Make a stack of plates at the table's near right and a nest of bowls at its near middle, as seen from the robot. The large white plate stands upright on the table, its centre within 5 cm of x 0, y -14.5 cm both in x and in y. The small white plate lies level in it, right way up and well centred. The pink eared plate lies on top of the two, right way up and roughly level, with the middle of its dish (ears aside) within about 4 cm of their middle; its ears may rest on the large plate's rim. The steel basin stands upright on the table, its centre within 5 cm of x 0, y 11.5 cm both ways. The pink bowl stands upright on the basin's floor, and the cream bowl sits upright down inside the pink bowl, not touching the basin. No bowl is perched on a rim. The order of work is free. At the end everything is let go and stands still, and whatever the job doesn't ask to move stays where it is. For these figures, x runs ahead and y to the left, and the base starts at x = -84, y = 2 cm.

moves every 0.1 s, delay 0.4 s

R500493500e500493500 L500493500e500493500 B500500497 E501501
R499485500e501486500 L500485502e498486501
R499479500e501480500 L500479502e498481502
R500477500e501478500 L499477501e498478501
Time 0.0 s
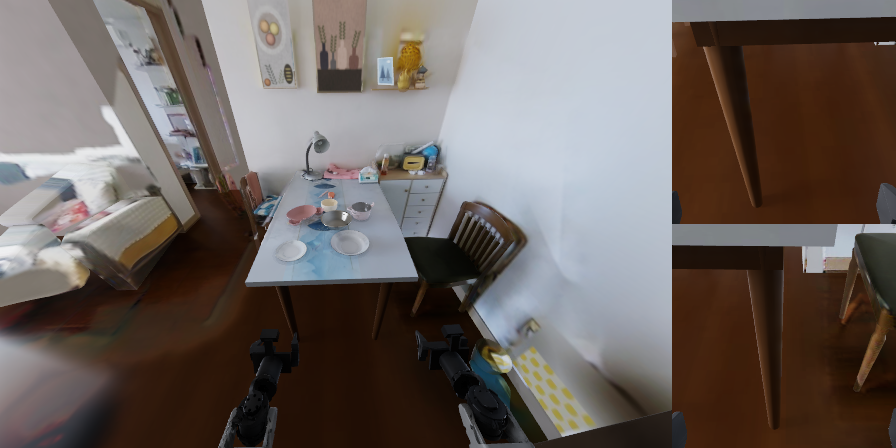C535 R578660324496538592600499504089e578648165 L458662323499538592600501501089e464647164 E500536

R500477501e500478501 L499477501e499477501
R500477501e500477501 L500477501e499477501
R499477500e500477500 L500477501e499477501
R500477500e500477500 L500476501e498478501
R500478500e500477500 L500476501e498478501
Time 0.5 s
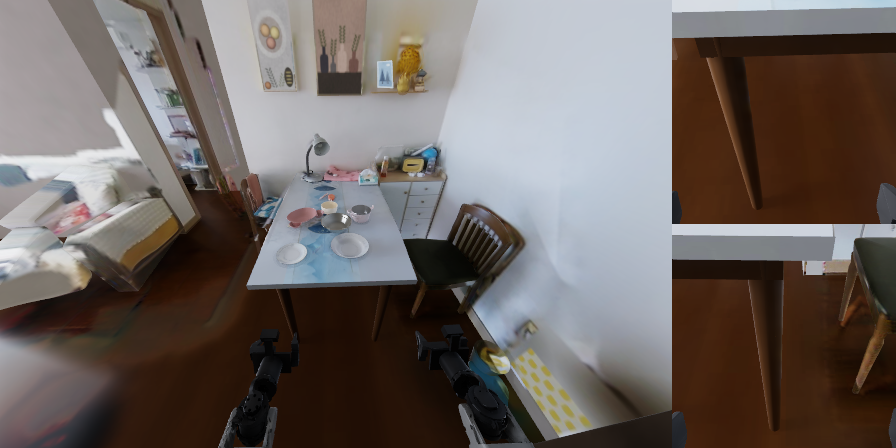C535 R578661324495538592600499506089e580649165 L458663321498538592600501502089e466649162 E500536

R500478500e500477500 L500477501e499478501
R500478500e500477500 L500477501e499478501
R499477500e500477500 L500477501e499478501
R499477500e500477500 L499477501e498478501
R500477500e500477500 L499477501e498478501
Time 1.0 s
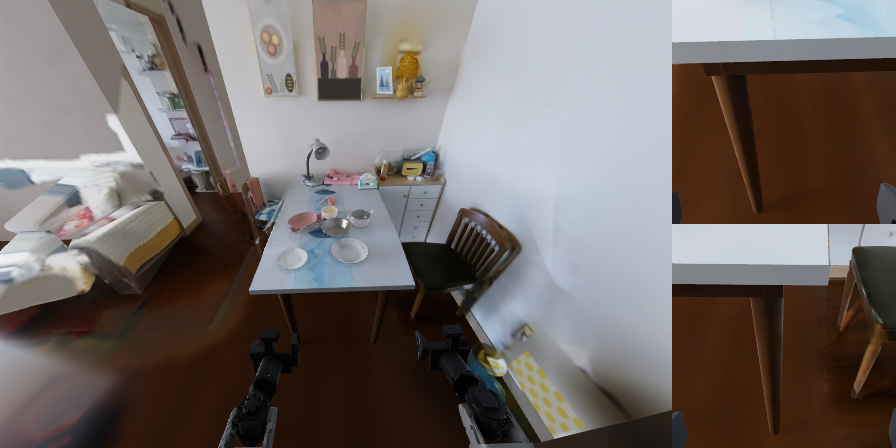C535 R577659324496538592600499505089e577648165 L457662322499538592600501501089e464648163 E500536

R500478500e500477500 L500477501e499478501
R500477500e500477500 L500477501e499478501
R500477500e500477500 L500477501e499478501
R500478500e500477500 L500476501e498478501
R500478500e500477500 L500476501e498477501
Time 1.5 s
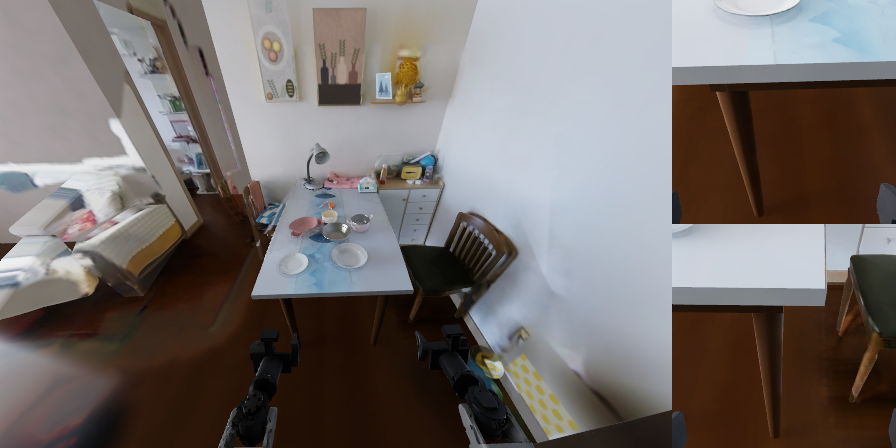C535 R574660323497538592600499504089e573648165 L454662323499538592600501500089e459648164 E500536

R500478500e500477500 L500477501e499477501
R500477500e500477500 L500477501e499477501
R500477500e500477500 L499477501e499478501
R500477500e500477500 L499477501e499478501
R499477500e500477500 L500477501e500478501
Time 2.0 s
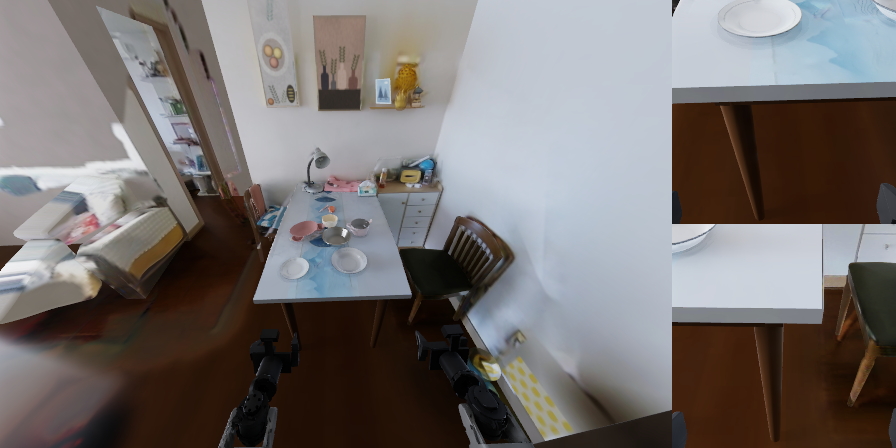C535 R575658322497538592600499504089e574647163 L455661321499538592600501500089e460647162 E500536

R500477500e500477500 L500477501e499477500
R500478500e500477500 L500477500e499477500
R500478500e500477500 L500477500e499477500
R500483500e500483500 L500483500e499484500
R500490500e500490500 L499490501e499491501
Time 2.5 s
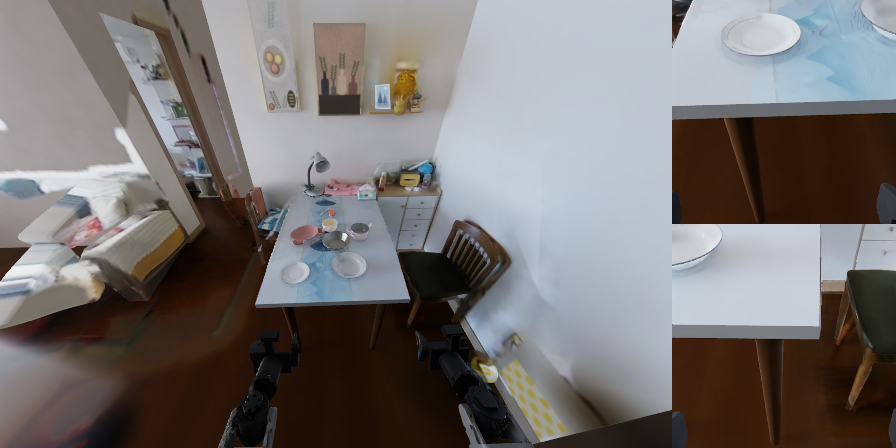C535 R575660325497538592600499504089e573649166 L454663324499538592600501500089e460649165 E500536

R500496500e500496500 L499496501e499496501
Re500497500 L500498501e499498501
Re500498500 L500498501e499498501
Re500498500 L500498501e499498501
hold
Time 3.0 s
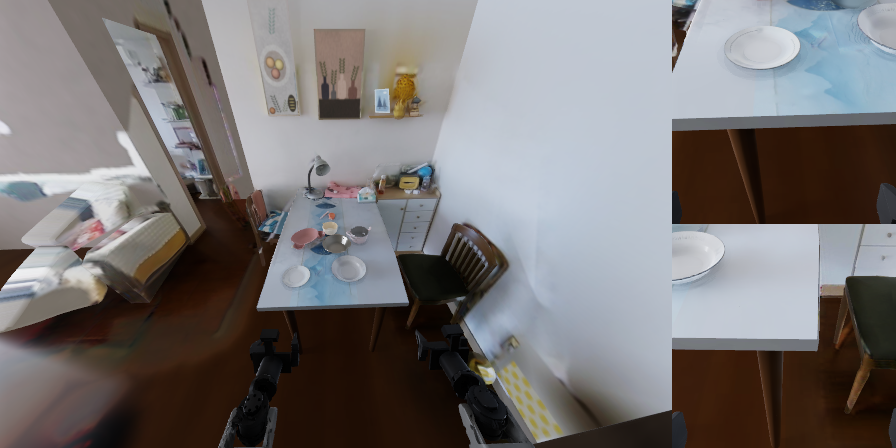C535 R575661328496538592600499505089e575650169 L454664326498538592600501501089e461650167 E500536

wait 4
B505499500
B510499500
B515499500
B518499501
B519498501
B520498500
B520498500
B520498500
B520498500
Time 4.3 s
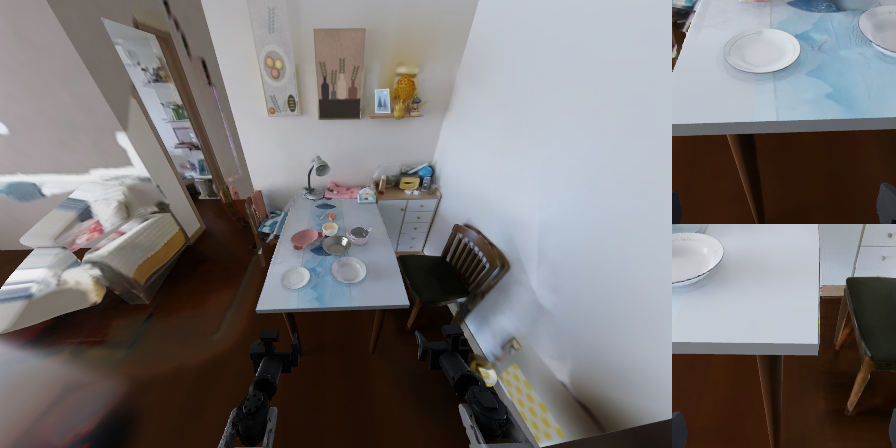C535 R573659323497538592600499504089e572648164 L453662322499538592600501500089e459648163 E500536

B520497500
B520497501
B520497501
B520498501
B520498500
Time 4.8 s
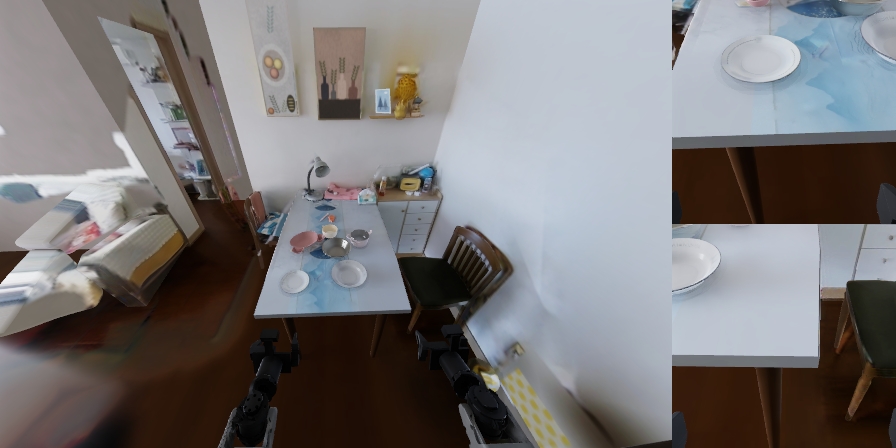C535 R574657325497538592600499504089e573646167 L454660324499538592600501500089e460646165 E500536

B520498500
B519498500
B519497500
B519497500
B520497501
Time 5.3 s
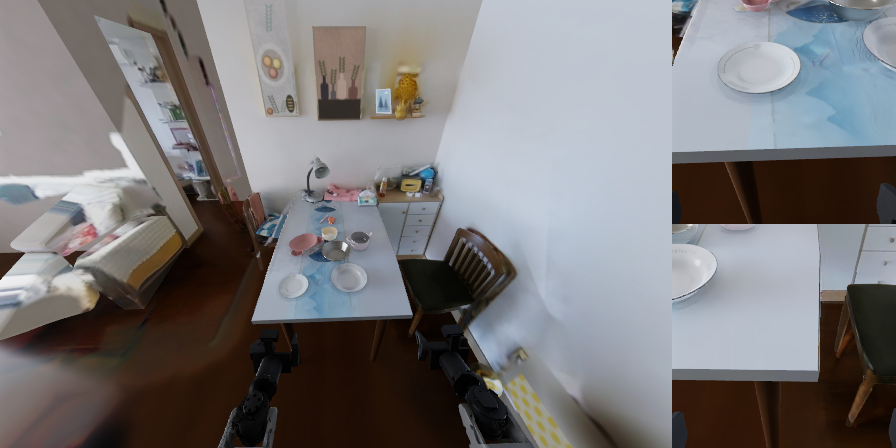C535 R575662322496538592600499505089e575650164 L454665321499538592600501501089e461650162 E500536

B520498501
B520498501
B520498500
B520498500
B520497500
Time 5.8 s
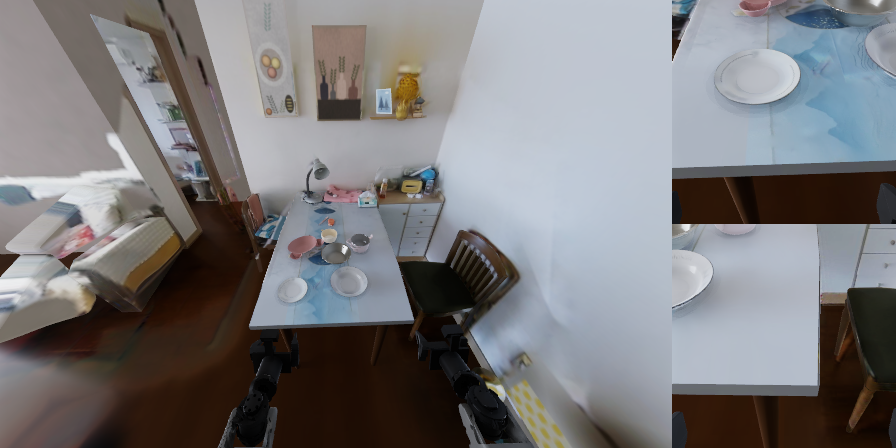C535 R574660324497538592600499503089e573649165 L454663323500538592600501500089e459649164 E500536

B520497500
B520497501
B520498501
B520498500
B520498500
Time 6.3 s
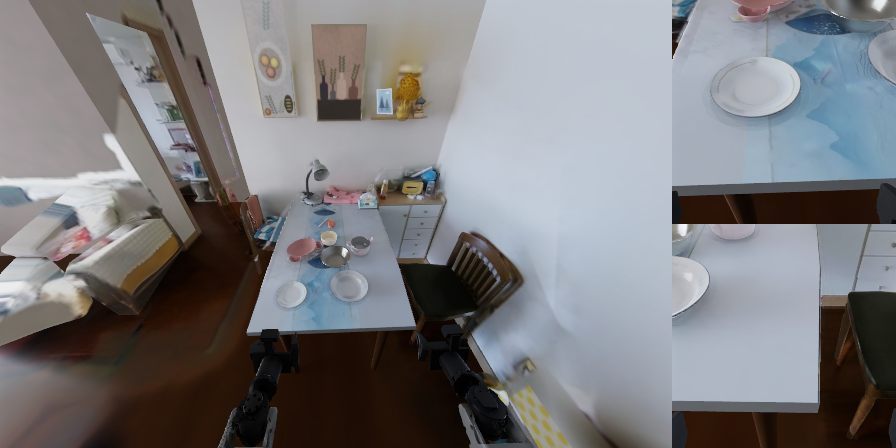C534 R575657326497538592600499504089e573646167 L454660325499538592600501500089e460646166 E500536

B520498501
B519497500
B519497500
B519497501
B520498501
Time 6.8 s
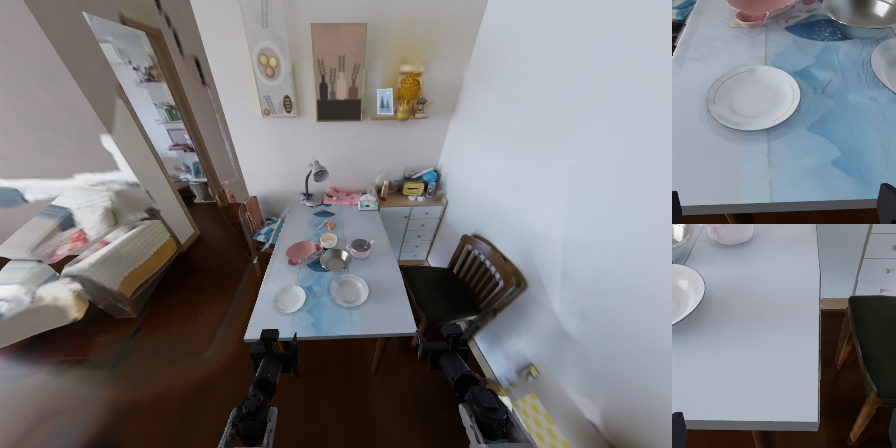C535 R576658326497538592600499504089e575646168 L456660325499538592600501500089e461646166 E500536

B520498500
B520498500
B520498501
B520497501
B520497501
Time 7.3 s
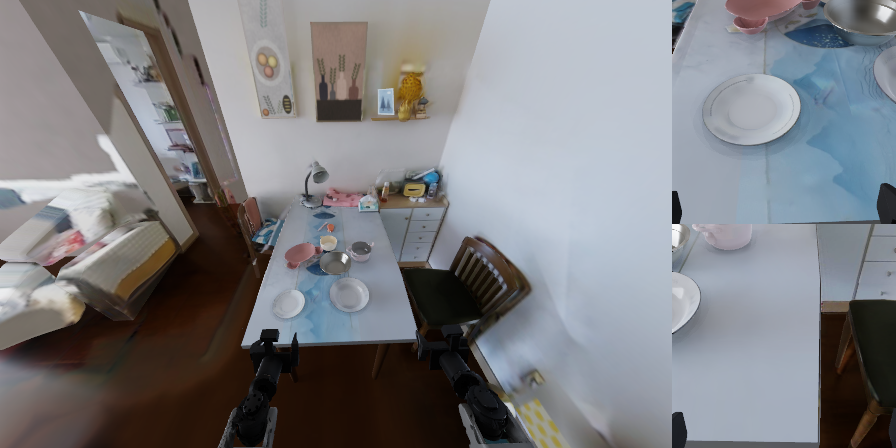C535 R573659324497538592600499504089e573648166 L453662323499538592600501501089e460648164 E500536

B520497501
B520498500
B520498500
B520498500
B520498501
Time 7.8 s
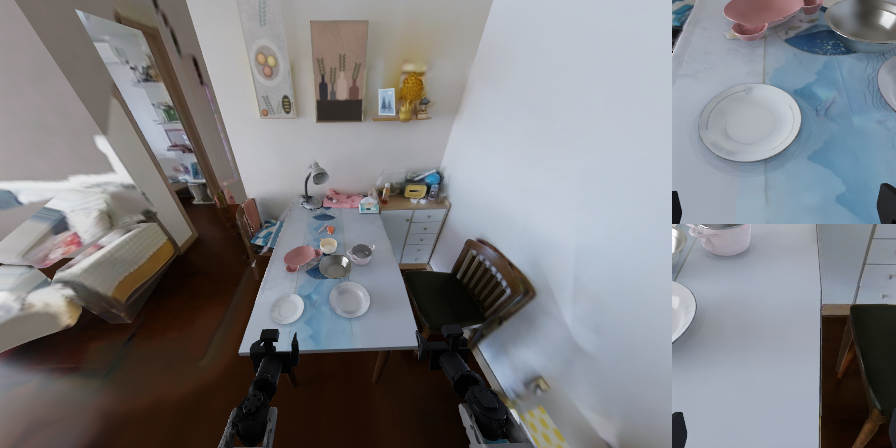C535 R574660325497538592600499504089e574648166 L454662324499538592600501501089e460648165 E500536

B520497501
B520497501
B519497500
B519498500
B519498501
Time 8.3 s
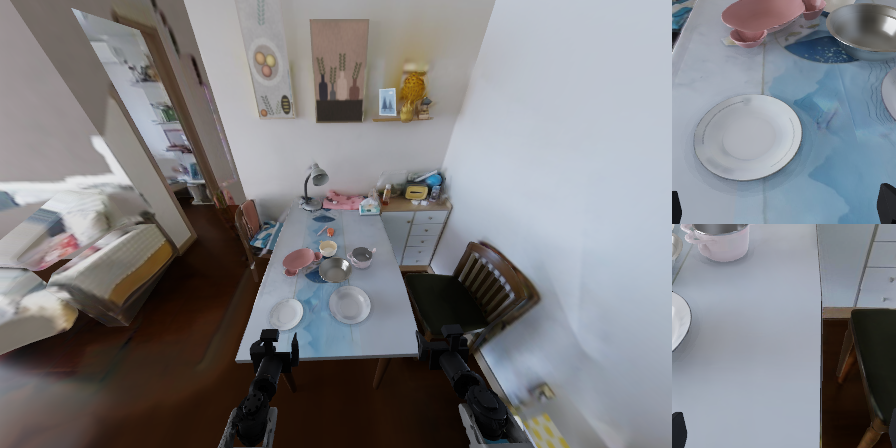C536 R573656323497538592600499504089e572644164 L453659322499538592600501500089e459644163 E500536

B520498501
B520498500
B520497500
B520497501
B520497501
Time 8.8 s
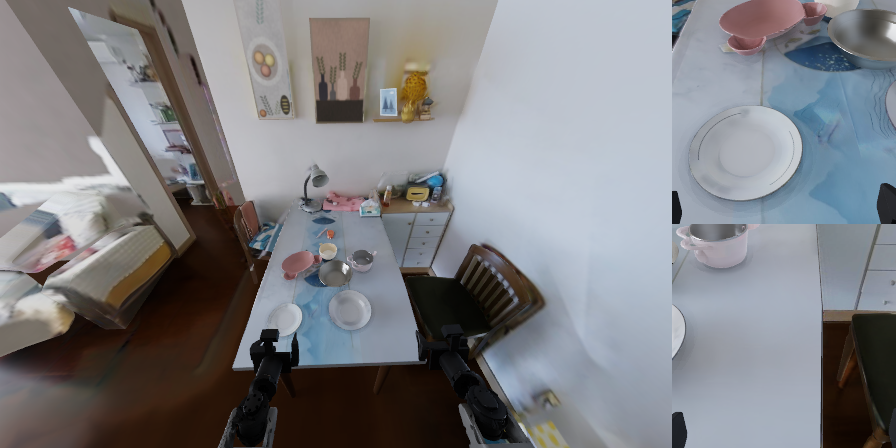C535 R575659325498538592600499503089e573647166 L455662325500538592600501500089e460647166 E500536

B520498501
B520498500
B520498500
B520498501
B520497501
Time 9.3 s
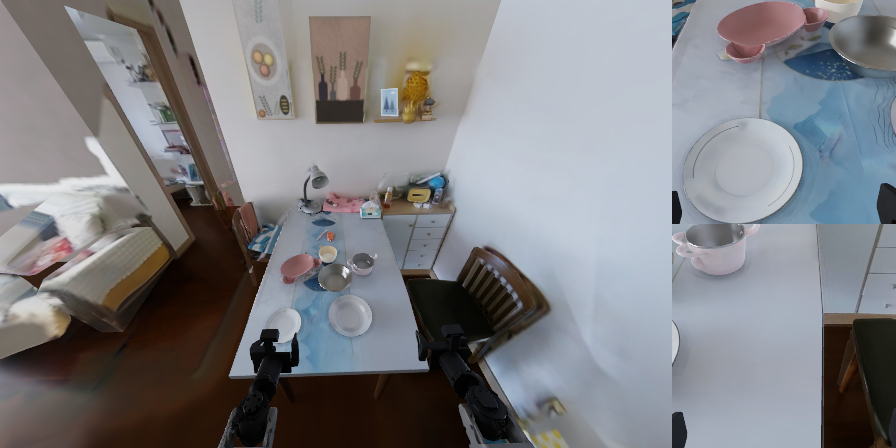C535 R574661323496538592600499504089e574650164 L454664321499538592600501501089e460650162 E500536

B520497500
B519497500
B519498501
B519498501
B520498501
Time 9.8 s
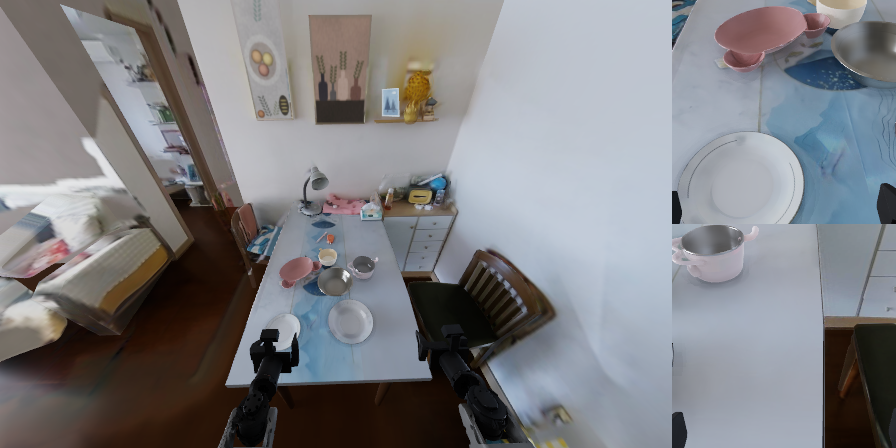C536 R574659325496538592600499505089e575648166 L454662322498538592600501501089e462648163 E500536

B520498500
B520497500
B520497501
B520497501
B520498500
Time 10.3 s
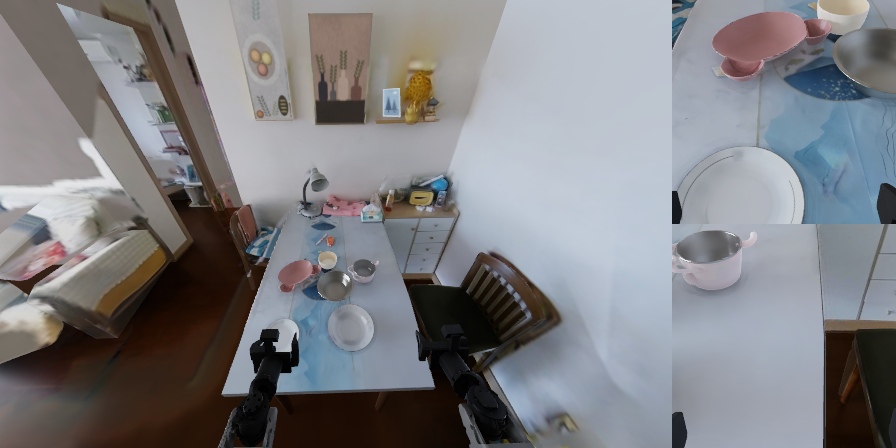C535 R575658324497538592600499504089e575646165 L455661323499538592600501500089e461646164 E500536

B520498500
B520498501
B520498501
B520498500
B520497500
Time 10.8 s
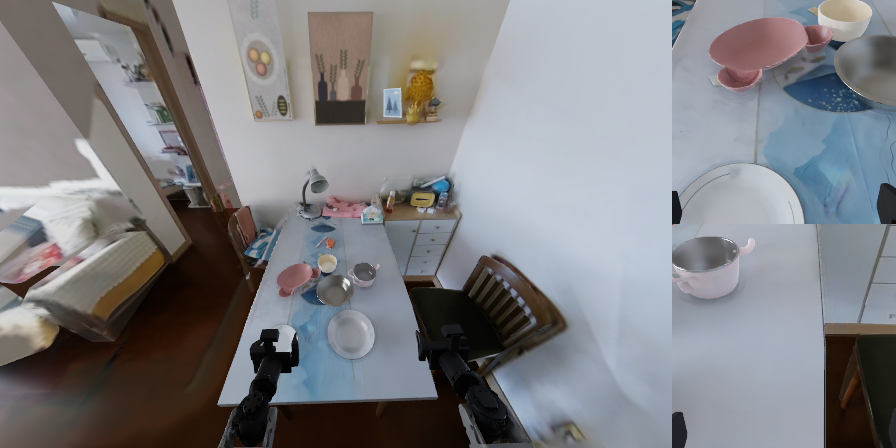C535 R573659326498538592600499503089e571648167 L453662326500538592600501500089e457648167 E500536

B519497501
B519497501
B519498501
B520498500
B520498500
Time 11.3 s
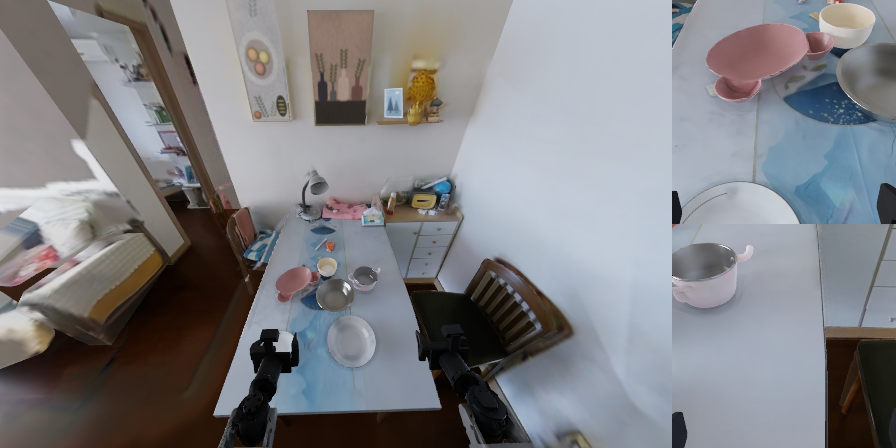C535 R575660324497538592600499504089e574648165 L454663323499538592600501501089e461648164 E500536

B520498501
B520497501
B520497500
B520497500
B520498501
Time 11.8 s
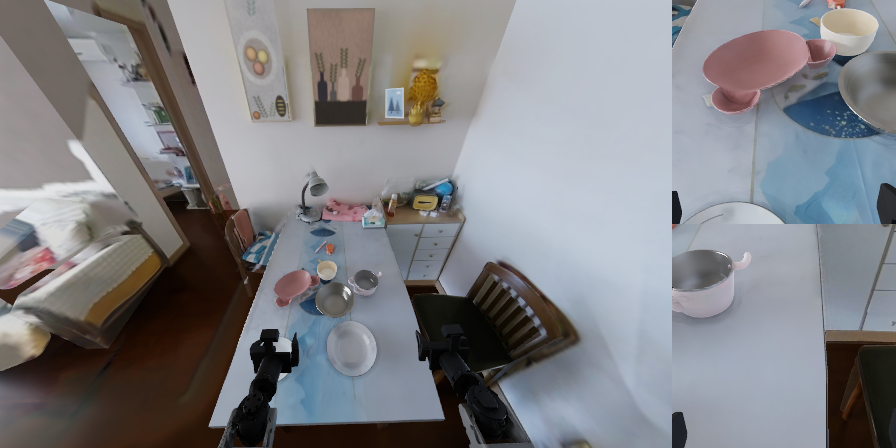C535 R574658326496538592600499505089e574646167 L454660324499538592600501501089e461646165 E500536

B520498501
B520498501
B520498500
B520497500
B520497501
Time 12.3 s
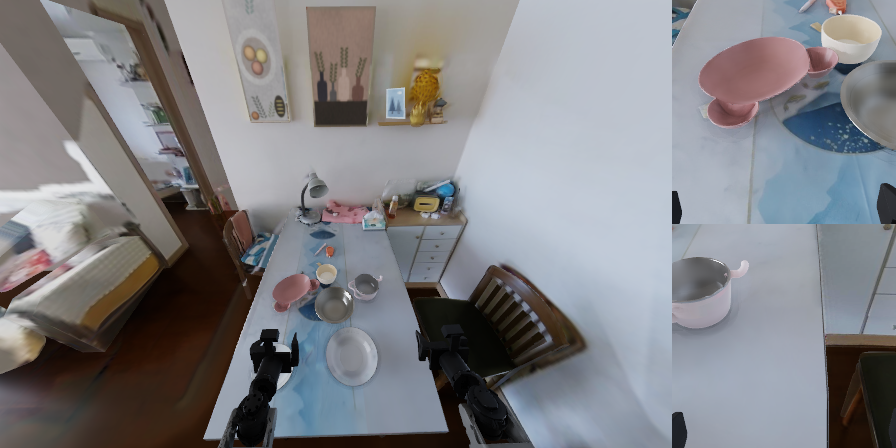C535 R576659329497538592600499504089e576648170 L456662327499538592600501501089e462648168 E500536

B520497501
B519498500
B519498501
B519498501
B520498500
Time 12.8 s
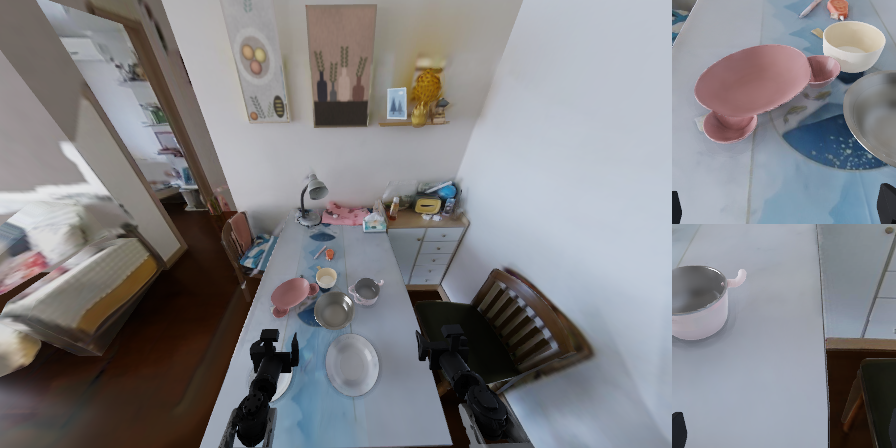C535 R573660323497538592600499504089e572649164 L453663322499538592600501500089e458648163 E500536

B520497500
B520497501
B520497501
B520498500
B520498500
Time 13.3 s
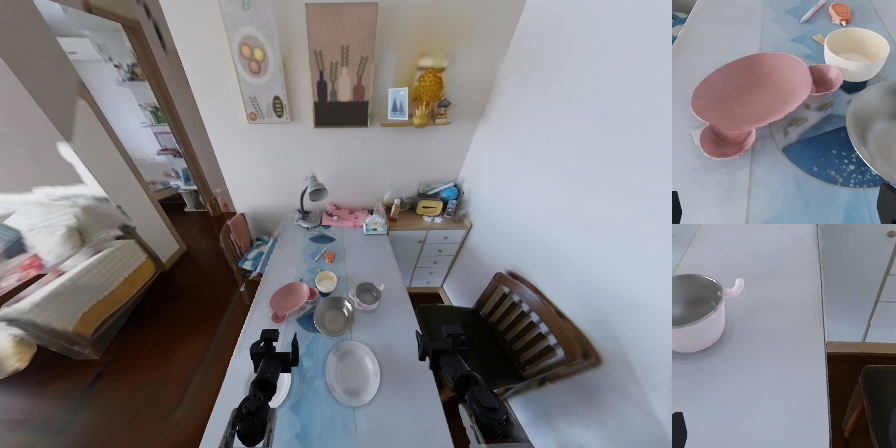C535 R574659325496538592600499504089e575647166 L454662323499538592600501501089e461647164 E500536

B520498501
B520498501
B520497500
B520497500
B519497501
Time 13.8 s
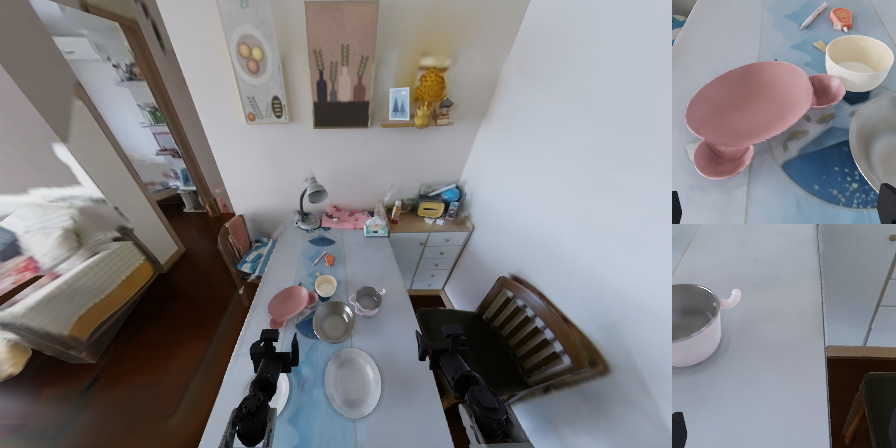C535 R575661327497538592600499504089e575649168 L455663326499538592600501501089e461649167 E500536

B519498501
B514498500
B510498500
B505499500
hold
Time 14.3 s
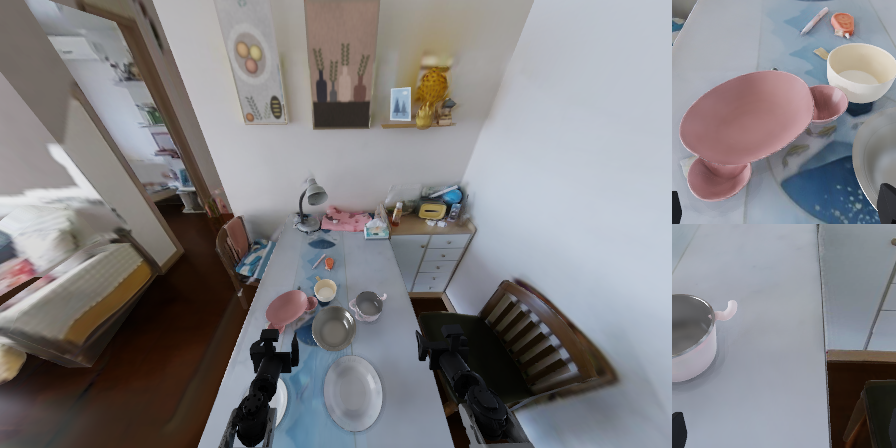C535 R577655324497538592600499504089e577644166 L457658323499538592600501501089e463644164 E500536

hold
E501602
E501602
E501559
E501511
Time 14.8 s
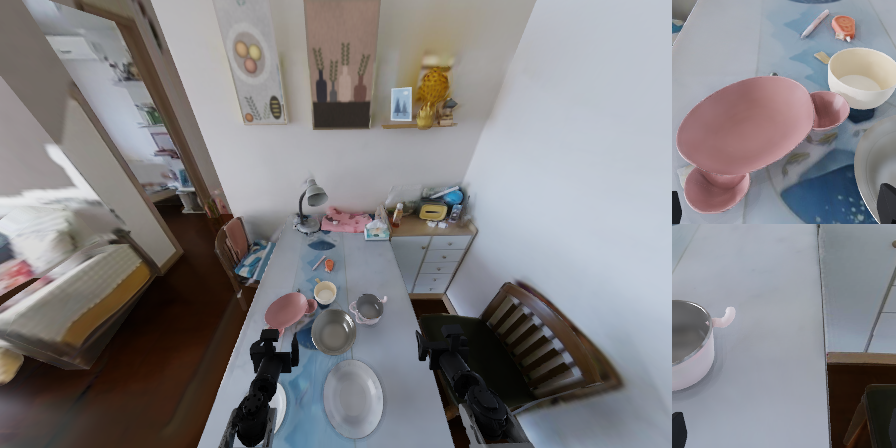C535 R576653327496538592600499504089e576641169 L456656326499538592600501501089e462641167 E500536

hold
hold
R497499498500497498500 L502499500500503502500
R495499495501494497500 L504498501499506504500
R491499491501489494500 L506498501499510506500
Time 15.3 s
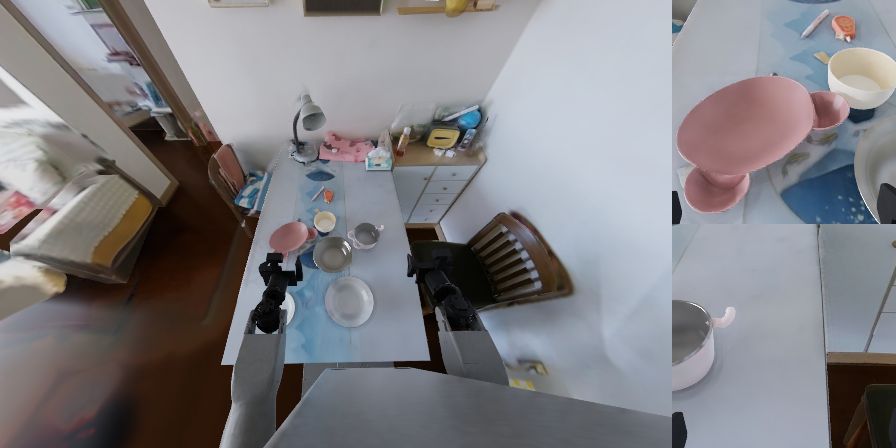C555 R574651323497538592600499504089e573639164 L453654322499538592600501500089e458639163 E500556

R489500487501486491500 L508498501499512508500
R485500483502481488489 L512497502499517511491
R490499487502486491489 L507498502499511508491
R488500485501484490494 L508497503499514510495
R489500489501487493500 L506498502499510507500
R483500483502481489494 L511498502498514509494
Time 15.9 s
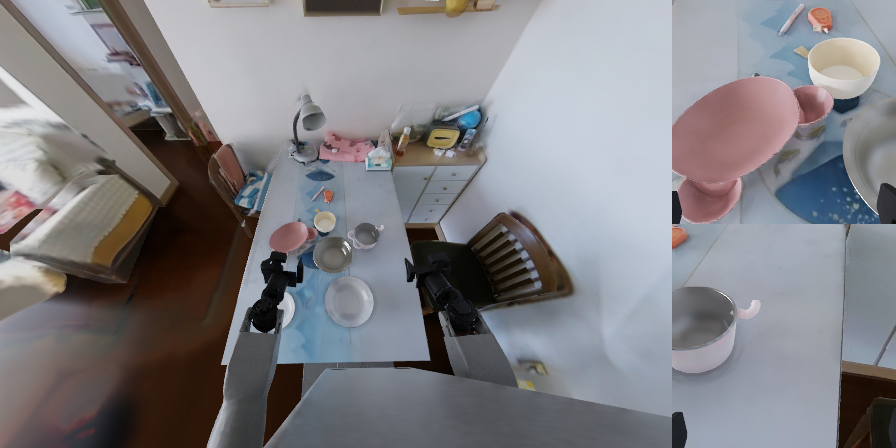C555 R569651320485537592598491519087e583637162 L456654322509540591599509486087e449639164 E500556

R491500488502487492494 L507498502499511508494
R485500483502481489500e545481503 L508496503499514510500
R490500488501487492500 L507497502499512508500
R483499483502481489493e542482507 L511497503499515509494
R490499488501487492493 L507497503499512508494
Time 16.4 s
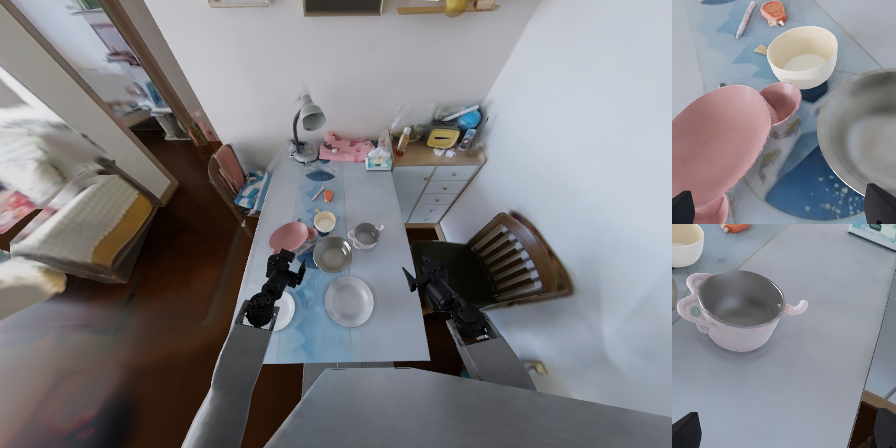C555 R564651315470537588589477540076e599632160 L461654323521544587592520468077e434638168 E500556

R485500483502481489500 L507497504499514511500
R490499489502487492500 L506498502499512509500
R484500483502481489493 L512498502499517511494
R480499479503475486493 L510497504499519513494
R484499484502481490500 L507497505499516511500
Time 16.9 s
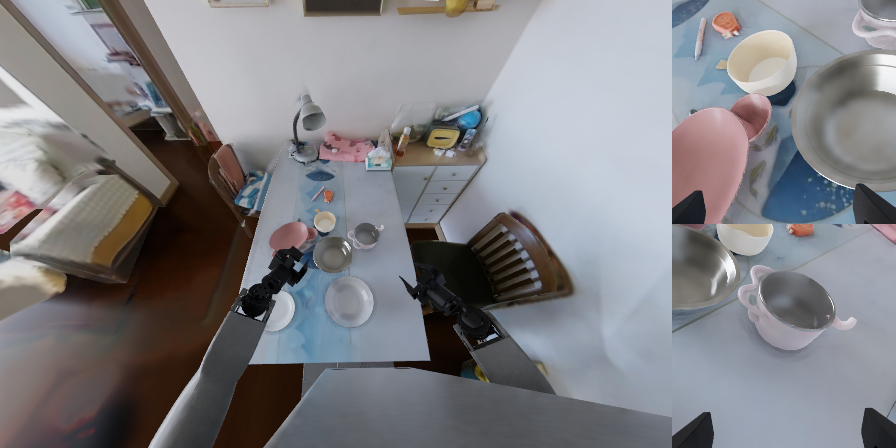C555 R558651308453541578570463561065e617625162 L466653324535550579577533445067e415634177 E500556

R488497486503480488493 L506493508500516512495
R482497482504476485493 L509495507500520514495
R476498476504471483490 L516499502498523514492
R480496480505471484494 L507492510500520514495
R483497484505475486491 L504492512501516512494
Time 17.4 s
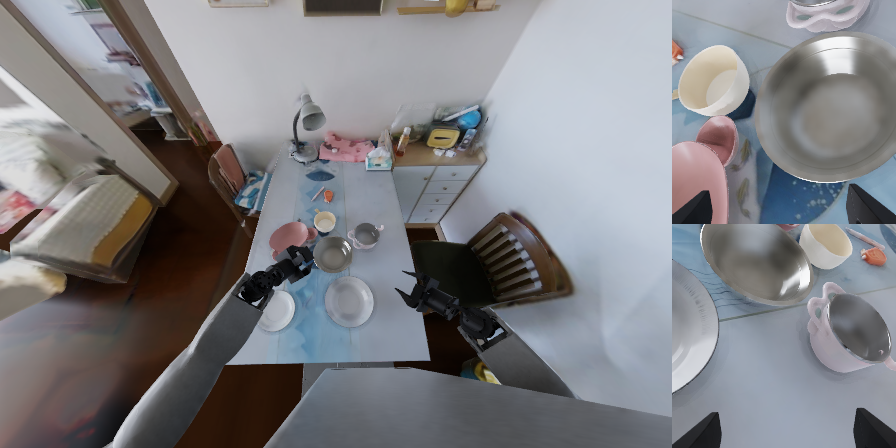C555 R550652300439548562541452577057e633618170 L472653324546559566552542426060e399628191 E500556

R484498486504477487494 L506493509500514510500
R487498488503481489494 L506495505500510507500
R489497492504484491500 L503495505501507505500
R491501495503488493500 L503498503500506504500
R492505494502490494500 L502500501499506504500
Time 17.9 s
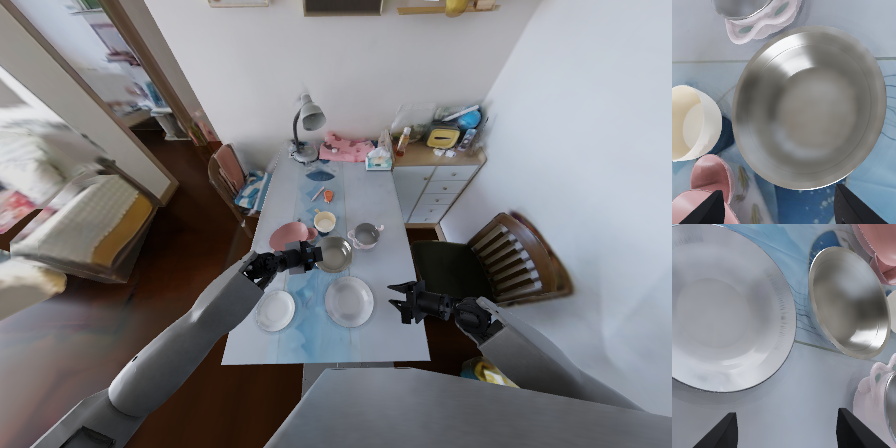C555 R540653289430561537494444582044e646612185 L479653325552571548517547413050e388622209 E500556

R495504498502493496500 L501498502500504503500
R497503499501496498500 L499496503
R500502501 L499498502
hold
hold
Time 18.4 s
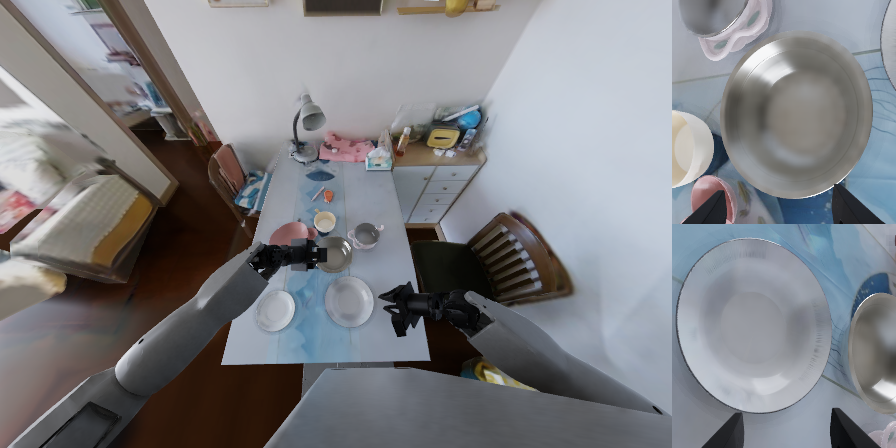C555 R533654283432571520463444574038e648613196 L482653325552576539500546411048e387620218 E500556

hold
R499503498502500500500
R498507496
R495518489505502501500
R493526484507503501500
R491539474508503501500
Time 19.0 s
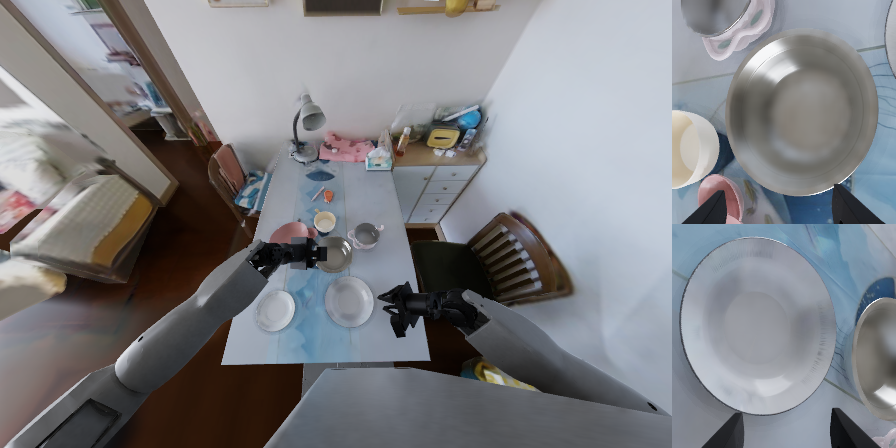C555 R533655283433572520460444572038e648613196 L482652326551576539499547412048e386619219 E500556

R490546472510504501500
R490547472510505501500
R490545472508505501500
R489537482507504501500
R489532489506503500500
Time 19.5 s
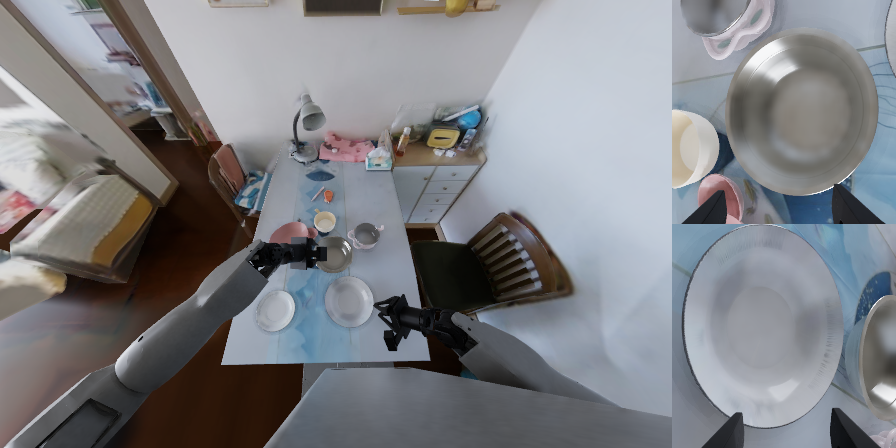C555 R531667279434567533464432564038e645614188 L482652326551576539499547412048e386619219 E500556

R486524500504502500500
R484518508
R485512513
R486508514
R491506510
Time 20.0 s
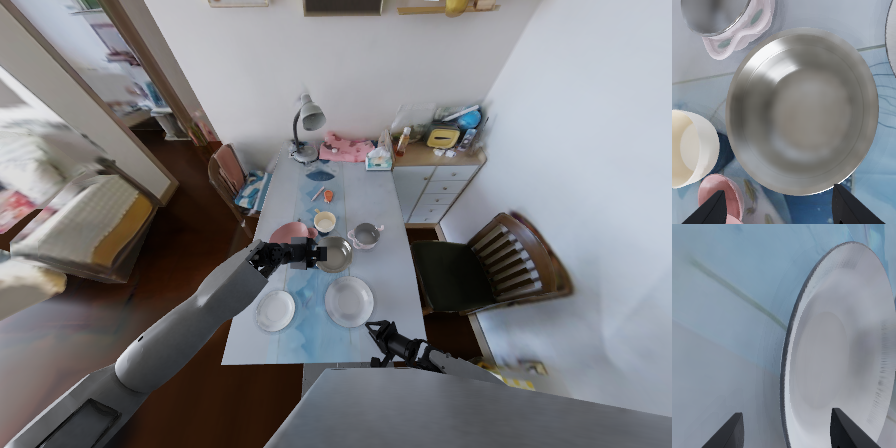C555 R525687269435561545467424556038e637618176 L482652326551576539499547412048e386619219 E500556

R493504505
R497501502500500500462
R499500501500500500462
R500499500500500500477
hold
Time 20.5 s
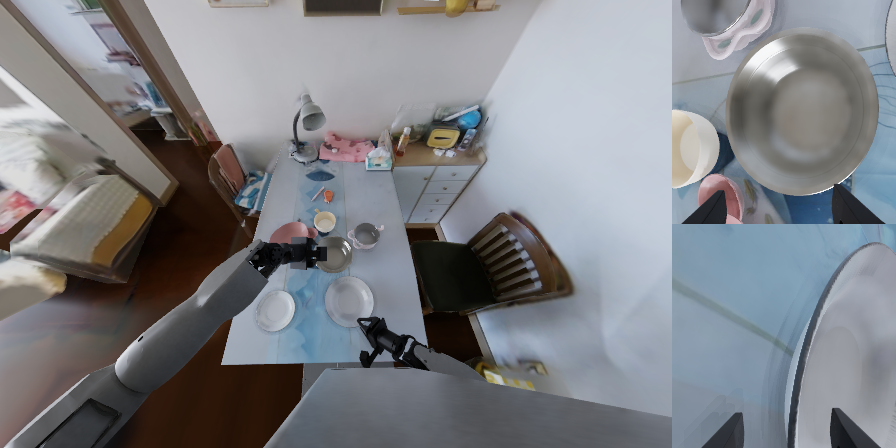C555 R519693273435560547469423556038e630624177 L482652326551576539499547412048e386619219 E500556

hold
hold
R501495500
R503492500
R508487499
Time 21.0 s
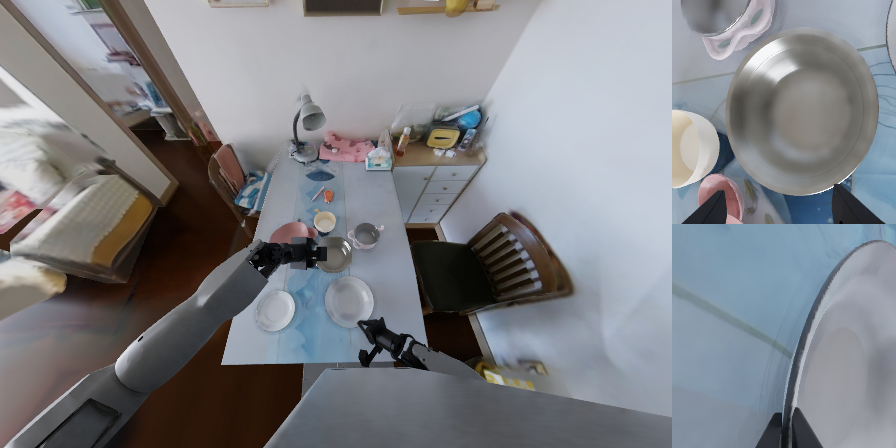C555 R519694274436560547469423556005e629625178 L482652326551576539499547412048e386619219 E500556

R510480500
R510477502
R507477503
R505482503
R502486502
R500490502
R499491503
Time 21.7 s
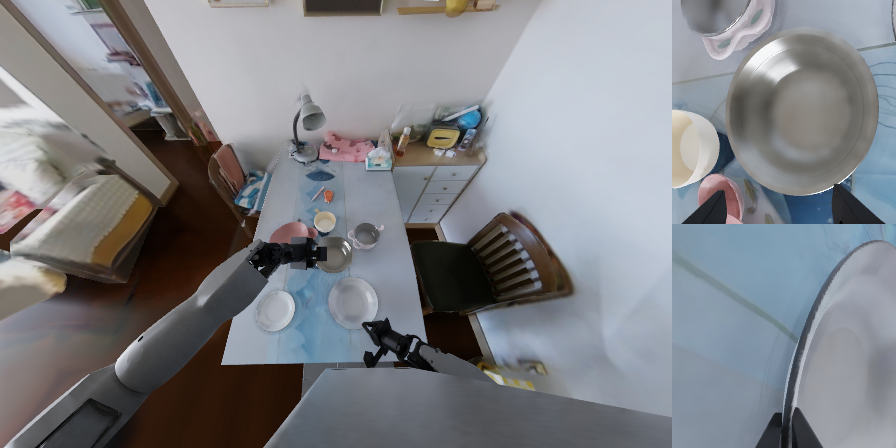C555 R523691272437563545466425557005e633622177 L482652326551576539499547412048e386619219 E500556

R499491503
R499491503
R498491504
R498491504
R499493503
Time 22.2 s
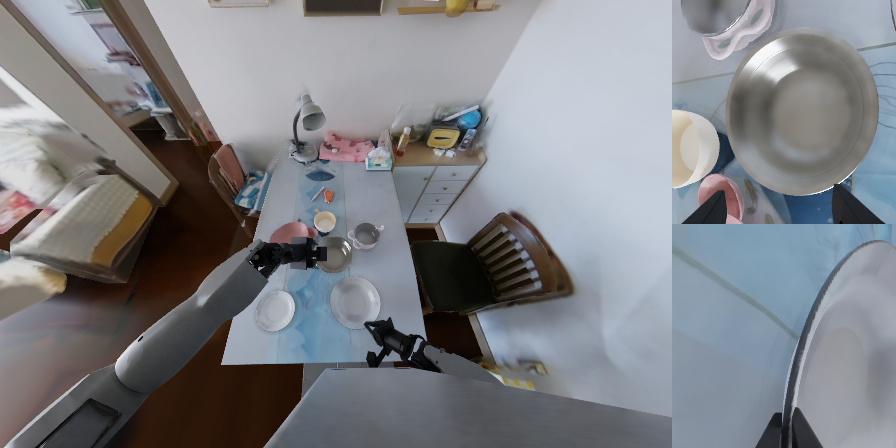C555 R524688272437563545466425557005e635620177 L482652326551576539499547412048e386619219 E500556

R500495502
R500497501
hold
hold
hold
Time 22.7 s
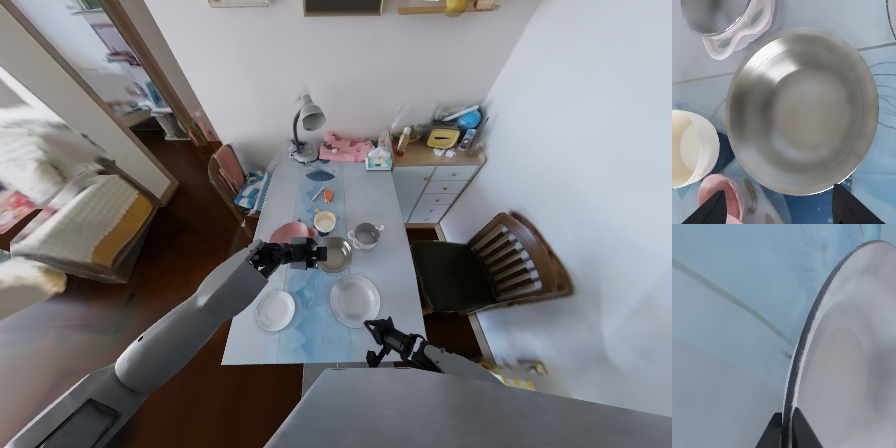C555 R524686273436561546468424556005e635620177 L482652326551576539499547412048e386619219 E500556

hold
R505499500
R509499500500498500496
R522499499500495500496
R532500497500493500496
R547501498500491499496
R551503496499490498496
R536503496499492498496
R534503496500493498496
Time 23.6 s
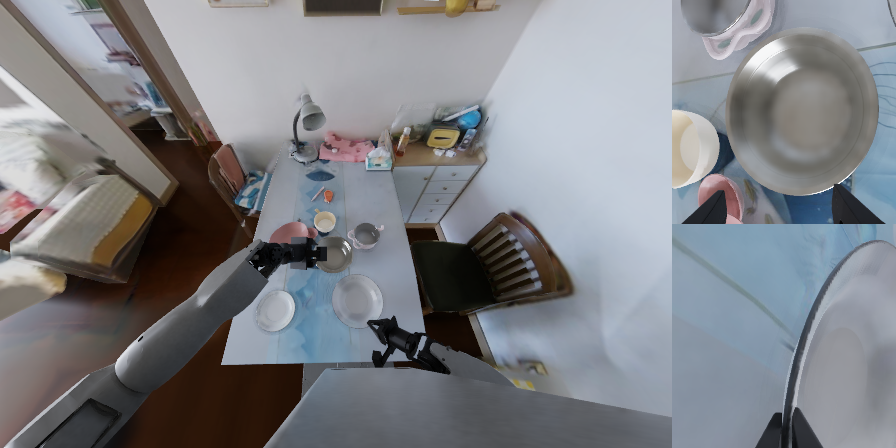C555 R527685273434560545468423555005e638618178 L482652326551576539499547412048e386619219 E500556

R534501495499493500496
R536502495499493500496
R538508497499493497496
R524512499499496498496
R511514499
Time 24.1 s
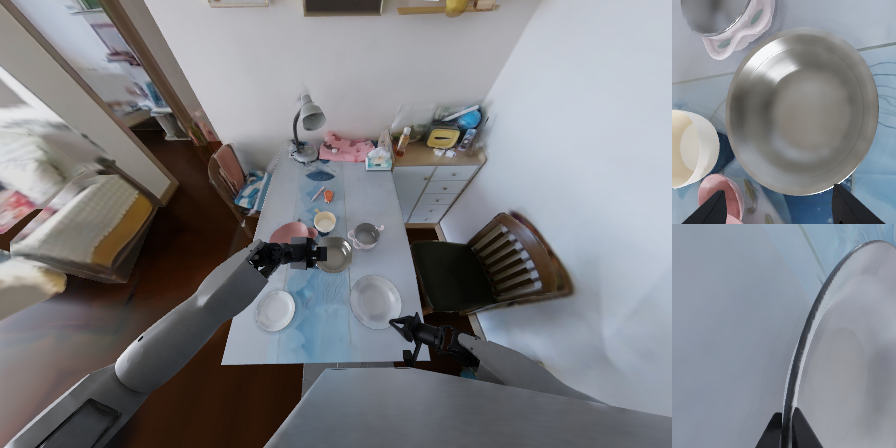C555 R547685273428559535460422549005e654603185 L482652326551576539499547412048e386619219 E500556

R503516499
R500515500
R498511501
R499508501
R500503502501499501516
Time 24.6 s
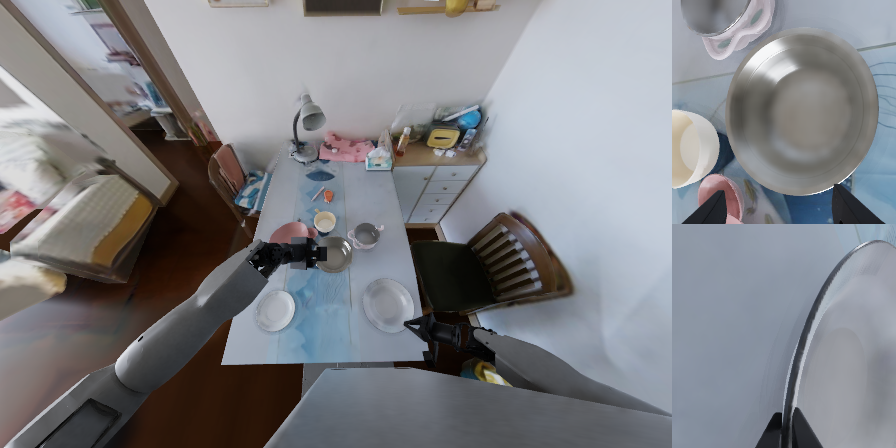C555 R559689272427561529455424547005e660595189 L482652326551576539499547412048e386619219 E500556

R501502501500499500516
R501503499499500499513
R503506498
R503506496
R503506496499500497500
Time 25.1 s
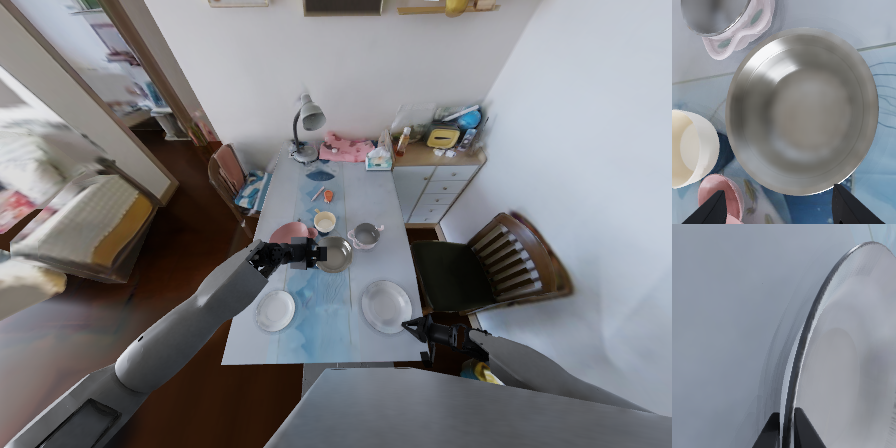C555 R558693272425559530457422546012e657599188 L482652326551576539499547412048e386619219 E500556

R502504498
R501502499
hold
hold
hold
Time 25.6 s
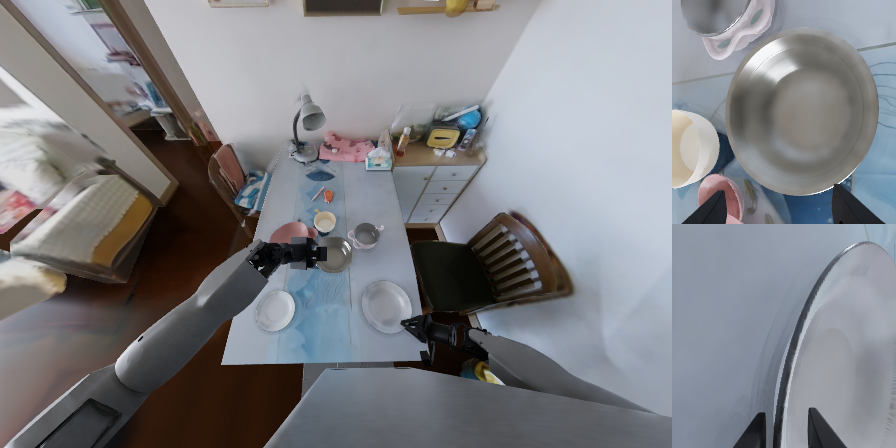C555 R558693272425559529456422546019e657599188 L482652326551576539499547412048e386619219 E500556

R504496498 L501503498501499500500
R508493496 L503507497502499501500
R515488494499499500500 L507517493504498502500
R521482495 L510526487504498503500
R517482506497500499500 L514537481506496504500
R509484513494500498500 L517545479508496505500
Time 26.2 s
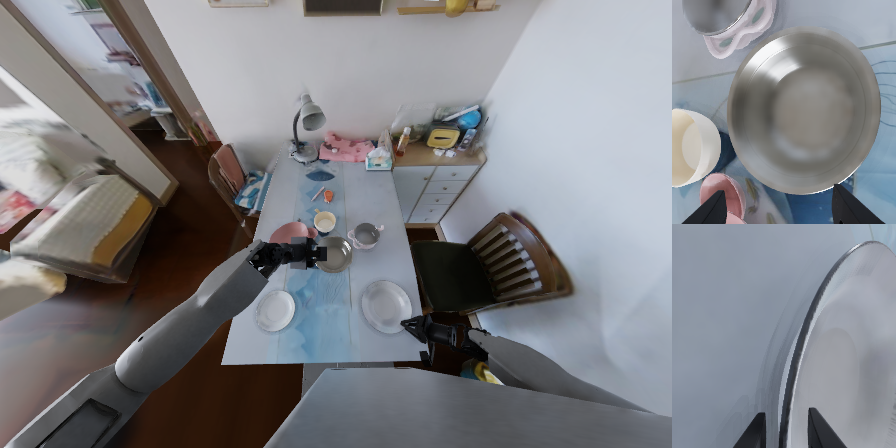C555 R558693272426560529456423546019e657599187 L481652326551576540499547412048e386619219 E500556

R498483532493501497500 L518548479508496505500
R492480543493501497500 L517546480507496504500
R492483538497501499500 L510525490504497502500
R491483537497502500507 L508521497502497501500
R493488528495501499507 L505510504
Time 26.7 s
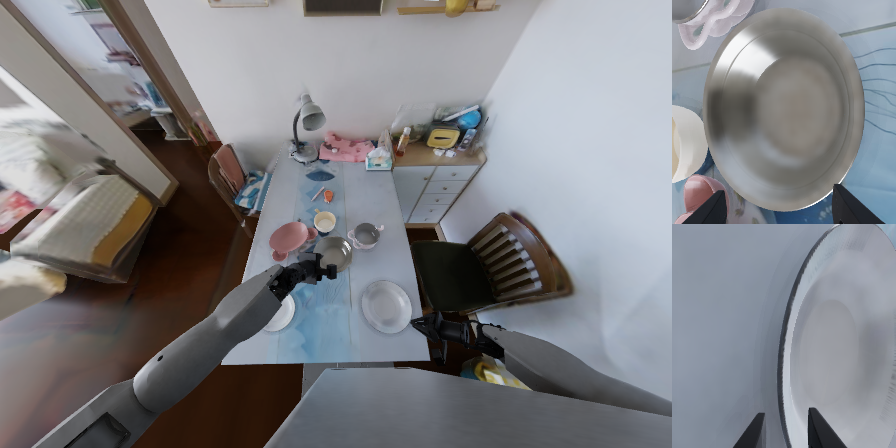C555 R566688272427564526454427550019e663590191 L485666322543574552499558419048e390623212 E500556

R490485535495501499500 L506516506503498502500
R492485535496501499500 L506510503
R492484538495502498500 L509513507
R492485534495502499500 L504507507
R491484538495502499500 L505509513
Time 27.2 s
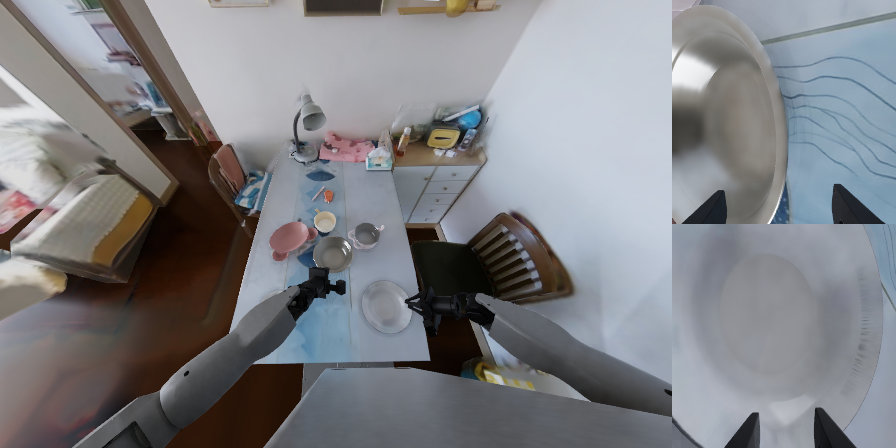C555 R563682288431570520451435558024e659598198 L491682316536572559499564423048e397629205 E500556

R492485536495501498500 L504504510
R491485539495502498506 L507505511
R491484537496502499506 L505502506
R491484539495502499500 L505506507
R491485535494501499500 L503503506
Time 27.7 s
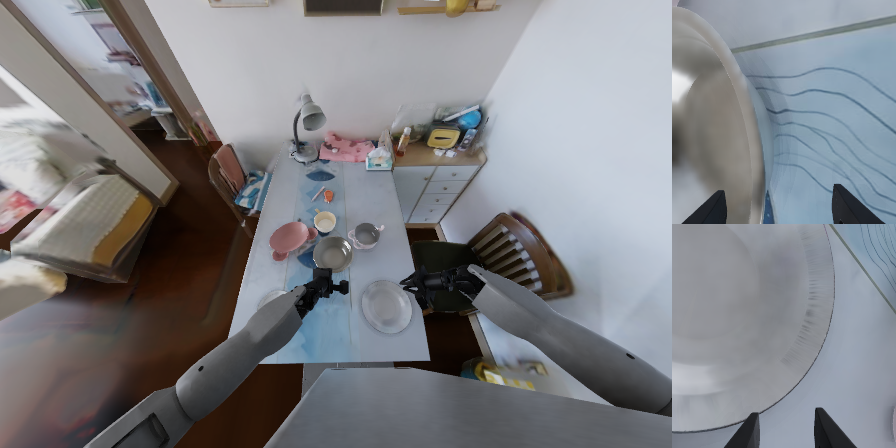C555 R560677304435575512449445567024e653609210 L493689319535572560499564423048e402632207 E500556

R491483540495502498500 L503502506
R491484536495502498500 L502499503
R490484538495502498500 L503500504
R491485534495501499500 L502500503
R490483539494501499507 L501499502501500500460
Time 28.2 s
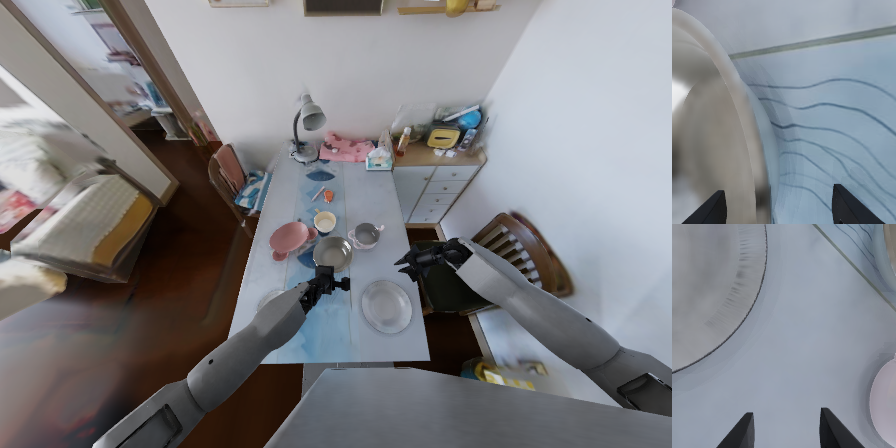C555 R557672319439579505448455573029e645617223 L495692322535572560499564423048e405634209 E500556

R492484533495501499507 L501497501501500499460
R489480546493502498500 L501498501500500499467
R487478551491502497500 L499496499500500500488
R485477559490502496500e463489566 L498493497500499500493
R483474557491502497500e466483564 L496487493500500500493
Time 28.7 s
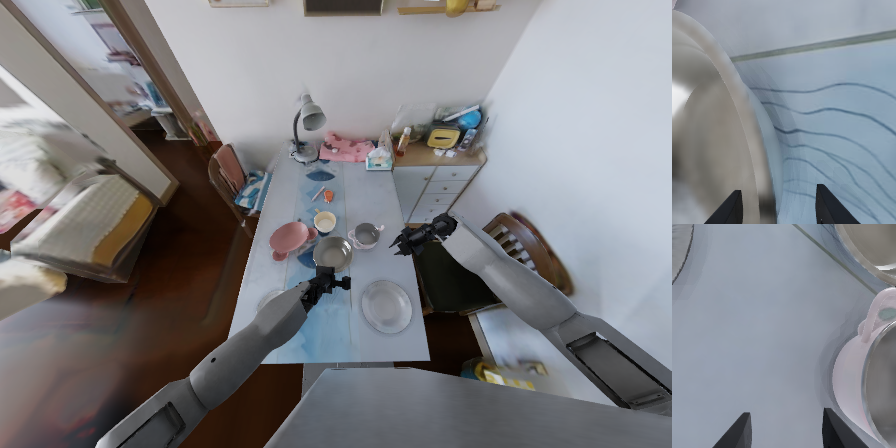C555 R554667336443582497448467579033e634621242 L495692323535572560499565424023e406635209 E500556

R487475553491502497500e470478560 L496479492500500500493
R490478544493502498505e477478549 L495479492
R492481536495502498505e483479539 L494480495
R494484527497501499500 L497486497
R496488521498501499500 L498489499
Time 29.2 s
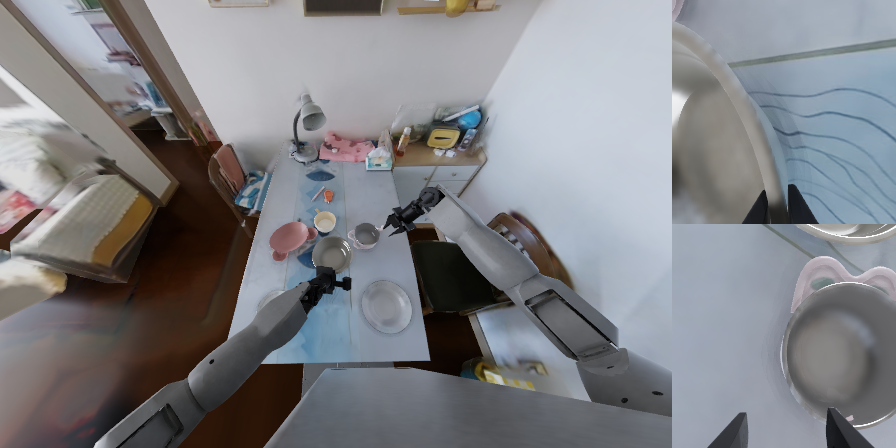C555 R550662354448584487449481584035e622619262 L496690321535572560499564423008e405634209 E500556

R497493511 L498493500
R498498503e501492506 L499494501
Re505493503 L499495502
L500495502
R504495503 L500495501
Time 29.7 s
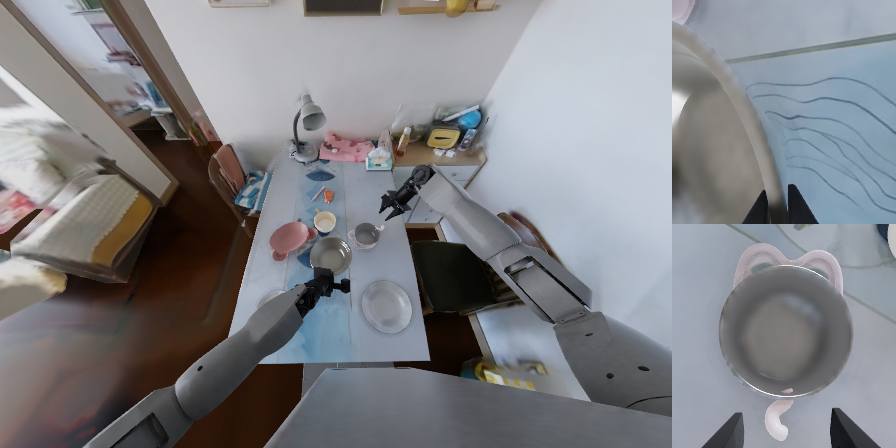C555 R547655368450585482450488586038e615612277 L494685318535573559499563423008e401632207 E500556

R503495503 L500495501
R501497501 L500497501
L500498501
hold
hold
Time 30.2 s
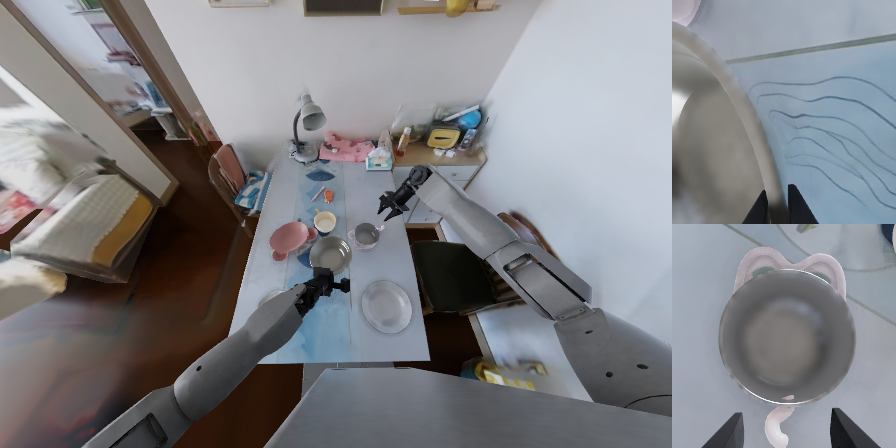C555 R546656367450585481450490586038e615611278 L494684319535572559499564423008e401632207 E500556

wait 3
L498498495500501500493
L497498490500502500493
L493498477500504500493
L491499467500505500493
L486500452500507500493
L483501442499509500493
L481501437499510501493
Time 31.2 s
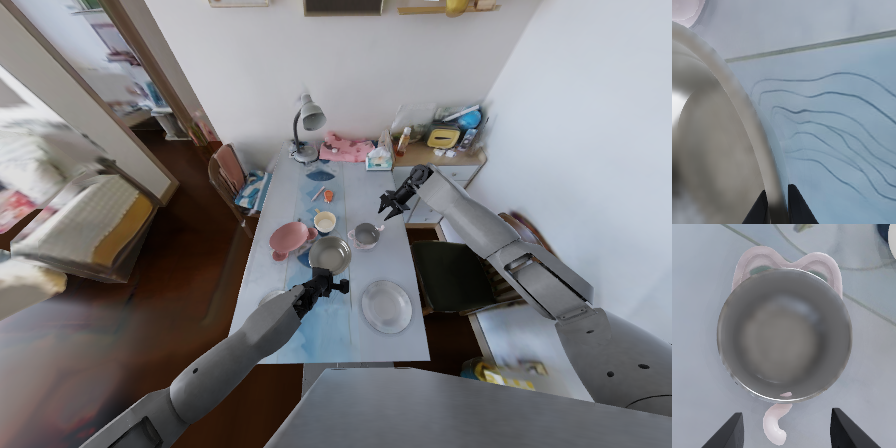C555 R546656368450585481450489586038e615611278 L493683317536571560498565424008e398630205 E500556

L480501438499510501493
L483499445499509501493
L484500450498508501493
L488503459499507501493
L490504468500506500493
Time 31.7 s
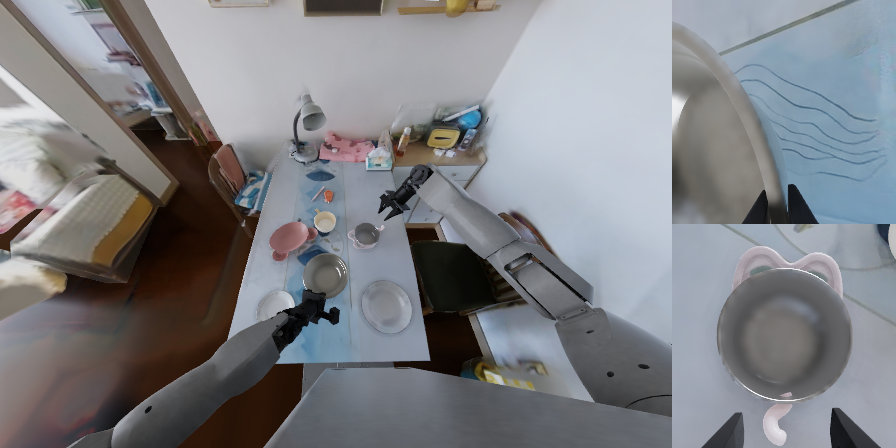C555 R546656368450585481450489586038e615611278 L487682294544570556489566426008e385616193 E500556

L494511479499503500493
L497518487
L500518495
L500518498
L501512499
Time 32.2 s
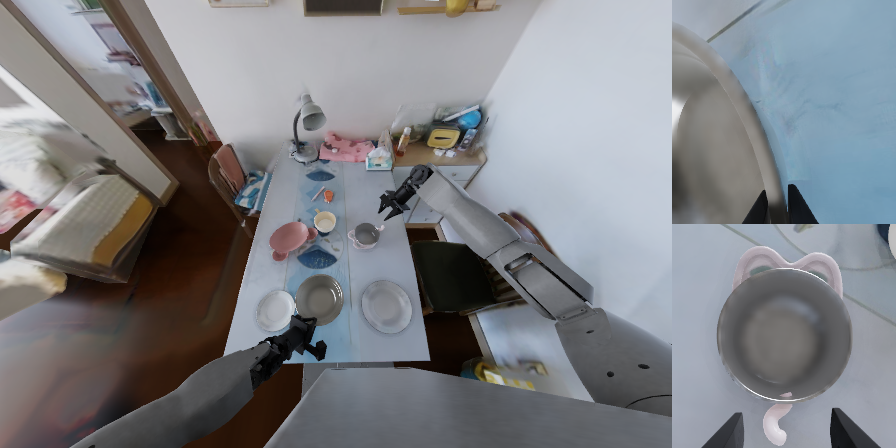C555 R546656368450585481450489586038e615611278 L480684274549571550480566427008e374601187 E500556

L502508500
L502503501501501500519
L501501500500501500519
L501500500500501500516
hold
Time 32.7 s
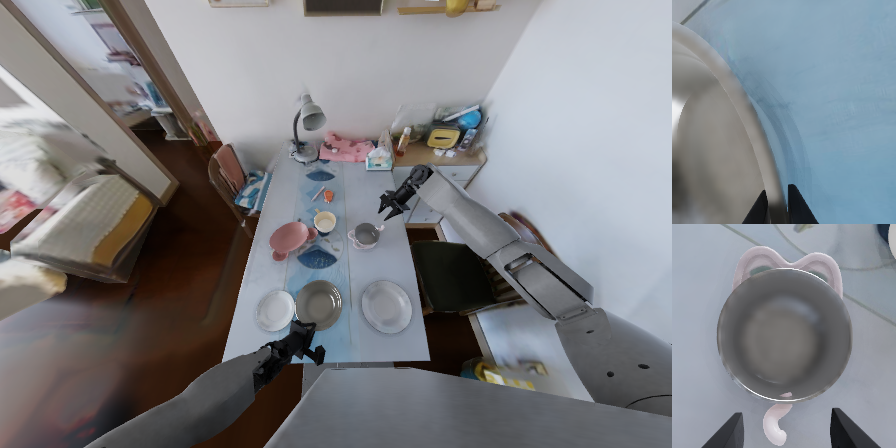C555 R546656368450585481450489586038e615611278 L479691272549572550480565426008e375603185 E500556

L500501498
L500501498
hold
hold
hold
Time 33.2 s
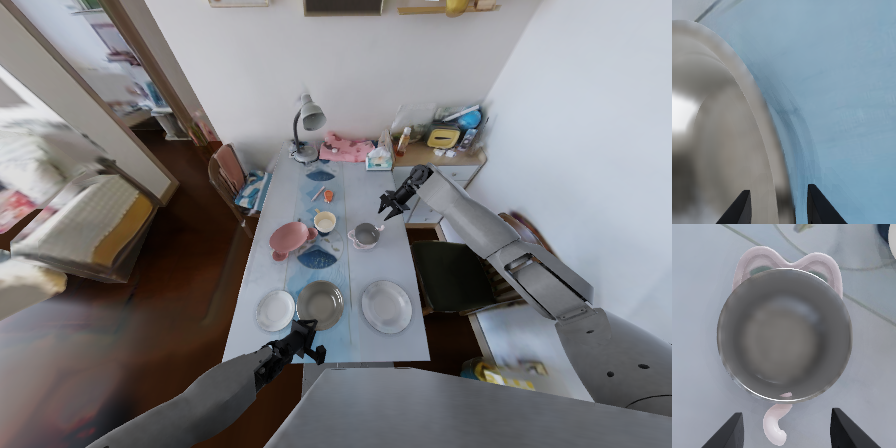C555 R546656368450585481450489586038e616611277 L480691273550570550480566428026e375602185 E500556

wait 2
R500502498 L498496497
R500506495500500499500 L495493495
R499514486502500496500 L489484489
R498523479503501494500e516499487 L484477483499500501500
R497533470503500492500e519502482 L474477486
R500537467503501491500 L468480490498501501500
R499534474504501493500 L462484497497502502500
R498521483501500497500 L469490499497502502500
R496522484500500497500 L471490501498503502500
R497514492 L477491501
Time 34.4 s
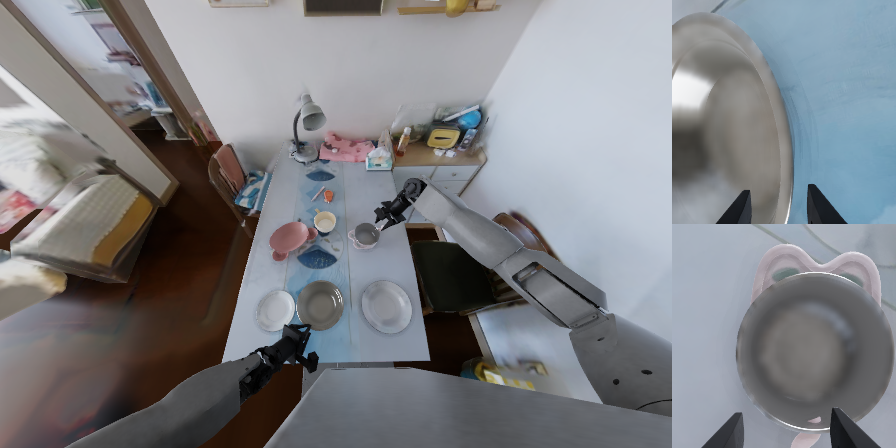C555 R544665359457589486450489586038e620612273 L473684268550571550480565427026e369592187 E500556

R495516495 L464488502497502501500
R491521495 L449485505496503501500
R489522495 L440483507496504502500e484414562
R489521494 L435481508496504503500e490409567
R492513496 L433481509496504503500e496411564
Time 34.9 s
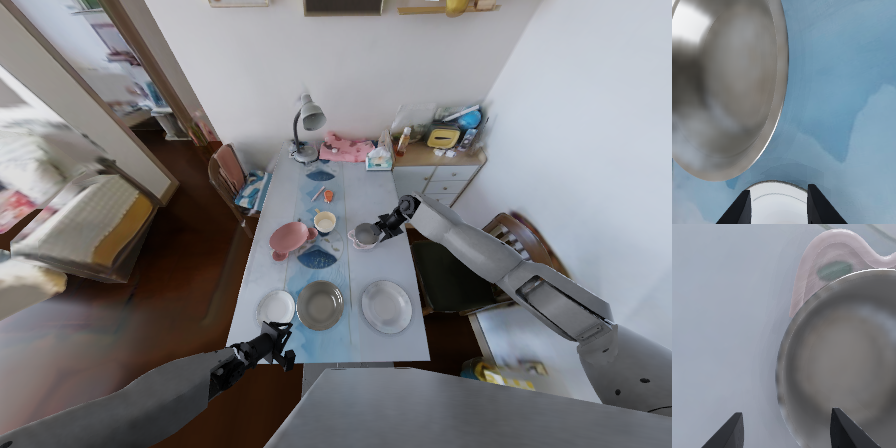C555 R544675353462592490450489586038e622615268 L460680269550574546477562425026e360575195 E500556

R495508499 L434480510496504503500e500415560
R497504499501500499462 L440482509496503503500e503426551
R498502499501500499462 L446482513498503503500e506437542
R498501498500499500476 L457484512499502503500e506451532
R499501498500499500495 L469488510499502503500e505465522
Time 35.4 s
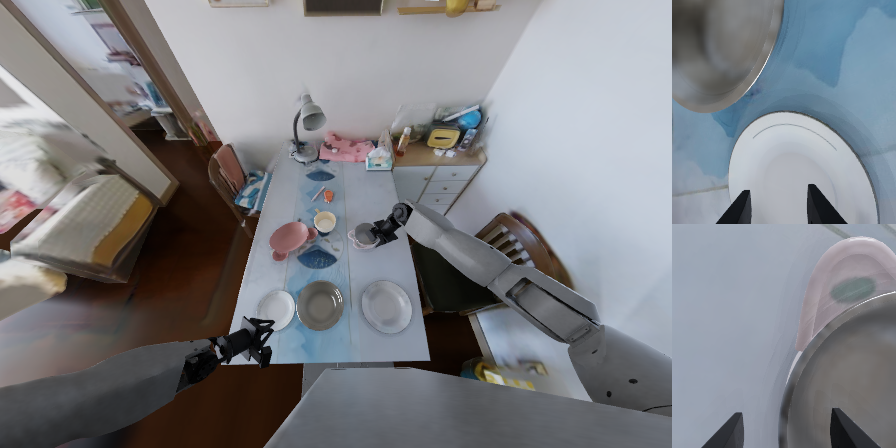C555 R540684351462592489451490586038e619618267 L444675269552575541475559423026e355551211 E500556

R499501498500500500495 L485494505
R499500499500500500495 L497497501
L502498499
L502498499
L502498500
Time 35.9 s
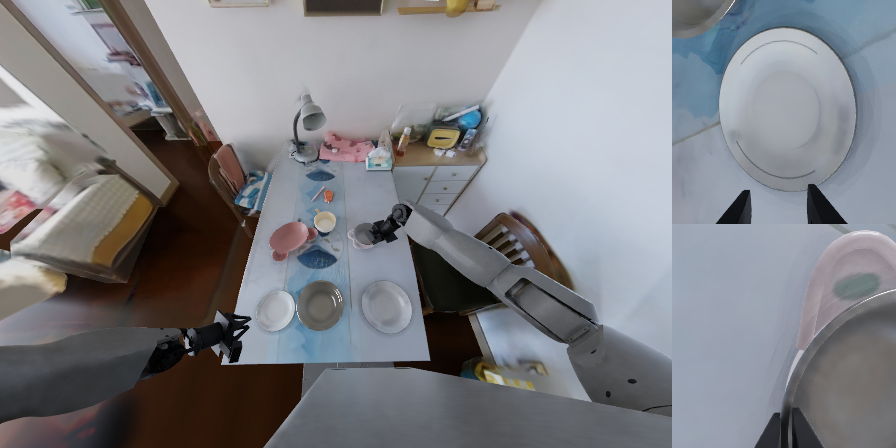C555 R540685351463592490451489586005e619618267 L427671272550579536470555422026e356532225 E500556

L502498500
L501498500
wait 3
R500494499
R499489499
R500477499
R501464502
R501459503501499500495
R503459505
R496466495501498501495
R489472483501497501495
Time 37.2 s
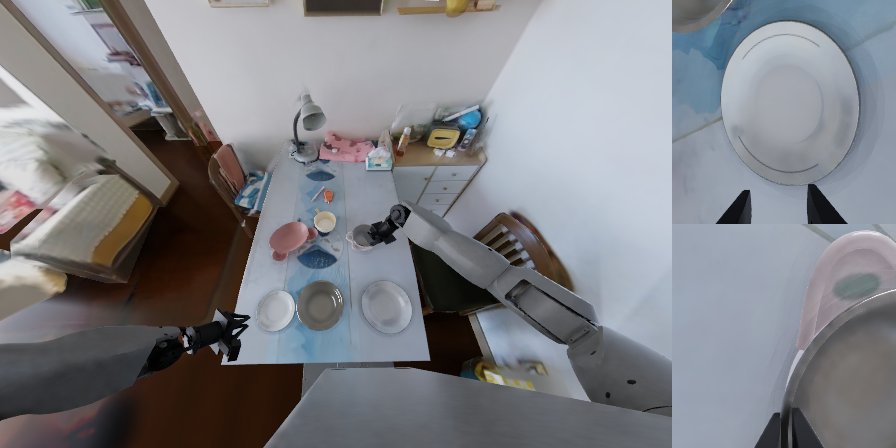C555 R538682348463592488449491586005e619618266 L426671273550579536469555422026e356531225 E500556

R478480467501496501495
R471485456501495500495
R467493446500494500495
R466496444500494500495
R465495445500495500495
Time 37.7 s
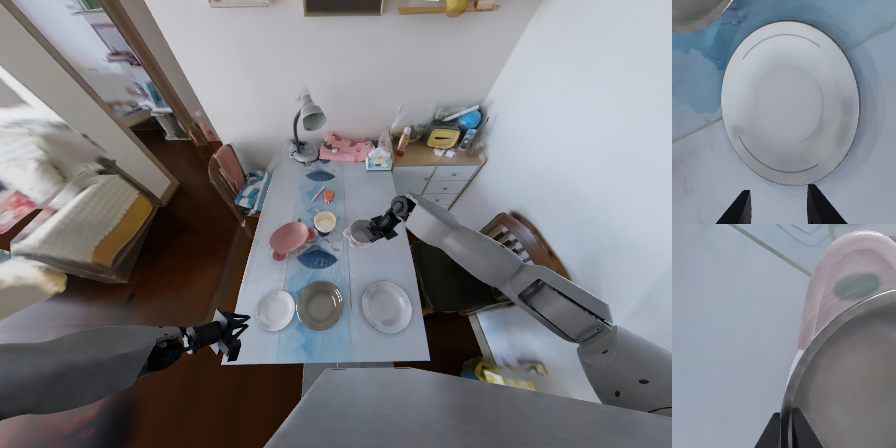C555 R534668344463592488447489584005e622616266 L426671273550579536469555422026e356531225 E500556

R465494446500495500495
R463493447500494501495
R462492448501494501495
R466493453501495501495
R469493456500496501495
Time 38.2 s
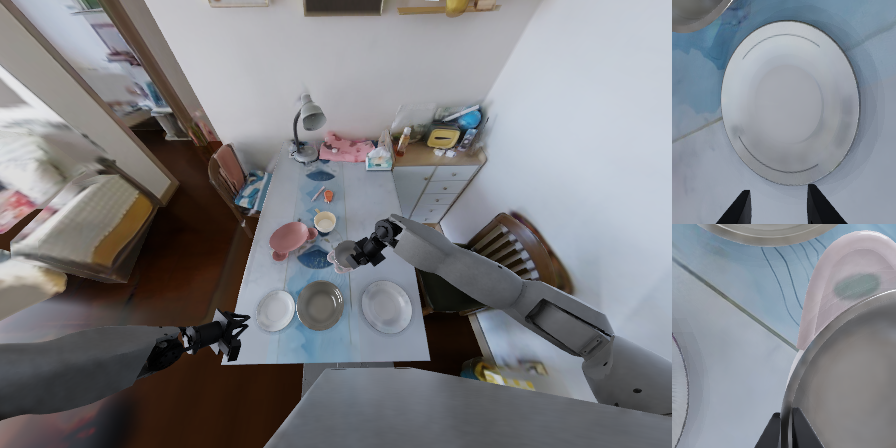C555 R519667319465592484440491579005e623620260 L426671273550579536469555422026e356531225 E500556

R474494464500496501495e490504501
R478494471501497501495e491502504
R484493482
R488492490502499501495
R491494494
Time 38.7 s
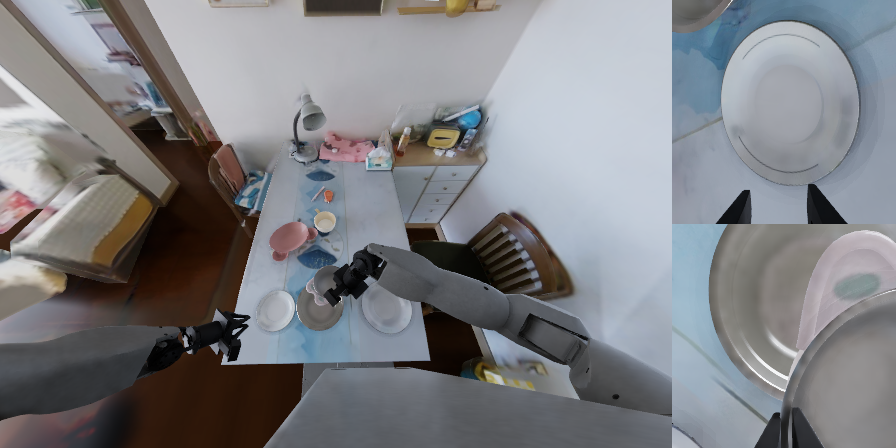C555 R500666290466592480432491573005e617626256 L426671273550579536469555422026e356531225 E500556

R492495494
R495496497
R498495501
R501496504e501495505
R501496505
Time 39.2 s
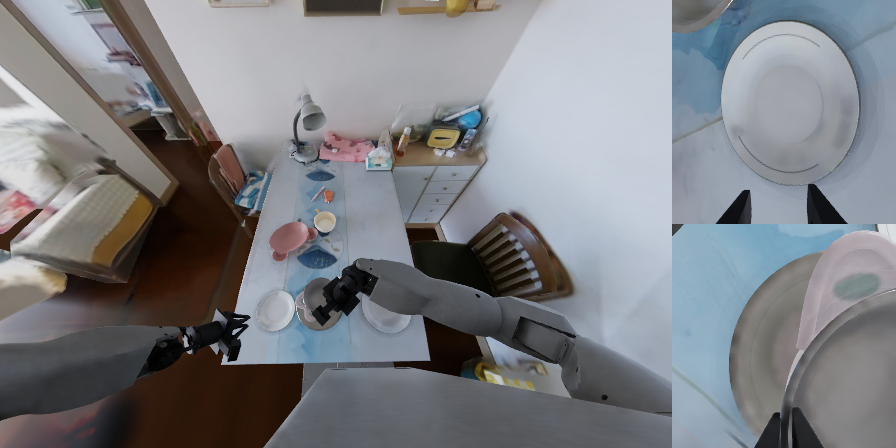C555 R494666280467592480430490571005e614628257 L426671273550579536469555422026e356531225 E500556

R502496505
R502496505
R501496504
R501497503
R501498502
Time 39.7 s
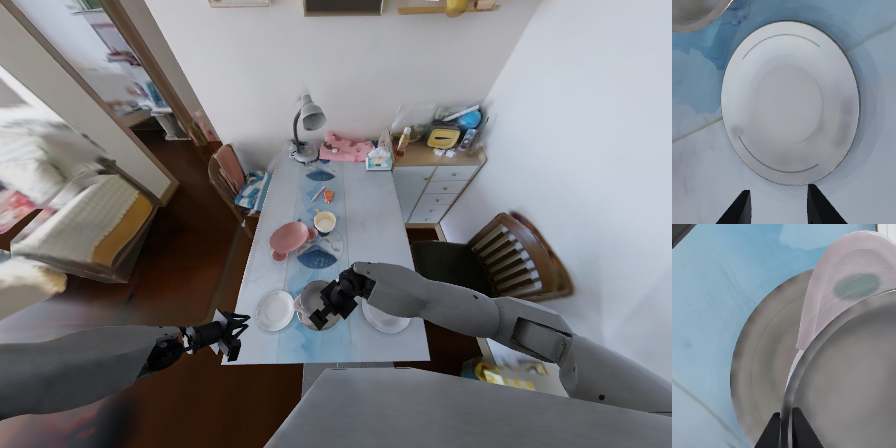C555 R492666279467592480430490571005e613628257 L426671273550579536469555422026e356531225 E500556

hold
hold
hold
hold
hold
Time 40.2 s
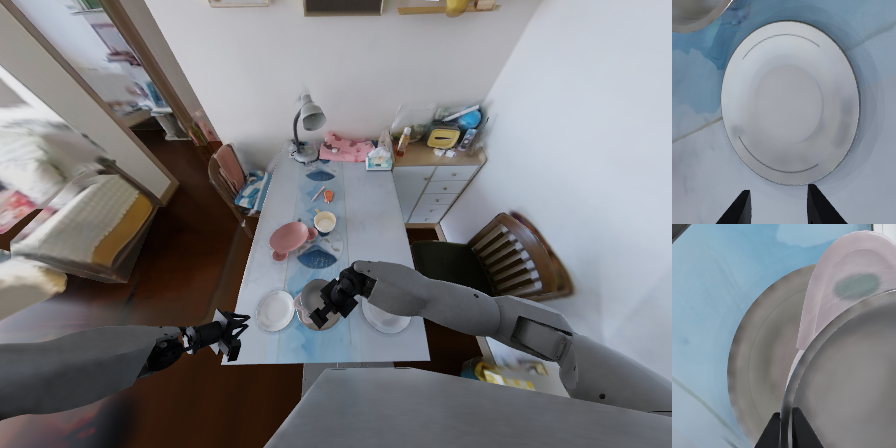C555 R492665280466592481430489571005e613628257 L426671273550579536469555422026e356531225 E500556

R499503498500499500495
R497508497
R497521495
R497531494500499499495
R499535493
R498532494
R498524497
R498518498
R498512498
R498509498
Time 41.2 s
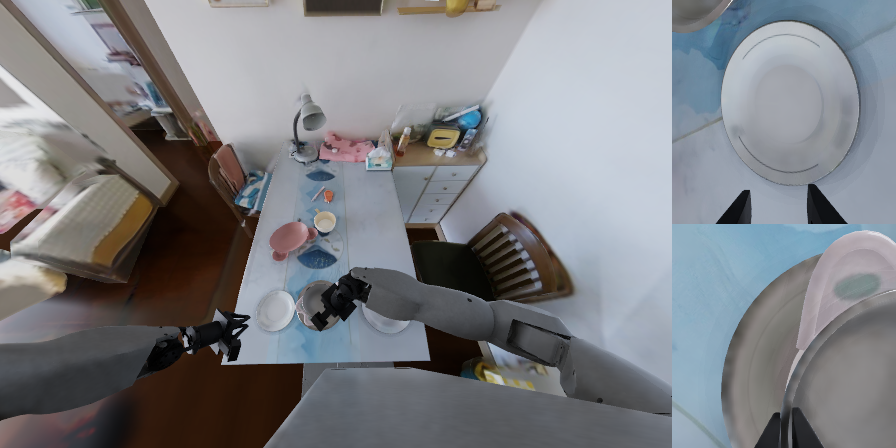C555 R492677279467592481430490571005e613629255 L426671273550579536469555422026e356531225 E500556

R498505497500499500517
R499502497500499500517
R498501497500499500515
R499502497
R499501498
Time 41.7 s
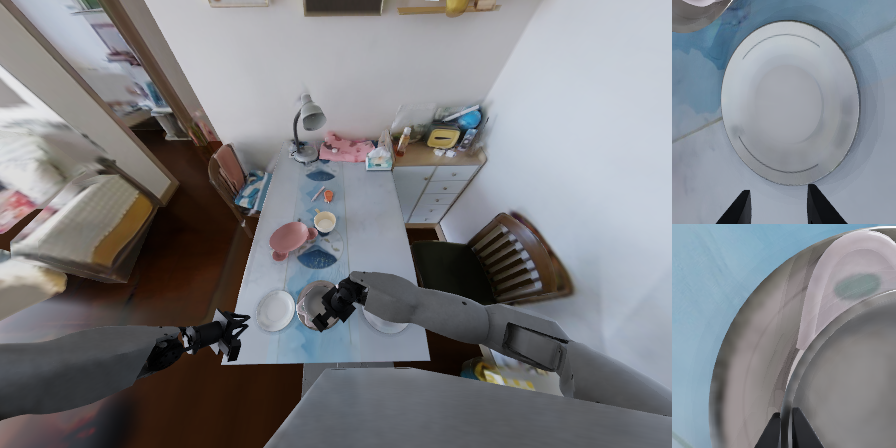C555 R492684279467592481430490571006e612631252 L426671273550579536469555422026e356531225 E500556

R499501497
R500501498
R501501498
hold
hold
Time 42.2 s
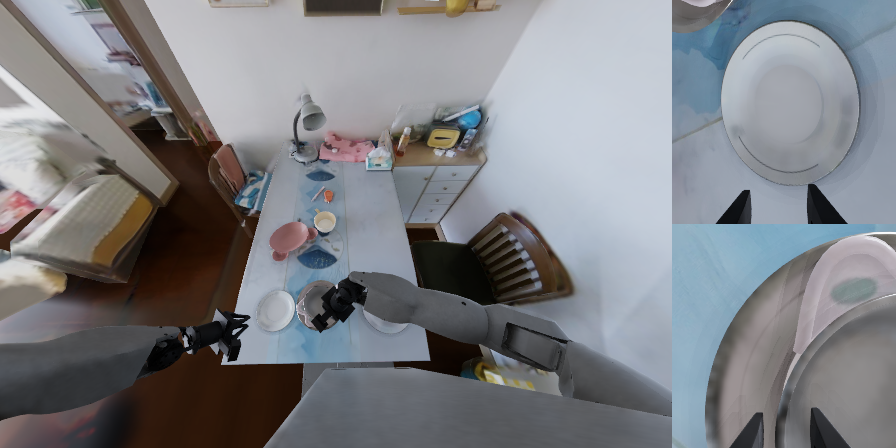C555 R491684279467592481430489570021e612631252 L426671273550579536469555422026e356531225 E500556

hold
R502494501 L502502498502499500500
R503490502 L503506496505498500500
R507480506 L508515489510496500500
R509471508501501500500 L511523482513494500500
R505469521504503501500 L515531478514493500500
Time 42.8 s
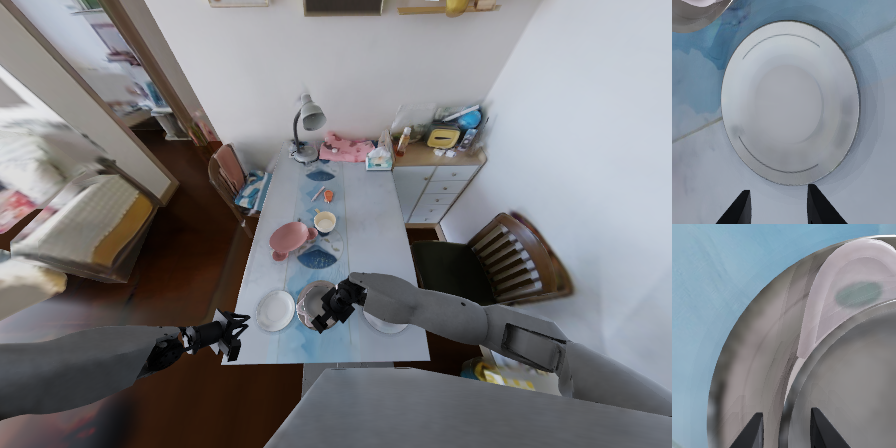C555 R491684278467592481430489570021e612631252 L426671273550579537470555422026e356533224 E500556

R498473527505503501500 L514535479515492500500
R487475536506504502500 L511535486513493500500e506561448
R479474543508505502500 L510537490511494500500e510560451
R472471551510506503507 L509536498507496500500e512555458
R469468555512505503507 L509532509505498500500e513549466
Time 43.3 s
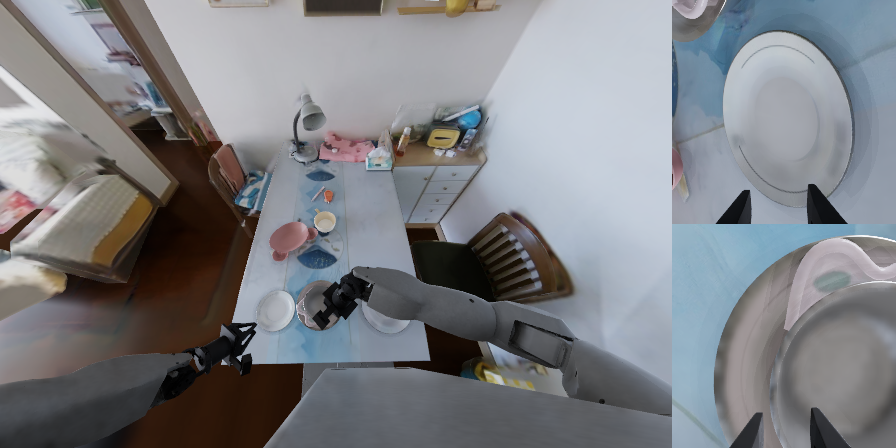C555 R493675282466593483430487570021e613629255 L430678268547570554474569433026e355547213 E500556

R469467557512506504506 L508522516e511536478
R470467557512506504500 L506510519
R471468555511506503505 L505502517
R471470553510506503500 L502500514
R473471549510505503505 L502500509500500500492
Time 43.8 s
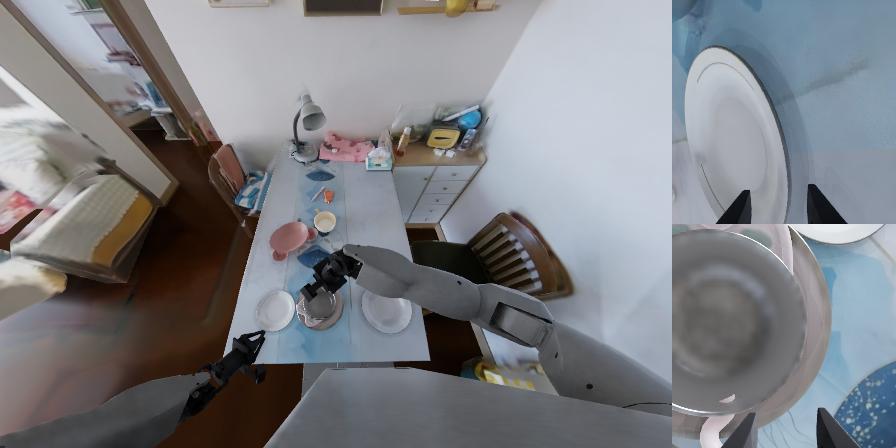C555 R484665301463593497436476573026e605627264 L434691265543564563477576439026e357567198 E500556

R476473544509504502500 L501501505500499500492
R481477537507504502500e476493514 L499500501500500500484
R483479533507504502500e478494511 L498500498500500500489
R486484523505503502500 L497500498500500500490
R490490515503501501500 L498499499
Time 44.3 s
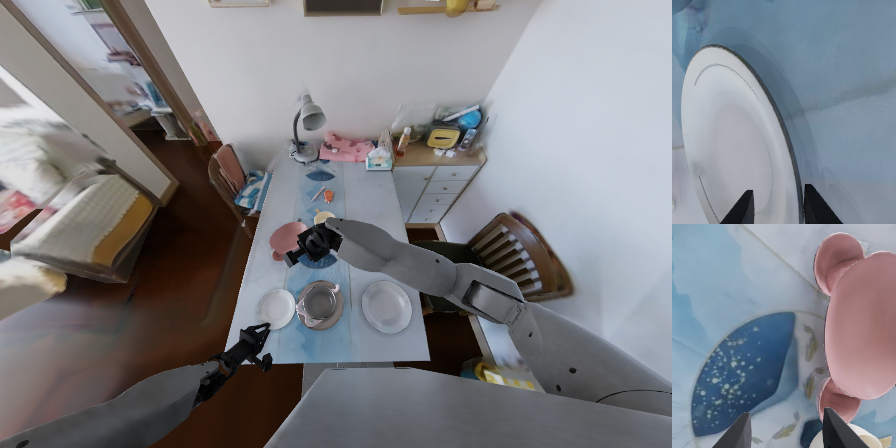C555 R470651328459589520445459573032e591624276 L436694271543563564478577440020e360574195 E500556

R493490513502501501500
R495491514503502501500
R496492509
R498494504
R500495502
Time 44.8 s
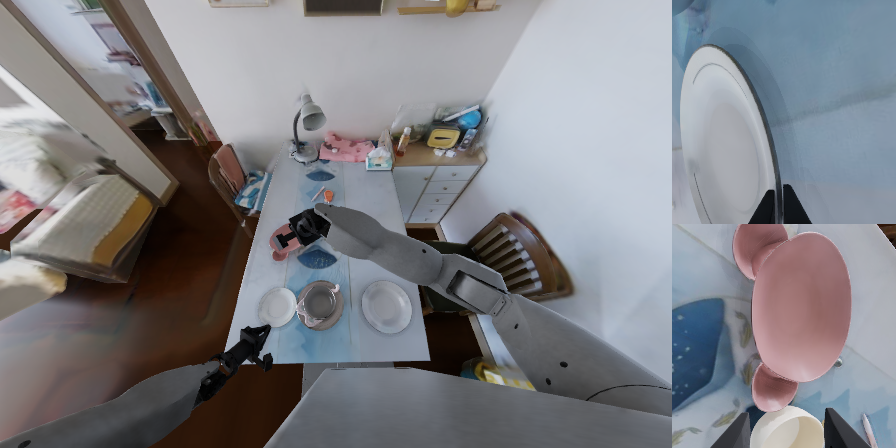C555 R463645340458586529450451571033e583622281 L437695271543563564478577440004e360575194 E500556

R501496503
R501496503
R501496502
R500497502
hold
hold
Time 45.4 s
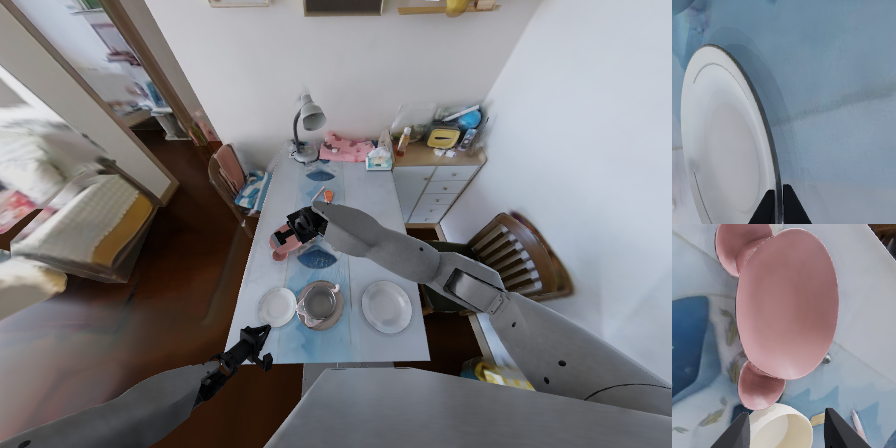C555 R462644343458585531450450571033e581621282 L436694271543563565478577440004e360575194 E500556

hold
L496497502502500500497
L492494503503500499497
L484488506507500498497
L478482510511500497497
L481477508509501498497
L488473506506502498497
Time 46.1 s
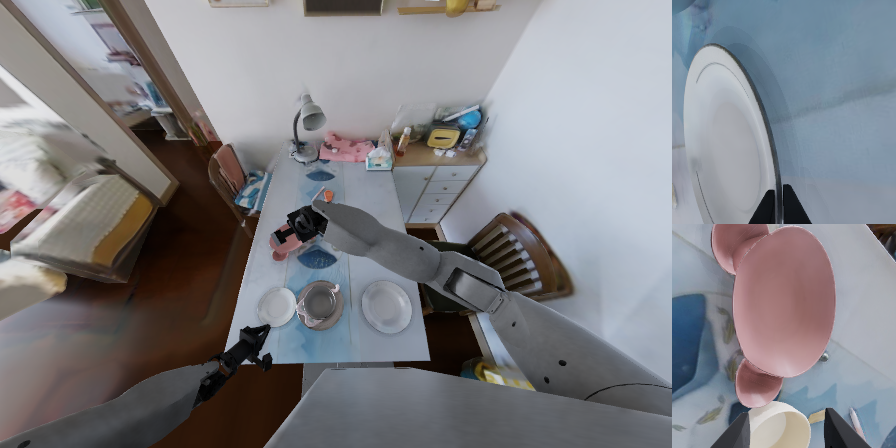C555 R462643343458585531451449571033e581621282 L436694272544562566479578441004e360574195 E500556

L502462503504504499497
L512453502502505499497
L522451501501506499497
L527452502501507500497
L543462501501508500497
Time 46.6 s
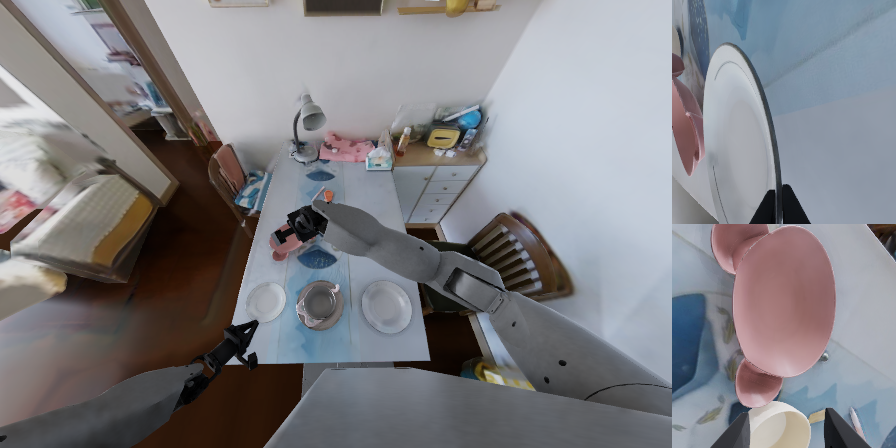C555 R462643343458585531451449571033e581621282 L427685274546551573481585451004e357565200 E500556

L557471500500509500497
L562482502501508498497
L546488502501504497497
L540494502501503497497
L534496501500503498497
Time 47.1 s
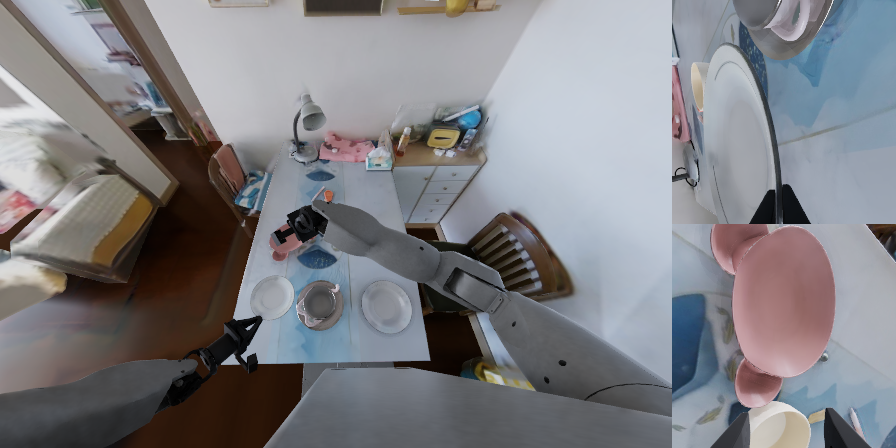C555 R462643343458585531451449571033e581621282 L440667275553552567474585454004e354550211 E500556

L540492505502504498497
L538492504502503498497
L542492504502504497497
L538493504501504498497
L542493505501504498497
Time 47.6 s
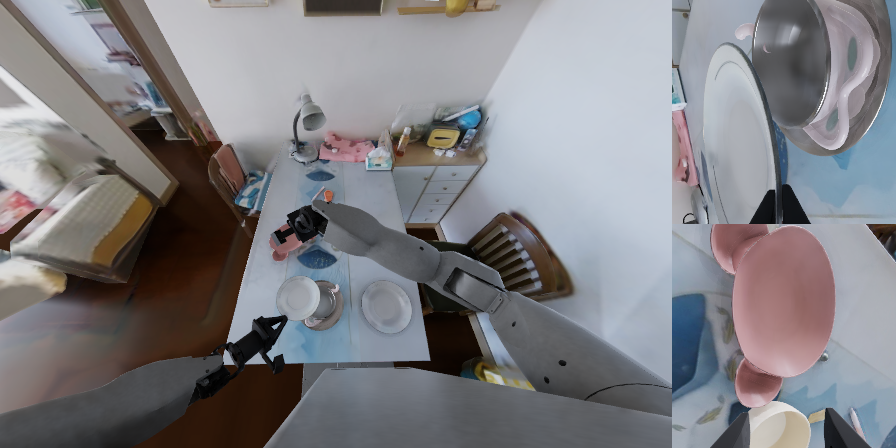C555 R462643343458585531451449571033e581621282 L460665274559552561471585456004e357564202 E500556

L538491505502503497497
L543491505502504497497
L538492503501504498497
L543491505501504498497
L538491504502503498497
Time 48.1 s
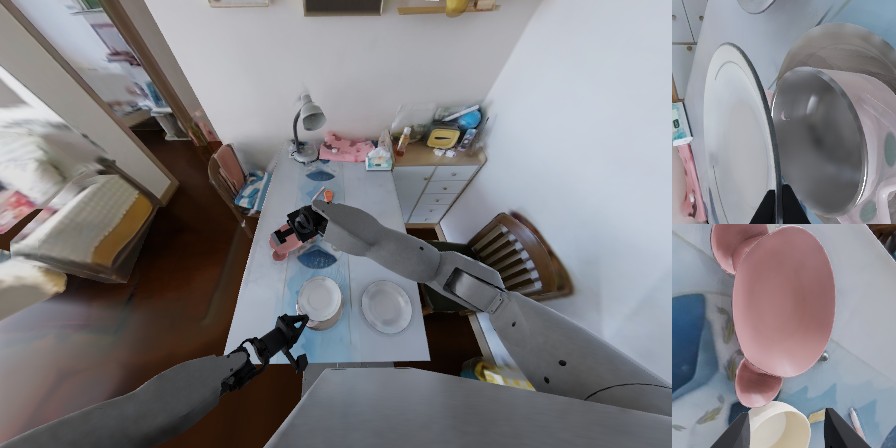C555 R462643343458585531451449571033e581621282 L477665275564552557468585459004e363582194 E500556

L544490507502504497497
L536491505502504498497
L541493506502504498497
L534494504501503498497
L542495506501504498497
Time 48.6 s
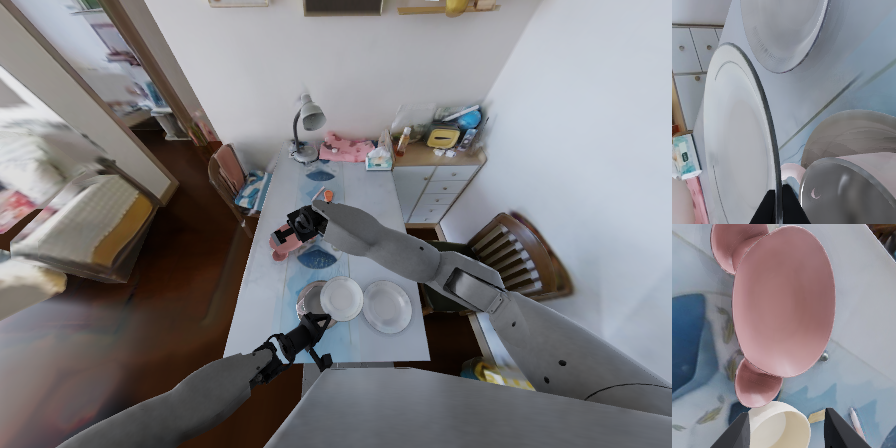C555 R462643343458585531451449571033e581621282 L495665275568552552465585461004e372600190 E500556

L534495504501504498497
L539498507502504498497
L546504505501505498497e539536504
L544513505501505499497e539533505
L538517503501504498497
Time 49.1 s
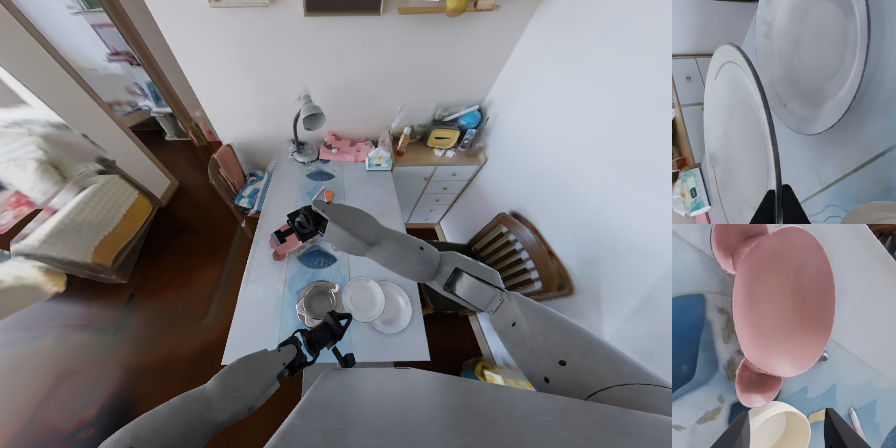C555 R462643343458585531451449571033e581621282 L512665275572551547463586464004e384615191 E500556

L526517502501503498497
L516515504
L510509505
L508504503501501500497
L507496502
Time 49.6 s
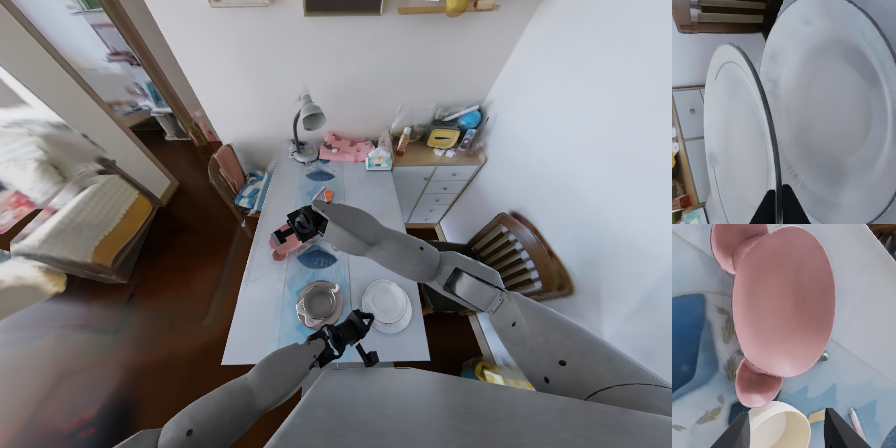C555 R462643343458585531451449571033e581621282 L530673276577550541462586467004e398628193 E500556

L505494502
L503494501
L503495501
L503495501
L503494501
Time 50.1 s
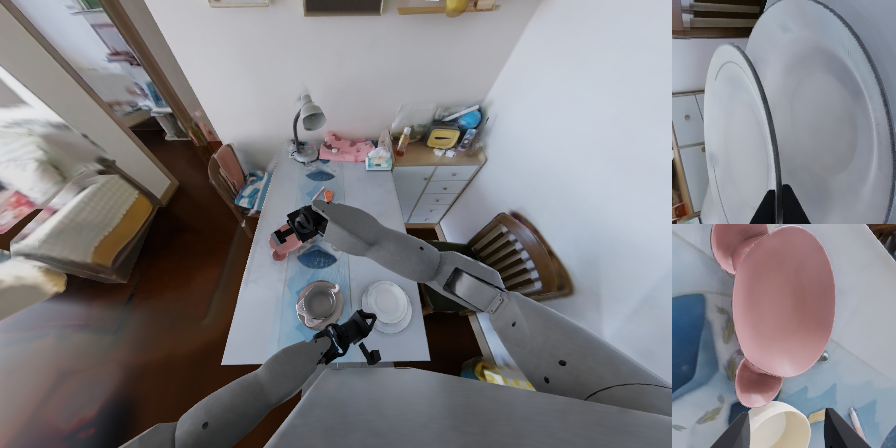C555 R462643343458585531451449571033e581621282 L532678277576550541461586468004e402631194 E500556

L503495501
L502495501
L502496500
L501497500
L500498500
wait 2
L503501500498500501497
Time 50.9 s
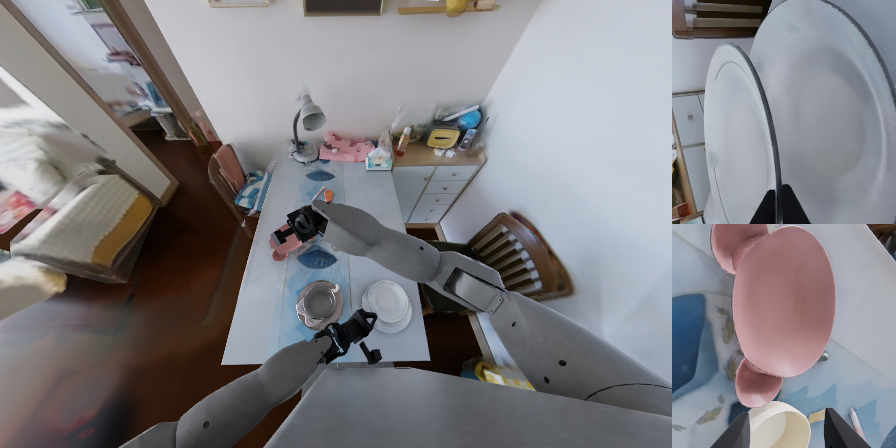C555 R462643343458585531451449571033e581621282 L533678277577549541461587469004e402632195 E500556

L505504500497500502497
L508511501496500503497
L508518501496500504497
L505521501497500503497
L501521501
L499519500
L499515500
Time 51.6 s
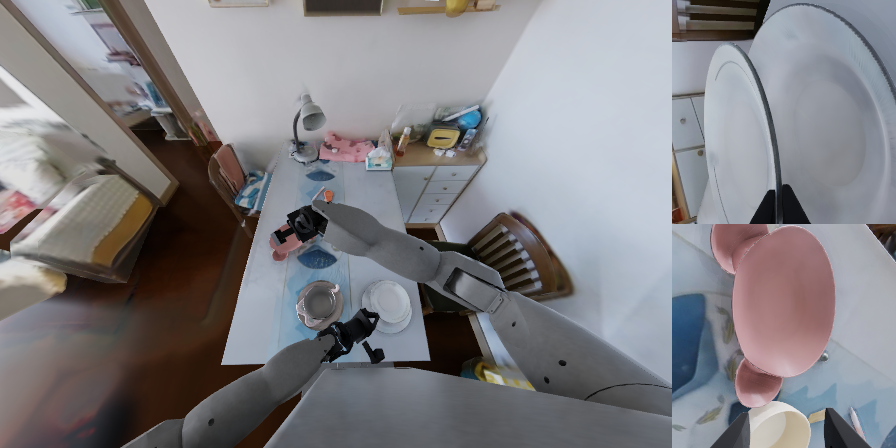C555 R462643343458585531451449571033e581621282 L536679277576552539459585466004e405633195 E500556

L501508501499500501514
L503504503499500501505
L503501504499500502506
L503501504
L501502503
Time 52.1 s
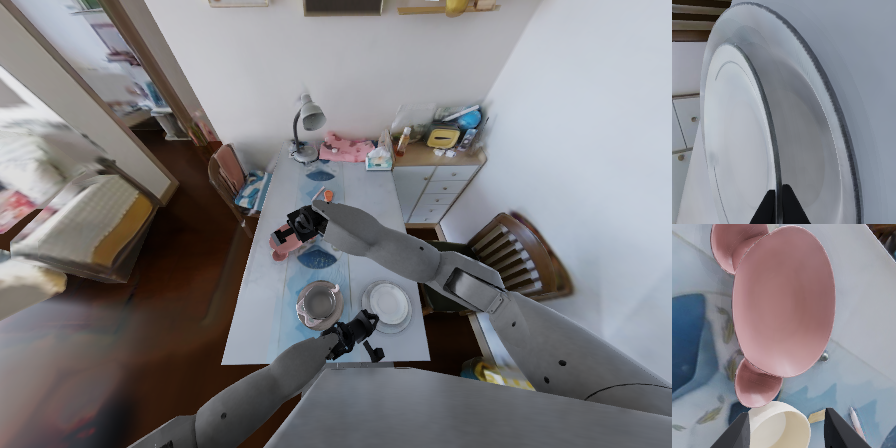C555 R462643343458585531451449571033e581621282 L536688277575554538458583464004e408635196 E500556

L500502501
L498503500498499503500
L498504500496499505500
L499503500492500510506
L501501501490500513506
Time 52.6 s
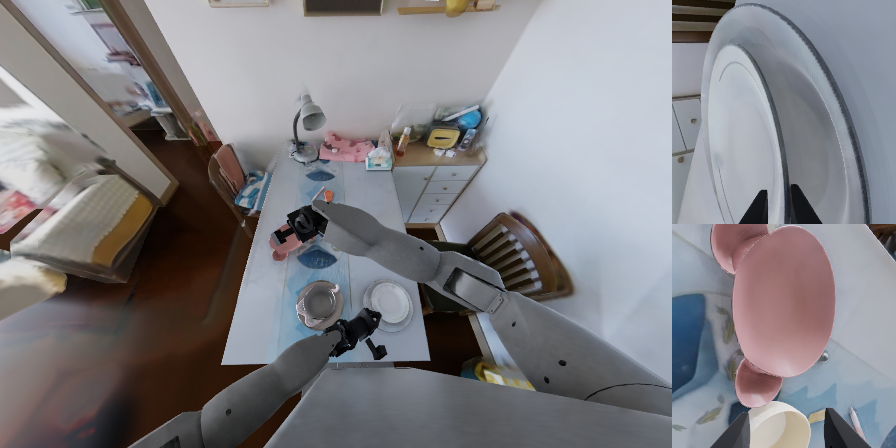C555 R462643343458585531451449571033e581621282 L538687279575555538457583464011e410636198 E500556

L502499504487500517506
L503499504484499519500
L504498505485499519500
L504497504486500517500
L503499503488500515500
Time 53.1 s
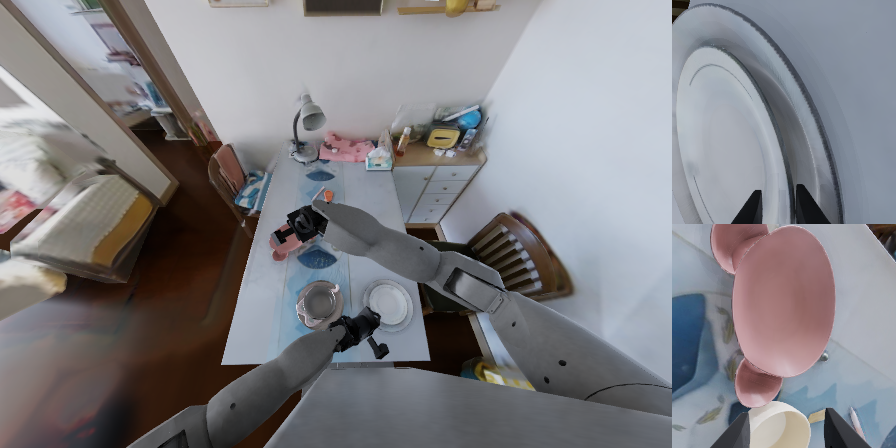C555 R462643343458585531451449571033e581621282 L537690278564571529444569454016e413638201 E500556

L501501504490499514500
L499504501491500512500
L499504500492500509500
L496499498495499506500
L493494495497499504500
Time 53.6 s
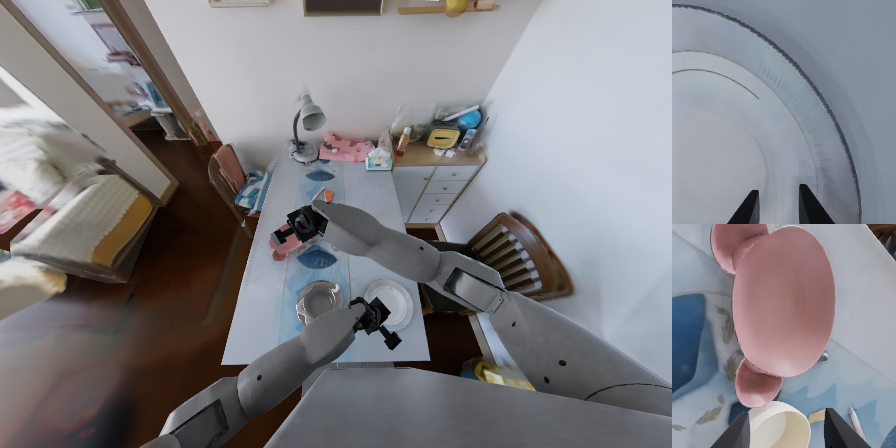C555 R462643343458585531451449571033e581621282 L538689278542590510429539442018e425644212 E500556

L489488492498500503500
L488483490
L488488492
L490495494
L493500496e492496504
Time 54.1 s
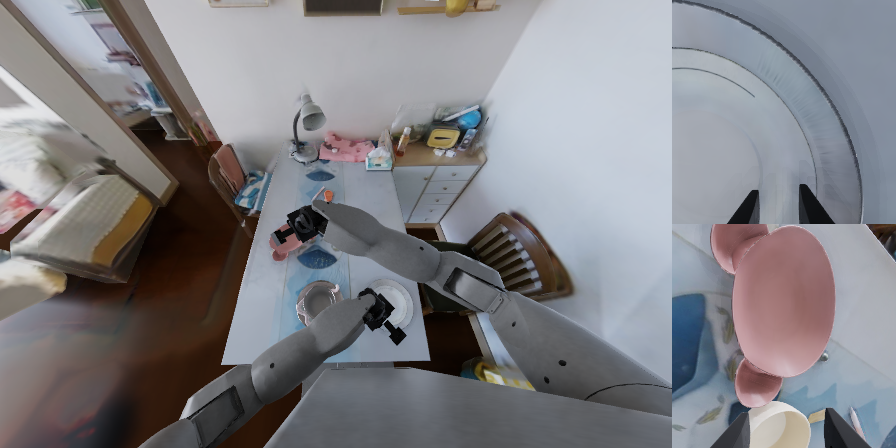C555 R462643343458585531451449571033e581621282 L539688278530595501425525438018e432646218 E500556

L494502497e493496504
L494503499
L495502499
L495502498
L496502498
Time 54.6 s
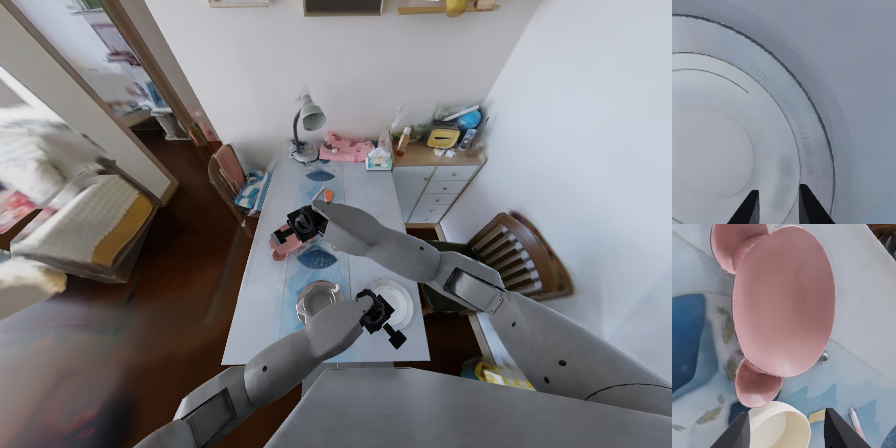C555 R462643343458585531451449571033e581621282 L536682276530595500425524439018e429645218 E500556

L497501499
hold
hold
hold
L499495500
L499490500
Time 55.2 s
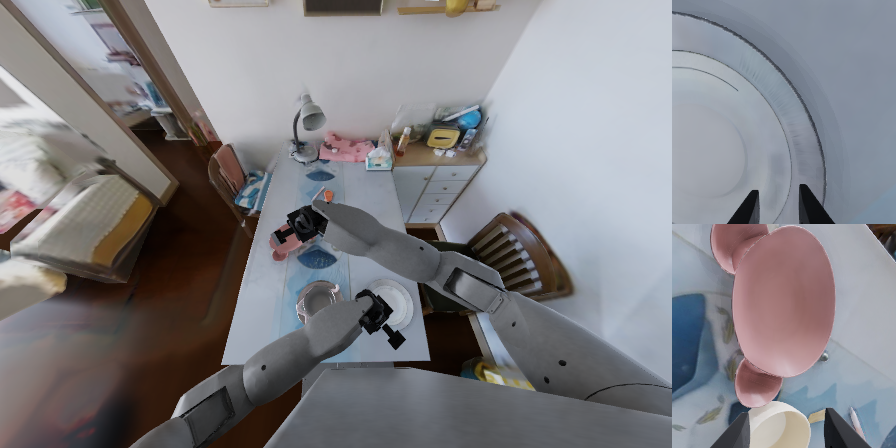C555 R462643343458585531451449571033e581621282 L535683275529596500424523439018e428644219 E500556

L489486500
L479483502
R500504500 L459482503501500500510e458482504
R499509500502500500500 L447483502501500501510e446474502
R498522500504501500500 L434481502501500501513e435466497
R497534498505501500500 L426478504501500501508e431459492
R496553495506502500500 L421476504501500500512e428451488
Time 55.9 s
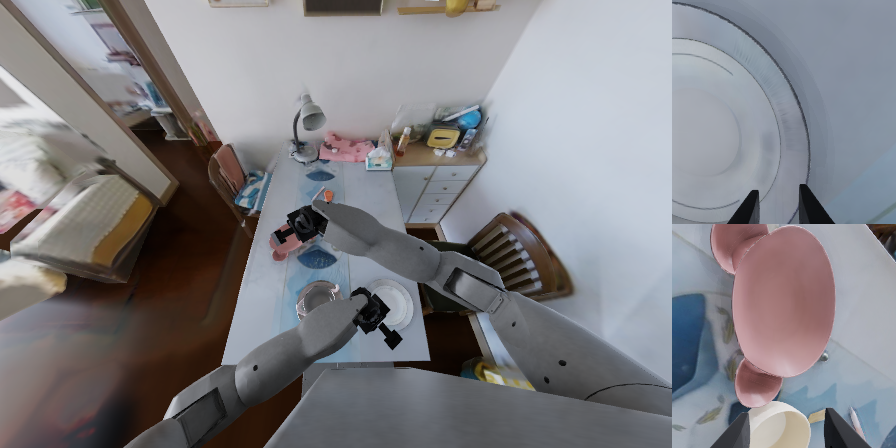C555 R462643343458585532451449571033e581621282 L530678275529596499425523438020e423642219 E500556

R495562495508502500500 L416475500500501501509e424441484
R494565494509502500500 L418476498500501501512e427437483
R496541493504501499500 L432479498500501501508e439443485
R496538495504501500500 L434479499501501501505e442440486
R496519500505501501500 L445481499e452446488
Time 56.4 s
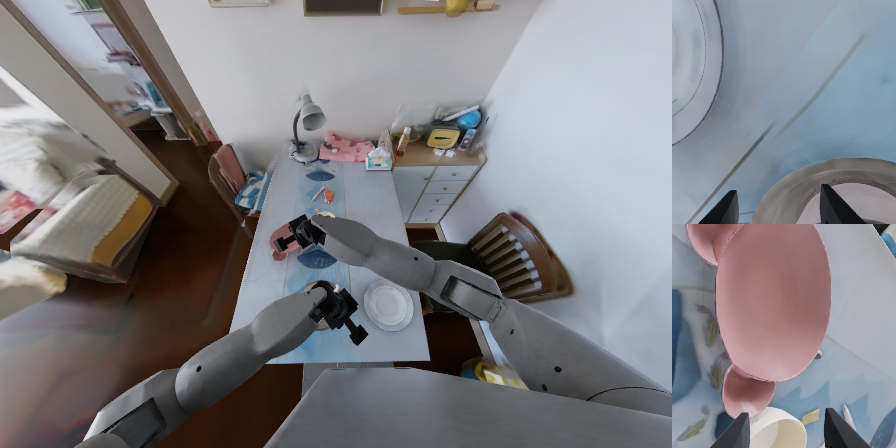C555 R460656346457579543455440566033e581625277 L505670278529596500425523438039e399630218 E500556

R495527501504501500500 L447483497500501501506e455443489
R497522497 L460488497500501501506e467454492
R495529499503501499500 L461489498e469453493
R496519498 L471491497
R492520502 L469491497500500501505
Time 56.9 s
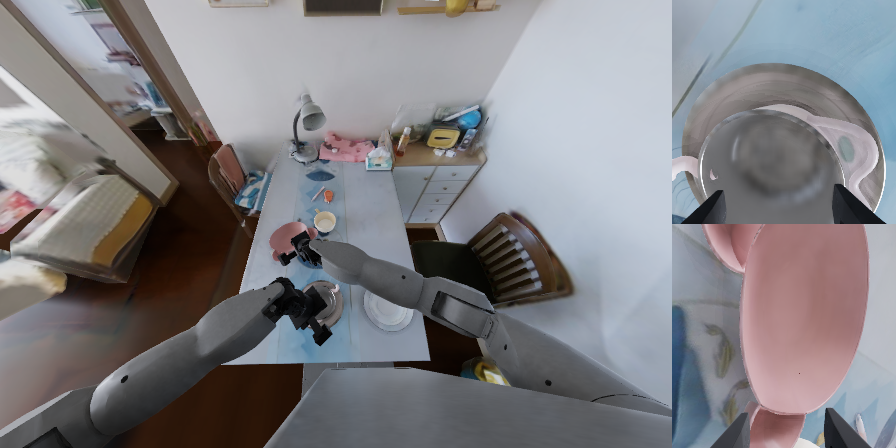C555 R458675347458573553457432559033e578632268 L482663278529596500425523438050e379611213 E500556

R490522507 L469491498500500500505
R491514506 L476493496
R492510505 L477495498
R491509507 L484494499
R494510507 L485494498499501500505
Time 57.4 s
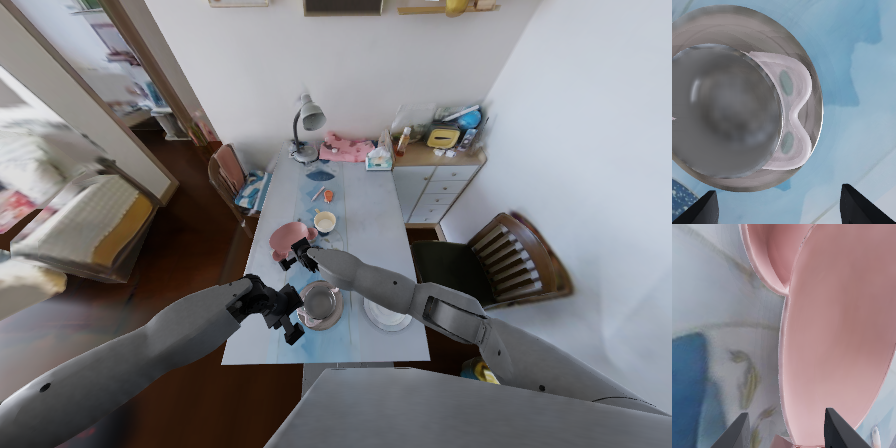C555 R456686348459572556457431558033e573634265 L466658278529596501425524438056e366591211 E500556

R494505504 L483495499499501501505
R497501502500500501467 L490496500
R498498500500500501467 L497498499
R500499499500500500481
hold
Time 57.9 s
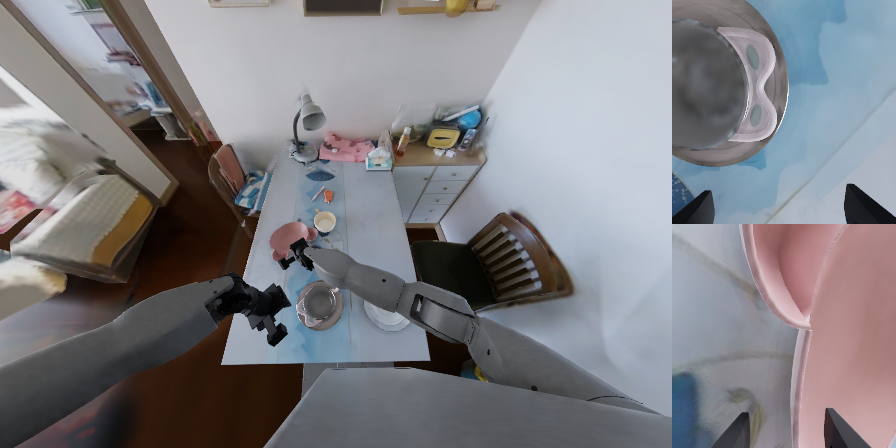C555 R453693352460573556456431558033e567634266 L456655277529596500425522438060e359576211 E500556

hold
hold
hold
hold
hold
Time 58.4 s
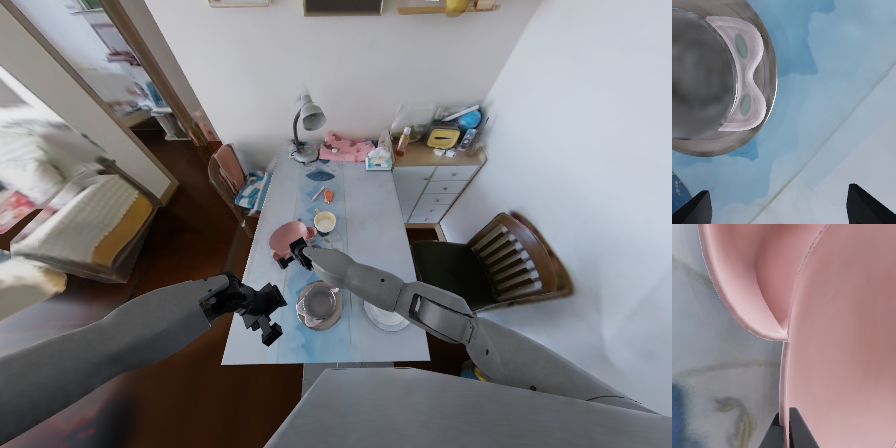C555 R452692352459572556457430557003e566634266 L454655277528596500424521438062e358572211 E500556

hold
R500494501
R500489501
R501475500
R501461502
R505450502
R508446501
R516452494
R523460490
R538472480
R550480472501501500498
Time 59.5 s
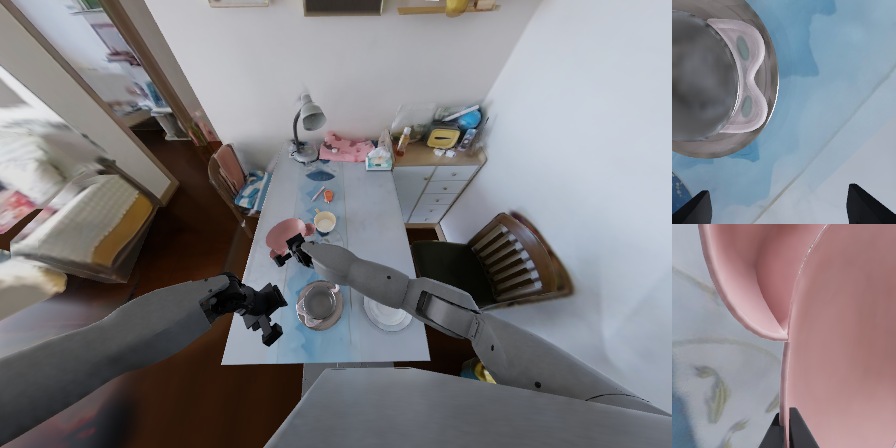C555 R452679349459573554456432559003e571632268 L454655277528596500424522438062e358572211 E500556

R559490466
R563500461500502499498
R564502458e562500459
R564501456e562497455
R564502455e562492452
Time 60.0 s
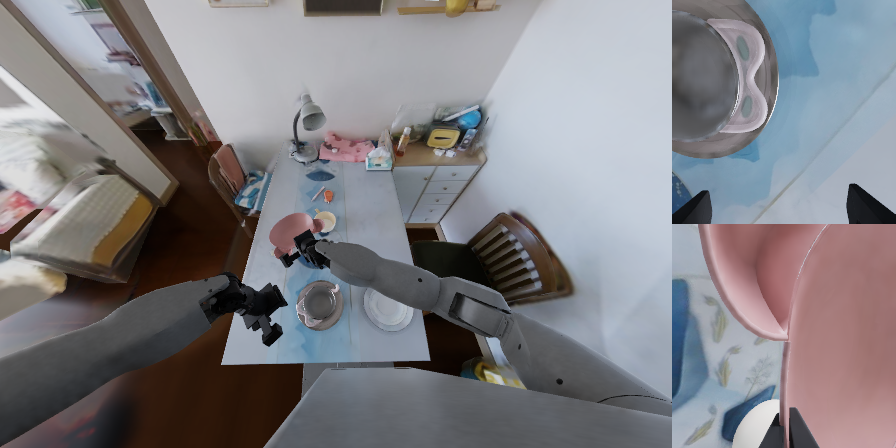C555 R466662340457571556457430557003e589630267 L454655277528596500424522438062e358572211 E500556

R565502455e563486452
R567500455e564480450
R569500454501502499498e565473447
R571500450e567465444
R573500448e568456442
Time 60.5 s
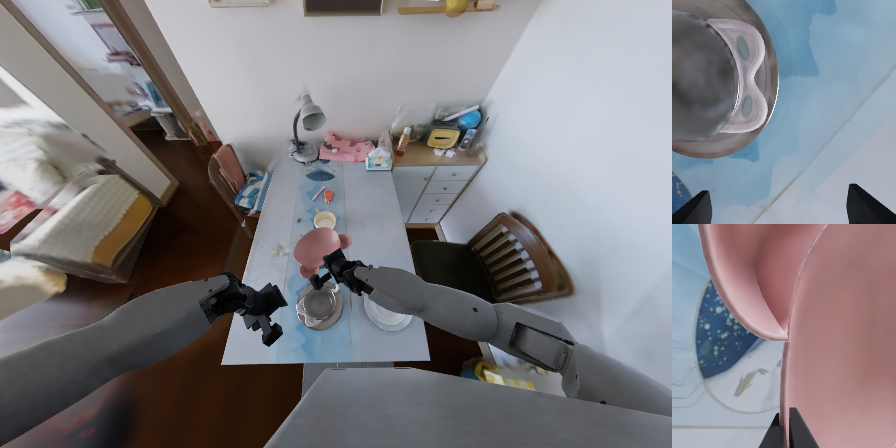C555 R493663322459572555457431558003e616629251 L454655277528596500424522438062e358572211 E500556

R577499446e569446441
R580499443e571434440
R583500440e570423441
R585501436e569411444
R583503437499501499498e563406450
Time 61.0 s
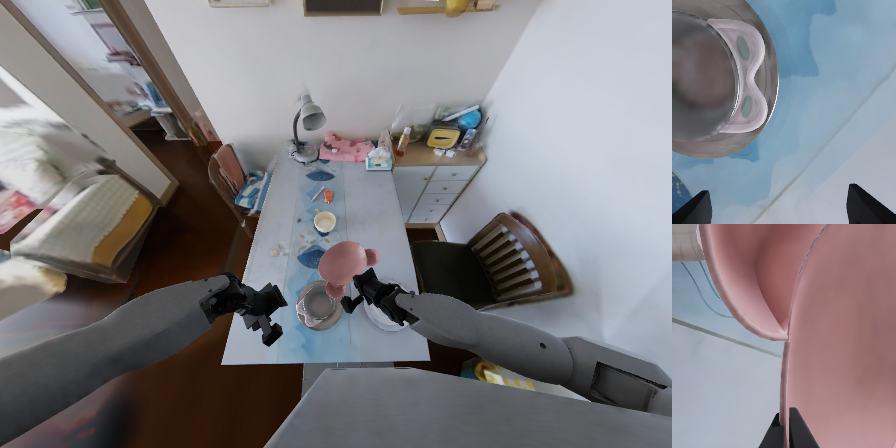C555 R515663307459571557458430558003e637622234 L454655277528596500424522438062e358572211 E500556

R582504438e557403456
R575510443e548410464
R568515448e539420471
R556520457e527439478
R543524467e517459484
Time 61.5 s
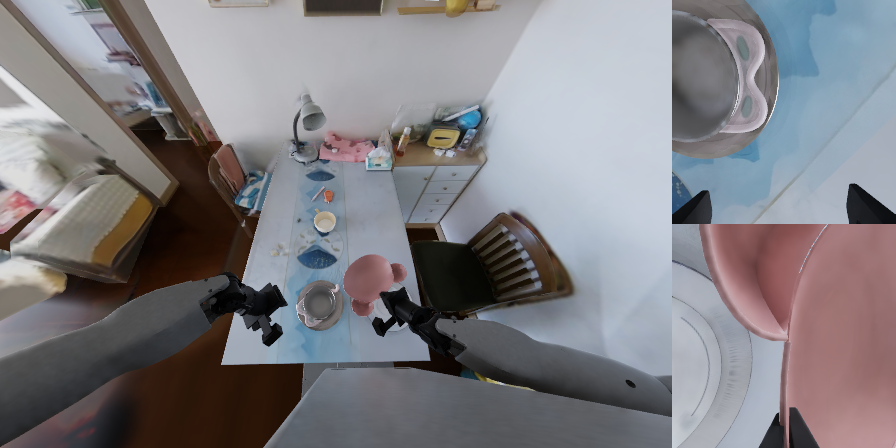C555 R537664292460571558459430558003e656604218 L454655277528596500424522438062e358572211 E500556

R526520479e508479491
R511513491
hold
R497497500
R498498500
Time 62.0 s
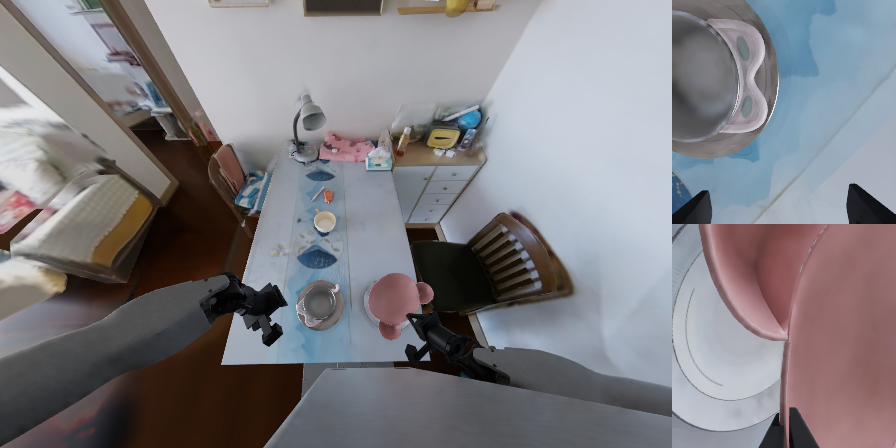C555 R560672275461572558458431559003e669581208 L454655277528596500424522438062e358572211 E500556

R498498500
R498498500
R498498501
R498498501
R499498500
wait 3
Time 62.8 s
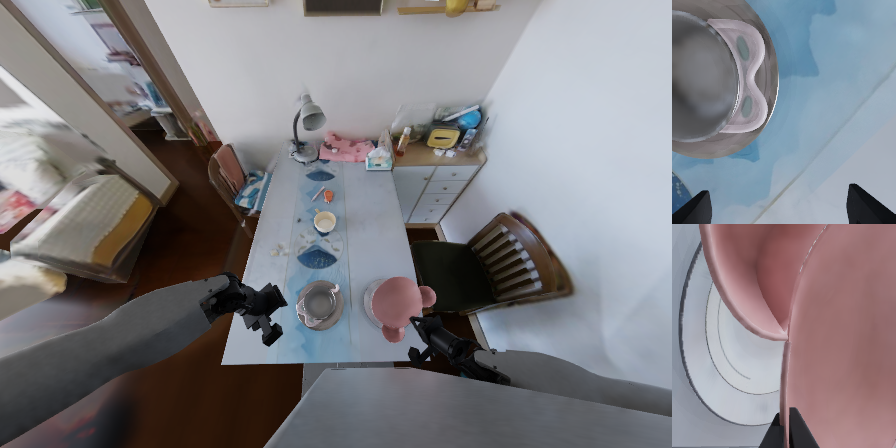C555 R561674275462572557459431559003e669580207 L454655277528596500424522438062e358572211 E500556

R500504498 L501499508500498499500
R501509497 L502499516499496499500
R500518497 L505499526498493498500
R501527496 L506498535498491498500
R500525497 L508497543498488497500
R499513498 L508496537499490497500
R499510499 L509496541499489497500
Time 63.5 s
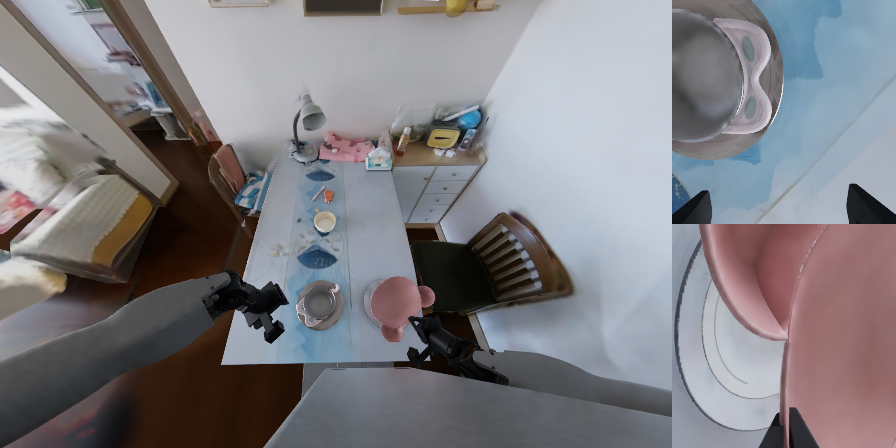C555 R561675275461571558459430558003e668581207 L455655279529596498426521436062e360577211 E500556

R498505500 L507497531498492498500
R499505500 L507496541498489497500
R500503500 L507496533498491497500
R500504500 L508496543497489497500
R500502500 L506497532498491498500
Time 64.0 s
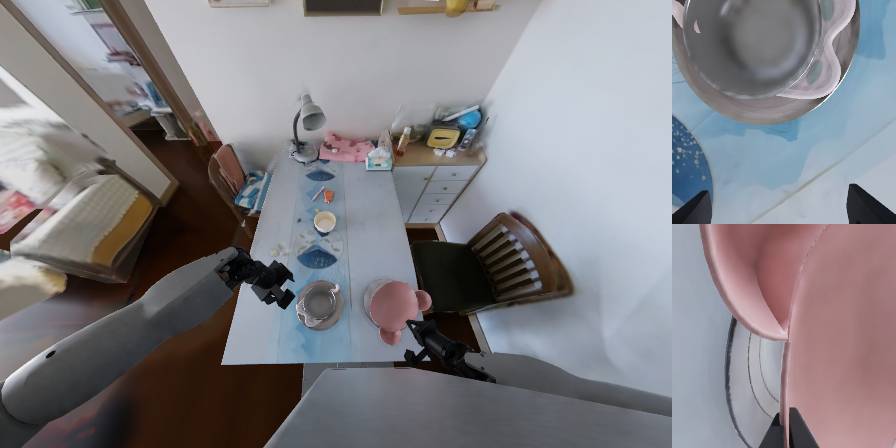C555 R561685274461572558459430559003e666586205 L458655296533595499439521423062e368595216 E500556

R500501500500500501514 L509497546497488496500
R501500500500500500514 L513496558496484495500
R501500499500501500512 L512497572494480495500
R502501499 L518493576495480494500
R501501498 L517493574495481494500
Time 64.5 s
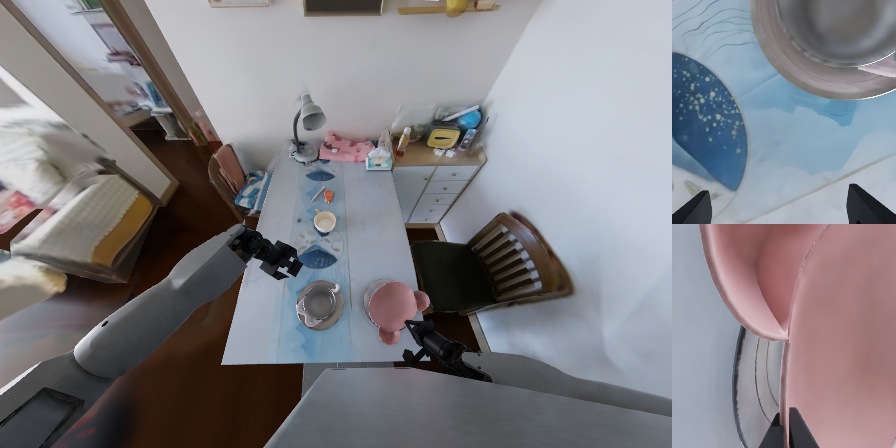C555 R560686274461572558459430559003e665588205 L461655313537593501454519413062e378608226 E500556

L516494573495481495500
L515494569495482495500
L516494566495483495500
L514497559495484495500e533495544
L513498553495486496500e530492539
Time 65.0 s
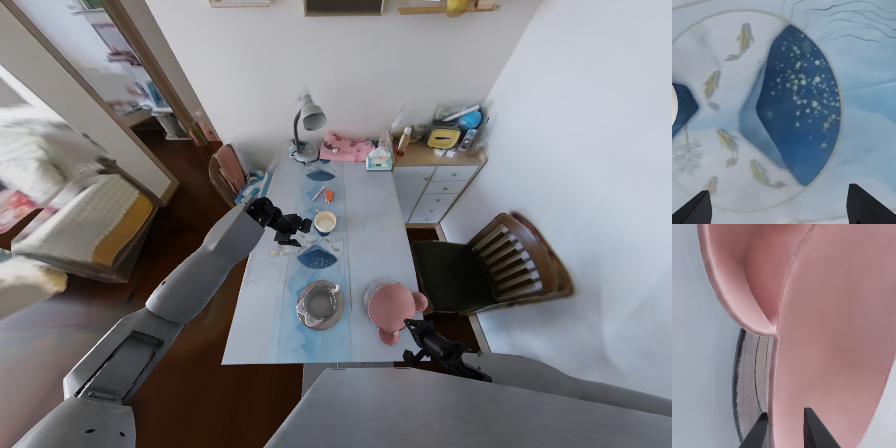C555 R560686274460571558459430558015e665588205 L466655345544590505486512402062e395619245 E500556

L510501543496489497500
L506502539498490498500
L505508527498492498500
L505513519498495498500
L503512509499497499500
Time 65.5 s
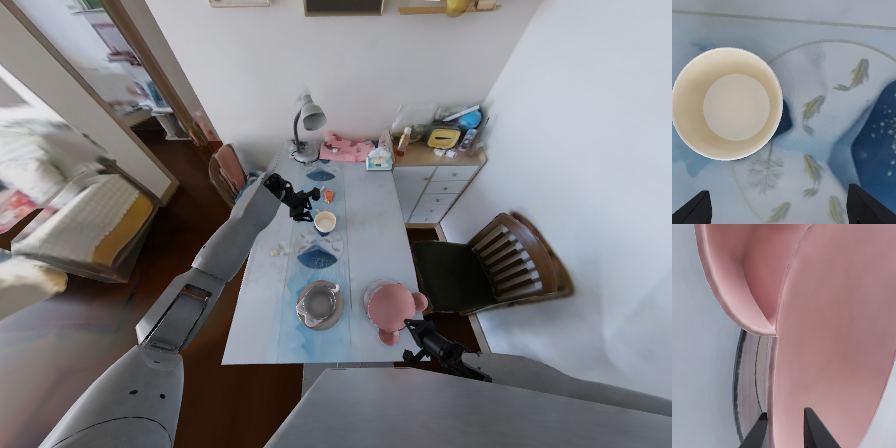C555 R560686273460571558459430558015e665588205 L473656373548587509513503401062e412620265 E500556

L501508506
L501502502
hold
hold
hold
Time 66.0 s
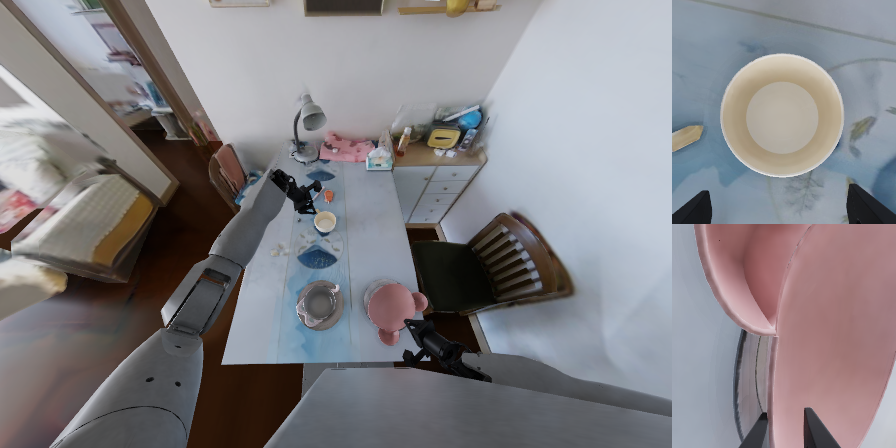C555 R560686273460571558459430558015e665588205 L474661384549586512523500403062e421619272 E500556

L499498501
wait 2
R502495497 L502504501499500501500
R504492495 L505509502499500503500
R508485489499499499500 L512521503498500506500
R512478485 L520530504497500508500
R511470489494499498511 L524538505496500509500
R508467494490498497511 L527541505497500509500
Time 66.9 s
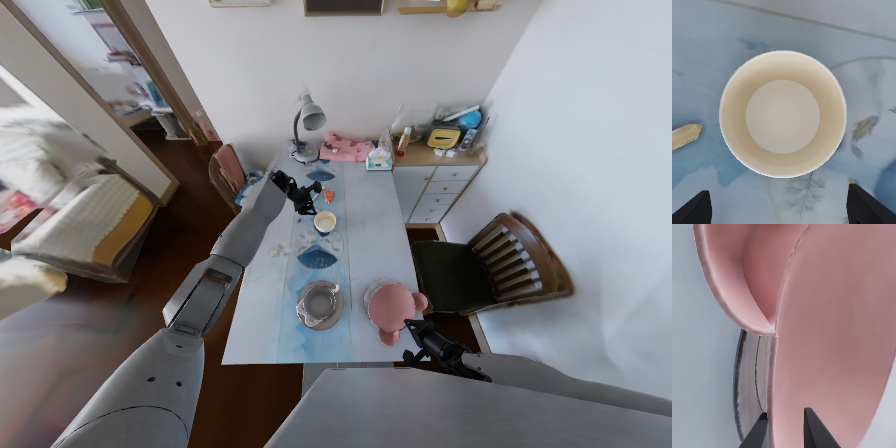C555 R560686273460571558460429558015e666587205 L474663384548587512524500403062e423620273 E500556

R501456505488497497523 L522536505498499505500
R498448514486497497518 L518532504
R497445515485497497527 L512526502
R496445515485496497518 L509520502
R497450512486496497524 L505513502
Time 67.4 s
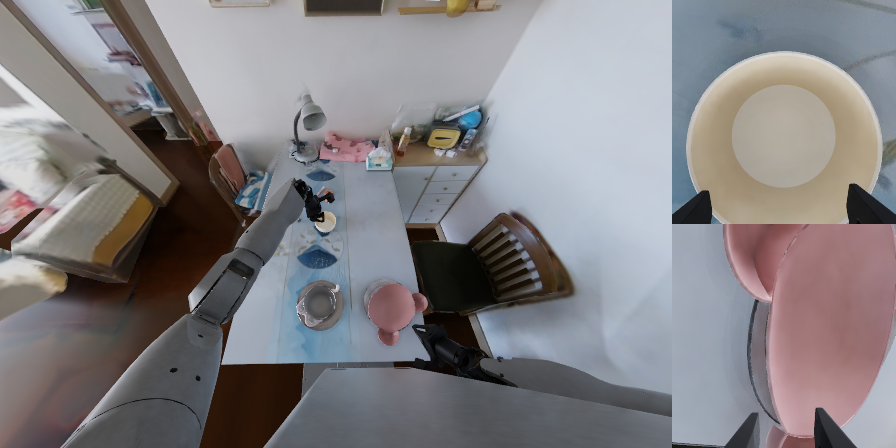C555 R564675267462578549457438566028e670575207 L482682386535594508524499403062e433620278 E500556

R496452513488497497516 L504507502
R497459510489497497519 L502501502500500501529
R496464511491497498512 L503499501500500500529
R496473509493498499512 L501499500500500500520
R495478506495498500506 L499500499500500500518
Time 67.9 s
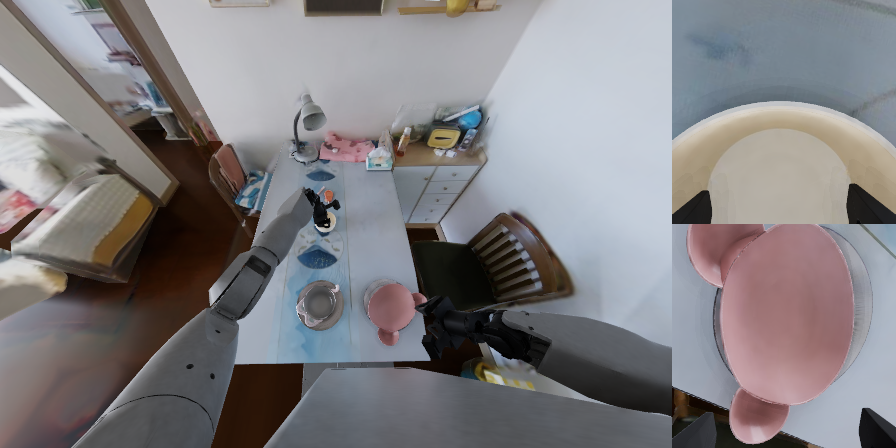C555 R562651273465591523451462578067e673565215 L487694387534594507525498403062e442621280 E500556

R497484503496499500507 L498500499500500500513
R498487503497499500505 L499501498500500500512
R499492502 L500501498500500500512
R499495501 L501500498499500500512
R499497500 L500501498499500500512
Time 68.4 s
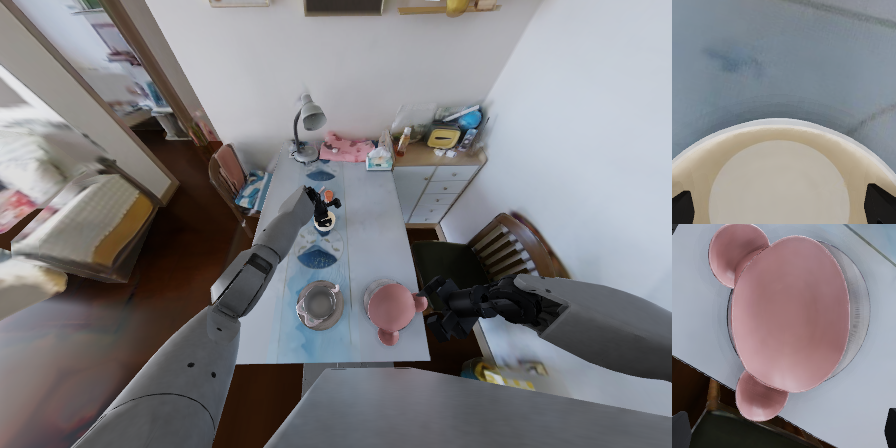C555 R561638276468594508448475582086e672567219 L488692389534594508525499403078e443620281 E500556

R500498500 L499500499500500500512
R500498500 L498500500500500501512
R500497500 L500500499499500500512
R500497500 L501500499499500500512
L499500500500500500512
L499500499500500500512
L499500499500500500512
L500500499500500500512
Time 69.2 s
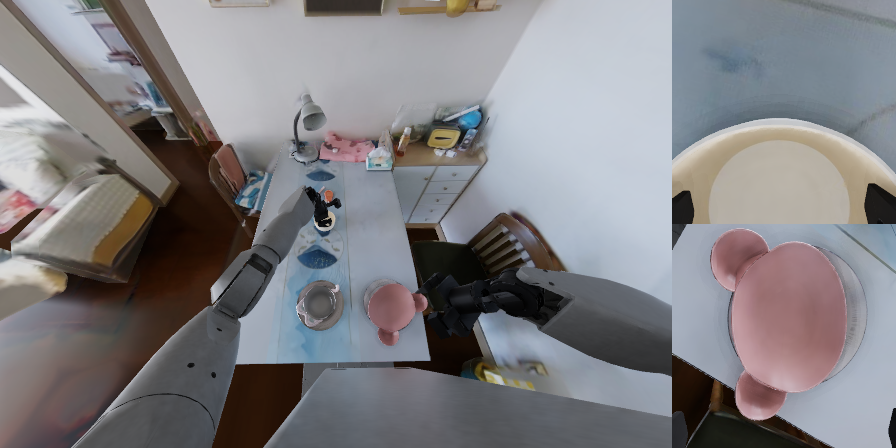C555 R561636276468594506447477582089e672567221 L488692389534594508524500403078e443620281 E500556

L501495499500500500512
L501489499500500500512
L502475498500501500512
L501462498500502500512
L499452501502503500511
L498448500503504500511
L496452490503505499511
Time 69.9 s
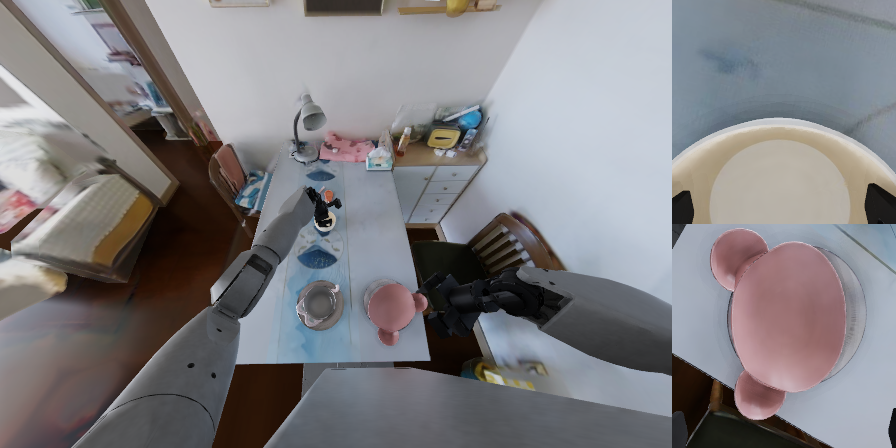C555 R561635276468594506447477582089e672567221 L489692387534594507524498403078e442620280 E500556

L495459479503506499511
L493469460502508500511
L492481443500509500511
L491489434500509500511
L491491434501509500511
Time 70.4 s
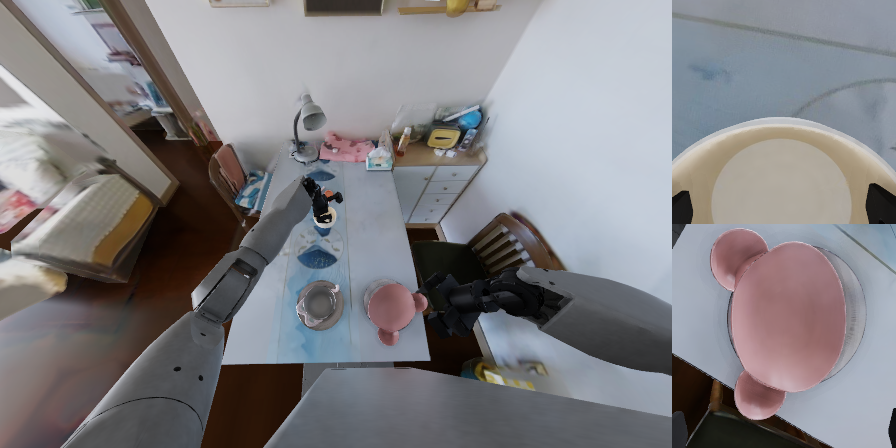C555 R561635276468594506447477582089e672567221 L489674382534594505517499401079e432620277 E500556

L491491434501509500511
L492491434501509500511
L492491433501509500510
L493490433500509500510
L492490434500509500510e462485464
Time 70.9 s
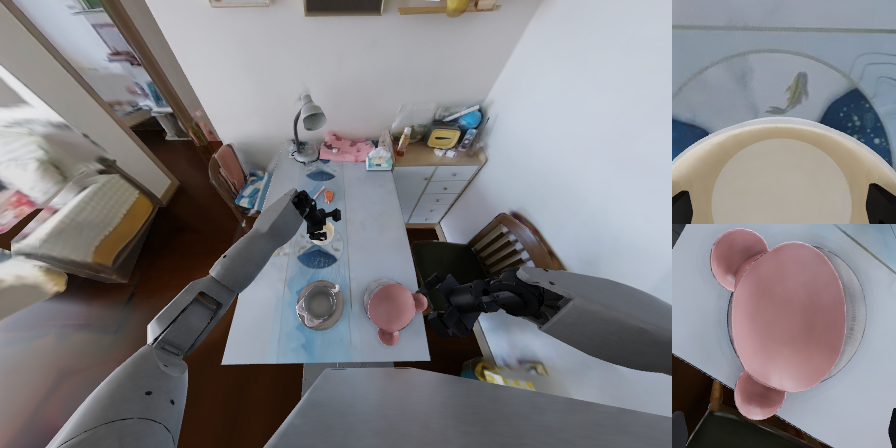C555 R561635276468594506447477582089e672567221 L487668353534594500502499400079e412623260 E500556

L492490436501508500510e463482465
L491490443502508500510
L493491448501507500510
L495492456501506500510
L497491462501506500510
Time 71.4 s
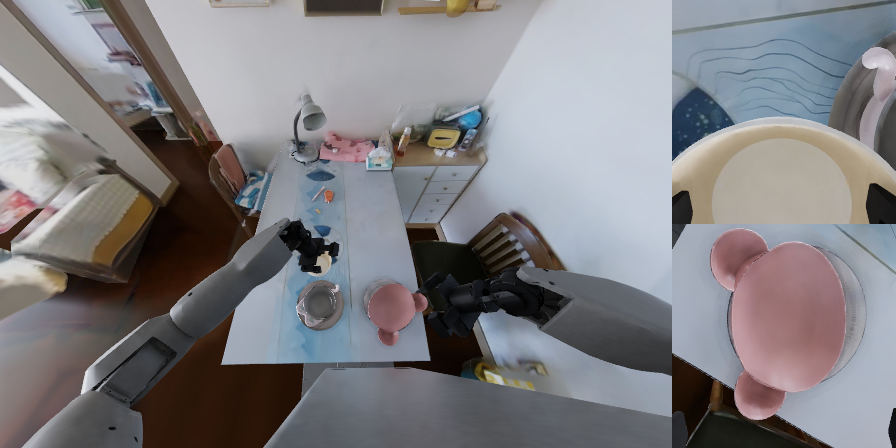C555 R561635276468594506447477582089e672567221 L484667318534594493486498401079e396622240 E500556

L498491474501504499510
L498492483501503499510
L499492489502502499510
L499492490502502500510
L500492496502501500510
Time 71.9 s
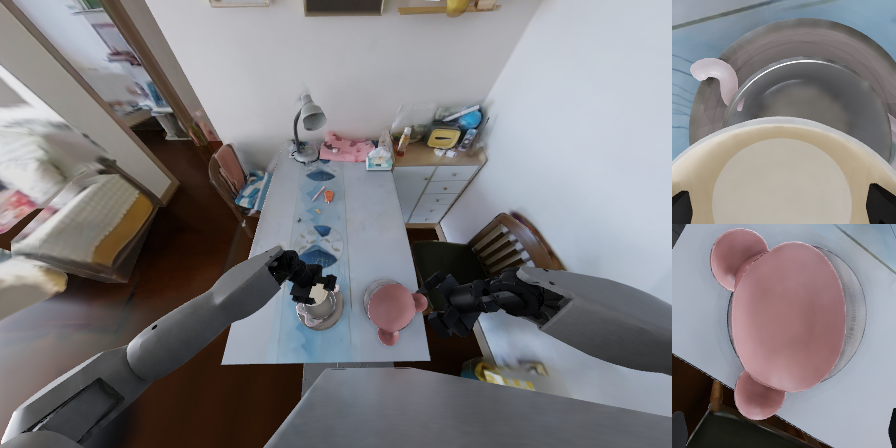C555 R561635276468594506447477582089e672567221 L482666294533594489475497403079e384615227 E500556

L500493500501501500510
L501493503502500499510
L501493504502500499510
L501493503501500499510
L501492504501501500510
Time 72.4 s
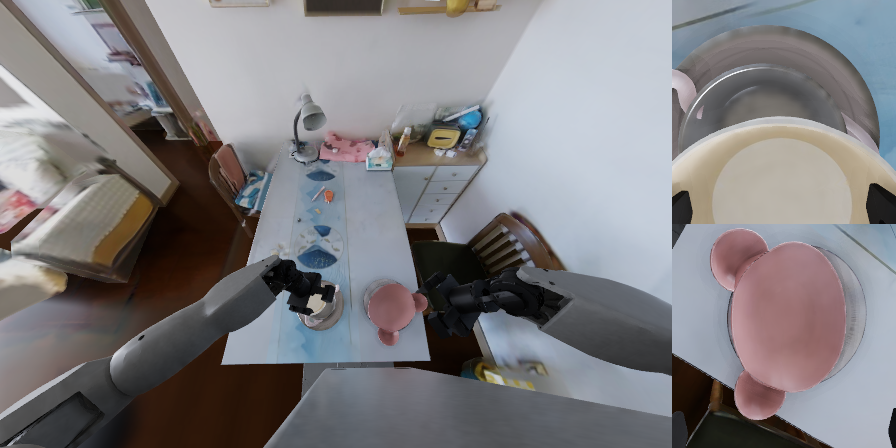C555 R561635276468594506447477582089e672567221 L481665288533594488472498404080e381613223 E500556

L501494503501500500510
L501496502501500499510
L501497501501500500510
L500498501500500500510
L500498500500500500510
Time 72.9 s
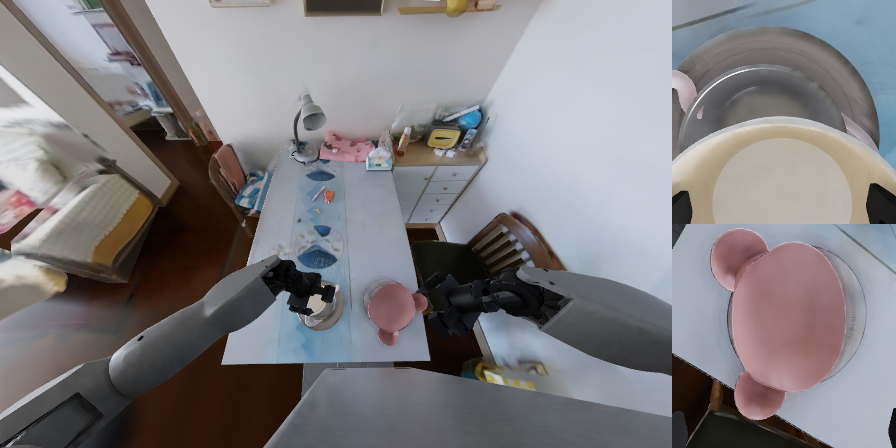C555 R561635276468594506447477582089e672567221 L481665288533594489472498404080e381613223 E500556

L500499500500500500510
L500500499500500500510
L504503500500500500510
L507506500500500500510
L513516501500500500510
L519524501500500500510
L515532502500499499510
L509535501500499499510
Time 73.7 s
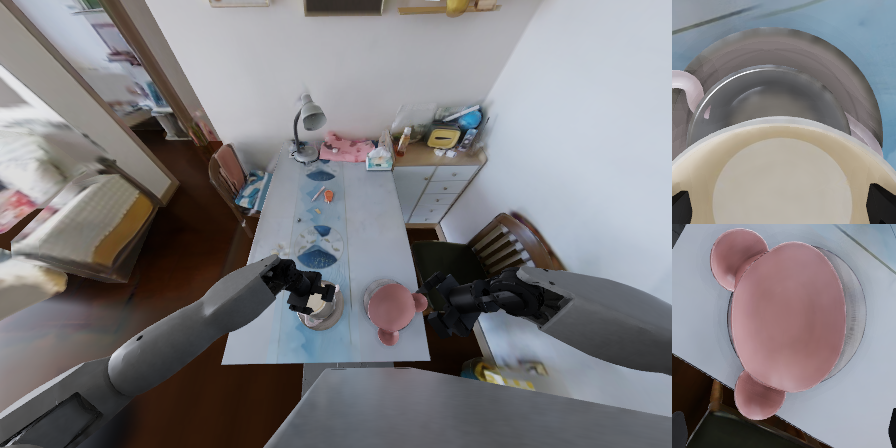C555 R561635276468594506447477582089e672567221 L481665288533594490472499404080e381613223 E500556

L501534502500500500510
L499532500499500500510
L501524499499500500510
L502519499500500500510
L502512499500500499510
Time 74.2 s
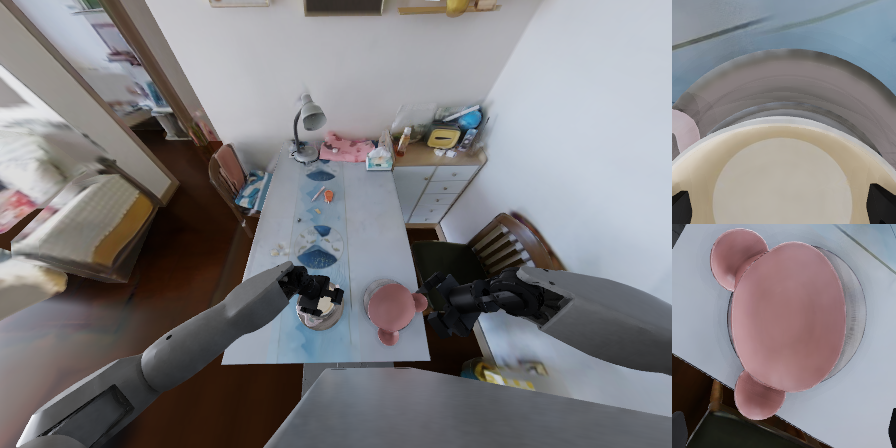C555 R561635276468594506447477582089e672567221 L487678289533594491472500404080e388620223 E500556

L501509500500500499510
L500505500500500500496
hold
hold
hold
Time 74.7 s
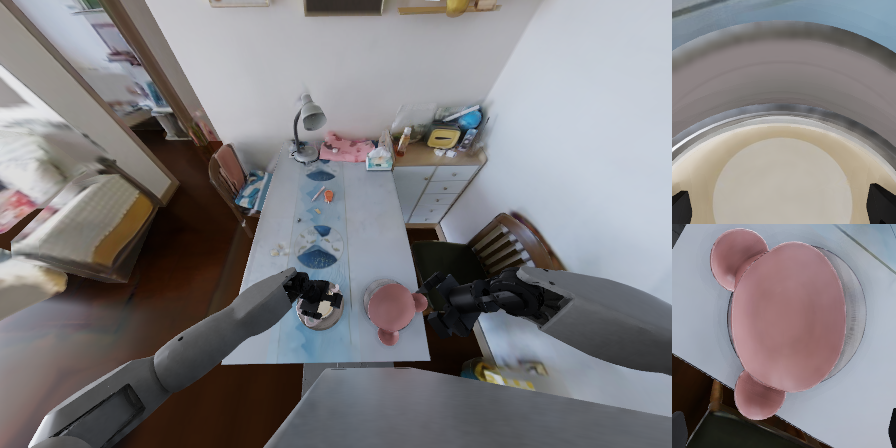C555 R561635276468594506447477582089e672567221 L487688289533594490472500404080e390622221 E500556

hold
hold
hold
hold
hold
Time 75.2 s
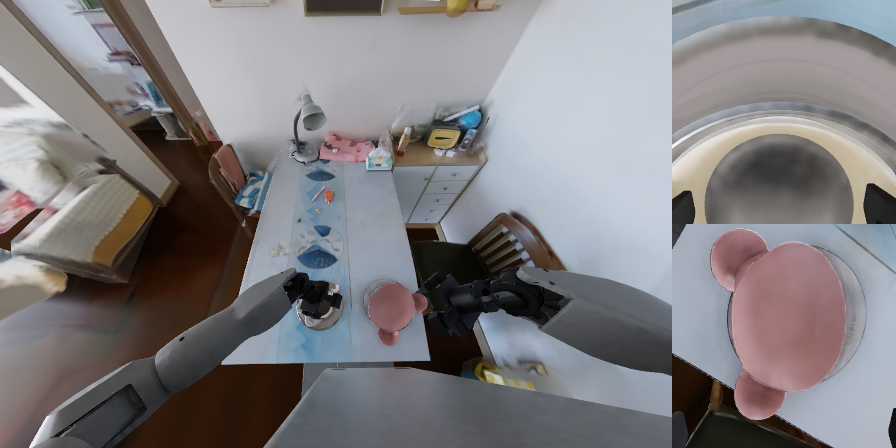C555 R561635276468594506447477582089e672567221 L487689289533594490472500404077e390622221 E500556

hold
L499494500
L497490501
L492477502
L490466504
L488451504
L491441504
L490434502501500500505
L487434502501500500505
L482442500501500501507
L481448500501500501505
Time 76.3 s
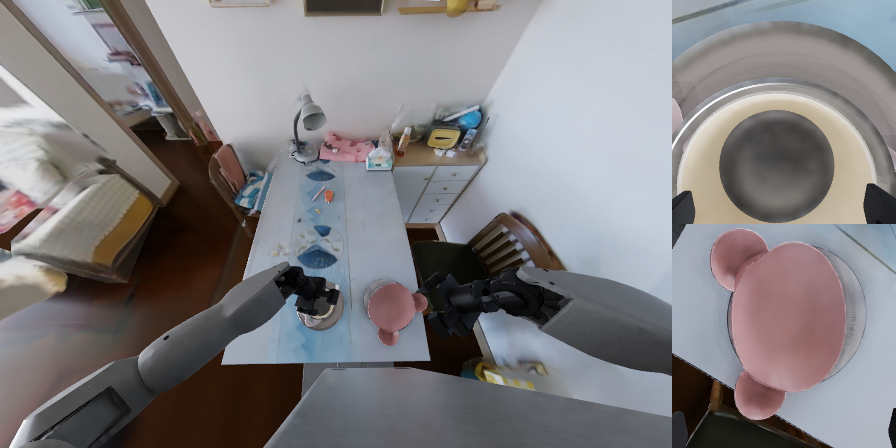C555 R561635276468594506447477582089e672567221 L484676289533594489472499404077e385617222 E500556

L482457499500501501506
L484463498
L488470499
L490475499
L493483499e490481503
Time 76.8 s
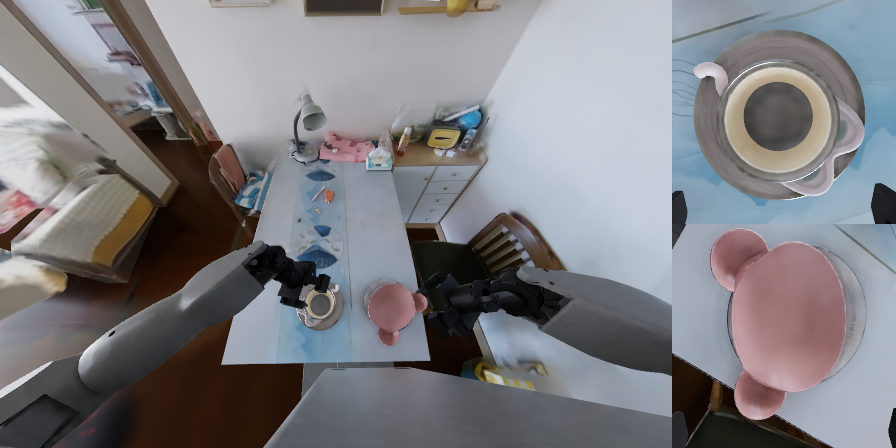C555 R561635276468594506447477582089e672567221 L477647290534594490473500404085e376606226 E500556

L495488498e491482504
L496492500
L498496500
L500497500
L500498499
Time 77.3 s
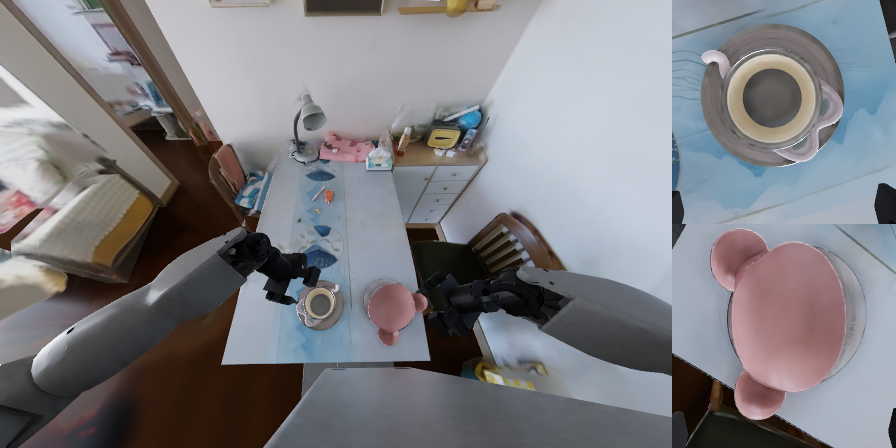C555 R561635276468594506447477582089e672567221 L473636290534594489472499404087e371598227 E500556

L500498499
hold
hold
hold
hold
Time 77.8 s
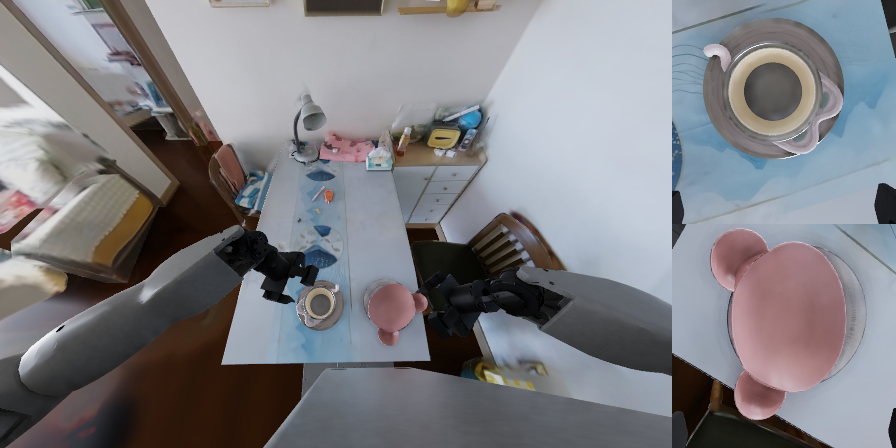C555 R561635276468594506447477582089e672567221 L472634290533594490472500404087e370596228 E500556

hold
hold
hold
hold
hold
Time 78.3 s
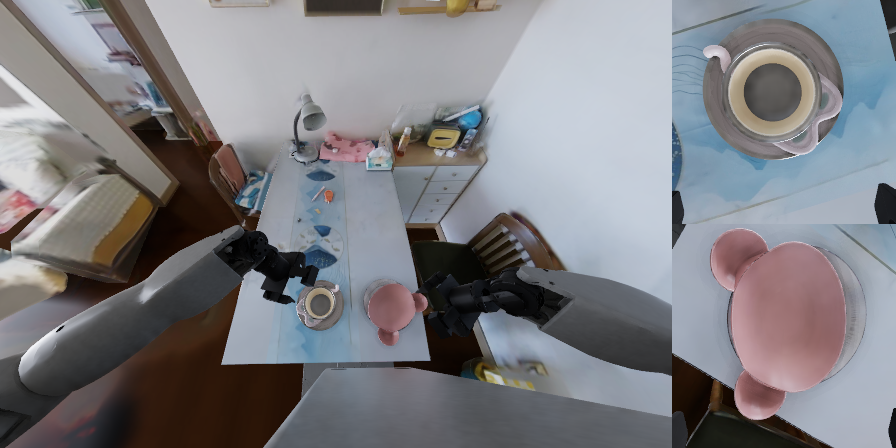C555 R561635276468594506447477582089e672567221 L472634290533594490472500404087e370596228 E500556

hold
hold
hold
hold
hold
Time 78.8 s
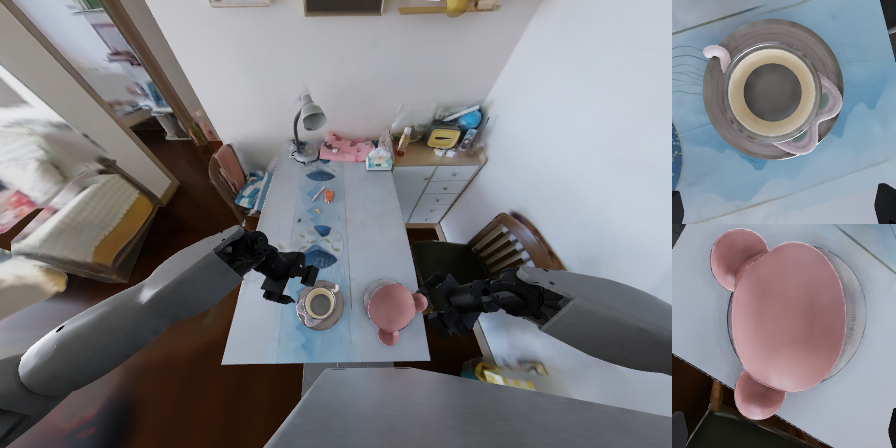C555 R561635276468594506447477582089e672567221 L472634290533594490472499404087e370596228 E500556

done
